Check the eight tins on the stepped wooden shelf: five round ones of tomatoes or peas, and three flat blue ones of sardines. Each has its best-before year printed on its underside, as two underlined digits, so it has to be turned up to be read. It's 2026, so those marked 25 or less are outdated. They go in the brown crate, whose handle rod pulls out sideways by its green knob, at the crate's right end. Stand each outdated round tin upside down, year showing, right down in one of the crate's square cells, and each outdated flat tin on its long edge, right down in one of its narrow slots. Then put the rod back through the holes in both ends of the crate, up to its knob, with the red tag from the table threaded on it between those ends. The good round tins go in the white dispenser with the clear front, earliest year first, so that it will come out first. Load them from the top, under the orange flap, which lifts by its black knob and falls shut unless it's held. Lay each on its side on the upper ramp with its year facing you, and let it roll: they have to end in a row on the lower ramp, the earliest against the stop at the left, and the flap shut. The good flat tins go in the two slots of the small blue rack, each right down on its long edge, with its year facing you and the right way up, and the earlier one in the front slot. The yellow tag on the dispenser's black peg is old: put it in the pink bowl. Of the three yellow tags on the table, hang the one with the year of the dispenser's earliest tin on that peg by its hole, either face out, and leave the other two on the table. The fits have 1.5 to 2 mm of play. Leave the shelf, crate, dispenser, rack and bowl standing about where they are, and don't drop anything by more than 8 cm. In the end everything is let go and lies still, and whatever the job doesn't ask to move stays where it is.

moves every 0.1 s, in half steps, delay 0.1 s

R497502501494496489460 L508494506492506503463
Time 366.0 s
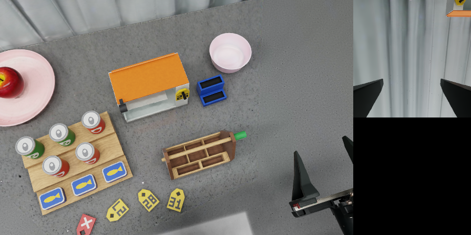C572 R563615275471507595404502471086 L441616229464510593407507463086

R495504502489494476460 L515488511484510506463
R484502506478484454463 L530472526469522511477
R478494510474476439482 L544460539460532518495
R472502514469464430493 L553462553452542521500
R473510517465456429500 L555470560449546522500
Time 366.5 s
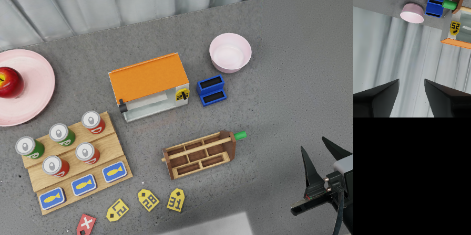C572 R561618277469534589412525460037 L446613235476529593403493477050

R471518522464448432500 L559482571451550523500
R470520524463444439500 L562488574453552523500
R469528526464440448500 L568502579454556522500
R470532529462438456500 L571512583456556521500
R470542529463434465500 L578530583457560519500
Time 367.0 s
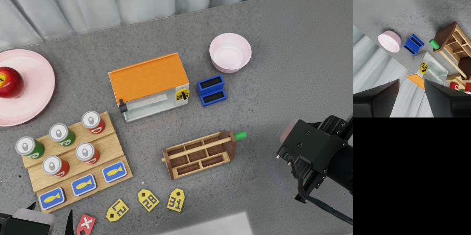C572 R555625283467575557454540420037 L461611253504562578406476524050

R470544529462432473500 L583540581460560518500
R472554525461430483500 L590556575461562514500
R473560523461430490500 L595568569461562514500
R475562518461436499500 L597582559463560510500
R477560514465442505500 L597590548464560508500
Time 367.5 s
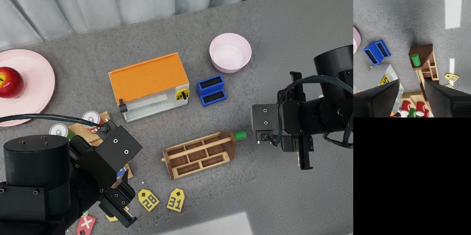C572 R550640291465593511507514401037 L481624272525585546432482571050

R482540506475458509500 L592594533467556506500
R487522499483472508500 L587594520470552504500
R490504498491488507500 L564572508478538501500
R492498499496496505500 L543550501485526500500
R492494499496498505500 L522522499492512499500
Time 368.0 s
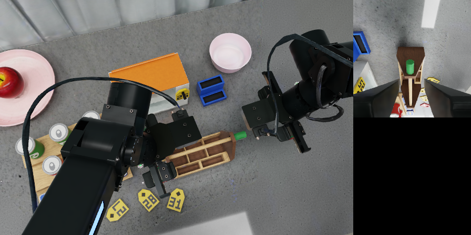C572 R548648292463592488531500405037 L499644278531594514464498593050

R494494499 L511508500496506498500
R494494499 L507502499
R494496498 L507502499
R494496498 L507504499
R496498498 L507504499
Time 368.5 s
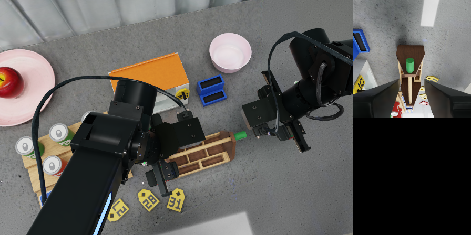C572 R548647292462592487532500405037 L500645278532594512467499594050

L505504498
hold
hold
hold
hold
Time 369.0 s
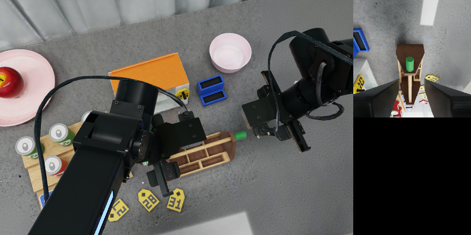C572 R547647292462591487532500405037 L501646278532594511467500595050

R497514501 L497512503
R493526501 L492526503
R490536502 L488534502
R489534500 L487534501
R491530501502502501500 L488528503
R493524501 L490522502
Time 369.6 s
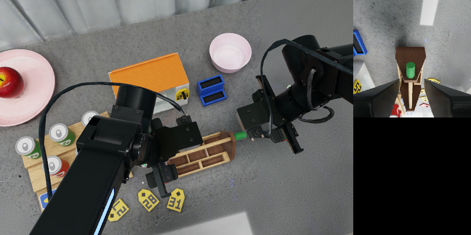C572 R546654292462591487532499405037 L499652278532594510468501595050

R493520501 L493518501
R494514499 L495512502
R494514498 L495512502
R496516498 L493514501
R494518498 L491518501
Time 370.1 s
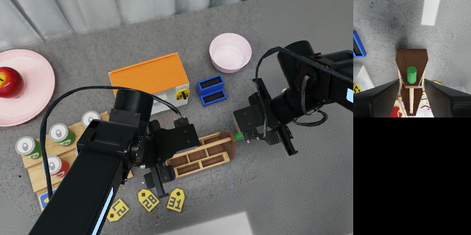C572 R545657292461591487532500405037 L499655278533594511468500595050

R494516498 L491516501
R496510498 L496508500
R498504499
hold
hold
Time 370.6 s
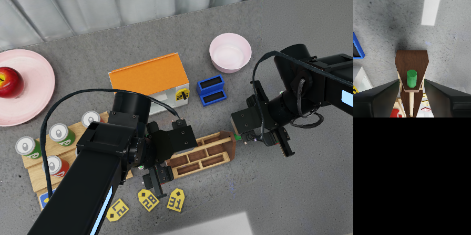C572 R544659292461591487532500405037 L498657278533594511468500595050

hold
hold
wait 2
R496506498 L502506501
R494514498500502500500 L504512502
R490522498 L506520502
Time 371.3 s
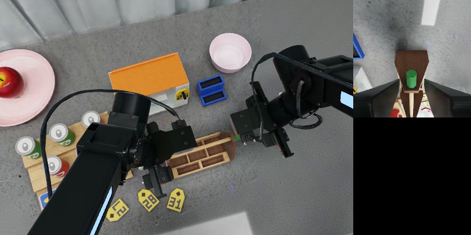C572 R544660292461591487531500405037 L498657278533594511468500595050

R490526498 L507530503
R490520498 L507524503
R494514499 L506516501
R497506503500500500470 L504506502498500499472
R499504502500500500470 L502504501498500499472
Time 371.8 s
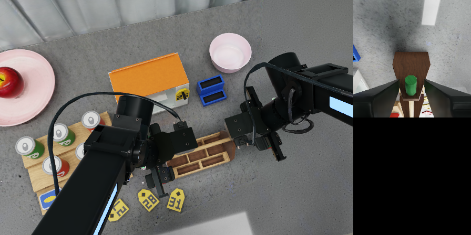C572 R542664291461591488531500405030 L498662279533594511468500595044

R500500500500500500483 L503502499498500499483
R499500502500500500492 L501502498500500500491
R499500502500500500492 L501502498500500500491
R500500500500500500492 L500502500500500500491
R500500500
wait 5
R506500502
R509500504
R519498506
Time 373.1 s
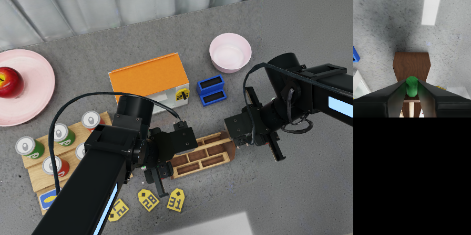C572 R542664291461591487531500405016 L499662279533594511468500595031

R529498508
R541498511
R546500513
R555500515
R558500516
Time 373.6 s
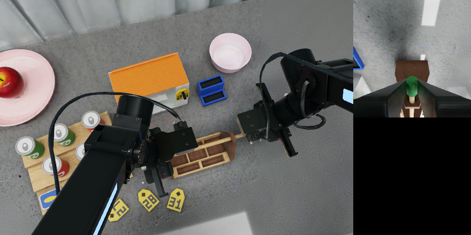C572 R550664294461591488530500405016 L499662279533594511468501595031

R562500518
R562500518
R563500516
R565498517
R565500517
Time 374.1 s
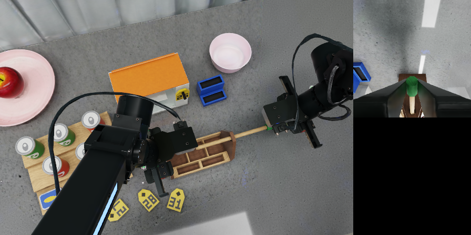C572 R563664299460591488530500405016 L499662279533594511468501595031

R564500514
R564500514
R564500514
R564500514
R562500513
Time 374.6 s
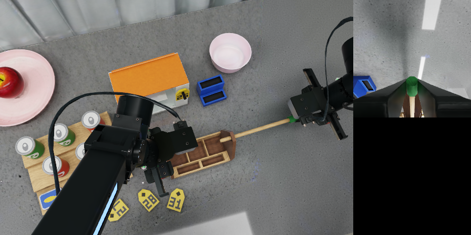C572 R579664304460591488530501405016 L499662279533594511468501595031

R560500513497498497490
R559502510
R551520507
R545538502
R535562500 L501500498500500500519
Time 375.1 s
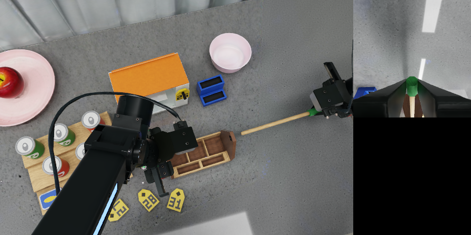C572 R590666307460591488530500405016 L499662279533594511468500595031

R530576502 L501500498500500500519
R526578505 L500498500500498500514
R524574506 L498494504
R518554503 L497486503
R513540499 L493476501
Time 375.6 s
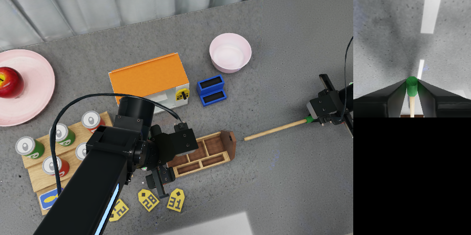C572 R595683308460591487530499405016 L499663278533594510469501595049

R510524498 L478464501500490500516
R508518497 L463456506502480501516
R506510496 L428474517506448501509
R506506496 L401498523510420502500
R506504496499500497521 L379514529514396497500
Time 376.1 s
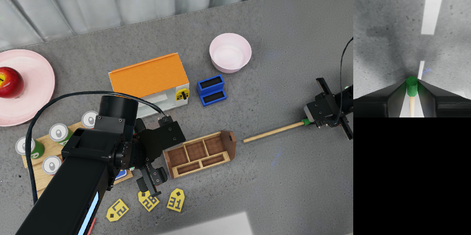C572 R595687309460591487531500405016 L490657279529594518451498587065

R504504495499500497521 L372512530520384493500
R504504495499500497516 L371504523527382488500
R505504493 L371500517532382486500
R505500493 L388508507532398486500
R504498495 L405518503530412485500
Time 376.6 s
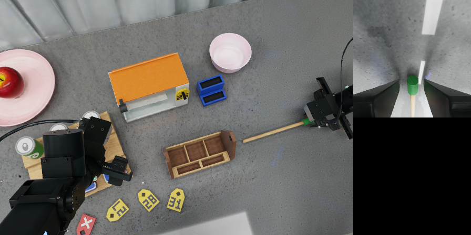C572 R595687309460591488530500405035 L460662280504588546402494518065

R509482499 L440522503523444488500
R514464504 L464520508518466493500
R489448515498514488519 L485510509512486498500
R462438527498524480519 L492500508506492501500
R414440533499544471511 L492492508504496500500
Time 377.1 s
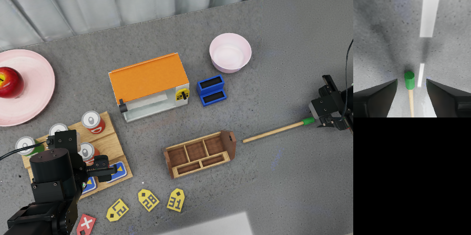C572 R597682309466593487526496404048 L450668279492583555401500485065

R383448535502562466500 L493494506
R367448530512576468500 L496494505
R365444527520582474500 L498494506
R367440517530584487500 L498494506
R368438509534586497500 L498496504
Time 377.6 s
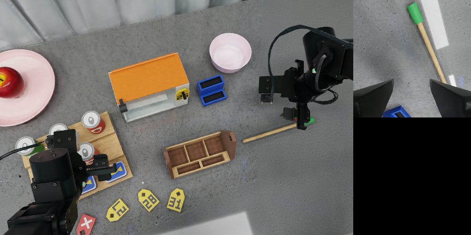C572 R569670314489599503480501402054 L450668280492582556401501484065

R366440504537584511500 L499496502
R364442503539582521500
R363452509538576529500
R360460516534572536500
R370468519530564541500
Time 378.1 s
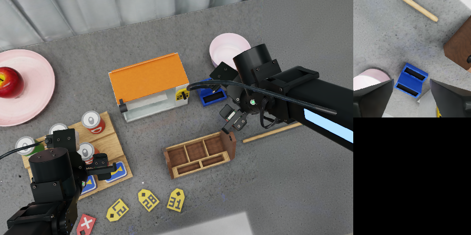C572 R538660312493594533430518431054 L450667280492582557401501484065

R378474515528556542500
R394488518522546540500
R403500519518538538500
R430502522513526530500
R453500523510518522500
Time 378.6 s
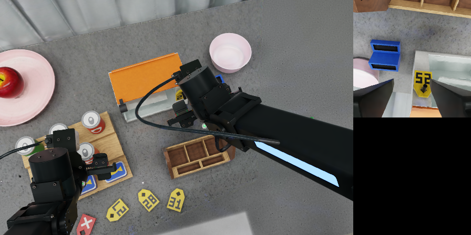C572 R514660313485585550408506462054 L450667280492582557401501484065

R472494519510510513500
R485488515508506508500
R486486512507502505500
R489486511507500505500
R489488511505500504500
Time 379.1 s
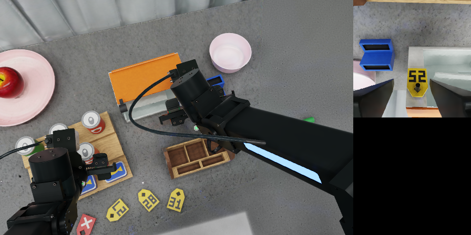C572 R511661315484584553405502468054 L450667280492582557401501484065

R489488511505500504500
R491490507
R494494504
R497496503
R497496501
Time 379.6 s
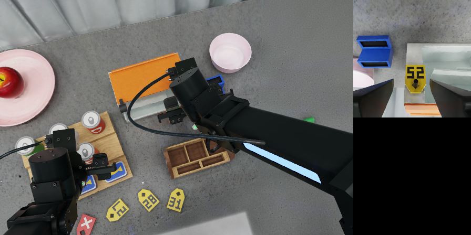C572 R510660316483582554405501468054 L450667280492582557401501484065

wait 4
R496504505 L498506506
R492508509 L497512512
R489520515 L496524520
R490530518499500502500 L495530526
R494528515 L495528522
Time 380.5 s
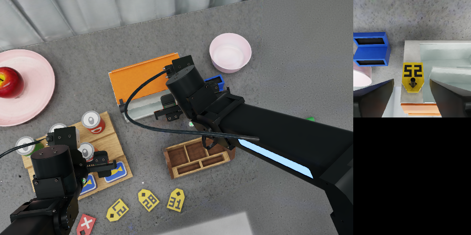C572 R508662318482582555405501468054 L449670282491582557401501484065

R494522513 L497522516
R497512507 L500512511
R499508502 L501506507
R500504500498498499469 L500502504502500501468
R500504500498498499469 L501502503500500500468
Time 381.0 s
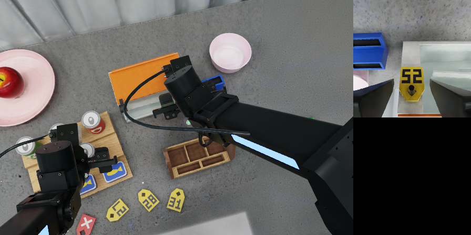C572 R507664320482582555405500469048 L448673285491582557401501483059

R500506500498498499481 L499502502499500502480
R502504501498500499488 L500504500499500502488
R500504500499500502488 L500504500499500502488
R500502500499500502488 L498504499499500502488
hold
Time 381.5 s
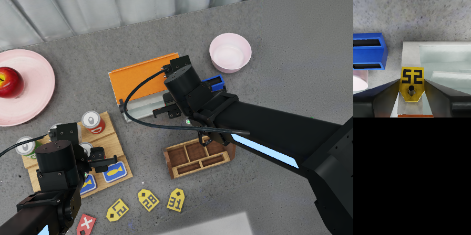C572 R507665320482582554405501468036 L448673285491581557401501483046

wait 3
R502502496 L499496497
R504502491 L499490497
R507502479 L504472500498500490490
R512502466 L513454501496500483490
R518500453 L541452511495496450490
R520498448 L563460516494492421490
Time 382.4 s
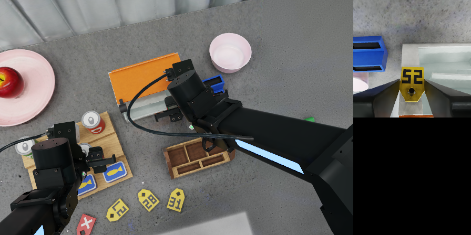C572 R508665317480581555405499468036 L449670285495584554402506482046

R533492460494500493490 L579464508484488395490
R539484475493500491490 L584462501475486385490
R552484526489498489490 L581440498470484381490
R566498565484498487490 L573420497467484379490
R569506597481496488490 L558396497465486378490
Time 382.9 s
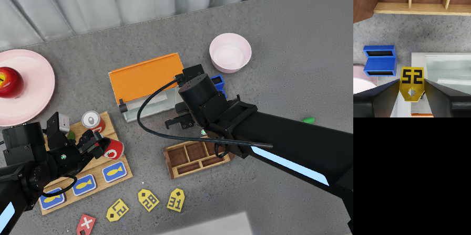C572 R516663315484585551405501468036 L463663287550574545435567463046

R560512599481494490490 L543382497462488380490
R544508595482492492490 L524380495464490391490
R537502592483494493490 L513382495467494403490
R541500583485494496490 L506410496479498432490
R548502577485494496490 L506438496490500457490
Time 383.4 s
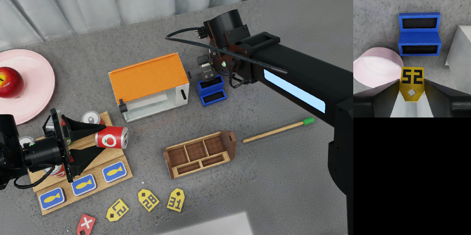C572 R528664342488590542406503467036 L468643287587531539500578437046

R556506563484494497490 L506460496499502478490
R560506552484496497490 L503468497502502486490
R543506527486496498490 L503472497504502486490
R528506510490496498490 L505472498506502487490
R507504494492496499490 L504472500505502489490
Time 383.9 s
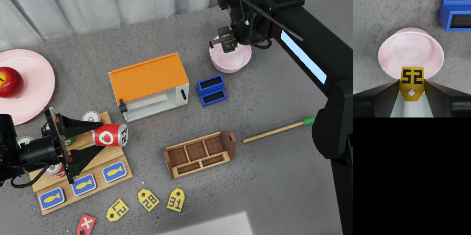C572 R541664358489593535406501467036 L468640287589525539508575434046

R497502492496496500490 L503472497505502489490
R497500492 L503478499504502491490
R496500494 L503484499504502495490
R496500494 L500490500
R497500492 L500494500
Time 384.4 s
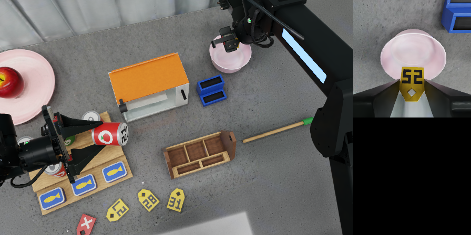C572 R542665358488594533406500465036 L469638287590520538511575435046

R498500495
R498500495
R496498498
R498498499
hold
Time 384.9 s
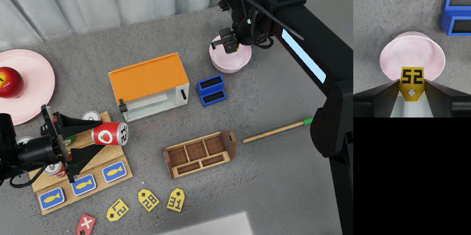C572 R542665357488594532406500465036 L469637287590519538511576435046

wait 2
R499508502
R499518502
R498540504
R497564503
R497568501
R497560501
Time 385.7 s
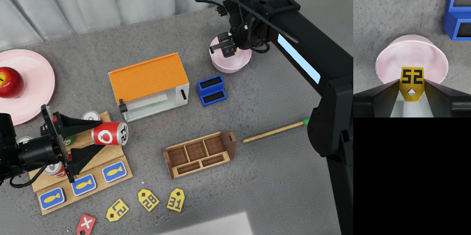C572 R541672357488594532406500465036 L469637287590519538511576435046

R498534504
R498520504
R499512502500500500515
R500510500500500500515
R500508500500500500511
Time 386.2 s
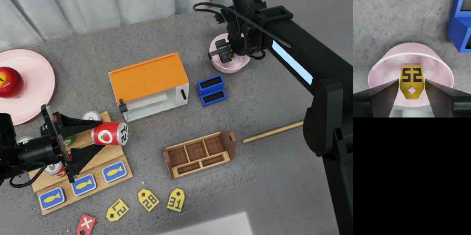C572 R541677358488594532406500465043 L469637287590519538511576435046

R499506502
R500506500
R500506500
R500504500
hold
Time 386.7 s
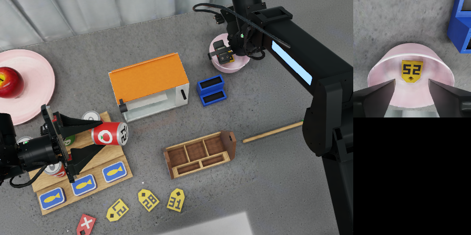C572 R541678358488594532406500465049 L469637287590519538511576435046

hold
R501494498
R501486498
R501458492
R502430490500498500500
R486414487505478504517
R472418484509458508517
R449434476519428512510
R433442474528408516500
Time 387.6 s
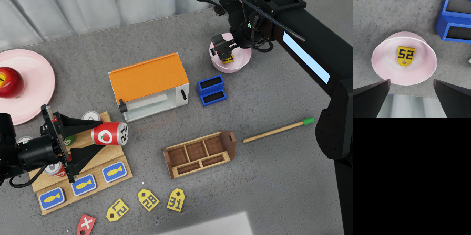C572 R538664355479592532414498449065 L469637287590519538511576435046

R425440472542396520500
R425436468550392521500
R427428462560396521500
R429426457565400521500
R421432447570406524500
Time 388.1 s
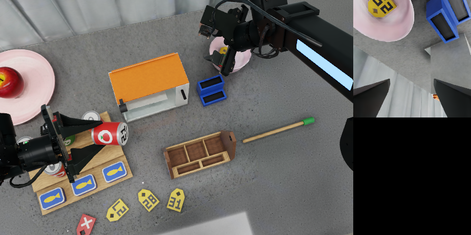C572 R523652346441576528473514405065 L469637287590519538511576435046

R409440433570410524500
R397450415570418524500
R393454404571424526500
R398456393571428528500
R408456389573430529500
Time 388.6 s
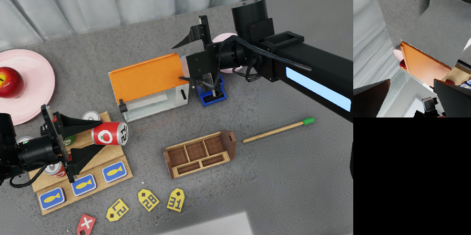C572 R501643327415552513526561425065 L469637287590519538511576435046

R423456380572434531500
R433458371570436534500
R448460371566440535500
R460462374563444536500
R479468406547460529500
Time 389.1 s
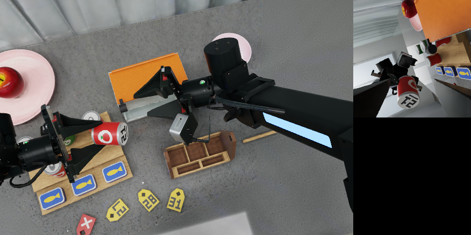C572 R484636296405527484529595489065 L469637287590519538511576435046

R490476437533474520500
R497484471518488510500
R500488489507496505500
R502492494
R502494494
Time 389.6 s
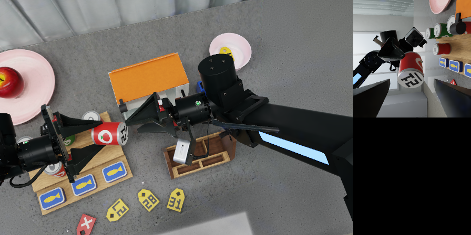C572 R482634288405522478521598507065 L469637287590519538511576435046

R502494494
R502494496
R502496496
hold
hold
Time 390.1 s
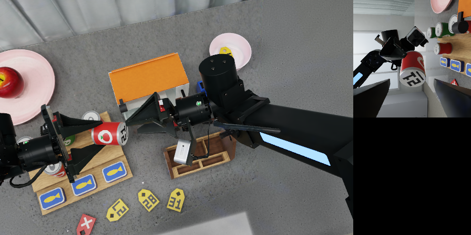C572 R483633288405521477520598506065 L469637287590519538511576435046

hold
hold
R490502498
R481506494
R466510492
R459514493
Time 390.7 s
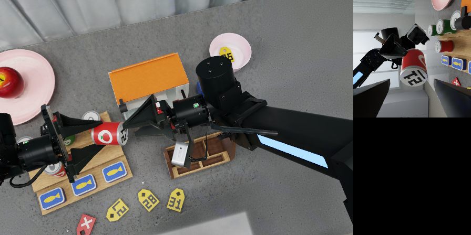C572 R481634286405521476520598505065 L469637287590519538511576436046

R464510498
R473506502
R486504507
R492504508
R497504507500502500467
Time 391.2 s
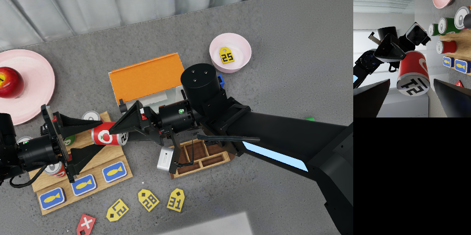C572 R475635284405521476520598505065 L469637287590519538511576436046

R497504507500502500467
R497504507502500501480
R498502506502500501488
R498502504502502501488
R500500504502502501488
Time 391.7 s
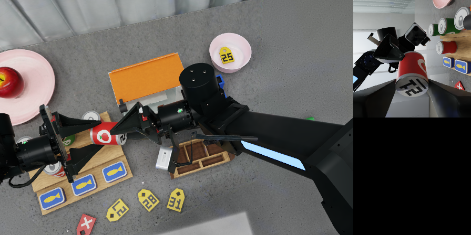C572 R474635285405521475520598505046 L469637287590519538511576436046

R500500504
hold
hold
hold
L500500500498500499521
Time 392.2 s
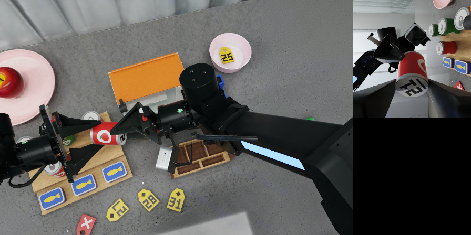C572 R474635285405521476520598505046 L469637287590519538511576436046

L500500500498500499521
L500502500500500500515
R501498494 L497508501
R500498496 L497506501
R500498496 L497506501
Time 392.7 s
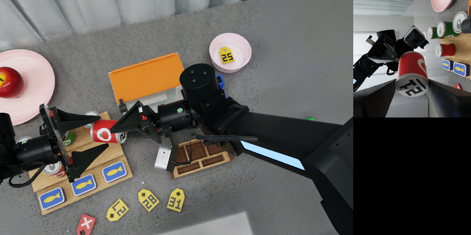C572 R474636285405521478521598506046 L469636287591518538512576436065

L498506499
L498506499
L498504499
hold
hold
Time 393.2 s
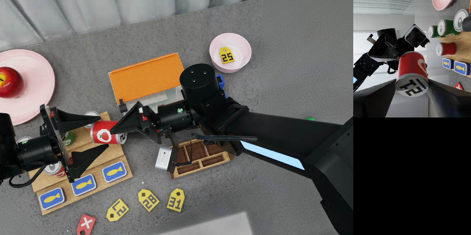C572 R474636285405521477520598505046 L469637287591519538511576436065

L496502498
L493500497
L478498491
L465496485
L464494482498500499500
R501500503499500497490 L471494481
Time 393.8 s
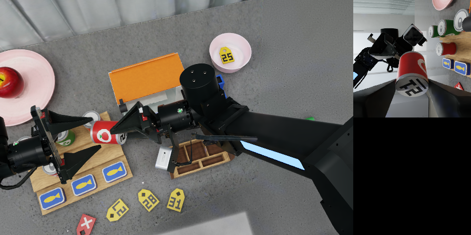C572 R474636285405521477520598505046 L463636286590519539512576436065

R502506512486510487490 L487496484501502509500
R503512519473518476490 L500498485504504517500
R511522531453536456490 L503502482513512547500
R520526539437550443490 L501502477524518571500
R541536531430560431490 L484532476530520593500
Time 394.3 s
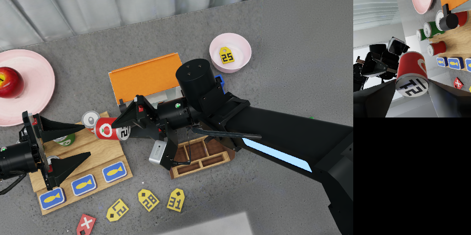C572 R475638288407534484537591481046 L461636282587534536494579439065

R559540521427564425490 L467560480531520605500
R580534501433564423490 L441594486529516610500
R594526488437564423490 L424606494531512611500
R604512475447560425490 L411590499531506605500
R610504467454556428490 L407568504529504599500
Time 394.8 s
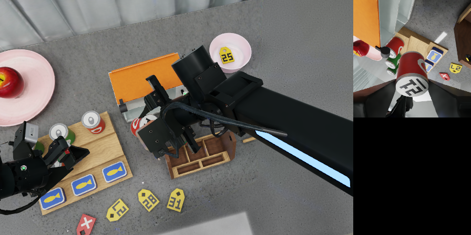C572 R490644291435576495551538423046 L452653275543582538428557459065

R594512462465546439490 L409538505529500591500
R577522463473538447490 L413524500525496585500
R544546473485524463490 L431520499519494567500
R520564483492516477490 L444524500517492553500
R504580491497508488490 L465518505513496531500
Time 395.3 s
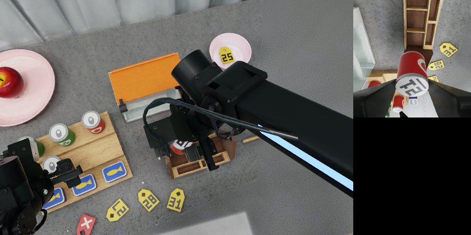C572 R506649284468594491532502405046 L434665272489586550407509464065

R497582497 L480510507508498517500
R493570501 L492498509506500507500
R495562502 L498498506
R497540501 L498498504
R500524500
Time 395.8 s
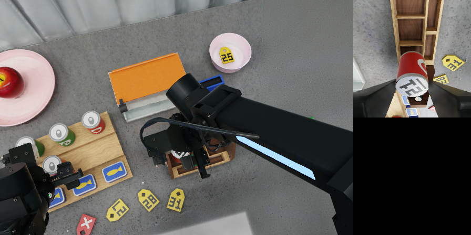C572 R505666283471595490530499404046 L431667272480582553407501464065

R500510500 L498498504
R503506499 L498496504
R503504497
R503502497
R503502497
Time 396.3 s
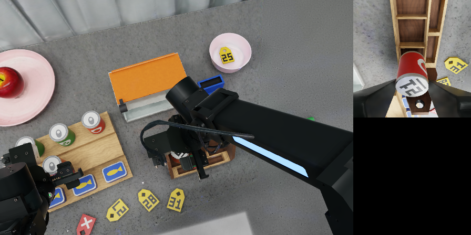C572 R505668283470595490530500404046 L431667272479582553407500463065

R505502498
R504502500
hold
hold
hold
R498502499 L500506504
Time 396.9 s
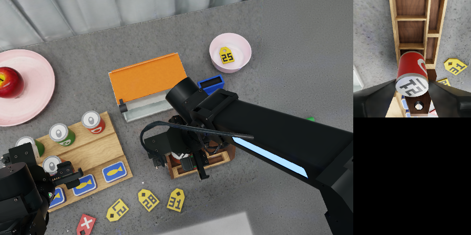C572 R505668283471595490530500405046 L431667272479582554407500463065

R496504498 L499512508
R493508497499498502490 L496524515
R490510498 L492532523
R487510499500500504490 L493528521
R487508501 L494522515
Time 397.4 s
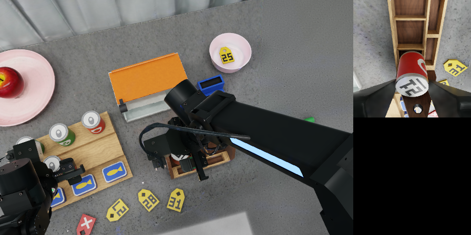C572 R505669282471595490531499405046 L430671275479582553407500464065

R488506503 L496512509
R490504502 L498508506
R491502507 L497502503500500500467
R491500507 L497502501500500500467
R493504506 L498502499500500500480
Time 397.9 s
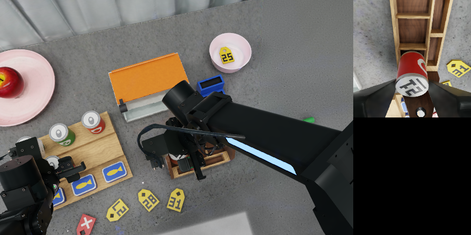C572 R504671283471595490531500405046 L430673277479582554407500464049

R494508504 L500502500500500500488
R495514502 L500502500500500500488
R497518501 L500502500500500500488
R499520502 L500498500
R500518500 L500494500
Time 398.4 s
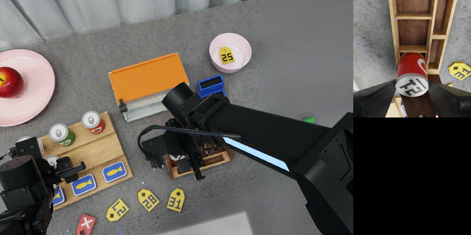C572 R503674283471595490531500405046 L430673277479582554407500464046

R500512500 L506474501502498494490
R498506499 L512452503503498488490
L541436511512494462490
L569436516519490436490
L597442522518486408490
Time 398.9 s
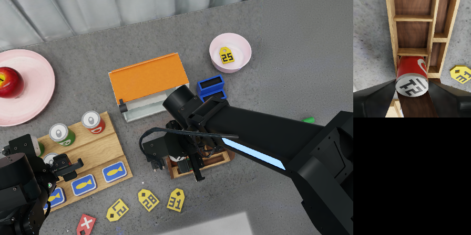C572 R503676283471595490531500405046 L434666278489582557409514462046

L608446527514484391490
L606446537505486382490
L598444546496488381490
L585440541486494381490
L579434529479502380490
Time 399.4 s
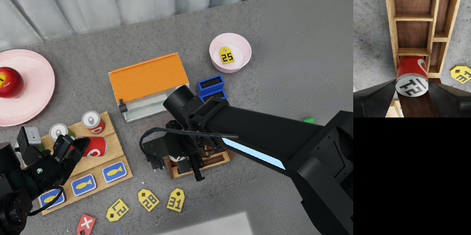C572 R503676283470595490531500405046 L455655286544564563454576454046

L565428517473510386490
L554426506469514393490
L536438498473516421490
L522452494481514444490
L511470494491510470490
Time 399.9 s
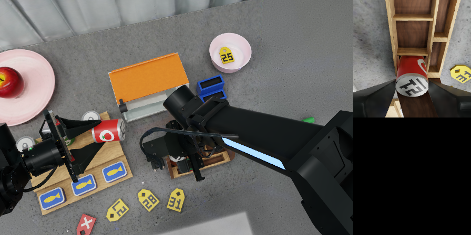C572 R503676283470595490531500405046 L467643290581527551513578438046

L508480492496506485490
L506486496501504494490
L506486496501504494490
L503486497502504494490
L504486495502504494490
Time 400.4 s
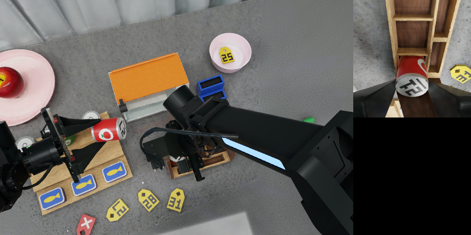C572 R503676283470595490531500405046 L467642290584523549518574435046

L503490497
L503494499
L501494498
hold
hold
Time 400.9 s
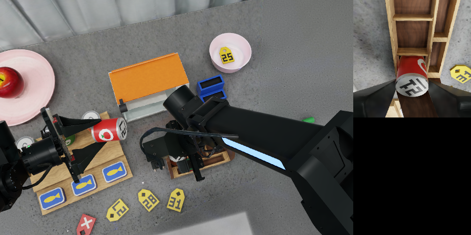C572 R503676283470595490531500405046 L468640289585521548518574435046

hold
hold
hold
R502500501499500502514 L499504506501500509490
R502500501499500502510 L498504510503498519490
R500500500500500500507 L492510509502502540490
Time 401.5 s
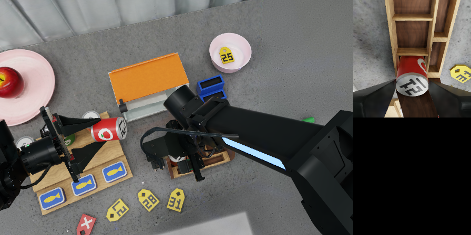C572 R503676283469594490530500405056 L467640290585523548516575436046

L491514505502506557490
R504496502 L493512482499520569490
R504492502 L493510460497530573490
R509474504502498501500 L490500431492546569490
R512454507504494502500 L489490413491556568490
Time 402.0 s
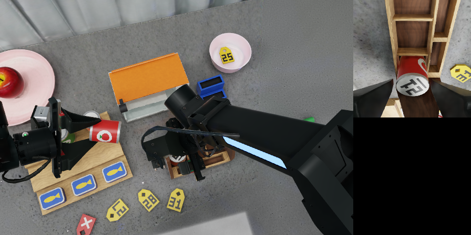C572 R503675283469594490530500405056 L465639288573557538475574438046

R510436517511476515511 L490486411489554552490
R508428523517458527510 L492484418487548540490
R496424531530436541506 L493492445491530522490
R488426532543420551500 L496498468494518513490
R472430525554414556500 L497502486495508507490
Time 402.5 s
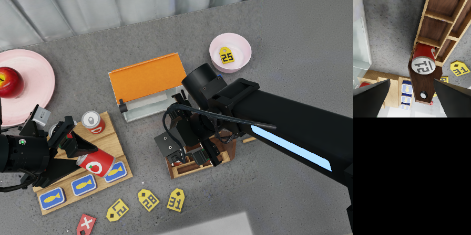C572 R505661288454588491554520418065 L464635274561578513436558450046

R459432519563414557500 L497504492496504505490
R451432512571416557500 L499506493
R453432508574420556500 L499508493
R456430505579424555500 L497508492
R460430502583428555500 L498508495
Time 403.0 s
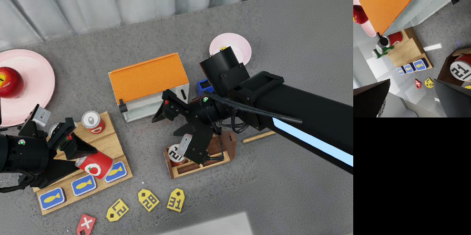C572 R496647293425565490566573484065 L464634273560579511434557451046

R452436495588434555500 L499504497
R445444487590438554500
R435454468583444551500
R429466448576448546500
R429480426551456533500
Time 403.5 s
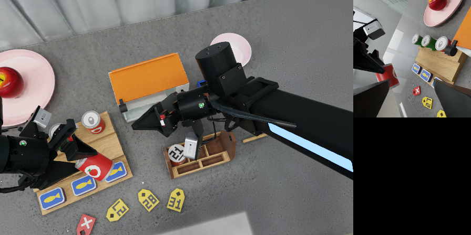C572 R484635290410539482521577560065 L463635272559580510433556451046

R430486414531462520500
R448496428512474507500
R466500448505484504500
R486500481502494501500
R494500498
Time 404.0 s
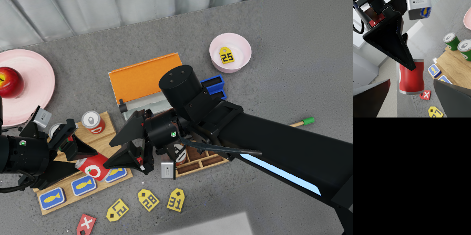C572 R471632275411532466495566575065 L463635272559580510433556451046

hold
hold
hold
R490506498
R483510495
R470514489
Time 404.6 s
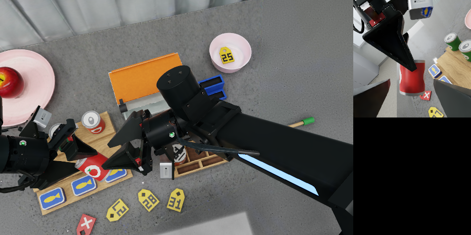C572 R471633274412532466495566575065 L463635272559580510433556451046

R462514488
R465512490
R472508495
R484504502
R490502502
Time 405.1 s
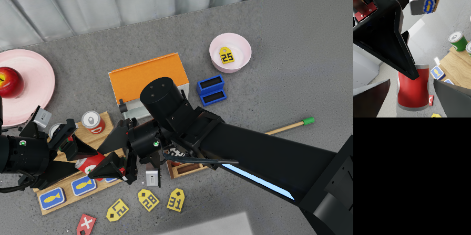C572 R464636271412532465494566575065 L463635272559580510433556451046

R494502504501502498468
R496502505501502498468
R498502504501502498480
R499502502500500500488
R499502502500500500488
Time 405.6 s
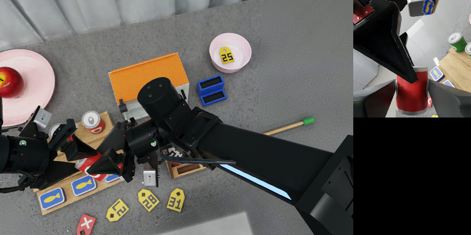C572 R463636271412532466495566575046 L463635272559580510433556451046

R500502500500500500488
R500500500
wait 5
L500500500500500500521
L500500500500500500521
L500500500500500500515
R498496499
R498496499
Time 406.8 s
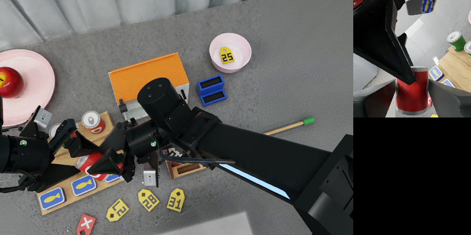C572 R463637271412533466496566575046 L463635272559580510433556451065

R500496500
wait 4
L498498499
L490488498
L482480497
L468478504502488501474
L459480509504480502474
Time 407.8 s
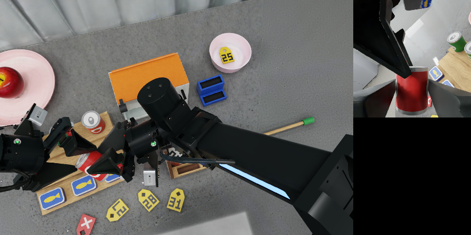C572 R463636271412533466495566575046 L462633273559580511433556451060

R507504509501510492490 L455496524511460500485
R514508517502518486490 L454512537515444500500
R544520540504544465490 L458524552519436495500
R571532557506562450490 L463524560523436492500
R598540577510574441490 L486534572523444488500
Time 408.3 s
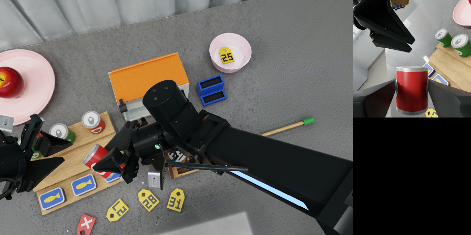C572 R468638274413544480515564575046 L452635278551577537454561436040

R612542585511574439490 L505542585522450485500
R611536597511568444490 L530548589521458481500
R604526608512562446490 L541552587522462479500
R604514614511556448490 L548542575522466475500
R606502613510552450490 L552532566523466471500
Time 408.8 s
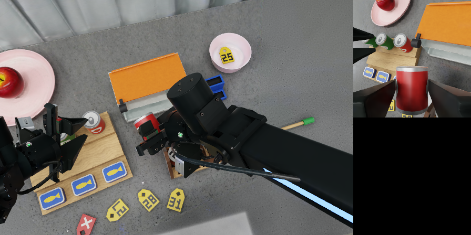C572 R491643295440576525573538557046 L458647294544564563486574435040

R605502590509544454490 L555516550522470468500
R602502572506538455490 L556508537523474466500
R571500543504524469490 L541498526518480473500
R544500523502514479490 L525494517515486480500
R522504509500508489490 L507490509508490491500
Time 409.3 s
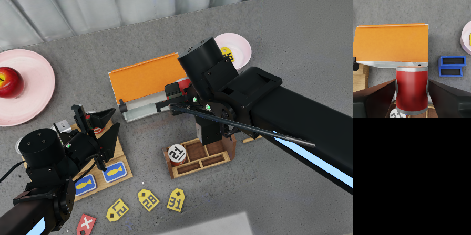C572 R511642312474587542593511535046 L472652302545543578516582446040

R511502505501504492490 L498494506504494495500
R509502504502502494490 L497498503
R507502503 L497498503
R507502505 L497498503
R507502505
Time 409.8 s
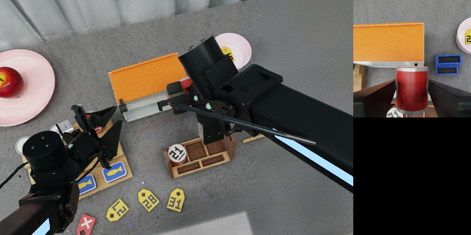C572 R511642312475587542593510534046 L472652302544541580519583447040

R506502502
hold
hold
hold
hold
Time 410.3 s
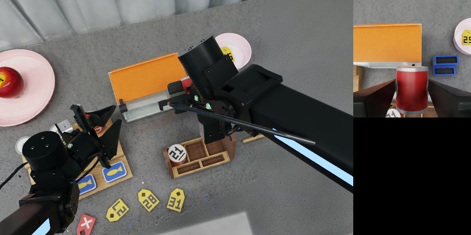C572 R512642313477587543594508534046 L471651303543541580519583448040

hold
L502504505
L507506509
L511508520
L515508526
L512508523
L511506515
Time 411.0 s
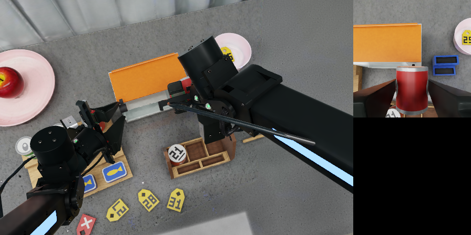C572 R512642313477587543594508534046 L473654306543541580519583448040

L505502509502500501472
L502500505501500503472
L499498502502500501483
L499500502500500500493
L499500502500500500493
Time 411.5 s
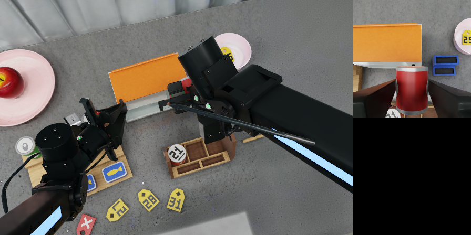C572 R512642312477587543594508534046 L474654307543541580519583448019

L499500502499500502493
hold
hold
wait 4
L499490502498500499490
L498482504496500500490
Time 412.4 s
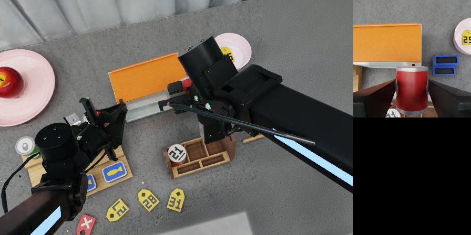C572 R512642312477587543594508534046 L474654307543541580519583447019

L497462507490500498504
L494444513486500496500
L491434520487500494490
L492434525489500495490
L490442528491498496504
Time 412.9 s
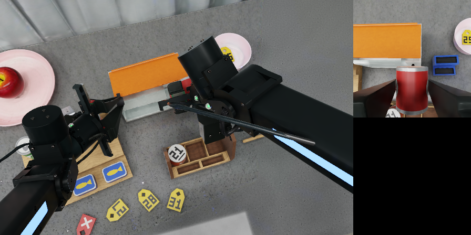C572 R512642312477587543594508534046 L473646309545549575521576438019

L492450529489498495500
L493464527486498496500
L492476523483500495490
R496500505 L492480523483500493490
R491500507 L492482525483500493504
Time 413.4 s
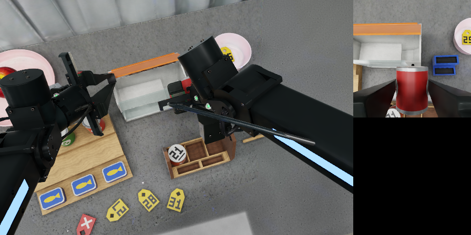C572 R512642312477587543594508534046 L470635317546553571523571433019

R464498524 L490484528483500493500
R438496539 L489484530483500493490
R418504545 L493490521485500494490
R411512545 L494494513487500494504
R432518536 L498498506493500495500
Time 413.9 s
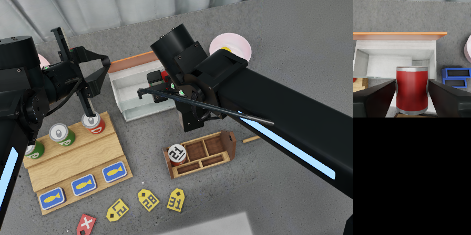C572 R499643320477587543594508535046 L468631324547559566525563426019

R453518528 L499500502497500497490
R479514519
R493506517 L500500500499500497504
R499500508 L501500498
R499498506 L501500498499500497490
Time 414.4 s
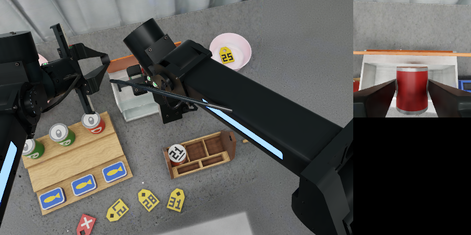C572 R491648324477588543594507535046 L468631325547559565525562425019

R500498504
R500498504 L501500498499500497504
R499496506
R499498506 L503498499499500497490
R500498504
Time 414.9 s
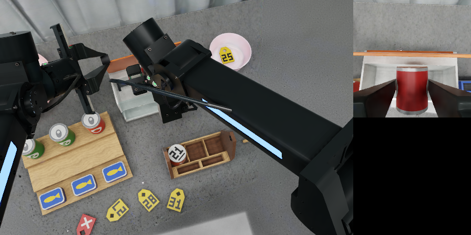C572 R491647325477587543594507534046 L468631325548559565525561425019

L501498498501500498504
L500500500
hold
hold
hold
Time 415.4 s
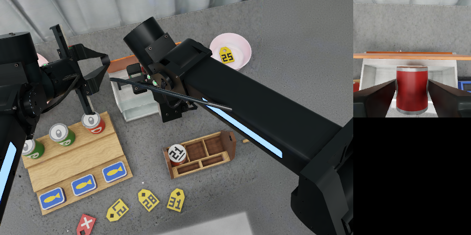C572 R491647325477587543594508534046 L468631325549559565526561425019

R500502500 L499500502499500502490
R500504500 L499498502499500502504
R497510501 L500500500
R500514500500502500490 L497500501
R502514496 L499498502
R503510493
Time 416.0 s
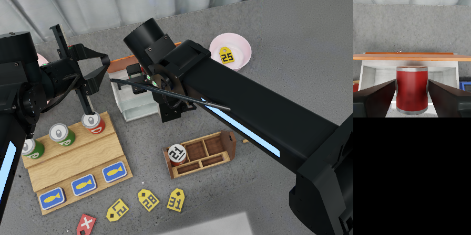C572 R491649325477587543594508533046 L468631325549559564526560425019

R504508491
R502502490
R502500490496500500490
R502502490494500498490
R502504490491500496490
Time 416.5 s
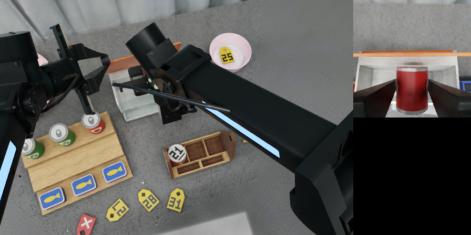C572 R491650325478587544594508532046 L468631325548559564526560425019

R501510492489500495490
R501516494486500496490
R501518494486498496490 L500500500500500500490
R501520492486498496490
R502520494486498496490 L500500500500500500504
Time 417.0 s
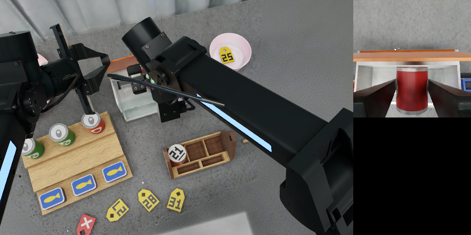C572 R491651326480590539595508531046 L468631325548559564526560425019

R500522496486498496490
R500526496486498496490
R499530497489498495490
R501534498489498495490
R501536498493498497490
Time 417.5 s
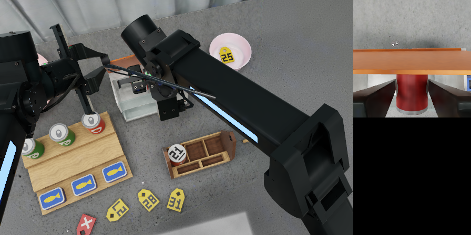C572 R491657326482593531595508531046 L468631325548559564526560425019

R501536498
R499532497
R499532497
R499524497
R499514497
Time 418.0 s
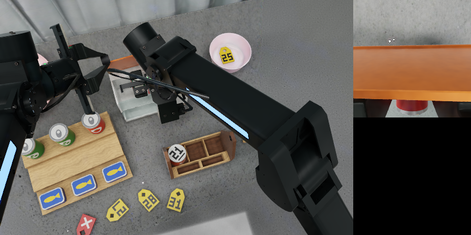C572 R491663326483594530595508531046 L468631325548559564526560425019

R499506497498498499514
R499506497498500499513
R501504498498500499510
R502508494
R502508494
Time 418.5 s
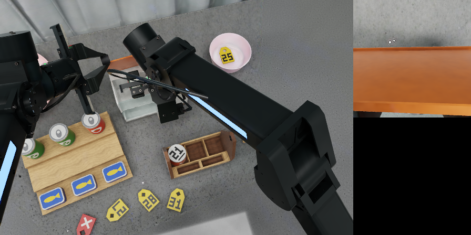C572 R490664327483594530595508531058 L468631325548559564526560425019

R502506494
R502504494
R502502496
R502496496
R502490496
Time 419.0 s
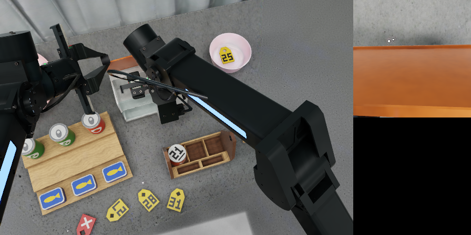C572 R491664326483594529595507531058 L468631325548559564526560425019

R507464488
R510438481
R523408473 L502504494503500499500
R531400463 L504506486506500501500
R538420457498508510508 L510516472510502502500
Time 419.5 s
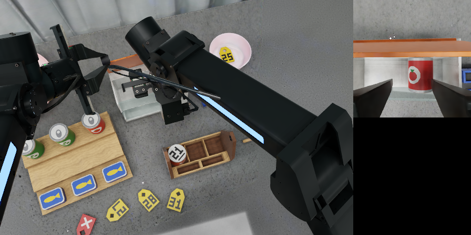C572 R494653322483594529595507531058 L468631324548559565526562426019

R539444460497516518508 L513526460513502506500
R514474478492532534505 L514532458515502506500
R491488501489544545500 L515536461517502507500
R473496508487546551500 L512540466518500508500
R471496507485546550500 L511542470517500507500
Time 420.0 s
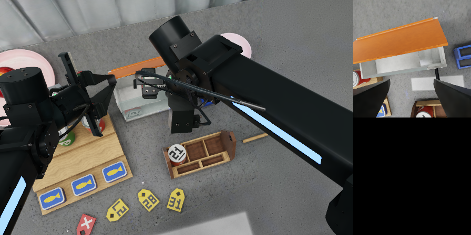C572 R499647315469591527595531506065 L472637314548552571523570433019

R471490507483542549500 L508544477517500507490
R471486507481540549500 L506546481518498508490
R474484504478540551500 L506548485518498508504
R473478508477542553500 L506554487517498507500
R475472502468544560500 L502542494516498509500
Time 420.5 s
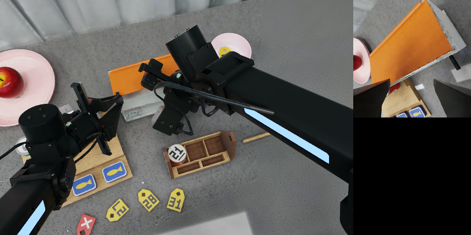C572 R494648315450582526578556473065 L473648309547546575521577440019

R475470493460546568500 L500528500516498509490
R480462481446546575500 L499512502511498505490
R485454474437546582500 L499504502507498505504
R495444461428538582500 L499498502505498504518
R502436451422530580500 L499498502503498503517
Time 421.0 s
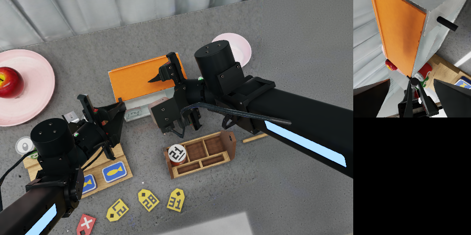C572 R492645309422559522527563427065 L474653308545542579519581445021

R504440456437518562500 L500498500504500502512
R504448465454510548500 L502502496
R502462481476504527500 L496498490501502503500
R499472493492500514500 L489496480498500504500
R497480501501500507500 L476494481501502524530
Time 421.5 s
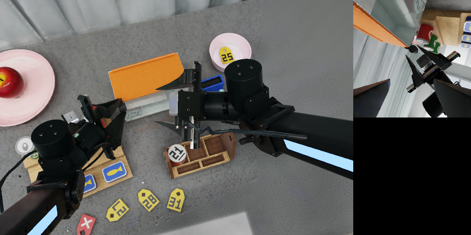C572 R493638301407535514498532405065 L473653307544542579518583447035

R499484502 L465496485505504545530
R499484502 L457508493501512579518
R499486502 L452518499498520601500
R500490500 L451522497491530612500
R500494500 L455524489486536614500
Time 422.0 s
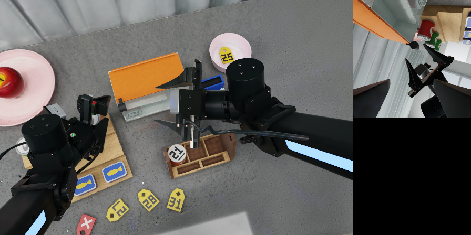C572 R493636301407533514497532405065 L465652306525558577471581449065

L453526478478544612500
L450524474471548609500
L455532472468548595500
L462542473469544582500
L475550476475532553500
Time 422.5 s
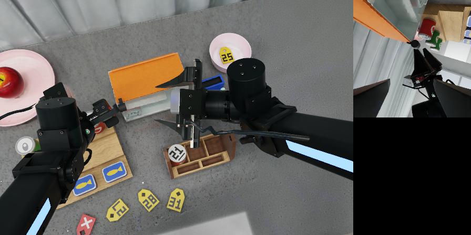C572 R493636301406532514497533406065 L455657303493578562410522463065

L484546482482518532500
L492524494493508512500
L496508498498502506500
hold
hold
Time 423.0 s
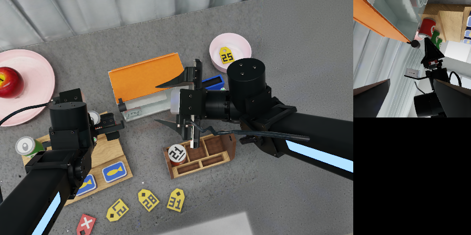C572 R493636301406532514497533406065 L452663300485582555404500473065

R485500485500496500500 L499506506
R471500472500490500500 L498512510
R448498448500482500500 L496524515
R438500432500478500500 L493532521
R450502444501482498500 L494528519
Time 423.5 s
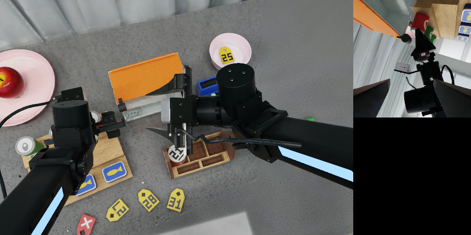C572 R485635293405532506505533406065 L452667303485582556404500474065

R470502463501488498500 L494522513
R488502488 L496512509
R494502498 L496508505
L497504501501500498468
L499502502501500498468
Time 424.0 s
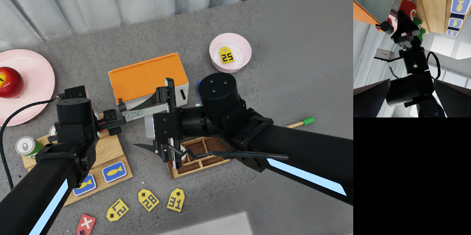C572 R482635288405532501510533406065 L451670304485582556404500474059

L500504500501500498480
L501504498498500499488
L500504500500500500488
L501504498498500499488
hold
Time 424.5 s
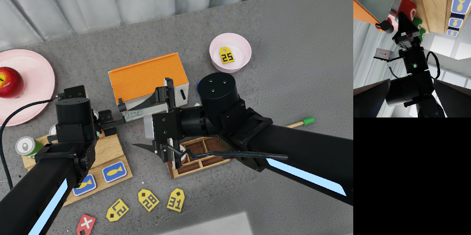C572 R481635288405532501511533406065 L451670305485581556403500474046

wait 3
L501498498
L501496498
L501476498501498494490
L502458496500498489490
L508452492501492461490
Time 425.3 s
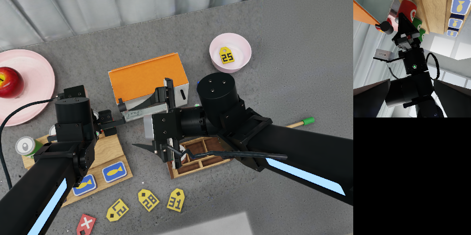C572 R481635288405532501511533406065 L452669304487583555403502474046

L510450496506486440490
L517454490503478412490
L523456482498476397490
L529444473493476388490
L528428471492478386490
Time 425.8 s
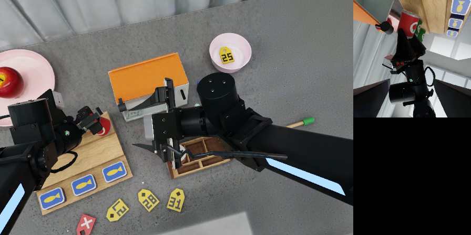C572 R481635288405532501511533406065 L454662300527580554425553460046

L535414469489482384490
L539410469487488383490
L552414470482496390490
L561422469477504397490
L550442474480510424490
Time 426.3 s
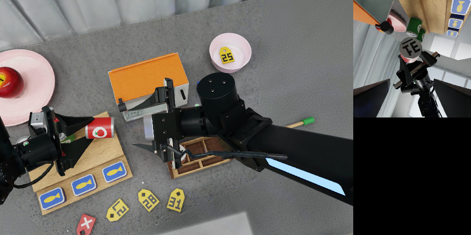C572 R481635288405532501511533406065 L461647293574541554497582443046

L535456478485510448490
L518470488494508473490
L511478494501506487490
L505484498504504495490
L504484500503502497490
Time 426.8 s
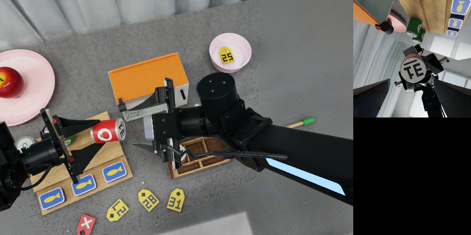C572 R481635288405532501511533406065 L467642290584523549518573434046

L505486498503502497490
L505486498503504497490
L505486498505504498490
L503488499
L502494501
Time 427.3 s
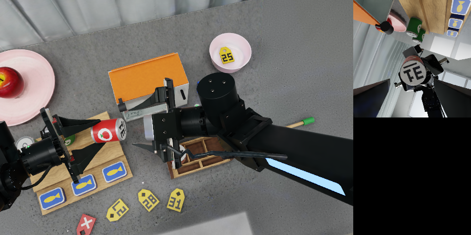C572 R481635288405532501511533406065 L467641289585521548519574435046

hold
hold
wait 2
L491508507505496513490
L482514516510492528490
L462534527518490560490
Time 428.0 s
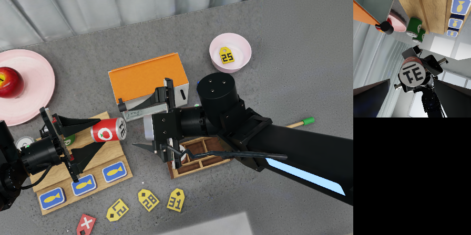C572 R481635288405532501511533406065 L467641290584523549516576437046

L446548534525492585490
L448564534525500604490
L457576534521508613490
L470574535517514618490
L472566536514518619490
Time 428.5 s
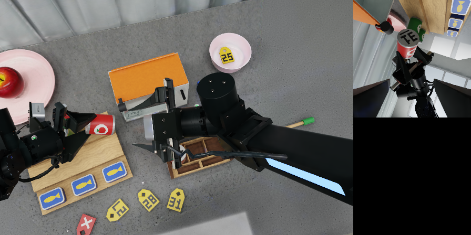C572 R481635288405532501511533406065 L458653297555562556460578452046

L465548535512520618490
L459532535511522618490
L457522529505518606490
L460518522501514594490
L467530512501508564490
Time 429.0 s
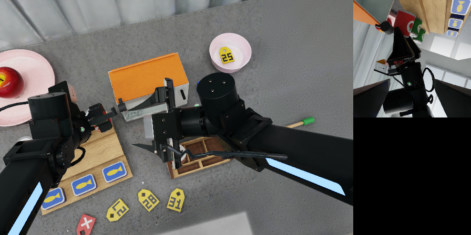C572 R481635288405532501511533406065 L455661303502583555407522471046

L470538509501502538490
L477538503501498518490
L480530502502494512490
L481516503501494509490
L481510503501494507490
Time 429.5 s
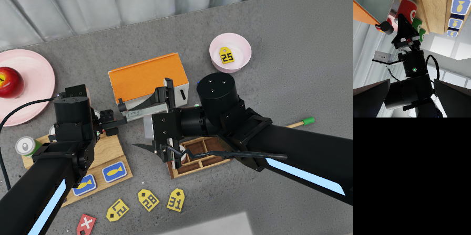C572 R481635288405532501511533406065 L453669304489582556403503476046

L482504501501494507525
L483502504501494507525
L485502500499494506517
L484504497499494506500
L484506497498494506500
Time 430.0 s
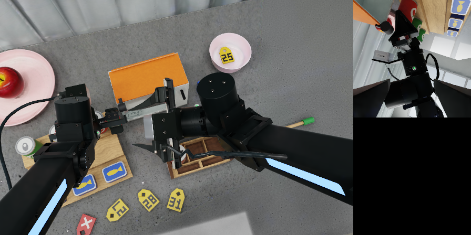C572 R481635288405532501511533406065 L453669305488581557403503476069

L488506497498496506500
L493506497
L497504497
hold
hold
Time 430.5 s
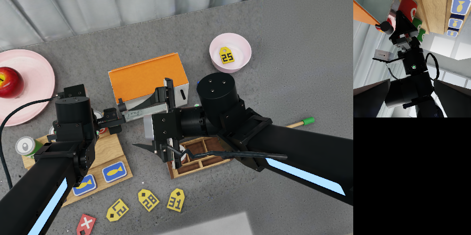C572 R481635288405532501511533406065 L451669305485581556403500474069

hold
L499498497
L500494496
L504478485
L508460475
L505446474
L502448470
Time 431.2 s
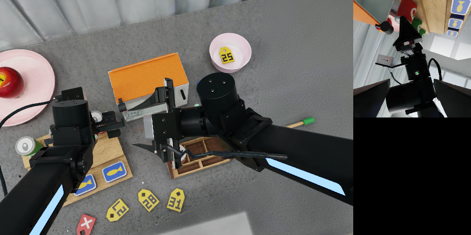C572 R481635288405532501511533406065 L451665301484582555404499474069

L474462469501494498500
L447472471501490498500
L420494473501486498500
L412514471501486498500
L440524479501492498500
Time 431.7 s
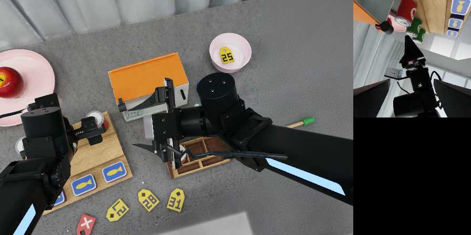C572 R481635288405532501511533406065 L441660294480582554406500466069

L465524490
L492512499
L503502503
L504496506
L505496504
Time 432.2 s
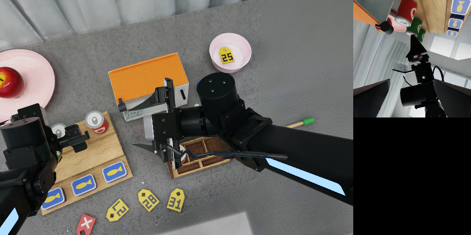C572 R481635288405532501511533406065 L433664291479582553407500463069

L505496504
L505496504
L503498503
hold
hold
hold
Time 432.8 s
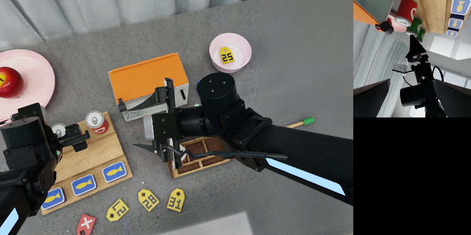C572 R481635288405532501511533406065 L433664292480582554407501464069

hold
L500506504
L499512508
L496524515
L493530521
L493528521
L493522517
L493510510
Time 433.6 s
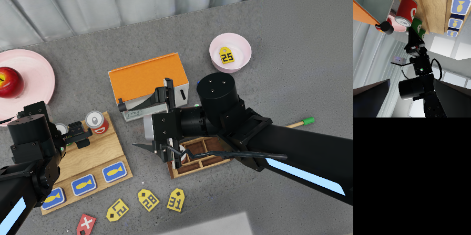C572 R481635288405532501511533406065 L433669295480582554407501464069

L495504507
L497502503502498501464
L497502501500498500464
L496504500500498500477
L496504498500500500488
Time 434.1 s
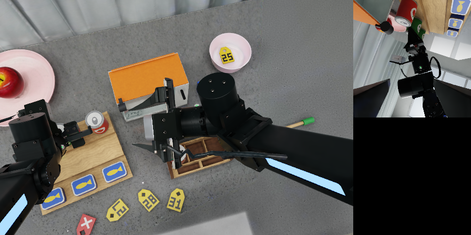C572 R481635288405532501511533406065 L433670296480581554407501464046

L496504498500500500488
L498504499500500500488
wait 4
L501498498
L501494498
L501474498500498496490
L503456497500498489490
L507446494504494460490
L509438499510490437490
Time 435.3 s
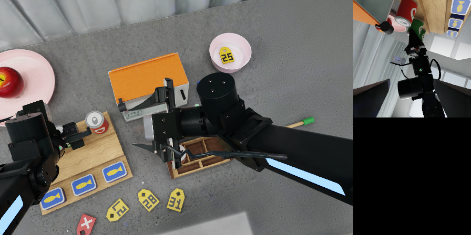C572 R481635288405532501511533406065 L433666295487584553407509463046

L512438492511484409490
L520436484510480395490
L544428488507482386490
L562420496506484383490
L601422504498490382490
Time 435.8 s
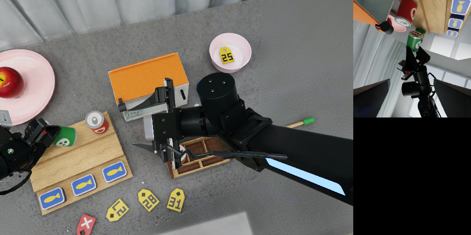C572 R481635288405532501511533406065 L436656292534572560442566453046

L627430504489498382490
L633436494479508391490
L628436485472516397490
L590446482477516423490
L557456483483514447490
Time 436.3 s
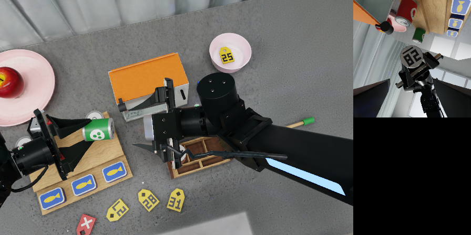C572 R481635288405532501511533406065 L462645291579532553508580440046

L525468491492508473490
L510476496498504488490
L505484498
L503484497
L503484499
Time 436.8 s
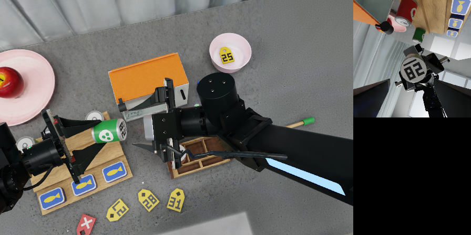C572 R481635288405532501511533406065 L467642290584522549519573435046

L503484499
L503484499
L502488501
L500494500
hold
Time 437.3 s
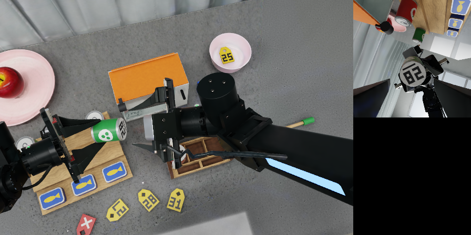C572 R481635288405532501511533406065 L467641289585521548519574436046

hold
hold
hold
R503498499511494500500 L493498497
R503496497522488499500 L483498495501500503490
R505492493548472499500 L475496492501502513490
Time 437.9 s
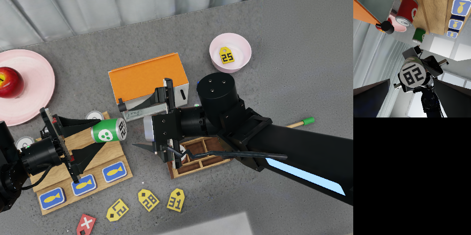C572 R481636288406533500512537408065 L467640289585521548518574435046

R508486491569462501500 L468498488501502522490
R513478486585454506500 L484504482500510546490
R513476484593450507500 L498512480499518563490
R508476482595448512500 L510508461498536575490
R505478478594446514500 L515504444496550581490
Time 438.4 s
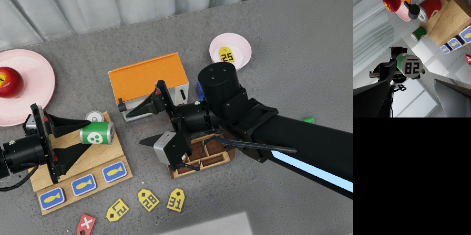C572 R483633286406534490534579450065 L462638287579544542491577437046

R488486471594446519500 L508496425493556573490
R476492466594448520500 L500490418490558563490
R463500460595448523500 L495494435489542541490
R456508455594446525500 L494498454491528527490
R460510457589450527500 L496504474494514513490
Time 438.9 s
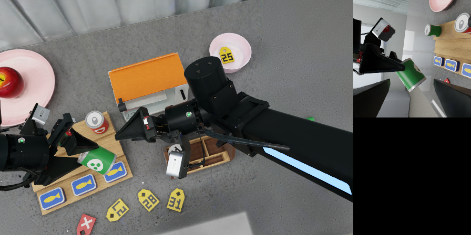C572 R478631281408533477525592530065 L464635275562577514437560450046

R463510458581454528500 L497506486495506507490
R474506469560466523500 L499504491
R483502480541476515500 L499504493
R493500491520488509500 L499506493
R499500493507494503500 L499506493
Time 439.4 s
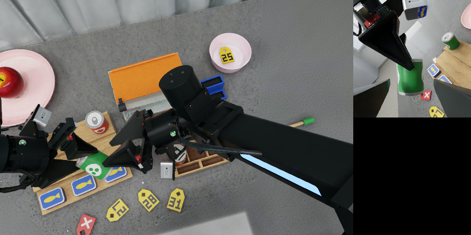C572 R471633275411532468498567574065 L464635273560579511434557452046

R500502496 L498504495
R502502496 L500504496
R502502494
R501502494
R502502496
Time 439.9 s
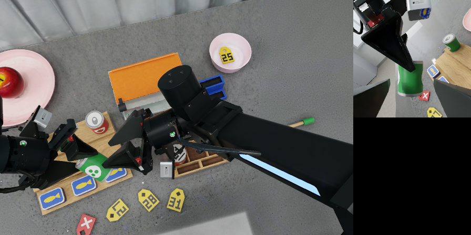C572 R471633275411532467496565576065 L464635272559580510433556451046

hold
hold
hold
hold
R491504496
R482508492
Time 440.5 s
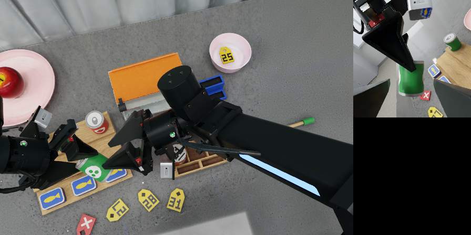C572 R471633274411532466495566575065 L464635272559580510433556451046

R469512487497500501500
R460512487
R464508493
R473502497
R485498504
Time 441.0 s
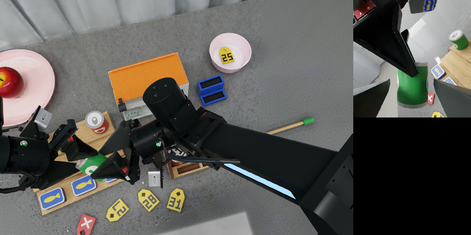C572 R465636270412531464494567574065 L464635272559580510433556451046

R491498505
R493498506502502501468
R495498507500502500468
R496498505500502500480
R497498503500502500488
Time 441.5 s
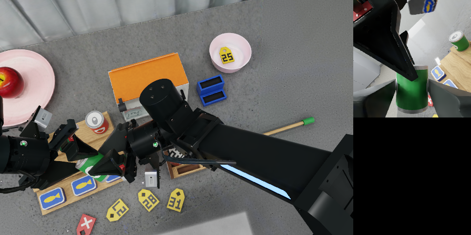C572 R464636270412531465494567574046 L464635272559580510433556451046

R496496505500502500488
R497498503500502500488
R498498504
R498498504
R498498504
R498498504
L500500500500500500521
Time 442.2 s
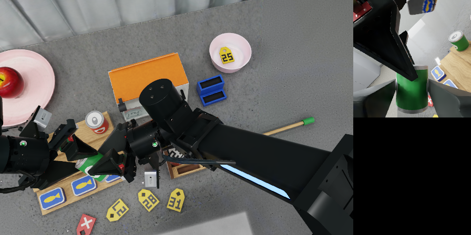C572 R464636271412531465495568574046 L463635272559580510433556451046

L500500500500500500521
L501500498500500500515
R502498494
R502498494
R502498494 L497498501
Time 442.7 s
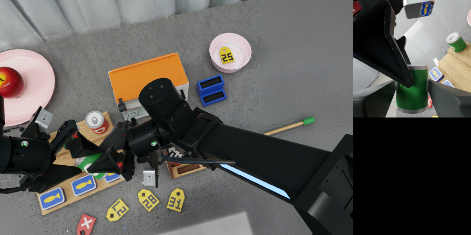C572 R463636272411532467496567574046 L464635272559580510433556451065

R502498494
hold
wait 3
L496496500
L491490501
L476480505500496500500
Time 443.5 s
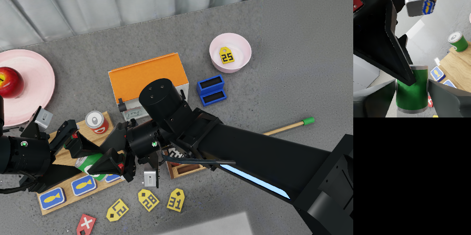C572 R463636271411531466495567574046 L464635272559580510433556451065

L464476508500492500500
R502500505502504496490 L452504536505476498474
R505502509501508494490 L448532560510460496474
R529516530504532476490 L457558586515448491485
R550530550505552459490 L468568600518444488500
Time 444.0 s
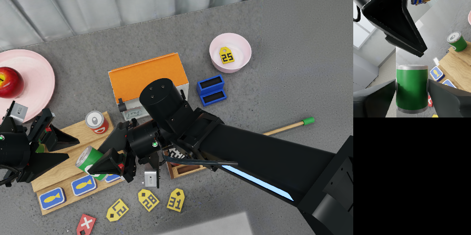C572 R464636271411534469499567574046 L454635279557578524443559443041

R582538572507570442490 L497568599520448484500
R608544583510580437490 L516560594519454480500
R616542600511576437490 L536544583522460475500
R609534612510570441490 L541534572522462470500
R610520619511562444490 L546520555521466466500
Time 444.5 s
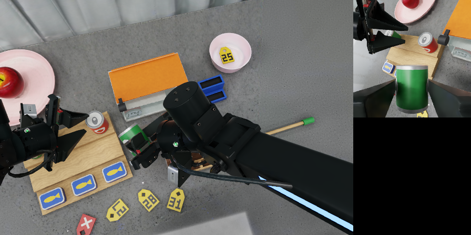C572 R485643287429569515560548564046 L456651297553566554475572435040

R610506619512556446490 L548510545522470464500
R609500601510548450490 L551498528521476461500
R606500582508544451490 L552490516519480460500
R578500551504530465490 L540484508516486468500
R549500528503518477490 L526482505512492477500
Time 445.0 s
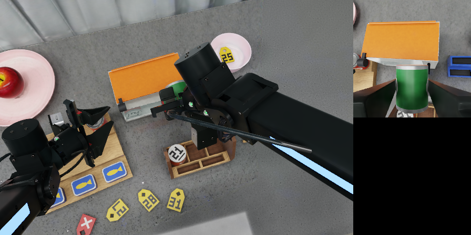C572 R507642310469586541592515537046 L468654303555543572510582444040

R524504510500508489490 L511488505507496488500
R512502507501506494490 L505494504504498495500
R508502506500504496490
R508502506
R508502506
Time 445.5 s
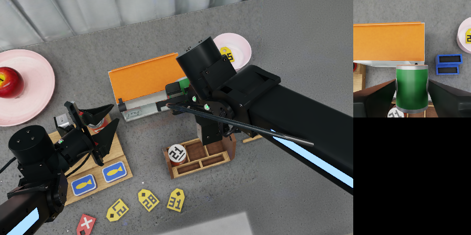C572 R510642312475587542594510534046 L470651303556536575518583447040

R508502506
R505502504
R503500503
hold
hold
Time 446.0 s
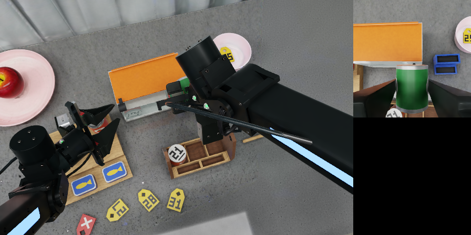C572 R511642312477588542594509533046 L470652303556535575518583448040

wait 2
L503504503
L507506509
L514508519
L518506525
L515506522
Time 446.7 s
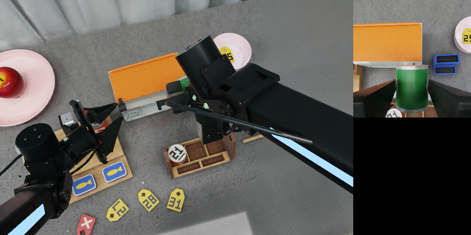C572 R511642312477588543594509532046 L472653305556536575517583447040

L508504517
L502500510500498500472
L499498506500498500472
L499498502500500500483
L499500502500500500493
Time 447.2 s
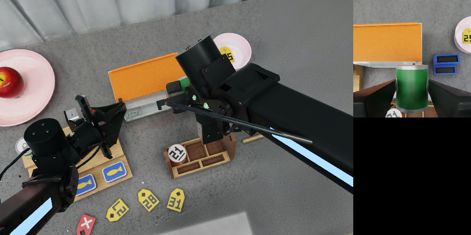C572 R511642312477588543594509532046 L474654308556535575518583447019

L499500502500500500493
L499500502500500500494
L499498502500500500504
L499498502500500500490
hold
L499500502502500501504
hold
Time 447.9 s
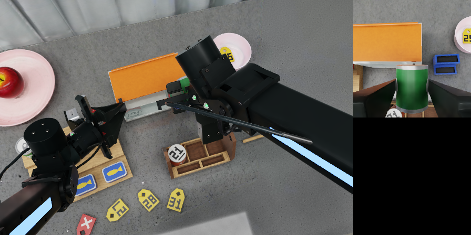C572 R511642312477588543594509532046 L474654308556536575518583447019

hold
L499490502498500499500
L498482504496500498500
L496460509490498498500
L494440515486498496490
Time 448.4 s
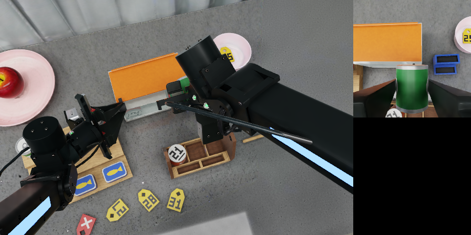C572 R511642312477588543594509532046 L474653308557537573519581444019

L492426525485500496490
L489426530485498496504
L489436537484498497500
L489452537482496497500
R497500503 L489472530476498494490
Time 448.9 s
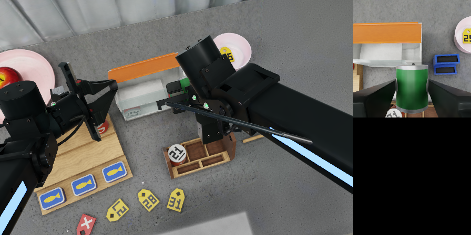C572 R511642312477588543594509532046 L471637315558543570521575437019

R491500505 L490480528477500492490
R466502518 L490484528478502491504
R445504533 L490486528480502491500
R420510540502498501490 L494492519483502493500
R411516540 L496496509485502494500
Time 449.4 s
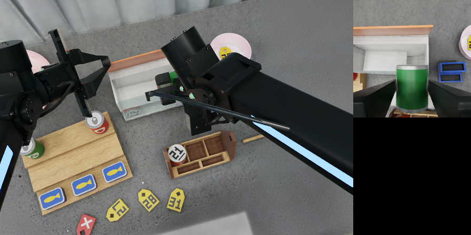C572 R504642318477587543594509532046 L468631325559550564524565428019

R429522533 L499498502492500494500
R452524525 L502500496495500496500
R480518516 L500500496
R493512510 L500500496
R498506504 L500500496
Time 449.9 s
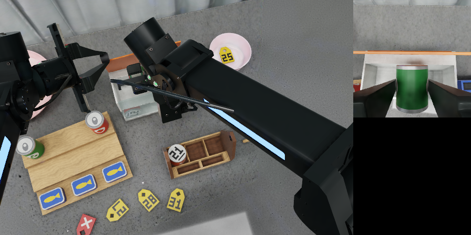C572 R491647325477587543594508533046 L468631326559551562524562426019

L500500496
L502500496
L502500496
L502500496
hold
hold
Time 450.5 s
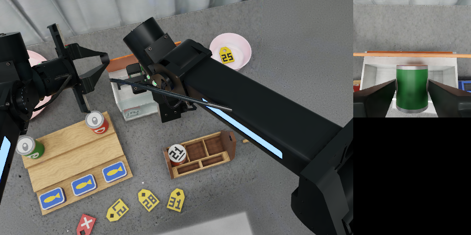C572 R491647325477587543594508533046 L468631326560551562525562425019

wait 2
R500502500502502501490
R500506500
R500510500
R500512500
R501510498500502500490
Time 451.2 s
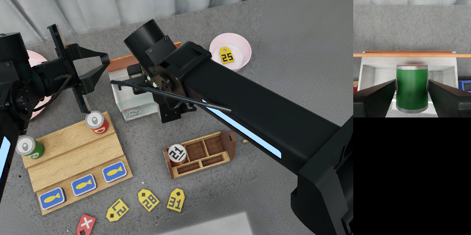C572 R491648325477587544594508532046 L468631325560551561525561425019

R501508494
R502506490
R501504487
R500502489497500501490
R500502489494500499490
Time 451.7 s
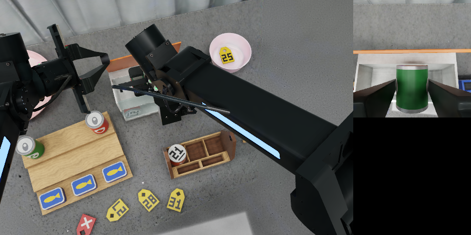C572 R492650325478587545595508531046 L468631325560551561525561425019

R499506491490500498490
R499508493488498497490
R499516493486498496490
R499518493486498496490
R501520494486498496490
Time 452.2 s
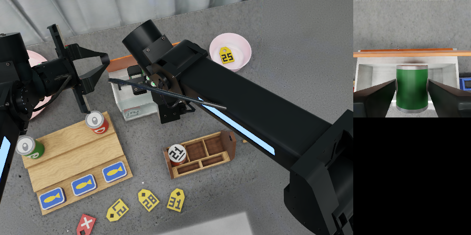C572 R491651325480589541595507530046 L468631325560551561525561425019

R500520496486498496490
R500522496486498496490
R499526497486498496490
R499530497488498497490
R501534498490500498490
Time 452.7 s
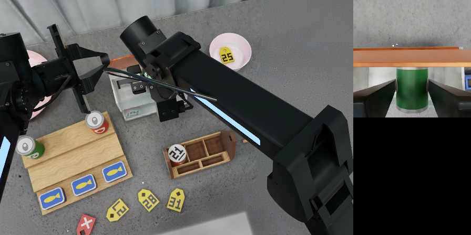C572 R491655326482593533595507530046 L468631325560551561525561425019

R501536498494500499490
R499536497
R496532498
R496530498
R496520498
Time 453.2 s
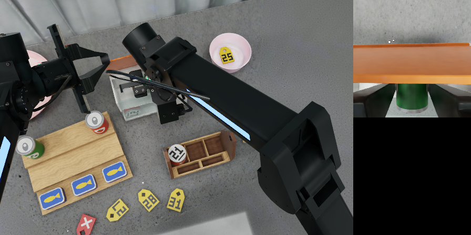C572 R491662326484594531595507529046 L468631325560551561525561425019

R499510497
R499504497497498501514
R499504497497498501513
R499502497497498501510
R501508494
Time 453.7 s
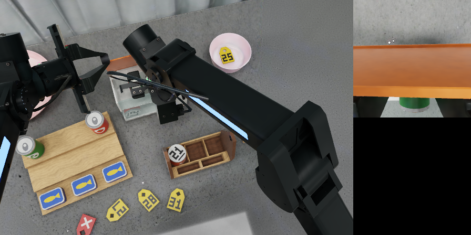C572 R491663326483594531595508529057 L468631325560551561525561425019

R501506494
R501506494
R501506494
R502504496
R503494497
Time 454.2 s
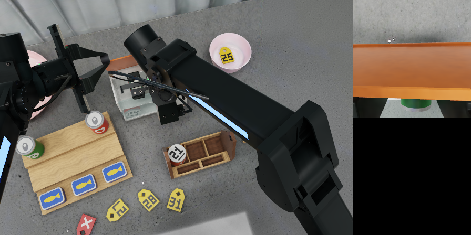C572 R491664326482594530595508530058 L468631325560551561525561425019

R504486495
R508456486
R514428478 L503500499
R526404470 L504504491504502502500
R536400461 L504508485506502502500
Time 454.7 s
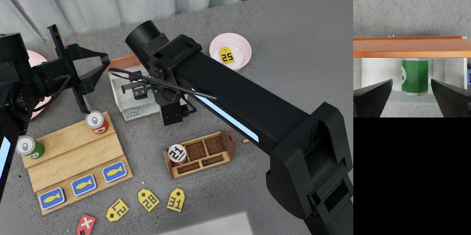C572 R493657323483594529595508530058 L468631325560551561525561425019

R537426459498512510508 L509516473511502505500
R535452465496520520508 L510524465515502504500
R510482482492534534505 L510530465517500507500
R488492503489544545500 L510532467518500508500
R472496510487548551500 L508536471518498508500
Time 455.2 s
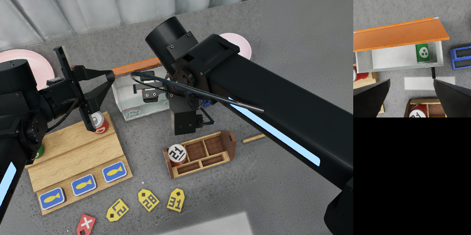C572 R500646315475593527596521516065 L471635317561547564523567430019

R470494509485546550500 L508538475518498508500
R470486509483544549500 L506540481518498508490
R473484508483542549500 L504540485518498508504
R473482506478542551500 L503544488520498509500
R474480504474544556500 L502550490518498508500
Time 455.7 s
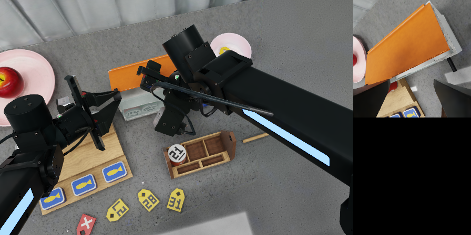C572 R495648314453584527583552479065 L473645310559541570520576439019

R477474499461546566500 L502544494517498507500
R477468492453550574500 L501534498515498506500
R482456481439548581500 L499518502508498506517
R486446472432546584500 L499510502503498503517
R496440459426534581500 L499504502501498503512
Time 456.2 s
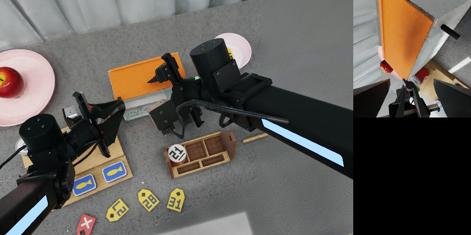C572 R492646310426563522535565433065 L474652308558536573518582445028

R505436452424526576500 L499504502
R506444461443516556500 L497506501
R503452473462508538500 L498506499
R500466489482504521500 L487500490502498505500
R499476497495502511500 L475496483503498508500
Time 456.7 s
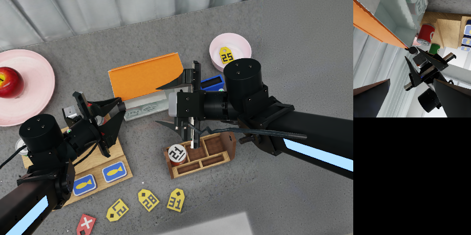C572 R493638301408535514499534406065 L473653308557536574518582446035

R498482504 L441494481508496532531
R498482504 L410498486513492556531
R498484504 L381512484513496586518
R498484504 L368524483508500608500
R499488502 L362526467497510618500
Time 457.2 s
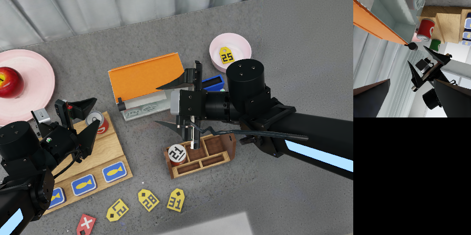C572 R493637301407533514497532405065 L456653304539549578486587452065

R499494502 L359522457488516621500
L367518439475528615500
L370514427465532613500
L391526423459536596500
L407536428459534580500
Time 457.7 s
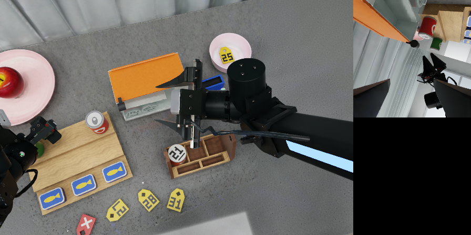C572 R493636301406532514497533406065 L426656292495575566419536454065

L442540447468524549500
L468540467479516528500
L489526485491508511500
L494510493496504505500
L496498500
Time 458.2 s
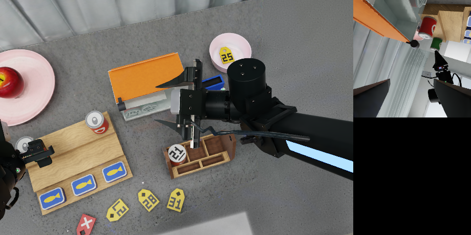C572 R493636301406532514497533406065 L416664283480582554407501464065

L497498501
L496498500
L496498500
hold
hold
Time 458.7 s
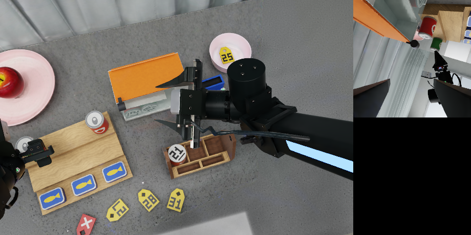C572 R493636301406532515497533406065 L416663284480582554407501464065

hold
R485500485500494500500 L498508504
R471500470500490500500 L494514508
R449498446500482500500 L494524515
R435500429500476500500 L491528520
R449500441498480499500 L491526520
R471502461498488499500 L493520517
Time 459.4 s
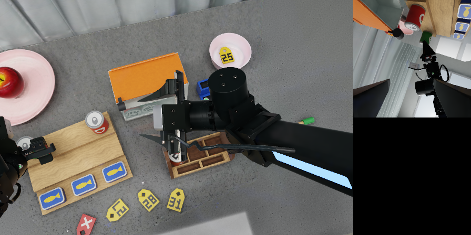C572 R484635292405532504507533406065 L414668286480582553407501464065

R489504485 L495510511
R496502494 L499504506
R498502495 L500500504502498501468
R499502497 L498500504502498501468
R499502497 L497500501502500501480
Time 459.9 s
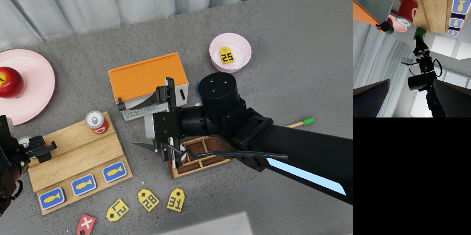C572 R482635289405532502510533406065 L414670288480582553407500464049

R499502497 L499500502502500501488
R499502497 L501500503502500501488
R499502497 L499500502500500500488
hold
hold
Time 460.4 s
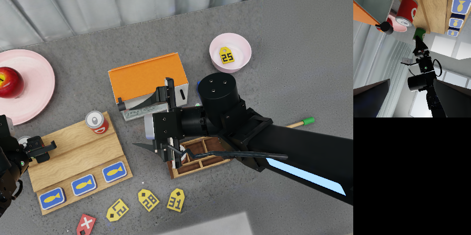C572 R482635289405532501510533406065 L413670288479582554407500464046

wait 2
L501496498
L501490498
L509468499502498494490
L519448502506498487490
L556434507517494460490
L593436507524490434490
L626446506520488406490
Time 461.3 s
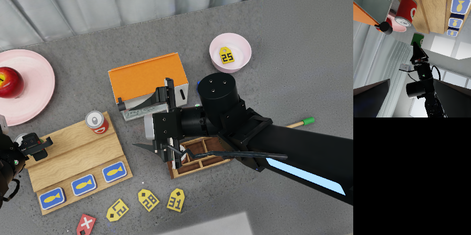C572 R482635289405532501510533406065 L419662288489581557409516461046

L639452510517488394490
L639454516508490384490
L631452523501492381490
L620446521488498382490
L615440510481504381490
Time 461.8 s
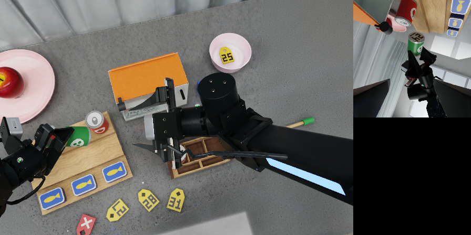C572 R482635289405532501510533406065 L447654291544563564456577455046

L602434496472512388490
L589432486469518395490
L559442484474518424490
L539454484482516446490
L522470490490510472490
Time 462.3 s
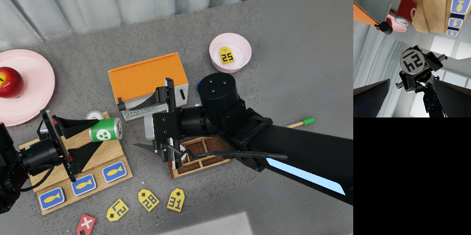C572 R482635289405532501510533406065 L466643290581527551513577438046

L512480492497506486490
L508486497501506492490
L506488496502506494490
L507488494502506494490
L507488494504504495490
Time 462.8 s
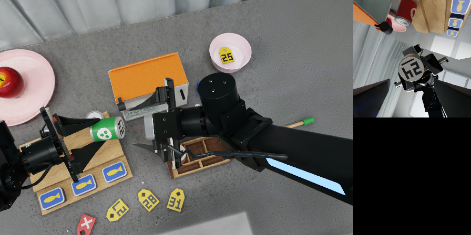C572 R482635289405532501510533406065 L467642290584523549518574435046

L506490496
L503492499
L503494499
L500496500
hold
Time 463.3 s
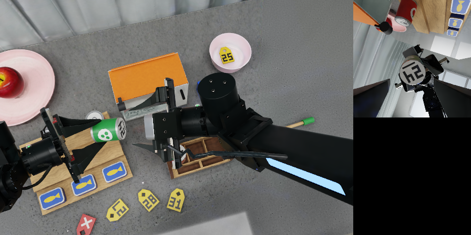C572 R482635289405532501510533406065 L468641289585520548519574436046

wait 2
R489504500
R480508500
R467512501
R458512506499504502500
R463510506
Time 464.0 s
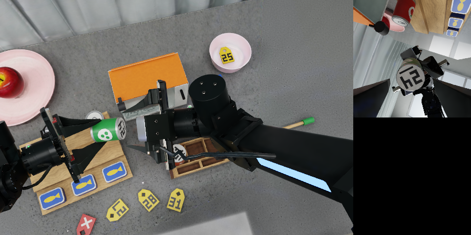C572 R477637288405532500512532406065 L468640289585520548519574436046

R474508504
R486502507
R495500507
R498500506500502500468
R500500504500502500468
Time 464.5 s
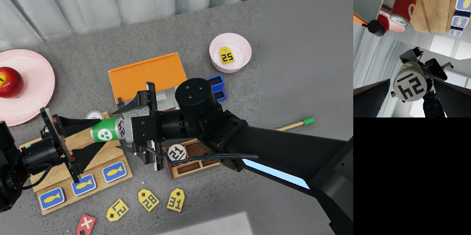C572 R473639288405532500511532406060 L468640289585520548519574436046

R500500504500502500480
R502502501498502499488
R500502500498502499488
R499502502498502499488
R501500503
R500500500
R500502500
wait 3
L500500500500500500521
L500500500500500500521
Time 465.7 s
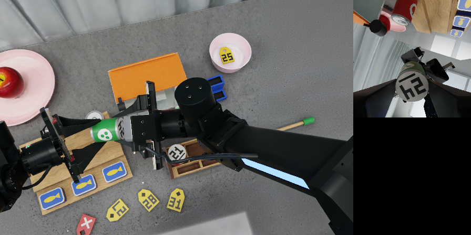C572 R472639289405532501510532406046 L468640289585520548519574436048

L500502500499500502515
R498492499505496504490 L500506500
R498492499505496504490 L500508500
R498492499505496504490 L500508500
R499496502 L500506500
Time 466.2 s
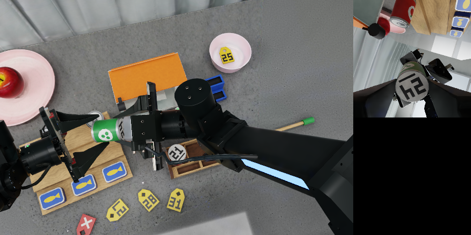C572 R472639288405532501509531405046 L468640289586520548518575436065

hold
hold
L496500498
L493500497
L477496488
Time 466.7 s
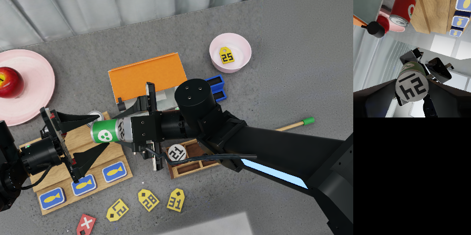C572 R472639288405531500510532406046 L468640289585521548518574435065

L462492482
L461490479
R501500503499502497490 L472490479
R504504515499508487490 L483502488505502509500
R510510528498514475490 L488512497511502520500
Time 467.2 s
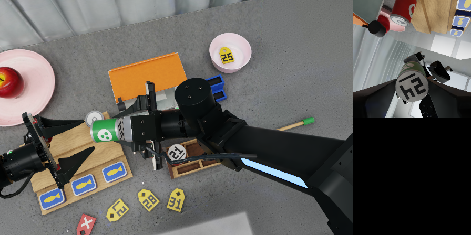C572 R472639289405532501510531406046 L460639286585522548517575436065

R526510541498522458490 L480536507521504552500
R542512544497526446490 L470550509530508578500
R566510533497524436490 L475560513534518599500
R581510519495520430490 L483566514535528606500
R600522501494512428490 L496566520533532612500
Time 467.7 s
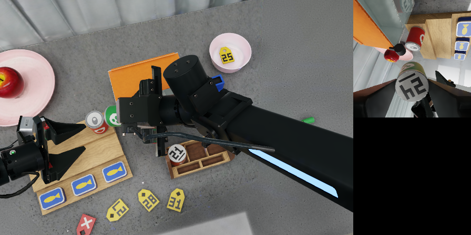C572 R479640297423563514506528404046 L456649287569553549471582451065

R613534490493508425490 L498560525533534612500
R629560479493502421490 L492540534533532612500
R635574473493498419490 L486522538531532611500
R642574469490490417490 L481516544527526599500
R646568464488486417490 L480516548522522586500
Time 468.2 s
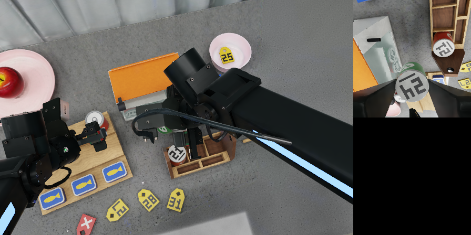C572 R507652294476597511518516403046 L456660294516583553405527487065

R629560468487484429490 L481520540515512556500
R611558474488486443490 L483524530507504534500
R574558484492490464490 L490514519504500515500
R548556490495494481490 L492502514504500506500
R525538493498498490490 L496496509
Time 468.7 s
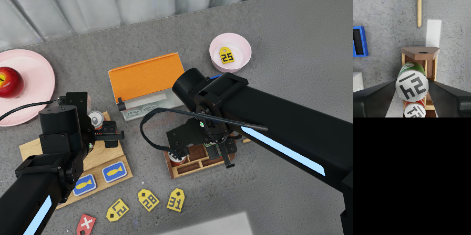C572 R527664291510599504530501404046 L454664299498583556400501495065

R512522497498498495490 L497496507
R510508496 L498498506
R512504492498498495490 L498498506
R513502490498500495490
R513502490496500494490
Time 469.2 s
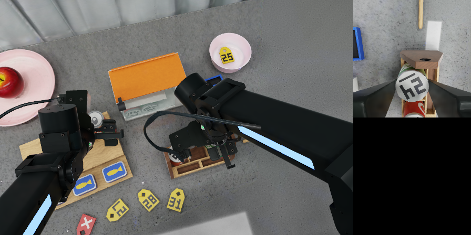C572 R527668291511599505531502405046 L454663300497582557400500495065

R513500490496500494490
R513500490496500494490
R511500494
R508500497
R505500498
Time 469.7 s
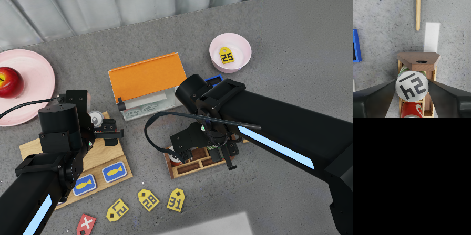C572 R529668291513599504531500405046 L454663300497582558400500495065

hold
hold
hold
R501502498 L500508504
R503504499 L499514508
R504510502 L498524514
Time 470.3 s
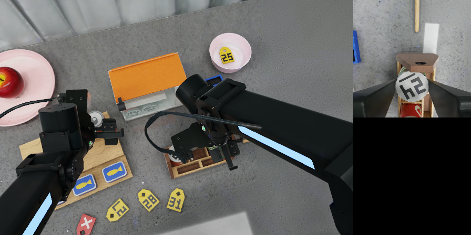C572 R529668290513599503531499405046 L454664300497582558400500495065

R505514504 L499528522
R504516506 L500526520
R502514505 L499520513
R501508507 L499510508
R501506507502500501490 L500504504
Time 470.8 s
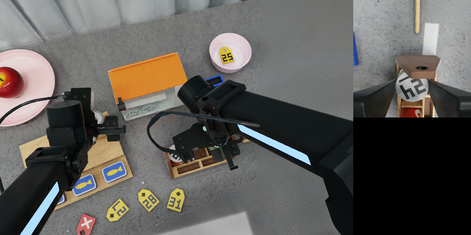C572 R530671291513599503531499405046 L454670304497582557400500495065

R499504508 L499502502500498500467
R498506510 L500502500500498500467
R499508508 L500502500500498500480
R498510506 L498500499500498500488
R497516503 L500500500500500500488
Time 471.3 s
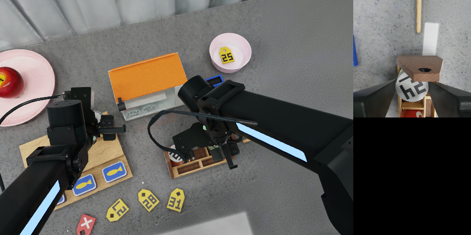C572 R530673291513599503531499405046 L454670305497582558400501495046

R497522501 L500500500500500500488
R496522498 L498498499
R496520498 L498494499
R498512499 L500482500
R498506499 L500472500
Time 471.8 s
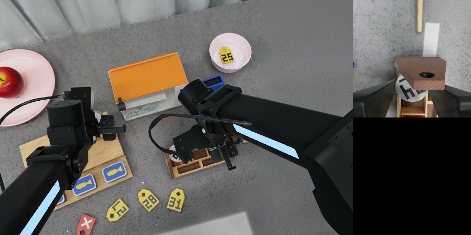C572 R530676291513599503531499405046 L454670304497582557400501495046

L500466500
L499464506
L499472506
L498476504
L499476502
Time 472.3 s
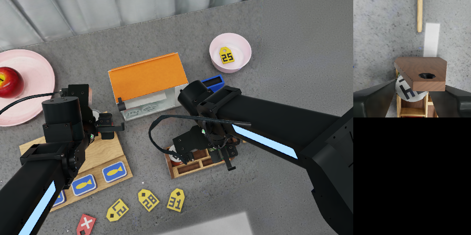C572 R530677291513599504531500405046 L454666304497582557400501495046

L500472504
L500472504
L500478504
L499484506
L499486506
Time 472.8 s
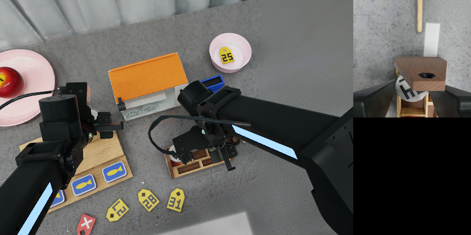C572 R530677291513599504530500405046 L454663304497582557400501495046

L500488504
L498488504
L498488504
L498490504
L499494502
hold
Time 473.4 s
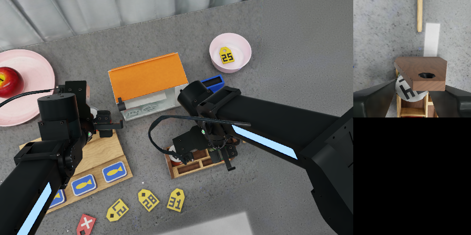C572 R530677291513599504530500405046 L454662304497582557400501495046

hold
hold
hold
R500500500500500500514 L503500488491500492490
R500500500500500500510 L506498476484498482490
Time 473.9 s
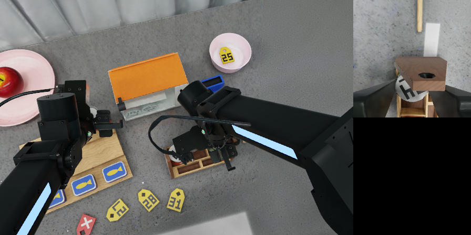C572 R530677291513599504530500405047 L454662304498582557400501495046

R500500500500500500507 L514484447468494462490
L520474424456490446490
R498498499 L529450401444486433490
R498494499 L537436388439482428490
R492476499 L544418386439478428490
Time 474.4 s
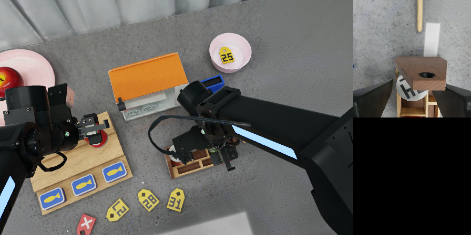C572 R529677291513599504531500405056 L456654291524591533407531483046

R486460498499498502500 L546406393443474430490
R464452498498480514510 L540418417455478444490
R448454495495464526510 L533434438466482457490
R422460495496438544507 L524464465480490476490
R403464498499420558500 L517480481488496486490
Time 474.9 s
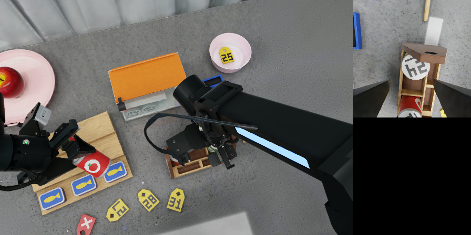C572 R523669290503600503543502410065 L462637274555582512430554454046

R394460498509408565500 L510492491494500493490
R398454495517404566500 L509494493496500494490
R406440497528404566500 L509498493496500494490
R413432495536406568500 L509498493496500494490
R421424490545410567500 L509498495496500494490
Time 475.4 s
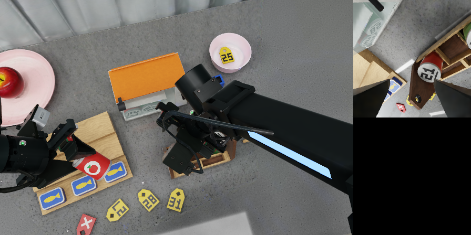C572 R502660289455589497582540458066 L463635273557581511431555452046

R428418486550412567500 L506500496
R432416480556416567500
R437416473560420567500
R440420461565424567500
R443422454567428568500
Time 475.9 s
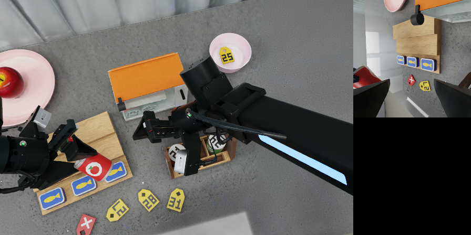C572 R486644286421560485554579531066 L463635272559580510433556451046

R440436446560436563500
R438448445556446557500
R449472456539464541500
R461486470524478525500
R480494487512490512500
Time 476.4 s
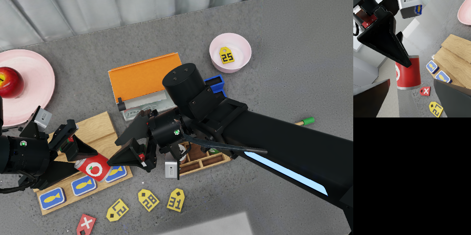C572 R473633275412534467500569573066 L463635272559580510433556451046

R492496499507498505500
R497496503
R498496504
hold
hold
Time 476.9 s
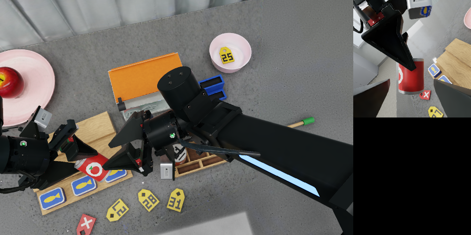C572 R471633274411532467496566575066 L463635272559580510433556451046

R492502499
R483504495
R468510488498498499500
R460512487
R465512490
R473508493
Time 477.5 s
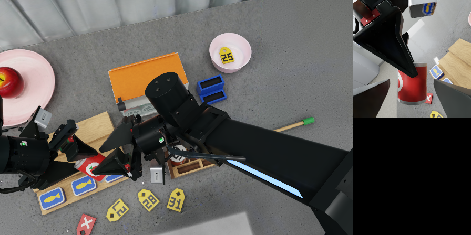C572 R466635272412532465494566575066 L463635272559580510433556451046

R483504499
R490502502
R495502502500502500467
R497502503500502500467
R498502504500502500479
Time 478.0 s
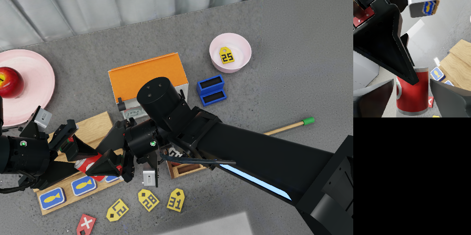C572 R463635271412532465495566575050 L463635272559580510433556451046

R499500502500500500488
R499502502500500500488
R499502502500500500488
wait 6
L500500500500500500521
L500500500500500500521
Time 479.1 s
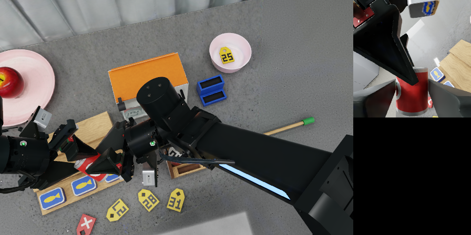C572 R463636271412532466495566575046 L463635272559580510433556451048

L498500499500500500515
R499492497 L494502499
R499492497 L494502499
R499494497 L496502500
R499494497 L496504500
R499494497 L496502500
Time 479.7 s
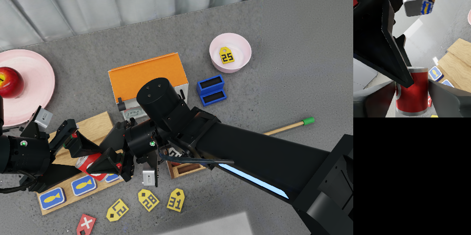C572 R463637271412533466496566575046 L464635272560580510433556451065

R499494497
R501496498
hold
L492490499
L486480498
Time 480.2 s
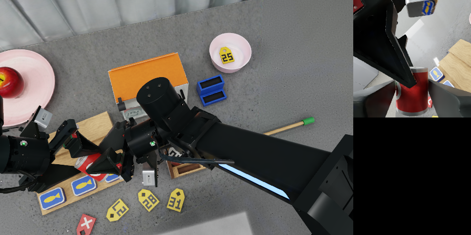C572 R463636271412532466495566575046 L464635272559580510433556451065

L470482509502492501474
L459488519503484499474
R506504507501508494490 L451518549508466497485
R512510512499516487490 L443544578513450495495
R542524529501538468490 L443566602519440495494
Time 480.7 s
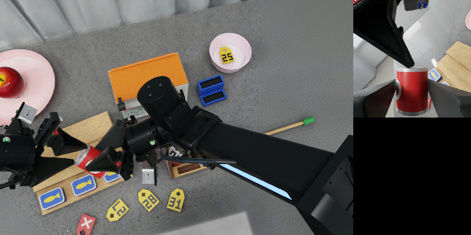C572 R463636273411534469499565576046 L458633277560578519440559446044

R564534549503558453490 L466568601520444489500
R590542573505574441490 L510558593519454480500
R608546583508578440490 L528548586521460476500
R613540598510572441490 L538536573520464474500
R606530608510564446490 L542528564520466469500
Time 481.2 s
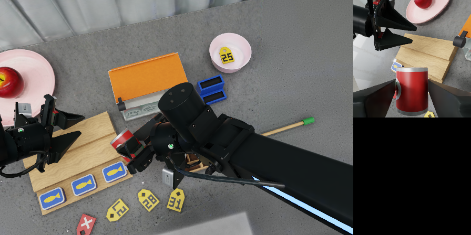C572 R481641284425565509553552567046 L454649296553568550471570435040

R604518614509558447490 L547516548519470465500
R606506613510554450490 L552508537521472461500
R605504595508548451490 L553494523519478460500
R606504578506542455490 L551486513519482460500
R577502548503530467490 L539482506515490470500
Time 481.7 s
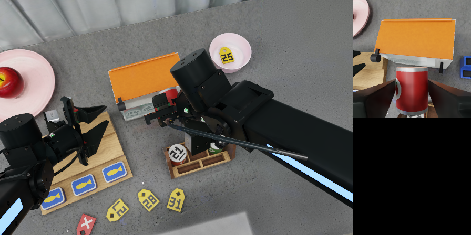C572 R503642308463584539589520541046 L465654303555547570505581442040

R551502528503518477490 L527482503511494479500
R525504513501510487490 L513486501507498490500
R514506508501506494490 L506494501504500495500
R508504506500504496490
R508504506 L503500497
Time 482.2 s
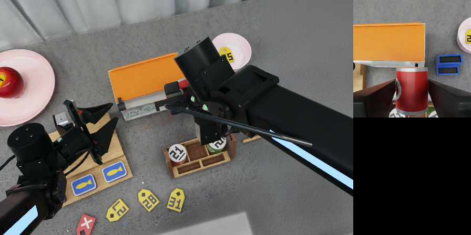C572 R510642312476587543594510533046 L469652304556536574517583447040

R508504506 L503500497
R509504504502504496490
R507504503
R506502502
hold
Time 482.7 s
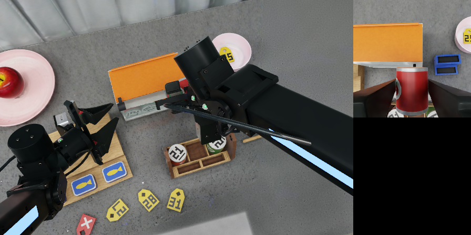C572 R511642312477587543594509532046 L470652304557535574517583448040

hold
hold
hold
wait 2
L504502506
L509504510
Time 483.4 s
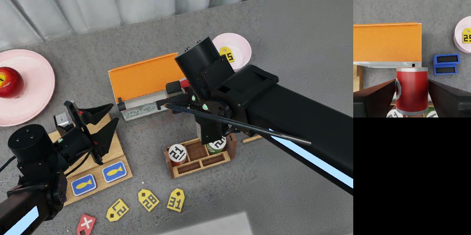C572 R511642312478587543595509531046 L470652304557535574517583447040

L514506519
L515508526
L511508524
L508506517
L502500512500498500472
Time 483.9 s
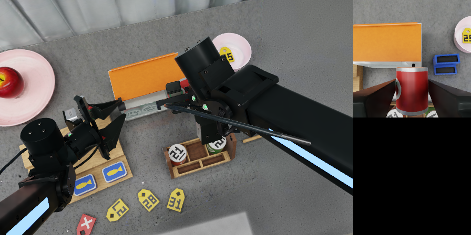C572 R511642312478587543595509531046 L474654307558535574517583447040

L497498507500498500472
L496498505500498500484
L497500503499498502493
L497500503499498502493
L497502503499498502493
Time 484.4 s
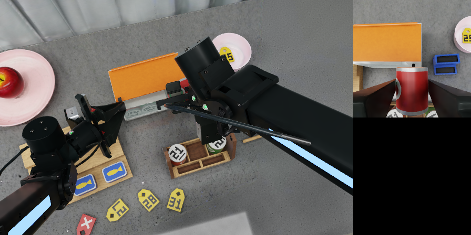C572 R511642312478587543595509531046 L474654308558535574517583447019

L497500503
L497500503
L496490505497498501490
L495480507494498499490
L493456512490498498504
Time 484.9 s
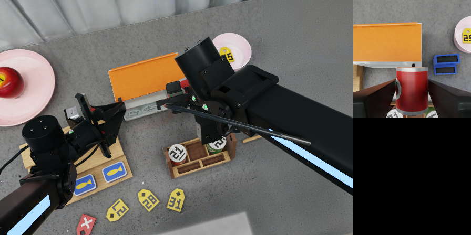C572 R511642312478587543595509531046 L474654308558536573518582445019

L492436518486498496500
L488426528486498496490
L485426535486498496490
L485438541486496498504
L485454541482496497500
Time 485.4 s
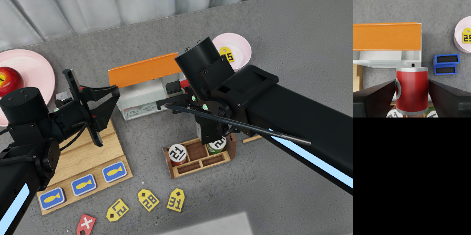C572 R511642312478587543595509531046 L472639313560542568520574436019

R494500504 L488472534478498495490
R488500508501500498490 L487480531479498493490
R463500526504500495490 L487484531481500494504
R440502539505502493490 L488486532481500494500
R418510543506502492490 L493494521485500494490
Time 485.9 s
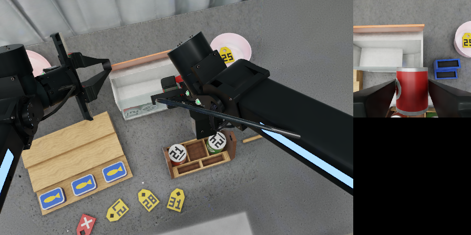C572 R507642316479587545595507531046 L469631324560549563523566428019

R414516544507502490490 L495498511489500495490
R436522533504502491490 L498500504495500496504
R459524526503502493490
R482520516 L501502498499500497490
R494514513
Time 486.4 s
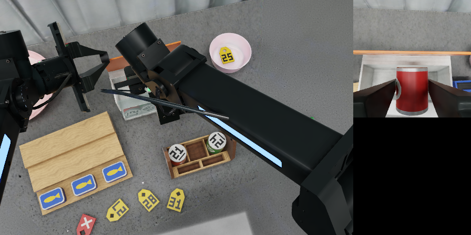C572 R491645325484585550595501531046 L468630326560551561524562425019

R498508506 L499502497499502497504
R499504502
L501500498499502497490
hold
L500500500498500499504
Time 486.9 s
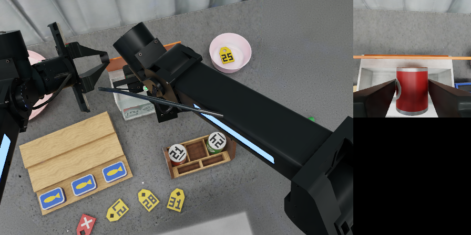C572 R490646326484585550595500530046 L468630326561551561524561425019

hold
L500500500500500500490
hold
L500500500500500500504
hold
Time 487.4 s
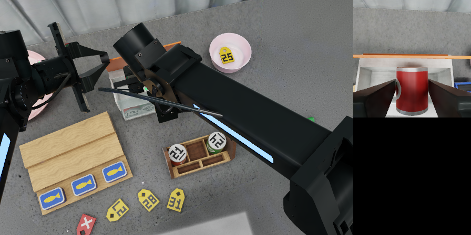C572 R491647326485585550595499530046 L468630326561551560524561424019

L500500500500500500490
R499502502
R499504502 L500500500500500500504
R500508500
R498512499500502500490 L500500500500500500490
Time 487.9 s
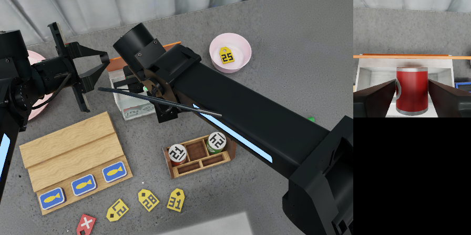C572 R491647326485585550595499530046 L468630326561551560524561424019

R500512496
R503512493 L500500500500500500504
R499506491
R498500490 L500500500500500500490
R498500488496500500490
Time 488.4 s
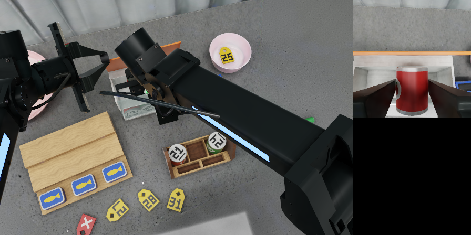C572 R491650326486585550596499529046 L468630326561551560524561424019

R498502488494500499490 L500500500500500500504
R498504490492498499490
R499510493490498498490 L500500500500500500490
R499514493488498497490
R499518493486498498490 L500500500500500500504
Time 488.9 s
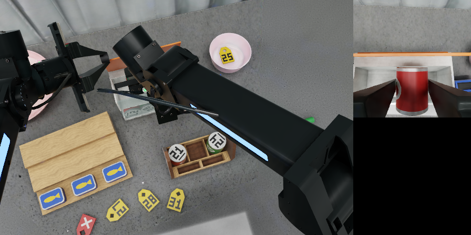C572 R491649326487587549596498528046 L468630326561551560524561424019

R498518495486498498490
R498520495484498497490 L500500500500500500490
R500522496486500496490
R502524496486500496490 L500500500500500500504
R501528498488500497490
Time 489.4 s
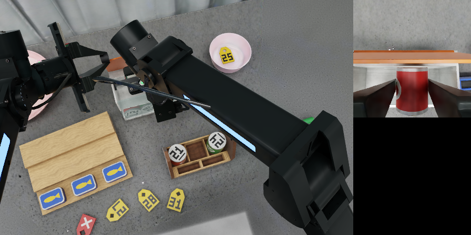C572 R491653327490591540596498529046 L468630326561551560524561424019

R500532500487500499490 L500500500500500500490
R500536500492500499490
R499538497494498499490 L500500500500500500504
R498534499
R496532498 L500500500500500500490
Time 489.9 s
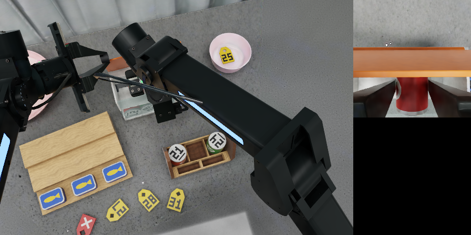C572 R491660327491593536596499529046 L468630326561551560524561424019

R499526497
R499520497 L500500500500500500504
R499510497499500502514
R499508497499500502513 L500500500500500500490
R499504497497500501510
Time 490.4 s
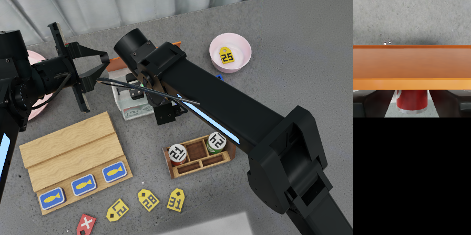C572 R490664327490593536596499529052 L468630326561551560524561424019

R502504496 L500500500500500500504
R502504494
R503508493 L500500500500500500490
R502508494
R502506494 L500500500500500500504
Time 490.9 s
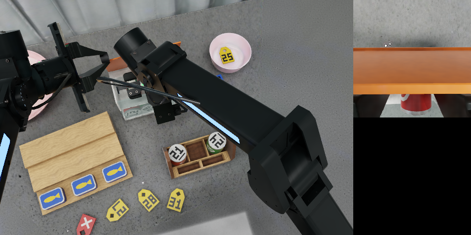C572 R490663328490593536596499529058 L468630326561551560524561424019

R501502494
R500498496 L500500500500500500490
R500476489
R503456484 L500500500500500500504
R510424472 L501502498
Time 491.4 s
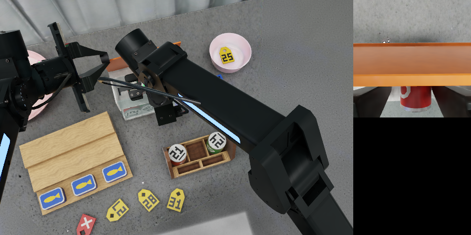C572 R491663326491593534596499528058 L468630326561551560524561424019

R514404462 L502502494502500501490
R529410453501502503500 L506510481507500503490
R541426450498506504500 L508516471511500505504
R536454457492522514518 L510522467515500506500
R523472466487536525518 L510526465517500507490
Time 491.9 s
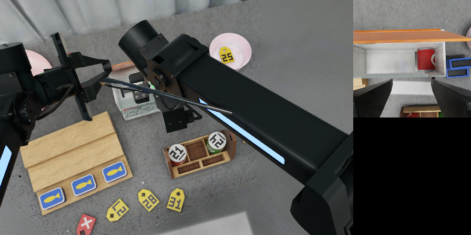C572 R497645316490594534597501525061 L470632321562549562523564427019

R508490477482548532511 L509532469517498507490
R497494486481554535500 L505534472518498510504
R492494488479554534500 L503534477518496510500
R490492487478554532500 L503536482519496510490
R490490487478554532500 L500536489521496511490
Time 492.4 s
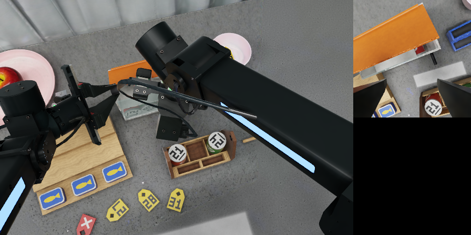C572 R499645310481595525596523487076 L473641312562544565521571433019

R491492485476554531500 L499534493524496510504
R489490485471558533500 L500538496522496509500
R489488485465564535500 L499542497520496509490
R489486480457576538500 L497526501516496509490
R489482476450586540500 L497512503512496507504
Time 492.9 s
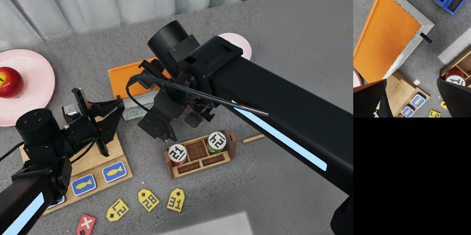C572 R498645306469594514572533439076 L474652308559538571518580443019

R486480472441592540500 L497502503507498505518
R486476472435592540500 L496500505505498504517
R486474472430592536500 L497498503503498503512
R488472473427590534500 L498496504
R487470475427584529500 L496496498
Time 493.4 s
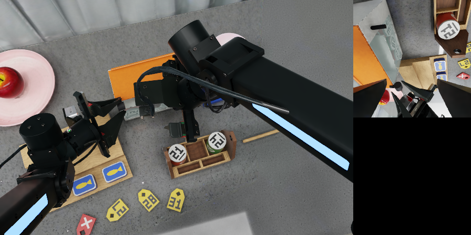C572 R497643299451587499506502400076 L473653308558537573517582445035

R489468476428580526500 L493494495
R490470483444560519500 L486490483505502509520
R491474490461540514500 L478484471508504517520
R492480499483520510500 L479496458517516542512
R495484502495508507500 L489512450523528562500
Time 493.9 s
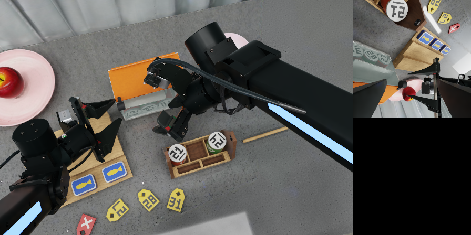C572 R496639295438578489461458418076 L470653304556539573510584447054

R493486506 L493528445529542580500
R495486507 L496536444531550590500
R495486507505500504500 L491544450532560592500
R495486507505500504500 L488550458531566591500
R496490505 L485554463528574586500
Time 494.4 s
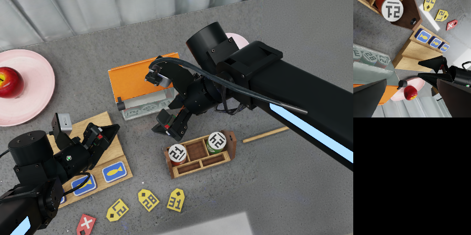C572 R496639295437577489460456420076 L468660292552558563444579474055

R497494503 L482554466526578581500
R497496501 L482554462524584576500
L482552455524590571500
L486548451523596564500
L487544449521602559500
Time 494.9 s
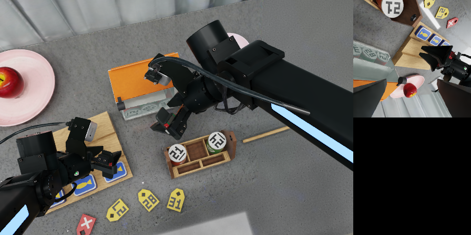C572 R495637295436576491460456419076 L465672284547576544413534535055

L488536447518602549500
L490530446515600541500
L495520456510576528500
L497512466506556518500
L502504481503530508500
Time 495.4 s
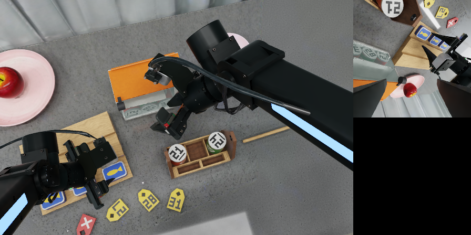C572 R495637295436576491460456419076 L462679274543587522451502587055

L502500490499512502500
L503498493
L504498495
L504498495
L504498495
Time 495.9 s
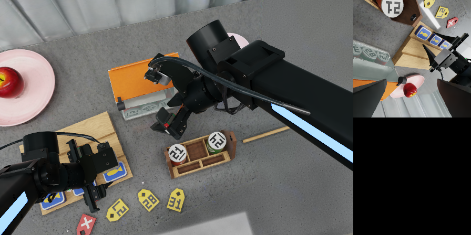C572 R495637295436576491460456419076 L462680273543588520459499591055

L504498495
L503498497
hold
hold
R487500486500494500500 L506504501
R475500472500490500500 L510510502
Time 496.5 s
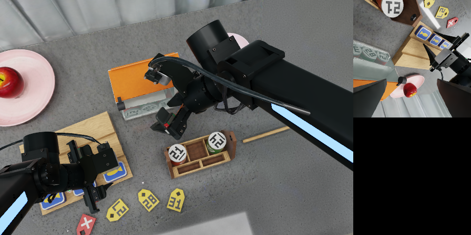C572 R495637295436576491460456419076 L462680272543588519459501591055

R453500447500482500500 L515522504
R439500428500476500500 L517532507
R450500439498480499500 L515530506
R468502458498486499500 L512522507
R490506483499494497500 L508512508
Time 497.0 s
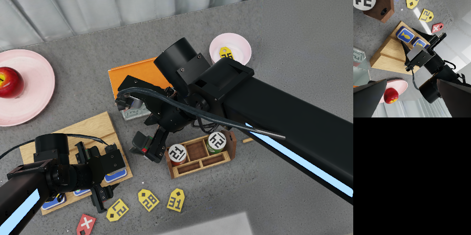C572 R484636283437575482472457414076 L465685272544588518459502591055

R499508493 L504508506
R502508496 L500504504503500499471
R501508498 L500504504501500498471
R501508498 L501502503500500500483
R501508498 L500502500500500500488
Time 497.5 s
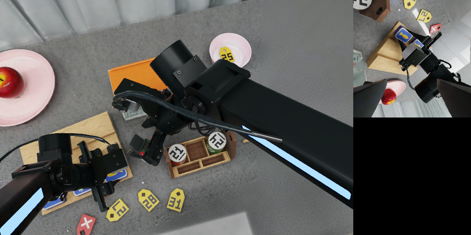C572 R484636282437576481473456414076 L466686273544588518459501591040

R501506498 L500502500500500500488
L500502500500500500488
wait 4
L499498502
L499496502
L502476501499498497490
L504456500496494494490
L517438501479476478490
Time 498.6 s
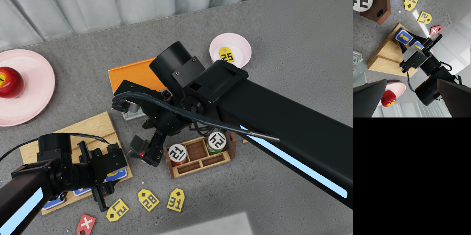C572 R484637282438576481473456414076 L466685273544588518459502591040

L527430503466462464490
L538430499447446451490
L543432497433438443490
L542430498423434441490
L540426498419436441490
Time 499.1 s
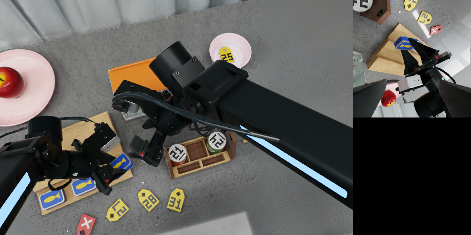C572 R484637282438576481473456414076 L472670275564576510438544565040

L535416504415438444490
L531412509412440445490
L525412513414444448490
L518414514416450451490
L511432511435464464490
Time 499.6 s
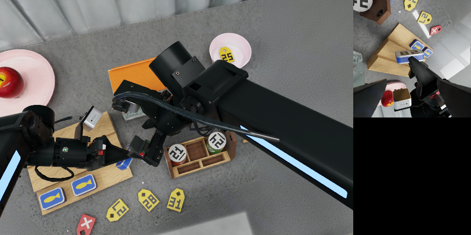C572 R484637282438576481473456414076 L479654278587549505451587493040

L508450508455476474490
L504472502476488485490
L502484501490494493490
L500492500
L500492500
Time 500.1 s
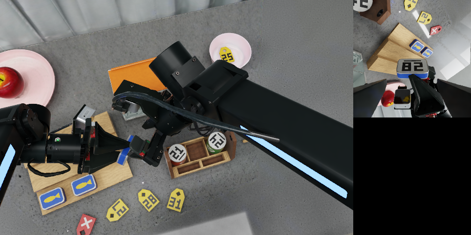C572 R484637282438576481473456414076 L480647280592538507467587465040

L500492500
L500492500
L500492500
L500492500
L500494500
hold
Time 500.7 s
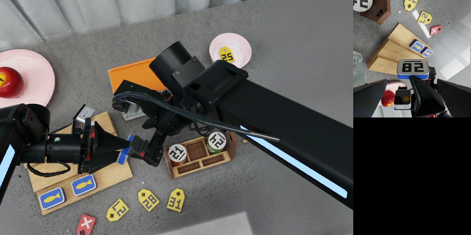C572 R484637282438576481473456414076 L480646280592538507467587464040

hold
hold
R494506499
R486514496
R476526494501500503500
R468532493
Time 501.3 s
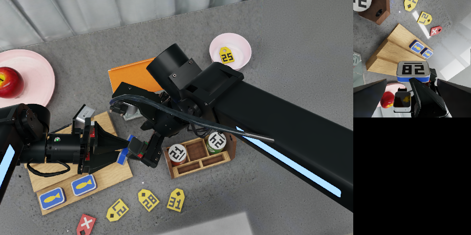C572 R482639282438576481474457414076 L480646280592537507467587464040

R474530495
R480524496
R491514501
R496508500
R500504500500500500469
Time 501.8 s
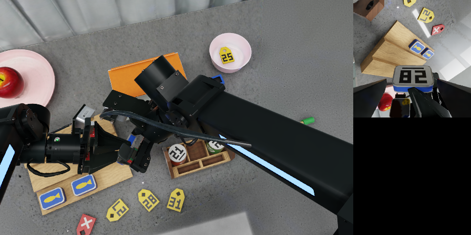C572 R477644281437576481474457414076 L480646280592537507467587464040

R500504500500500500469
R500504500500500500481
R501504503500500500488
R501504503500500500488
R502504501500500500488
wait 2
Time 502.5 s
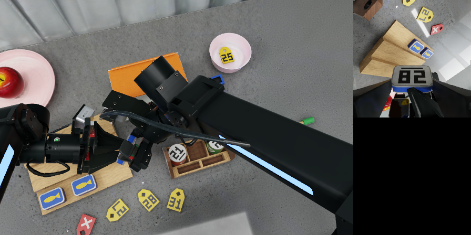C572 R477644280437575480475456414058 L480646280592538507467587464040

hold
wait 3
L500498500501500498514
L500498500501500498513
L500500500500500500509
R498494499 L500504500
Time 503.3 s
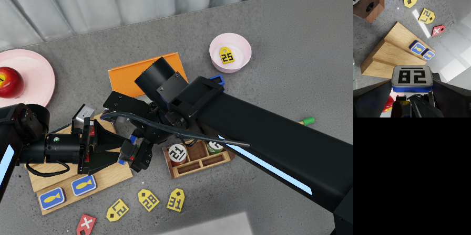C572 R477645280438576481474457414058 L480645280593537508468588464051

R498494499 L497506501
R498496499 L497506501
R498496499 L498504499
R498496499 L498504499
R498496499 L486500498
R496496498 L473496497
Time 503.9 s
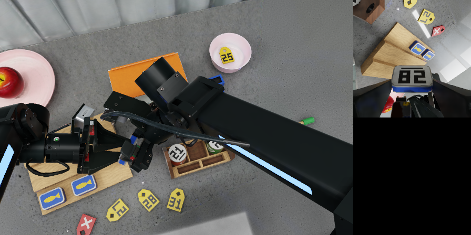C572 R478645280438576481474457414058 L480645280593537508468588464051

L450500490512506507500
R500498500 L432508482527512514500
R512500514503504499490 L416534466553526529500
R519502526505508498490 L412556456571540541500
R550506561509518495490 L413572450585552551500
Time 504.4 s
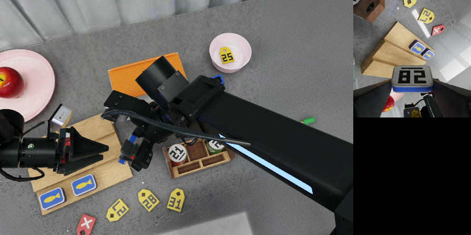C572 R478645281437576481473456414058 L466647277589546509456589487051

R573506588515526491490 L411576453589560556500
R596506606518534488490 L426588460586566558500
R603506605520536489490 L440598468583570561500
R611506597519536486490 L455598479577572563500
R615506593519536486490 L458594486574572566500
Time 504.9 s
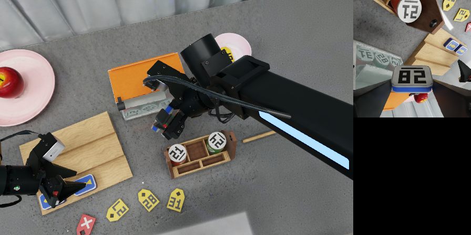C572 R498647301442581502451467419058 L450666266567573510438549561051

R612520589519542480490 L465572496559560556500
R606534587522548479490 L471550501544548545500
R593552583525564476490 L483526504526528526500
R582558583532576477490 L492510503512512514500
R558542568529566484490 L497504501505504504500
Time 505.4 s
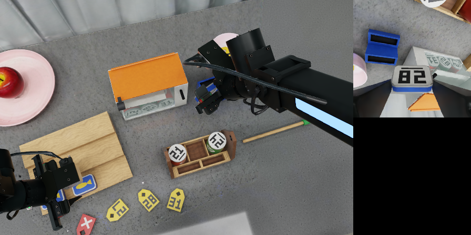C572 R523656319463587533420489441058 L444679264545587519458503591051

R542526549524550491490
R521504528516528498490 L502502496
R509498515509514499490 L502500496
R503496508504506500490 L502500496
R502496505
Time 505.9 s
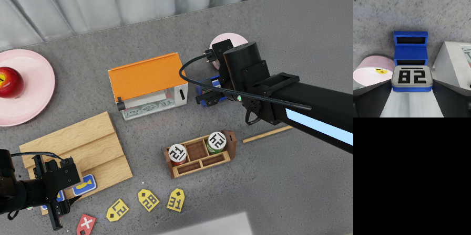C572 R529661326478584550407499462058 L444679264544588519459501591051

R502496505
R502498505
R503498503
hold
hold
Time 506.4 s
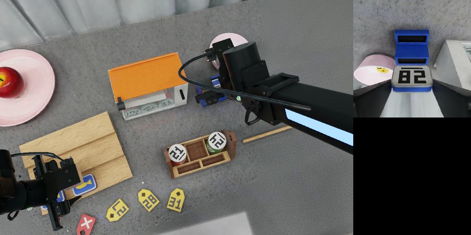C572 R530661327479583552407499464058 L444679264544588519459501591051

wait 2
L502506501
L506514502
L513524506
L517534507
L515532506
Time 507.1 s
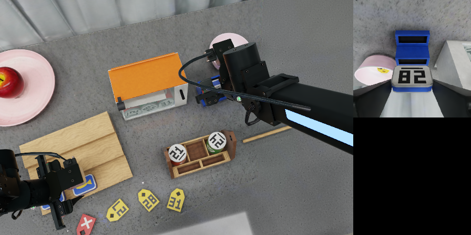C572 R530661327480583552407500464058 L445682264544588519459500591051

L510526507
L505516504
L503510503
L502506501500500500475
L500506500500500500475
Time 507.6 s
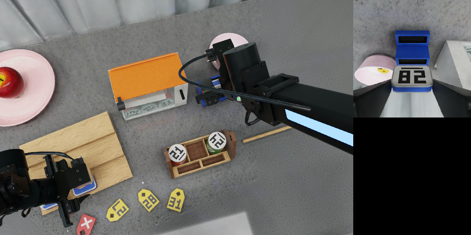C572 R530661327480583552407500464058 L447685265544588519459500591046

L500506500500500500486
L500506500498500499488
L500504500498500499488
L501504498500500500488
L501504498
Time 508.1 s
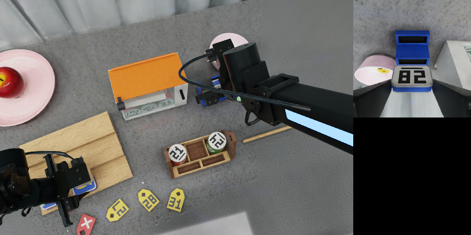C572 R530661327480583552407500464058 L447685265544588519459501591040

L501504498
L501504498
L501504498
L501500498
L501498498
L504478500494496498490
L508458501492492492490
L530436511480474476490
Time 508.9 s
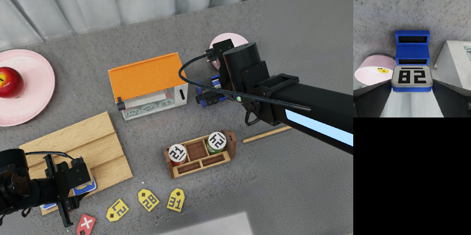C572 R530661327480583552407500464058 L447684265544588518458502591040

L549424523471460461490
L574422530454444445490
L586422528440436437490
L585422525428432434490
L584418523421434436490
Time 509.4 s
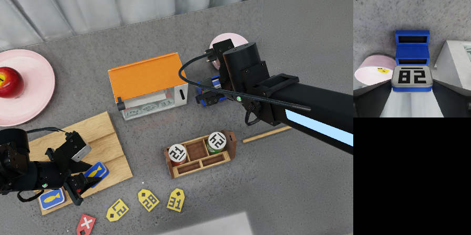C572 R530661327480583552407500464058 L459670271565575513437543564040

L576412526417438440490
L573408527412442441490
L566410524414450446490
L560412523415454450490
L542432518435468464490
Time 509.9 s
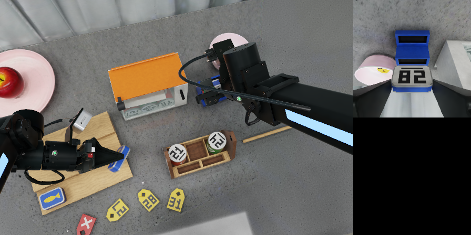C572 R530661327480583552407500464058 L475654278587549507452587493040

L527448514455478474490
L512470507476488485490
L505480504491494492490
L503486503
L503486503
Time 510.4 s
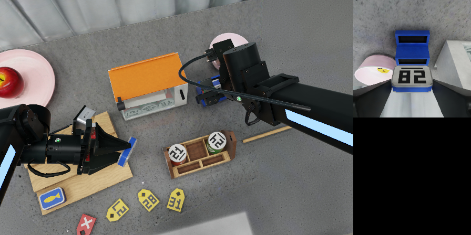C572 R530661327480583552407500464058 L480647279592539506466587464040

L503486503
L502486505
L501488503
L499492502
hold
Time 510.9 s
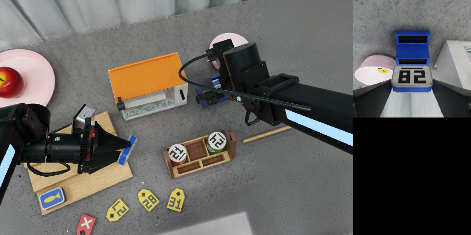C572 R530661327480583552407500464058 L480646280592538507467587464040

hold
hold
hold
R501510492
R504520485
R503538488503498499490
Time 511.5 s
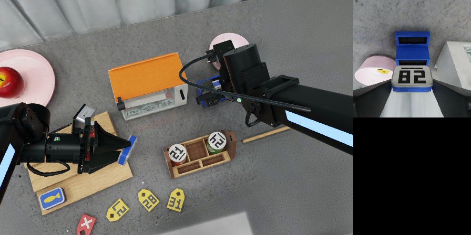C572 R530662326480583552407500464058 L480646280593537507467587464040

R500542496
R499544502
R500530500
R499524502
R498524504
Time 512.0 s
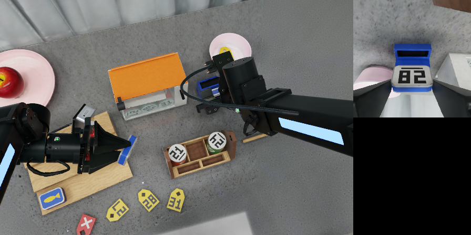C572 R530670325479582553407500464058 L480646280593537507467588464040

R499528502
R498524504
R498518506
R498516506
R498516504
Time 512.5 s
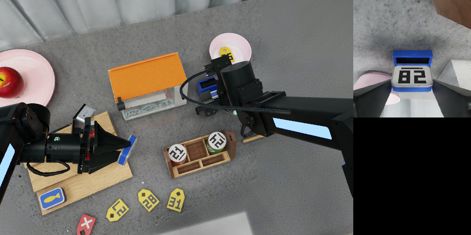C572 R530674325480583553407500464058 L480646280593537507467588464040

R499516502
R499512502
R499508502
R499506502
R499504502
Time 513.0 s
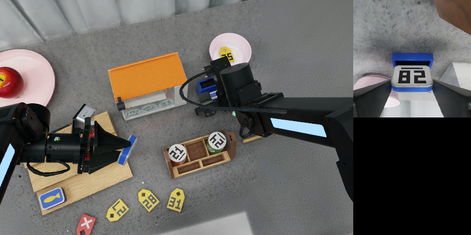C572 R530676326479582553407500464058 L480646280593537507467588464040

R499504502
hold
hold
hold
hold
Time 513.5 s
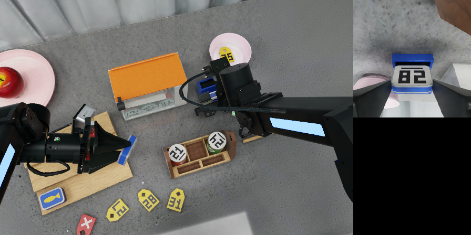C572 R530677326480583553407500463058 L480646280593537507467588464040

hold
R500502500
R500504500
R502508501
R502512501
R500512500
R500510500
R500510500
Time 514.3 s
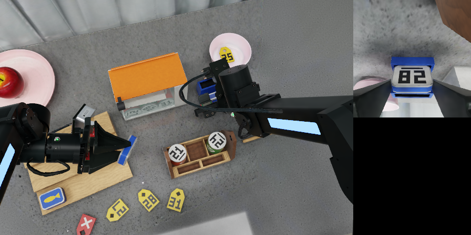C572 R530679326480582553407501463058 L480646280593537507467588464040

R502510501
R502508501
R501506498
R501504498
R503504499
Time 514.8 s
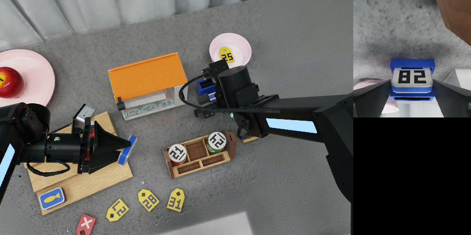C572 R530680326479582553407501463058 L480646280593537507467588464040

R501504498
R501504498
R501504498
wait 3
R500502500500502500514
R500502500500502500510
R503502499500502500506
R500496500
hold
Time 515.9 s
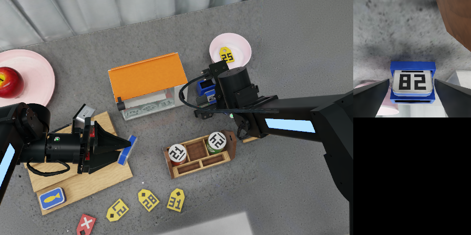C572 R530681326480582553407501464067 L480646280593537507467588464040

hold
hold
hold
R501496498
R500494496
R503480488
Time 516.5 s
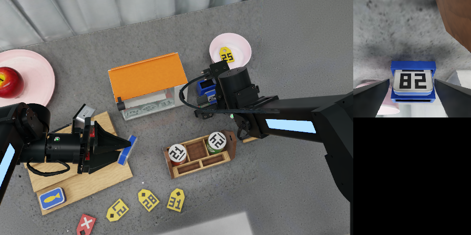C572 R530680326480582553407501464067 L480646280593537507467588464040

R504468480500498500500
R489454469495488502509
R473448462488478503509
R437442449480458507506
R412438441474444511500
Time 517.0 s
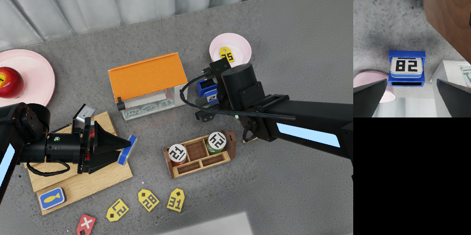C572 R528670321475583549410498457075 L480646280593537507467588464040

R404426431472436514500
R409420422471436516500
R414416416472440519500
R418416411473444521500
R414424407475450522500
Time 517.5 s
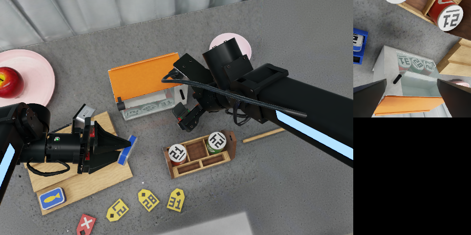C572 R507652307449585515438477425076 L480646280593537507467588464040

R409430409476456520500
R412446406480460517500
R421462405483464514500
R447482425486474507500
R464488448492482503500
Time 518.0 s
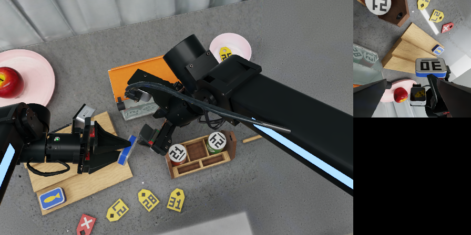C572 R487638287438577486468459415076 L480646280593537507467588464040

R485496474495490502500
R496500490
R498500495
R497500497
R497500497
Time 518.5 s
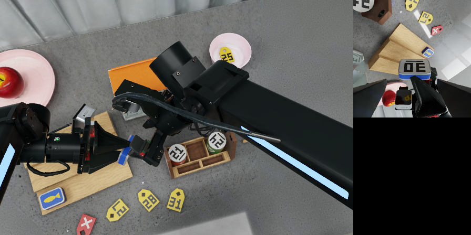C572 R484637282438577482472457414076 L480646280593537507467588464040

hold
hold
hold
hold
hold
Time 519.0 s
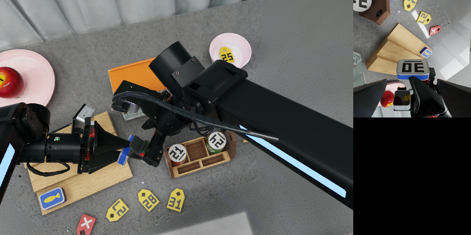C572 R484637282438576480474456414076 L480646280593537507467588464040

R494506498
R489514495
R479526493501502498500
R474534489
R478534491
R484526497
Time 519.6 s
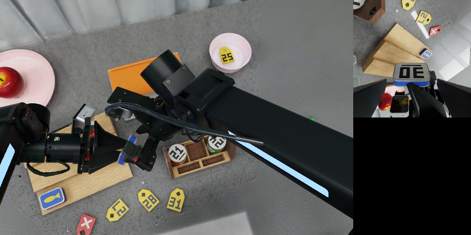C572 R480641280438576480474456414076 L480646280593537507467588464040

R492514503
R497510503
R499506502501502498469
R499504502501502498469
R499504502501502498481
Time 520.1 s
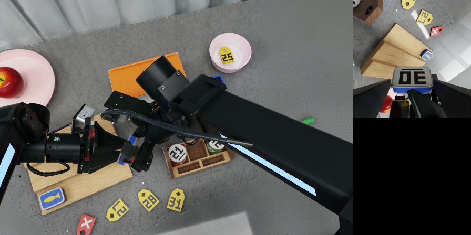C572 R478644280438576480474456414061 L480646280593537507467588464040

R501504503501502498488
R501504503501502498488
R501504503501502498488
R501504503
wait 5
L503500499500500500514
L503500499500500500513
L501502498500500500509
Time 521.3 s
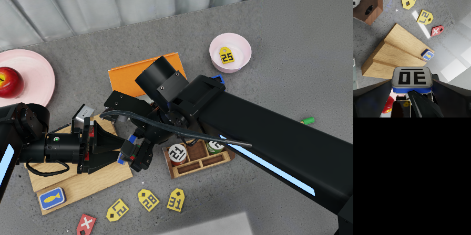C572 R478645280439577481472456415058 L480646280593537507468588464046

R498492495 L500504500
R498492495 L500504500
R497494497 L500504500
R497494497
R499494497
R498496499 L492500499
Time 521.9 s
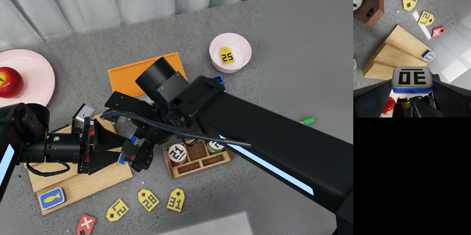C572 R478645280439577480472456415058 L480645280593537508468588464051

L484496497
L461496494507504505500
L441496490514506508500
R506500507503504499490 L420514479539516521500
R510500513503506497490 L414534468560526532500
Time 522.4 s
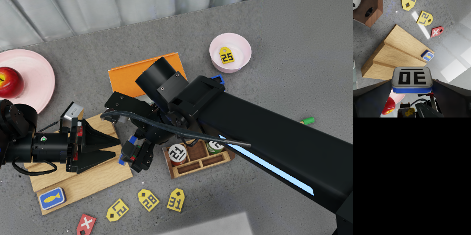C572 R478645280439576480472456415058 L473644279591540508464589472051

R535506541510520491490 L408552461579540545500
R559512566516534487490 L403558463589548551500
R587512592523548482490 L399570461589554556500
R600508602526556481490 L398578459586558558500
R610506599528560481490 L395586455577562559500
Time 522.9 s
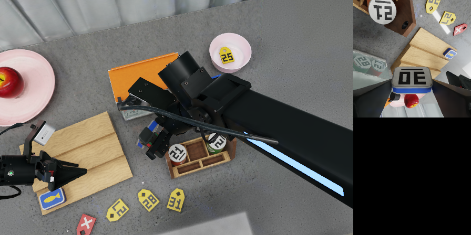C572 R491646291444583501451468419058 L452657270577563512438569536051

R613504596528560481490 L395590455572564561500
R608510598525558482490 L400588453561564561500
R600516602523556486490 L403580452553562560500
R591534608521550487490 L425556466539550547500
R581548611520546489490 L447536475525536533500
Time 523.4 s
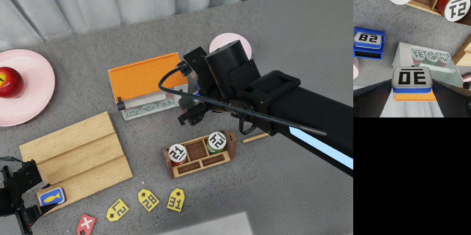C572 R515649313464586537418490443058 L430676258551584517449514585051

R564564599515538489490 L473516491514520519500
R547564589516532494490 L488504497505508509500
R525558563512520497490 L496500500
R511552540508512497490
R503532523505506498490
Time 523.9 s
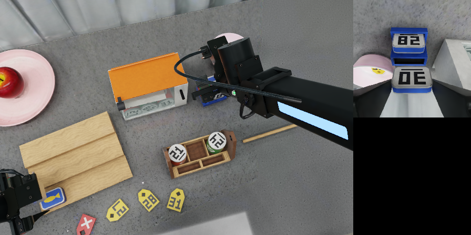C572 R527664330479584550407499462058 L425679256544588519459501591051

R504520517504506500490
R503508512504504500490
R502502510504504500490
R503500508
R504500506
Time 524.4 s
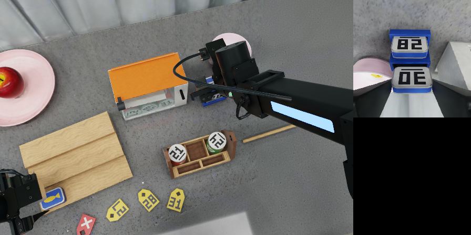C572 R527668331479584551407499463058 L425679256544588519459501591051

R506502507
R506502507
R505502504
hold
hold
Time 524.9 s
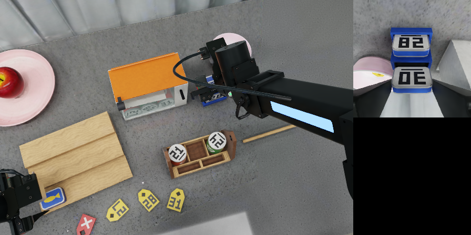C572 R527667332480583552407500464058 L425679255544588519459501591051

hold
hold
R501504498 L504506502
R503506499 L506512502
R503508499 L511524505
R503510499 L515534506
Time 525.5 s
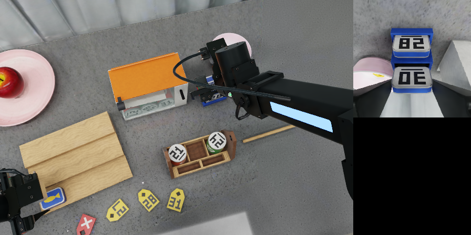C572 R527668332480583552407500464058 L426680256544588519459500591051

R501512498 L515534506
R501512498 L513528506
R500510500 L507518503
R500510500 L504512502
R500508500 L502506501501500498475
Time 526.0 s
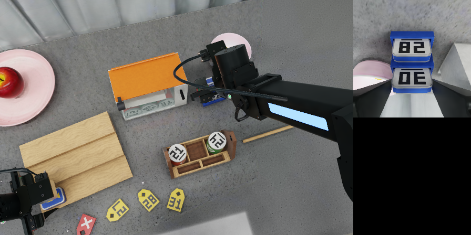C572 R527670332480583553407500464058 L428685257543588519460501591051

R501506498 L503506499501500498475
R501504498 L502504501501500498486
R501504498 L502504501501500498488
R501504498 L502504501501500498488
R501504498 L502504501501500498488
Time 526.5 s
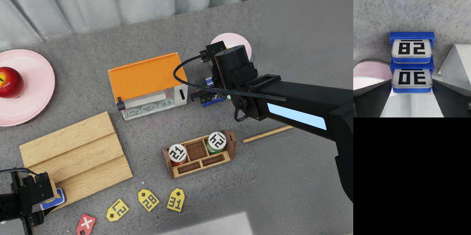C572 R527671332480583553407500464058 L428685257544588519459501591040

R501504498 L500498500
R501504498 L500492500
R501504498 L511468505496494494490
R501504498 L519446510491486490490
L555426530479466472490
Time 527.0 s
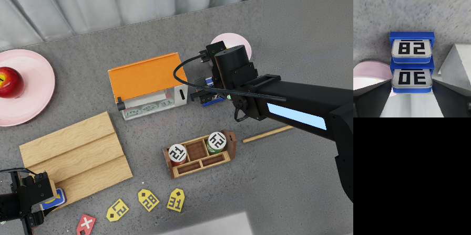C572 R527671332480583553407500464058 L430682257545587518457504590040

L583420544469448454490
L611422545450436439490
L620420545436430436490
L622418541425430435490
L621416537416434436490
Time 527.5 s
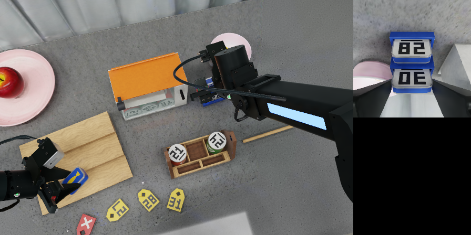C572 R527671332480583553407500464058 L449668268567573515435547560040

L615414532410440440490
L610412527405444442490
L602414522406452449490
L594416520407458454490
L566436513429472468490
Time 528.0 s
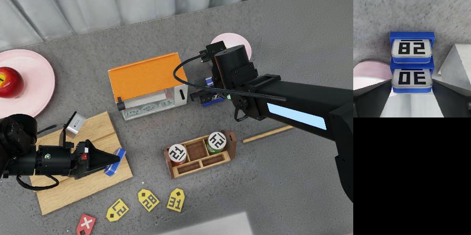C572 R527671332480583553407500464058 L475650275588547507454588485040

L544454508449480476490
L520474504472490488490
L505484504489494495490
L499490502
L497492501
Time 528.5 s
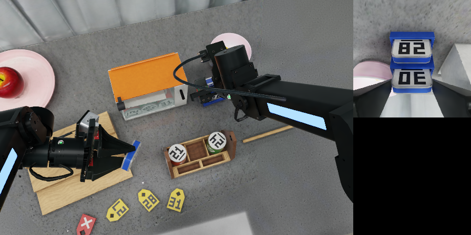C572 R527671332480583553407500464058 L483644277593537505469584455040

L499490502
L499490502
L499490502
L499494502
hold
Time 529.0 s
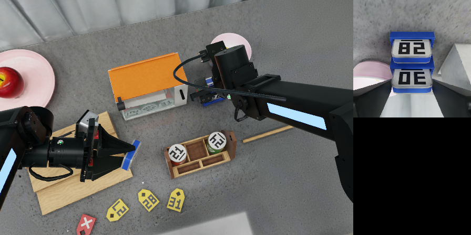C572 R527671332480583553407500464058 L483643277593537505469584455040

hold
hold
R501502498498500499514
R501502498498500499510
R501500498498500499506
R498490504
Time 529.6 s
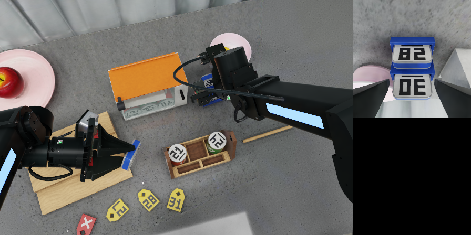C572 R528673332481584551407500464068 L483643277593537505469584455040

R498490504
R498490504
R498492504
R498494504
R500494500
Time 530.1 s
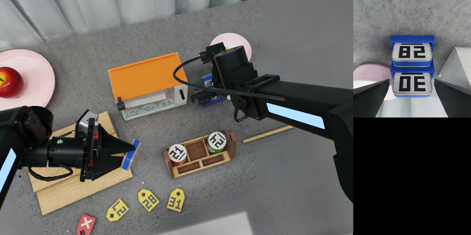C572 R528672332481584551407500464067 L483643277593537505469584455040

R501494498
R503480488
R506470476
R493454460498492504509
R479446448496488509509
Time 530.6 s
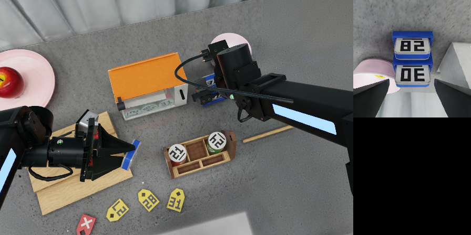C572 R528666330480583552407500464069 L483643277593537505469584455040

R448440428491474516506
R426438414489466521500
R418438402487460525500
R419438394486458527500
R428438389486458527500
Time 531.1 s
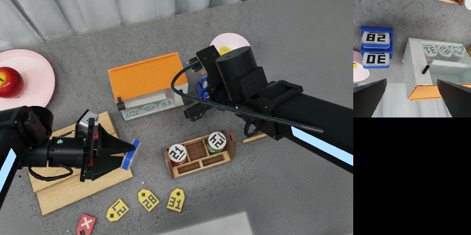C572 R515650313458581541417485446076 L483643277593537505469584455040

R434436385486458527500
R437442384486456527500
R436446386486454527500
R425468401483448530500
R417486414481444533500
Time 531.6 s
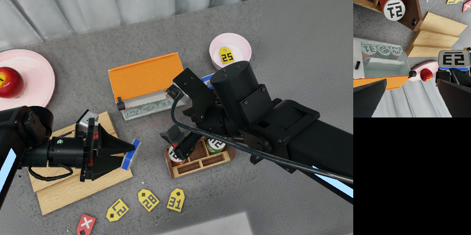C572 R500636289431571515445463425076 L483643277593537505469584455040

R431500442486454529500
R448502463492466525500
R472498484498482514500
R486498492499492506500
R493496495
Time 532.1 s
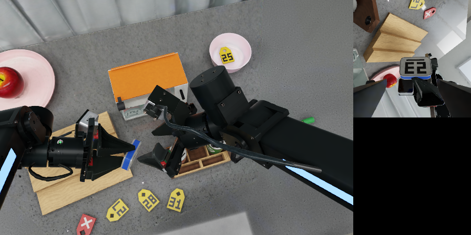C572 R489636279420559490472448419076 L483643277593537505469584455040

R495498496
R495500496
R495500496
R497500497
hold
hold
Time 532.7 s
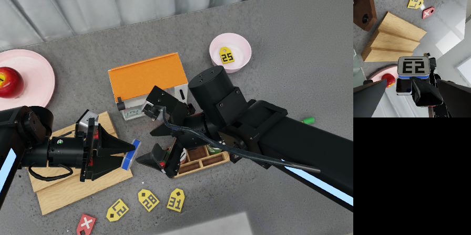C572 R488635279419558489474448419076 L483643277593537505469584455040

hold
R492506499
R484510497
R472520495499500502500
R465524496
R470522498
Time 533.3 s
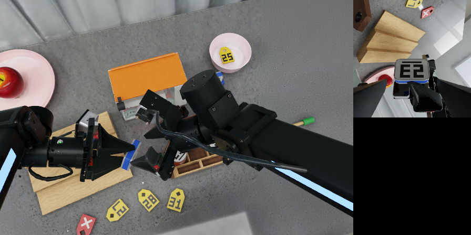C572 R484638278419557488476448418076 L483643277593537505469584455040

R478516501
R490510504
R496506505
R498502504501502498469
R500502504501502498469
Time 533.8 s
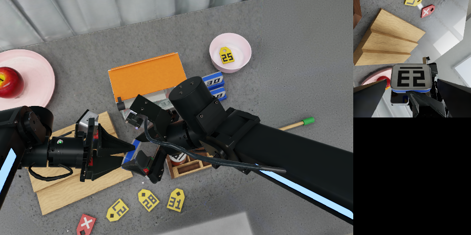C572 R480640277418557488476448418070 L483643277593537505469584455040

R501504503501502498481
R502502501498502499488
R502502501498502499488
R502502501498502499488
hold
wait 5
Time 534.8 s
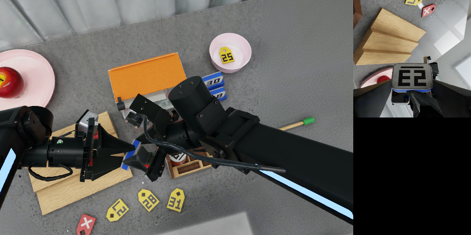C572 R480641277418557488475448418058 L483643277593537505469584455040

L500500500500500500514
L500500500500500500513
L500500500500502500509
hold
L500504496
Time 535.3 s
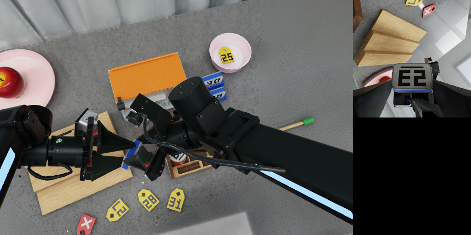C572 R480641278419557489474447419058 L483642277593537506469584456051

L500508496
L499506497
L499504497
L490498498
L479494498
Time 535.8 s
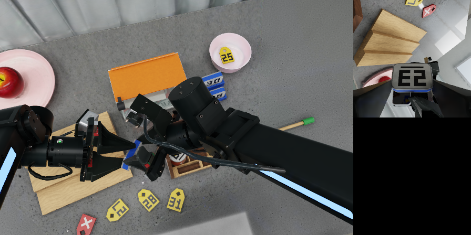C572 R480641277419557489474448419058 L483643277593537505469584455051

L466488498
L456486496
R506502501505502498490 L468490493
R516504503510508496490 L483496488501504503500
R551508509527524488490 L494524469507520518500
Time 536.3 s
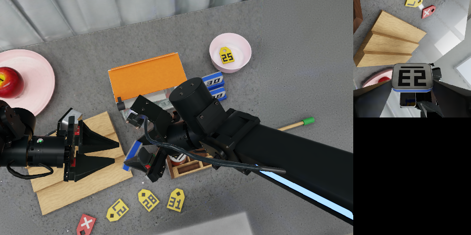C572 R481642277419558489474448419058 L475640276593537506469584455051

R575506517540536482490 L495546450514534534500
R602514522550546480490 L493576425521558552500
R615522525554552480490 L489592415528574562500
R615544521549550482490 L492610423529586569500
R605554519545546487490 L494616439529588569500
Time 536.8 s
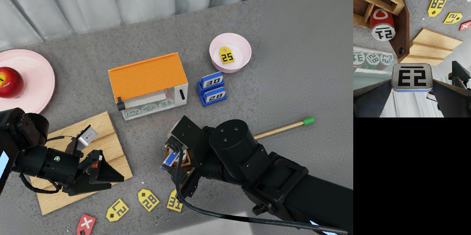C572 R503648277432567530445480419058 L474655261572566479431571484051

R584546512534536493490 L493612465533588571500
R565528510528528497490 L489604480535586571500
R535506510519518502490 L483582499538580568500
R517496512512510503490 L483564510537574566500
R504490510507506503490 L483536519529554549500
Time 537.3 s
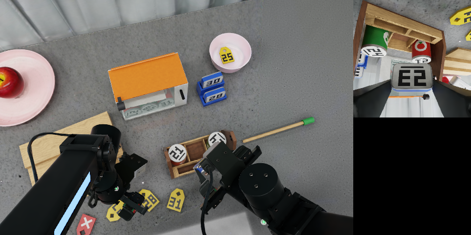C572 R519658277445564554429499430058 L473679251506595469418522552051

R503494508504504502490 L487518520523536534500
R504496506 L491506516513516516500
R504496506 L495500511508504508500
R504496506 L499498508
R504496506 L500498504
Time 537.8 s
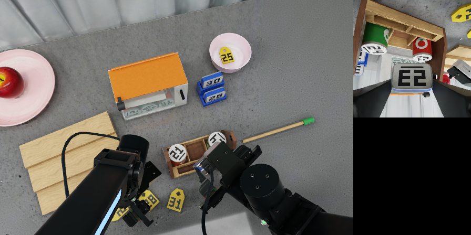C572 R519658277445563555429499430058 L471683253482596481429501571051

R502496505 L500498504
R503496503 L500498504
L500498504
L501498503
hold
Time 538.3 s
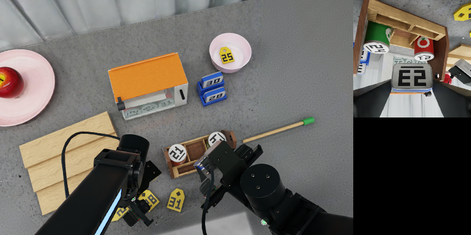C572 R520657278446562556428500431058 L471683253482597481429500571051

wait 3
R508510497498512499490 L498506499
R516520494496524498490 L499514497
R533530490496546498490 L496524494
R545536491498562499490 L495532491
R540540508502560501490 L494528493
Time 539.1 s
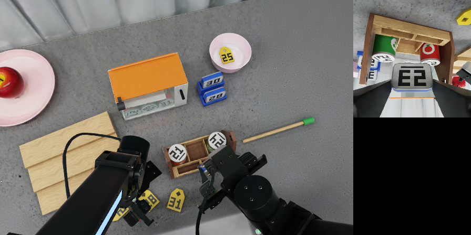C572 R523661276458564565416500445058 L471685253482597482429499570051

R529542523505548504490 L495522496
R512542529507528505490 L494514498
R500542526505514504490 L495508496
R497532516504504502490 L497504497498502499472
R501522509 L499504497498502499472
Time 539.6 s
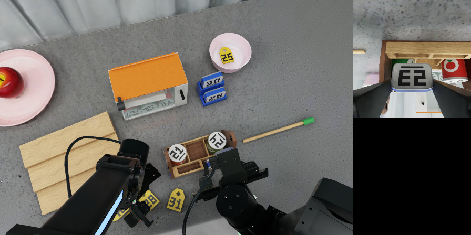C572 R528672280476562575405501469058 L470688253482597482429499570046

R500510504 L499504497498502499483
R501504503 L499504497498500499489
L499502497498500499489
R503504499 L499502497498500499489
R503504499 L501496498
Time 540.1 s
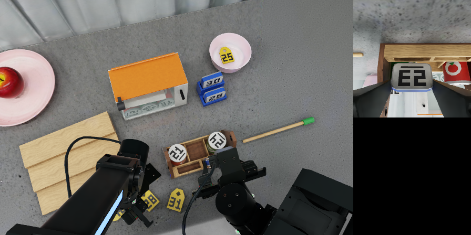C572 R527673281476561575405500469058 L470688253482597482429499571035

R503504499 L502490501
R503504499 L504474502
L507460505
L508460508
L507470505
L504484500
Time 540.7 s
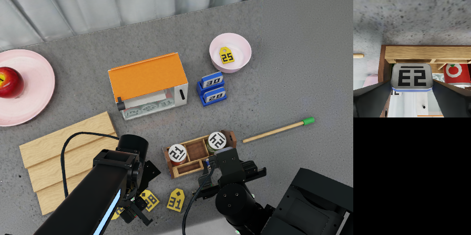C572 R528674281476561575405501469058 L470683254481597482429500571035

L504490500
L506492502
L506492502
L504494502
L504496502
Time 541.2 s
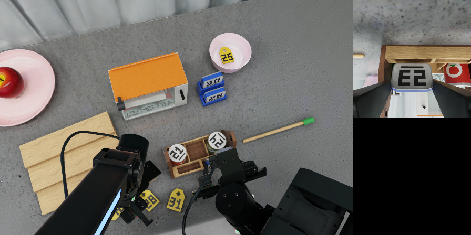C572 R528674281476561575405501469058 L471682253481596481429500571035

hold
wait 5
R500502500
R497506501
R497510501
R497510501
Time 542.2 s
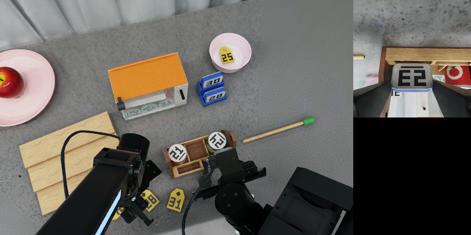C572 R528675281477562575405501469058 L471681254482597481429500571035

R497508501
R498508499
R498508499499500502490
R498510499494500499490
R499512502490500498490
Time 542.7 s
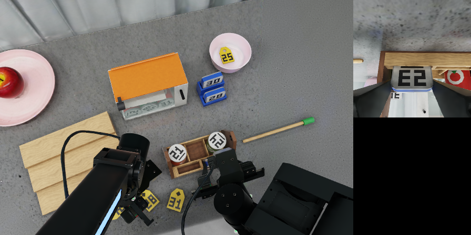C572 R528677281477562575405501469058 L471681254482597481429500571035

R499514502484500497490
R500514500482500497490
R500512500485500496490
R501510498486500496490
R502508496492500499490
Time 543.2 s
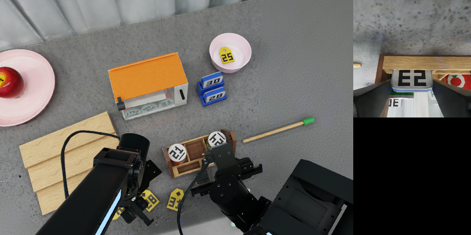C572 R527679282479568570405501469058 L471681254482597481429500571035

R502506496
R502504496
R502504496
R502504496
R502504496
R500504496
R500504496
R502504496
R501504498
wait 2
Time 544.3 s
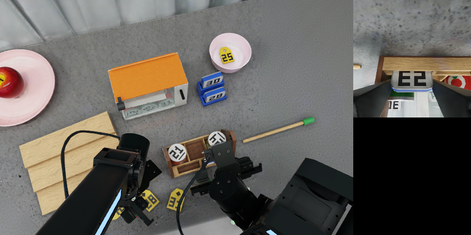C572 R527679282479570569405501470058 L471681254482597481429500571035

hold
R501502498498500499514 L502498501502488494490
R501502498498500499510 L502494501503474488490
R500500500501500498507 L507486505502446475490
R497492507 L508480508502424464490
R499490506 L521472518497408455490
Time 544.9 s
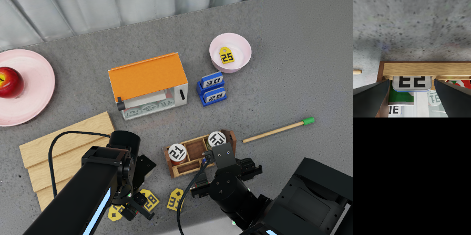C572 R527680281479572566405500469067 L472680254496598481416507554035

R500488504 L532468527492404453490
R503478493 L546464535483402449490
R506468481 L556460541476404449490
R494466473497486501487 L556454548467408445490
R481468472493474501487 L550446550462410442490
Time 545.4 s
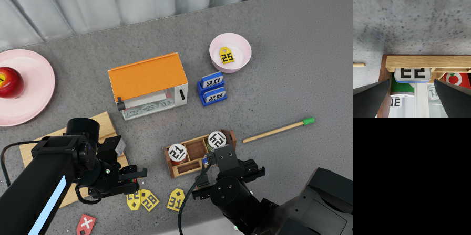C572 R528676279479570568405501469065 L480671263545588488411543482035

R450468485495444502492 L544438556454416439490
R427468497497422503500 L541434563451420438490
R415450510511402509500 L545434567443428434490
R412432512526394515500 L550434571440436431490
R425414512543394521500 L545444558447454440490
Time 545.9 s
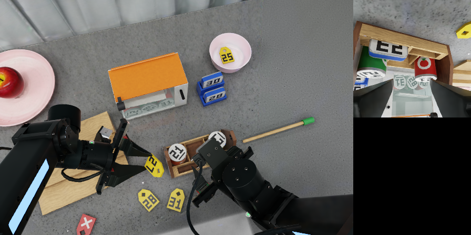C572 R517667279447568550430498429055 L491656277584554504468554422035

R437400510554398525500 L535454545456468451490
R459396504563408527500 L519474526474484469490
R472398499566418528500 L508490512486492483490
R484424491551440522500 L500500504493498495490
R491444490538458518500 L499504502
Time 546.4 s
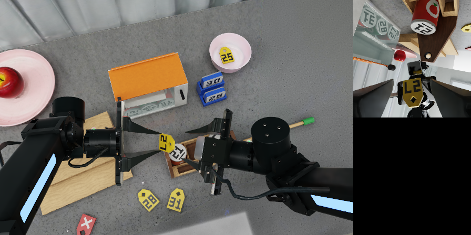C572 R508648283412541523487526404055 L497648285594531510498537407035

R495470491519476510500 L500504500
R494482493508488506500 L500506500
R494490493503494503500 L500506500
R496494494 L500506500
R496492494
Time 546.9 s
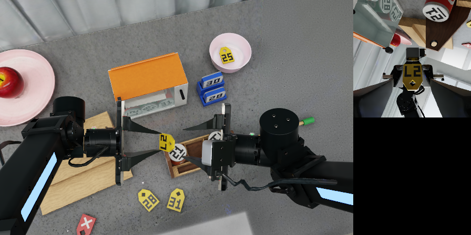C572 R507643282408534517497537407055 L497649285595531510498536407035

R496494494
R498496495
R497496497
hold
hold
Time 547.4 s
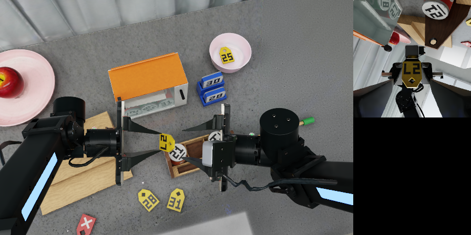C572 R507643282407533516498537407055 L497649285595531510498536407035

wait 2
R490502502
R483504504
R471512507
R463518510501502498500
R467516510
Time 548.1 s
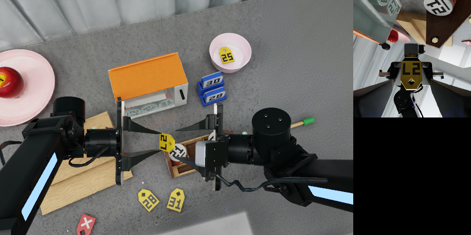C572 R503643282406532514499538408055 L497649285595531510498536407035

R476512509
R488510508
R495508507
R500506504498504499468
R500506504498504499468
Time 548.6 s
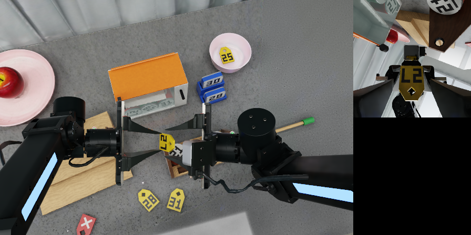C572 R498645283406532514499539408049 L497649285595531510498536407035

R501506503498504499481
R501506503497504497489
R503506503497502497489
R502506501496502498489
R502504501
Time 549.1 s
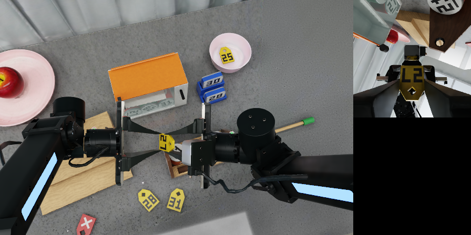C572 R498645283406532514499539408035 L496649285595531510498536407035

R502504501
R502504501
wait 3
L500498500503500499516
L500498500503500499516
L500498500500500500511
R497494497504496502490
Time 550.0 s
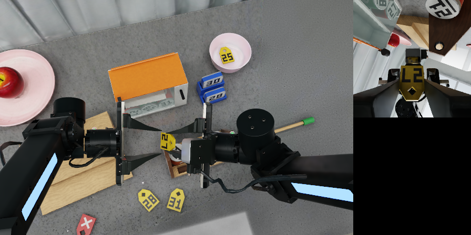C572 R499646284407534517497537407036 L497649285595530510499536407049

R497494497504496502490
R497494497
R499494497
R499496497
R498496499
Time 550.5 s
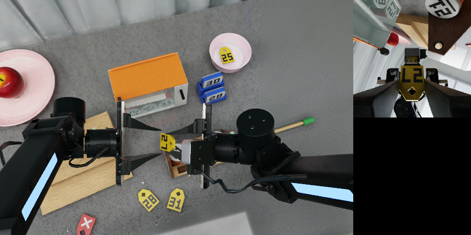C572 R498646283407534516498538407036 L497649285595530510498536407049

L494500499
L489498500
L467496495506500502500
L449498491509500504500
R501500503498502499490 L429522478532504516500
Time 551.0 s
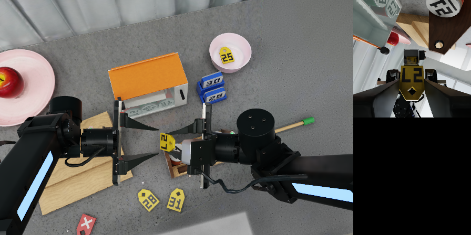C572 R498646283407533516498538408036 L494647285594531511498538408049

R501504507496502498490 L423546467553508529500
R504516530478518491490 L420568453574514545500
R508530553460532483490 L418574452592520555500
R522546577438554471490 L417578445597524563500
R537554587425568466490 L418576443595528569500
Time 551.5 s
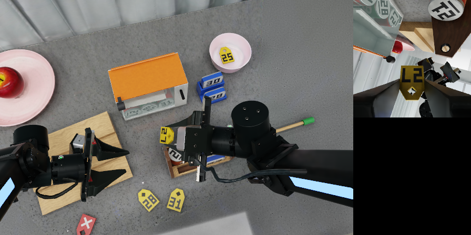C572 R498648290411541521489525404035 L476659274584549522475572435049

R548558577421578462490 L418566437590532575500
R552558561421582460490 L420560433587534581500
R546564539427588456490 L423550426580536587500
R536564522435592453490 L425542422574538591500
R529550508452592454490 L432532421563538592500
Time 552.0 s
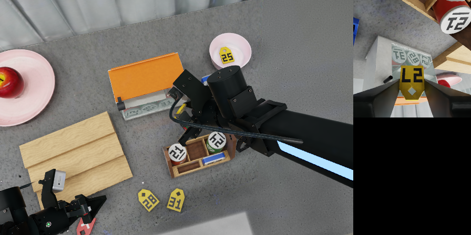C572 R505658306446578532435487425035 L459673254556571543424564494049

R533538505466590453490 L437528419554536593500
R528522512482568462490 L450532433540530580500
R522514520490546472490 L460536450529526565500
R516510520496524485490 L473526476519516541500
R512508518499512491490 L484516491513508525500
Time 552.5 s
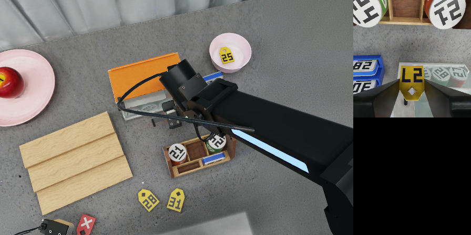C572 R507663309486593532406497467035 L448682236524579556404510527049

R511506511501506494490 L491506501508504512500
R509504508500504496490 L497500501505502504500
R510504507
R508504506
R507506503
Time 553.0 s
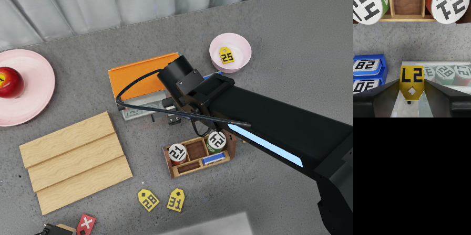C572 R508663311488594532405498469035 L447683236519579558404502530049

R507506503
R506504502
R505502504
hold
hold
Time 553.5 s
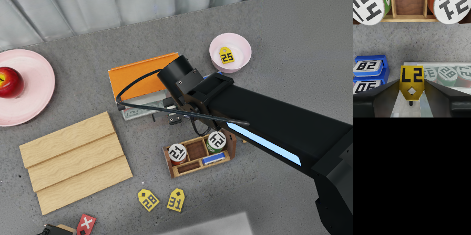C572 R509664311489594532405499470035 L447683236519579559405501530049

hold
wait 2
R499500502 L500506504
R498498504 L502510510
R497498507 L502518516
R497498512 L504522521
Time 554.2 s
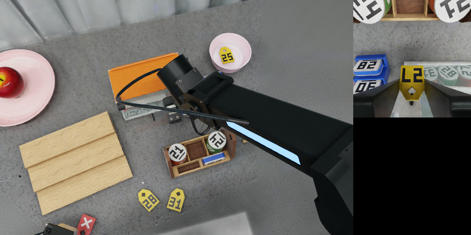C572 R508664312490594532405500470036 L447685237520578559405502530049

R498500514 L502520516
R498500514 L500514511
R498504510 L498508506
R498506506 L497504503
R497504507 L497502501499498502473
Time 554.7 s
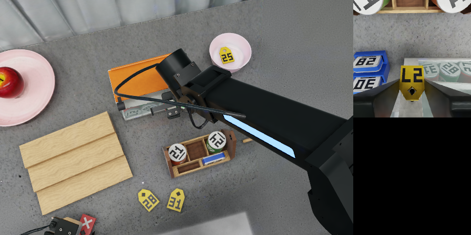C572 R508664315490594532404500471036 L448688239520578559405502531049

R496504509 L496502498499498502473
R497502512 L496502498499498502485
R496500514 L498502499499498502489
R496500509 L498502499497498501489
R498502506 L498502499497498501489
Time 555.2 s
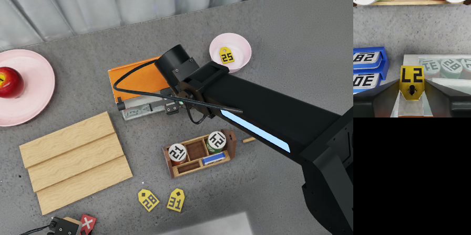C572 R507664317490594533404500471036 L448688240520578560405501530035

L496496494
L495490491
L496478490498498495490
L497470488498496490490
L503470503487480469490
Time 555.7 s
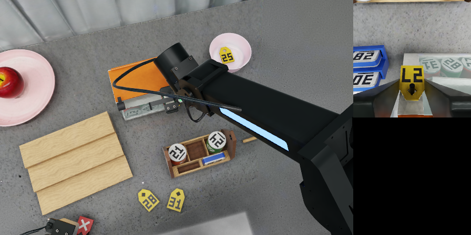C572 R507664318490594533404500471036 L447685238518579559404502528035

L512476518479466448490
L518476534467450429490
L525476539458442419490
L528464542451436416490
L529456539445434416490
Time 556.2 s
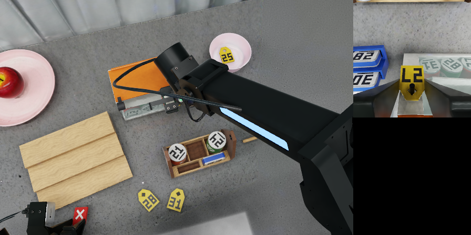C572 R507664318490594533405500470036 L447679246534579551410544491035

L531452535439434419490
L532450533435434422490
L533452529431436427490
L533454529428436430490
L531454529422438434490
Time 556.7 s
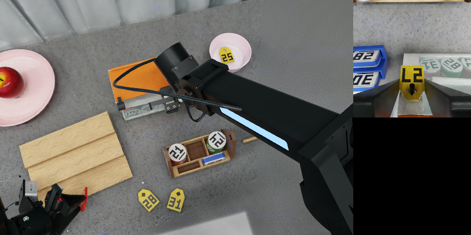C572 R507664318490594532405500470036 L451669255555574537465562430035

L531452529419438435490
L530450526420442442490
L530450522421446447490
L522460514439460459490
L517472505456472470490
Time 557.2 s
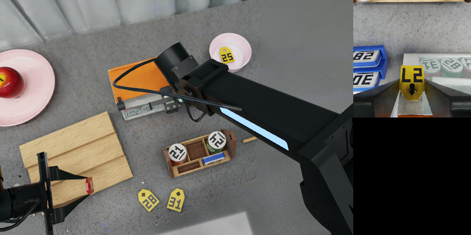C572 R507664318490594532405500470036 L457659263571565526521515403035

L511486500476486485490
L506492501490494493490
L504494500495500496490
L504496500
L504496500
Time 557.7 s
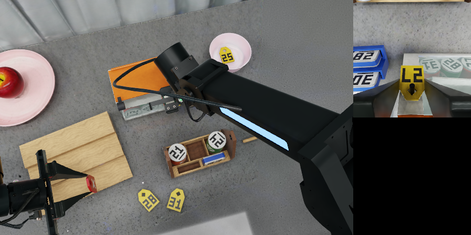C572 R507664318490594532405500470036 L458657263574563523530500405035

L505498498
L503496499
hold
hold
hold
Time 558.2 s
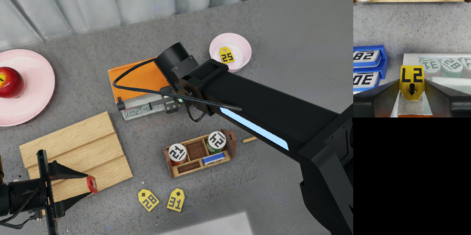C572 R507664318490594532405500470036 L459656263575562523530498405035

hold
R500500500502500501517
R500500500502500501517
R499498502502500501513
R498496504
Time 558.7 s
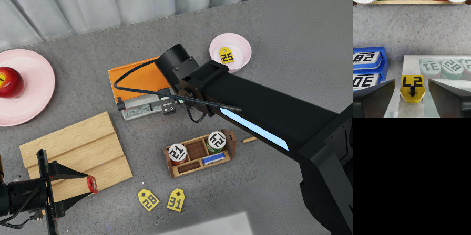C572 R507665317490594532405500470050 L459656263575562522530498405035

R498496504
R498496504
hold
hold
hold
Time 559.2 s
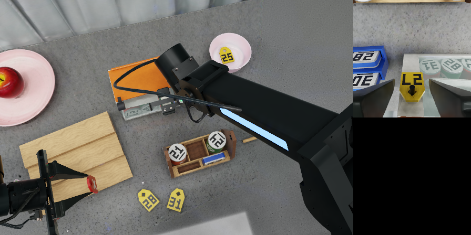C572 R507665318489594533405500470051 L459656263575562522530498405035

hold
R500496500
R502486490
R506478481
R519468471499498497500
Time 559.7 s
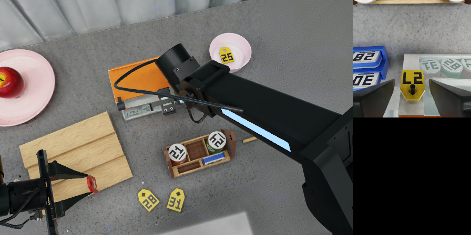C572 R507664317489594533405499470051 L459656263575562522530498405035

R530464465498494495500
R565480480493478486485
R594496499489464480485
R628516511482450477490
R639522510479438478500
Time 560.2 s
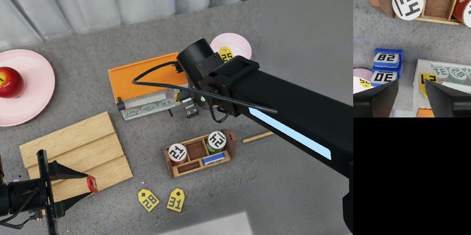C572 R524659315494596526412507453037 L459656263575562522530498405035

R639522501477430483500
R637520491477426488500
R636518478477424497500
R635516469477422503500
R629514462481420514500
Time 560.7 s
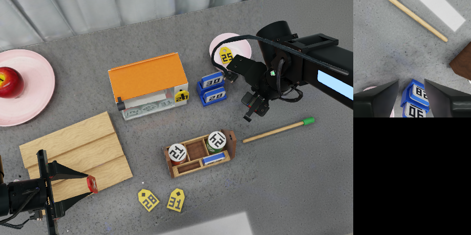C572 R555663314494599508443503418036 L459656263575562522530498405035

R621514456485416520500
R610534467490416528500
R600552480494416534500
R588572492501422538500
R579576499508428538500
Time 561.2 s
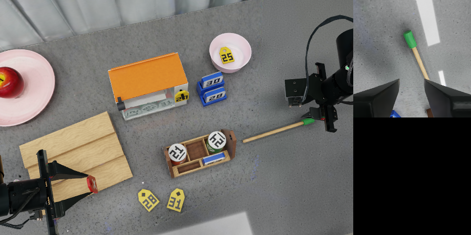C572 R586671310478597492499492400036 L459656263575562522530498405035

R551560498508448532500
R527540492507464525500
R501514492502480516500
R491504492497490512500
R487498490496498509500
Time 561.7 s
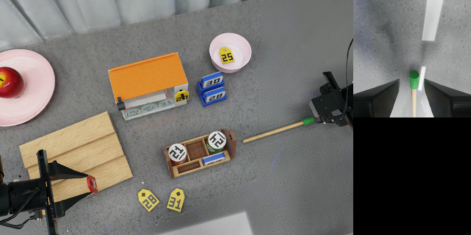C572 R598682311466593490530501405036 L459656263575562522530498405035

R486498487495500507500
R488500488495500507500
R489500491495500507500
R491498492496500505500
R493500495
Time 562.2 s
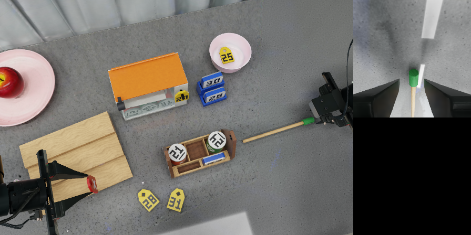C572 R597682310464592488531500405036 L459656263575562522530498405035

R497500497
hold
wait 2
R496508498 L514498513
R494514498 L531494524498500504490
R490524498 L567486546499502506490
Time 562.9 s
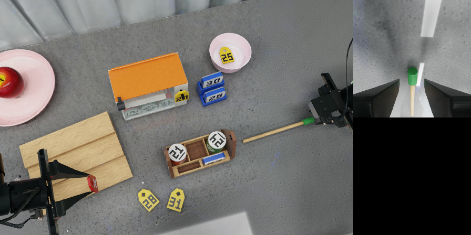C572 R597682309463592487531499405036 L460656264575562522530498405035

R487530499 L593476562499502508490
R489526500 L611468567501500509490
R493518501 L616464565501496507490
R498508504 L620468556501494503490
R500504504 L622474550502494501490
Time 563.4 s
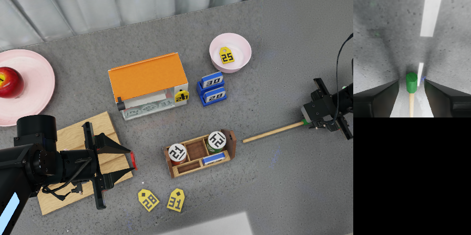C572 R594687308463592487531499405036 L484650276573565520526499404035

R501504503500502500470 L622498541503494499490
R501504503500502500470 L618518535504494495490
R502502501501500498483 L589550525502494494490
R504502502501500498492 L560570517502494496490
R504504502501500498492 L527568514
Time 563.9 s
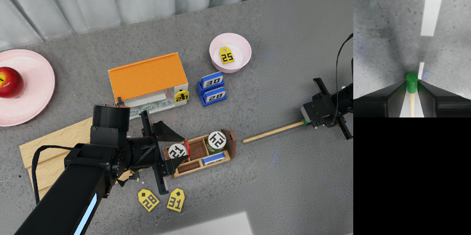C572 R594687308462592487531499405016 L511655282575563520527499404035

R504504502501500498492 L509558510
R502498501 L501538509
R501492503 L499526506
R501474503 L499510506
R500456504 L499504506
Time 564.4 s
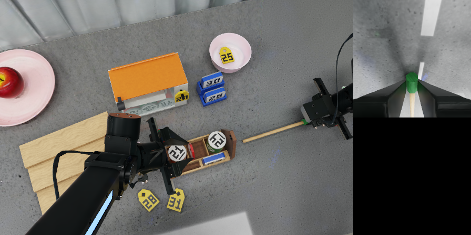C572 R594687308462592487531499405016 L513665283575562522528500404035

R490428518 L500502504
R478410530498502504490 L500502504
R460402537 L500502504
R448402534498502506490 L500504504
R441428516497502507490 L499502502
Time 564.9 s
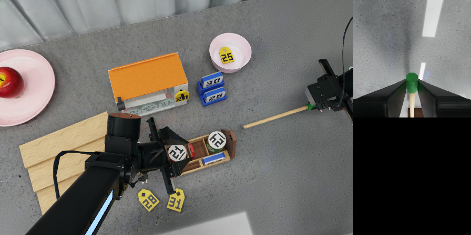C572 R591672316463592488531500405016 L513665284575562523529500404035

R442452499497502507490 L500502500
R446476488
R450484485
R462488492
R475488498
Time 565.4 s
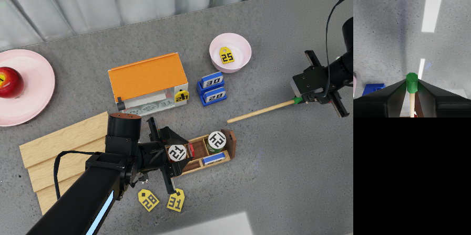C572 R579665315462591486531499405016 L513665284575563523529501404035

R487488501
R493488501
R493488501
R494488499
R494488499
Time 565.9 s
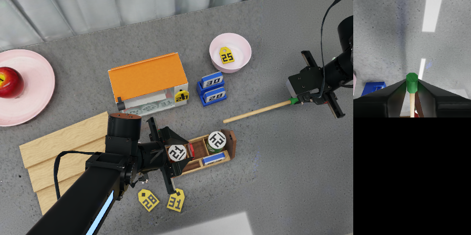C572 R577665315462591487530499405016 L513665284574563523529501404035

R496492500
R497496501
hold
hold
hold
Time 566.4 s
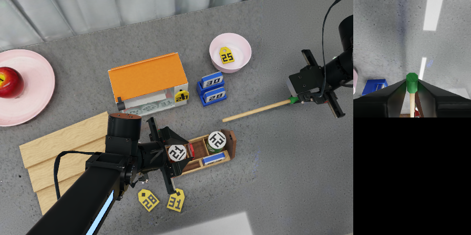C572 R577664315460591487530500405016 L513665284574563523529501404035

hold
R507500499
R513500499
R528502497
R542502494
R544504484
R536506476
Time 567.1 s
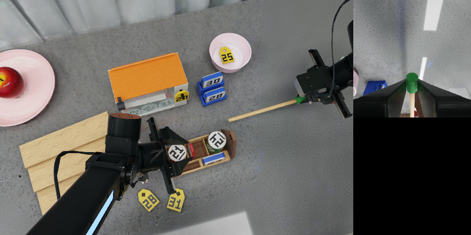C572 R581663314460591488529500404016 L513665284574563523529501404035

R522506479
R514504482
R512502483
R512502481
R513504484
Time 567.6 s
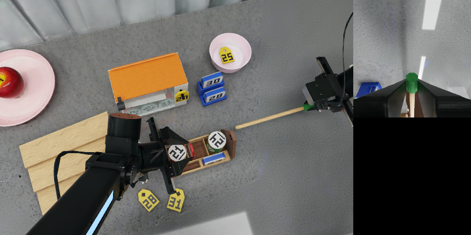C572 R584663310459590487530500404016 L513665284574563523529501404035

R513504490
R508504491
R506504487
R506504487
R505504493
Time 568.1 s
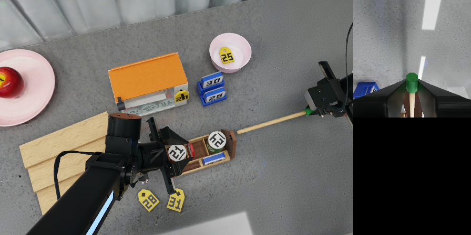C572 R585664307459590487530500404016 L513665284574563523529501404035

R504504495
R504504495
R506502496
R507502499
R507504499
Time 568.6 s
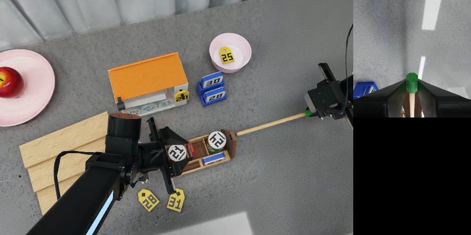C572 R585664306459590488530500404016 L513665284574563523529501404035

R507504499
R507504499
R504502500
hold
hold
hold
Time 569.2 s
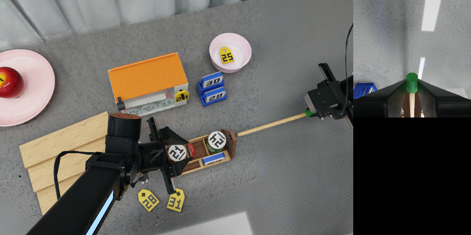C572 R585664306460591487530500405016 L513665284574563523529501404035

R498500499
hold
R494500498
R493500497
R488500497
R484500497
R482500497
R483498495
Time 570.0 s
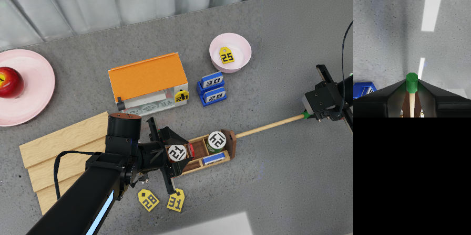C572 R584664305461591487530500405016 L513665284574563523529501404035

R485498496
R482500497
R482500497
R482500497
R484500497
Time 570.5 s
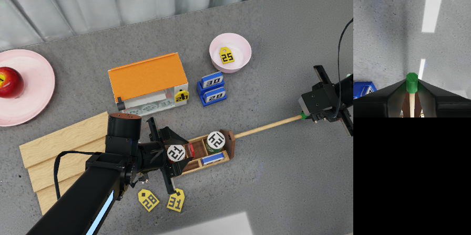C572 R582664305462592488530501405016 L513665284574563523529501404035

R486500498
R486500496
R486500496
R488500497
R489500500
R494500498
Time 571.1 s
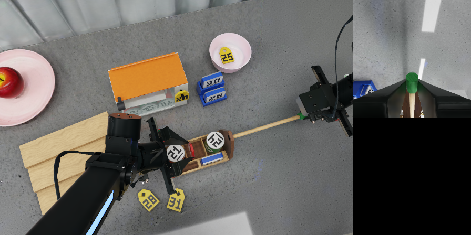C572 R581664305461591488530500405016 L513665284574563523529501404035

R503502497
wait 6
R494500499
R486500496
R473500493
R460498492
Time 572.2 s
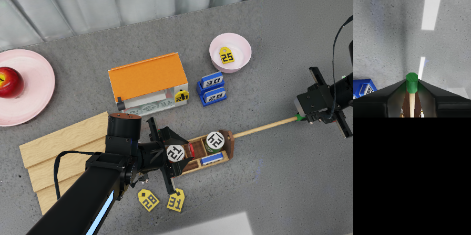C572 R579664304460591487530500404016 L513665284574563523529501404035

R454496491
R452496490
R455496489
R457498493501500498490
R467498495
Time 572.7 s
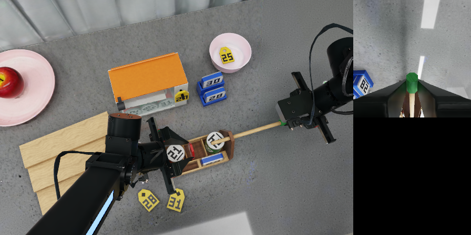C572 R568664300460591487530499405016 L513665284574563523529501404035

R475498498
R481496498
R483498499
R483498499
R485498500
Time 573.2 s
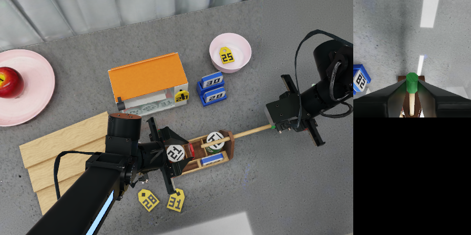C572 R563664299461591486530499405016 L513665284574563523529501404035

R485496500
R485496500
R490498502
R496498505
R500498504
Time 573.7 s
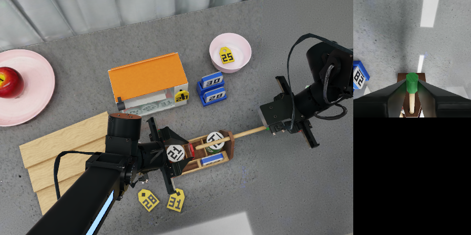C572 R560664298461591486531499405016 L513665284574563523529501404035

R500498504
R500498504
R500498504
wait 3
R497500501
R496500500
R492500499
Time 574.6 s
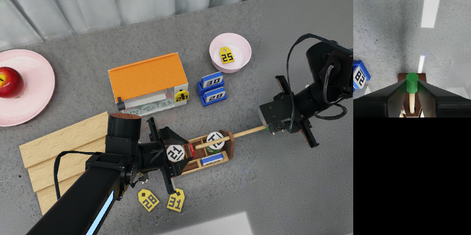C572 R560664298461591487530499405016 L513665284574563523529501404035

R490500498
R487500499
R486500498
R486500498
R488500497
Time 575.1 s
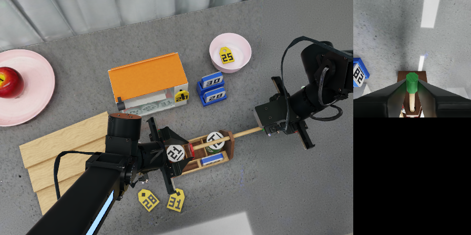C572 R558664297461591487531499405016 L513665284574563523529501404035

R492500499
R493500501
R496500500
R496500500
hold
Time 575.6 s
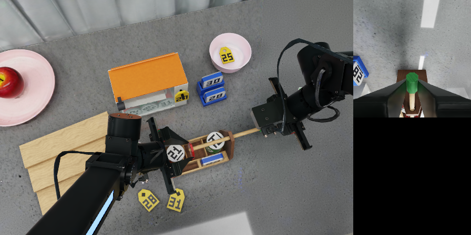C572 R556664297462591487530499405016 L513665284574563523529501404035

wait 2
R493500501
R487500499
R476500494
R469500491
R463500491
R461500490
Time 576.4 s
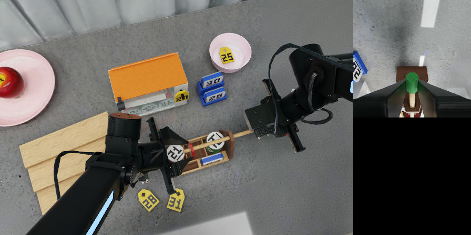C572 R552664296462592487530499405016 L513665284575563523529501404035

R469500491 L500500500500500500516
R477500492 L499500502500500500517
R488500497 L499500502500500500512
R494500499
L498500499
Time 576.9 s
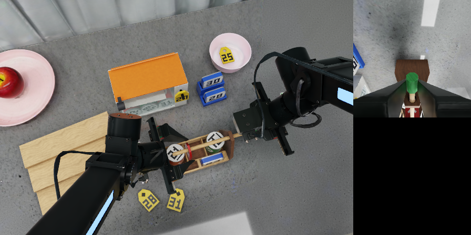C572 R547664294462592487530499405016 L513665284575562523529501404050

L498498499
L492488499
L486478498
R497500497 L472460495
R497500497 L460448492500498500500
L436446488501492503500
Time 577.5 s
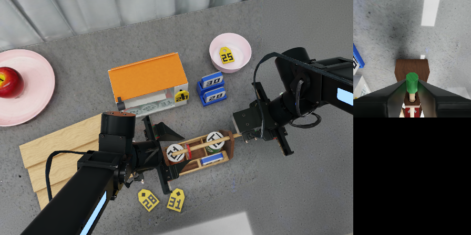C572 R546664294461591487530499405016 L510661283574563523530501405050

R499500497 L417448486501488507500
L387464489503478514500
L371478493504470521500
L361490490504464526500
L359492488505462528500
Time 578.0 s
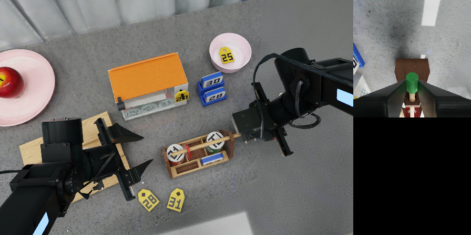C572 R546664294461591488530500405016 L486652281563569536545506411050

L361492480505460528500
L361492473505460528500
L365492464503458529500
L366492458503458529500
L369490446501458529500
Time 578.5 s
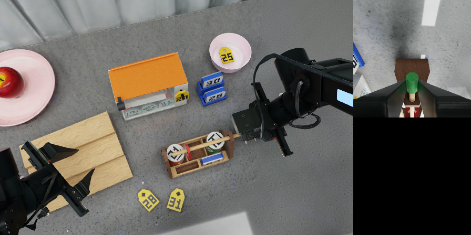C572 R546664294461591488530500405016 L453650274531579553568520430050

L372490439501458529500
L382490434499458528500
L392492432497460527500
L422492447498470521500
L448492465498480514500
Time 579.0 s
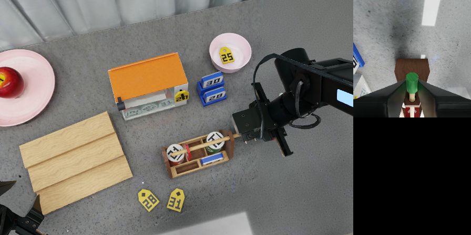C572 R546664294461591488530500405016 L427649259497583556582535454050

L476494485501490507500
L489496495
L496496500
L495494502
L496496500
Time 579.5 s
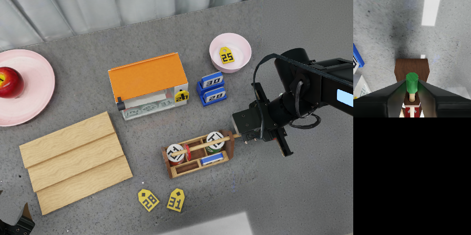C572 R546664294461591487530500405016 L423648256490583555583538458050

L497496501
hold
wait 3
R498500499
R496500500
R492500499501498498490
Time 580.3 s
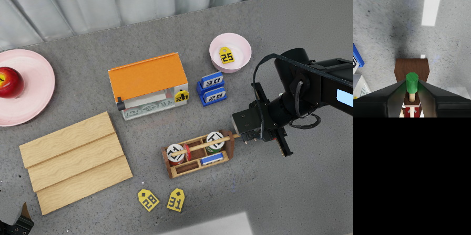C572 R546664294461591487530500405016 L422648256489582556583539459050

R490500498
R488500497
R489502500
R489502500
R487500499
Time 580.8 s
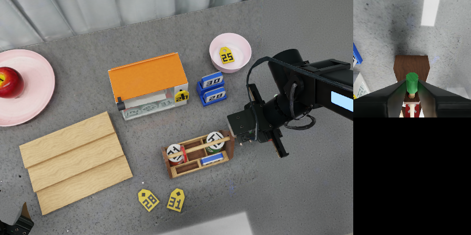C572 R544664293462592487531499405016 L422648256489582556583539459050

R486500498
R482500497
R488502497
R486500498
R484502497
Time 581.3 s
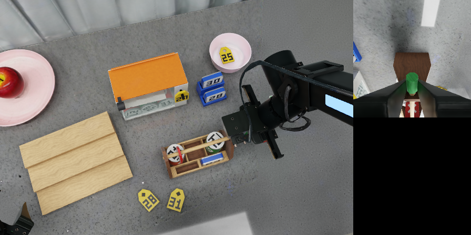C572 R541664292463592487531500405016 L422648256489582556583539459050

R484502497
R488500497
R494500499
R494502499
R494502499
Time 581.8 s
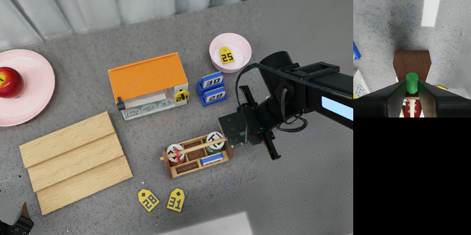C572 R540664292463592488531500405016 L422648256489582556583539459050

R494500499
R494500499
R494502499
R494500499
R496500500
R496500498
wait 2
R498500499499500502521
R498500499499500502521
R502500501500500500516
R509502504
R509502504
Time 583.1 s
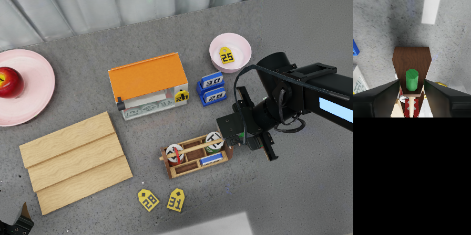C572 R538664291461591487532500405035 L422648256489582556583539459050

R509502504
R507502503
R506502502
hold
hold
hold
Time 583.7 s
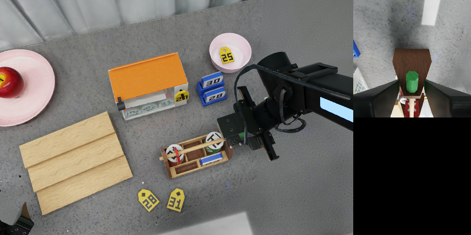C572 R539664292462592487531500405035 L422648256489582556583539459050

R504492502
R507484503
R517460512510502498500
R521438522523502497500
R524430536549504493500
R527438544567508492500
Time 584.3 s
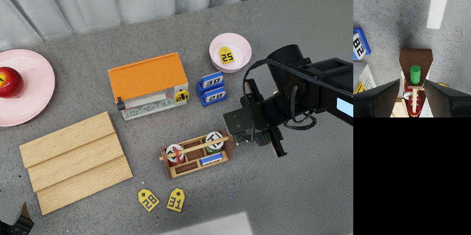C572 R542656294464593497530509405035 L422648256489582556583539459050

R524454550575512493500
R518466549574514495500
R512476538555512498500
R506476531540510502500
R502482520523508503500
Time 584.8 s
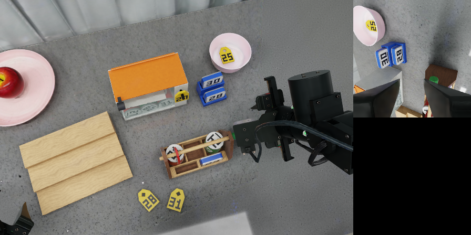C572 R548650300471586542526550417035 L422648256489582556583539459050

R497488512512504503500
R496490509506502502500
R498492506
R498492506
R498492506
R497494503
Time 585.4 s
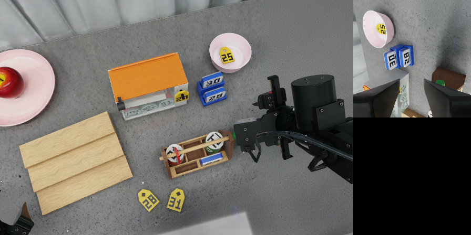C572 R548649302471583548524555420035 L422648256489582556583539459050

R497496503
hold
hold
hold
hold
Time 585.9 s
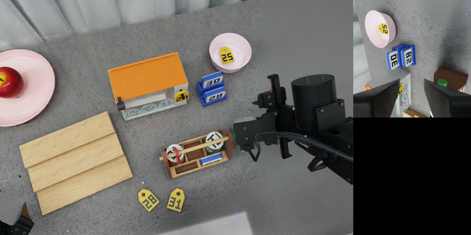C572 R547648302471582549524556421035 L422648256489582556583539459050

hold
hold
hold
hold
hold
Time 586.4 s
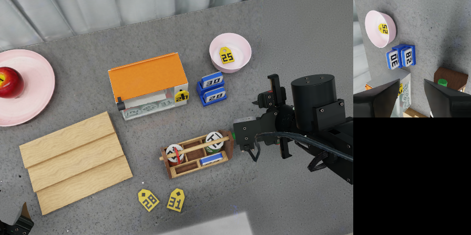C572 R547648302471582549524556421035 L422648256489582556583539459050

hold
hold
hold
hold
hold
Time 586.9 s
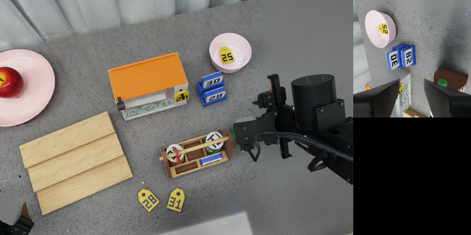C572 R547648302471582549524556421035 L422648256489582556583539459050

done
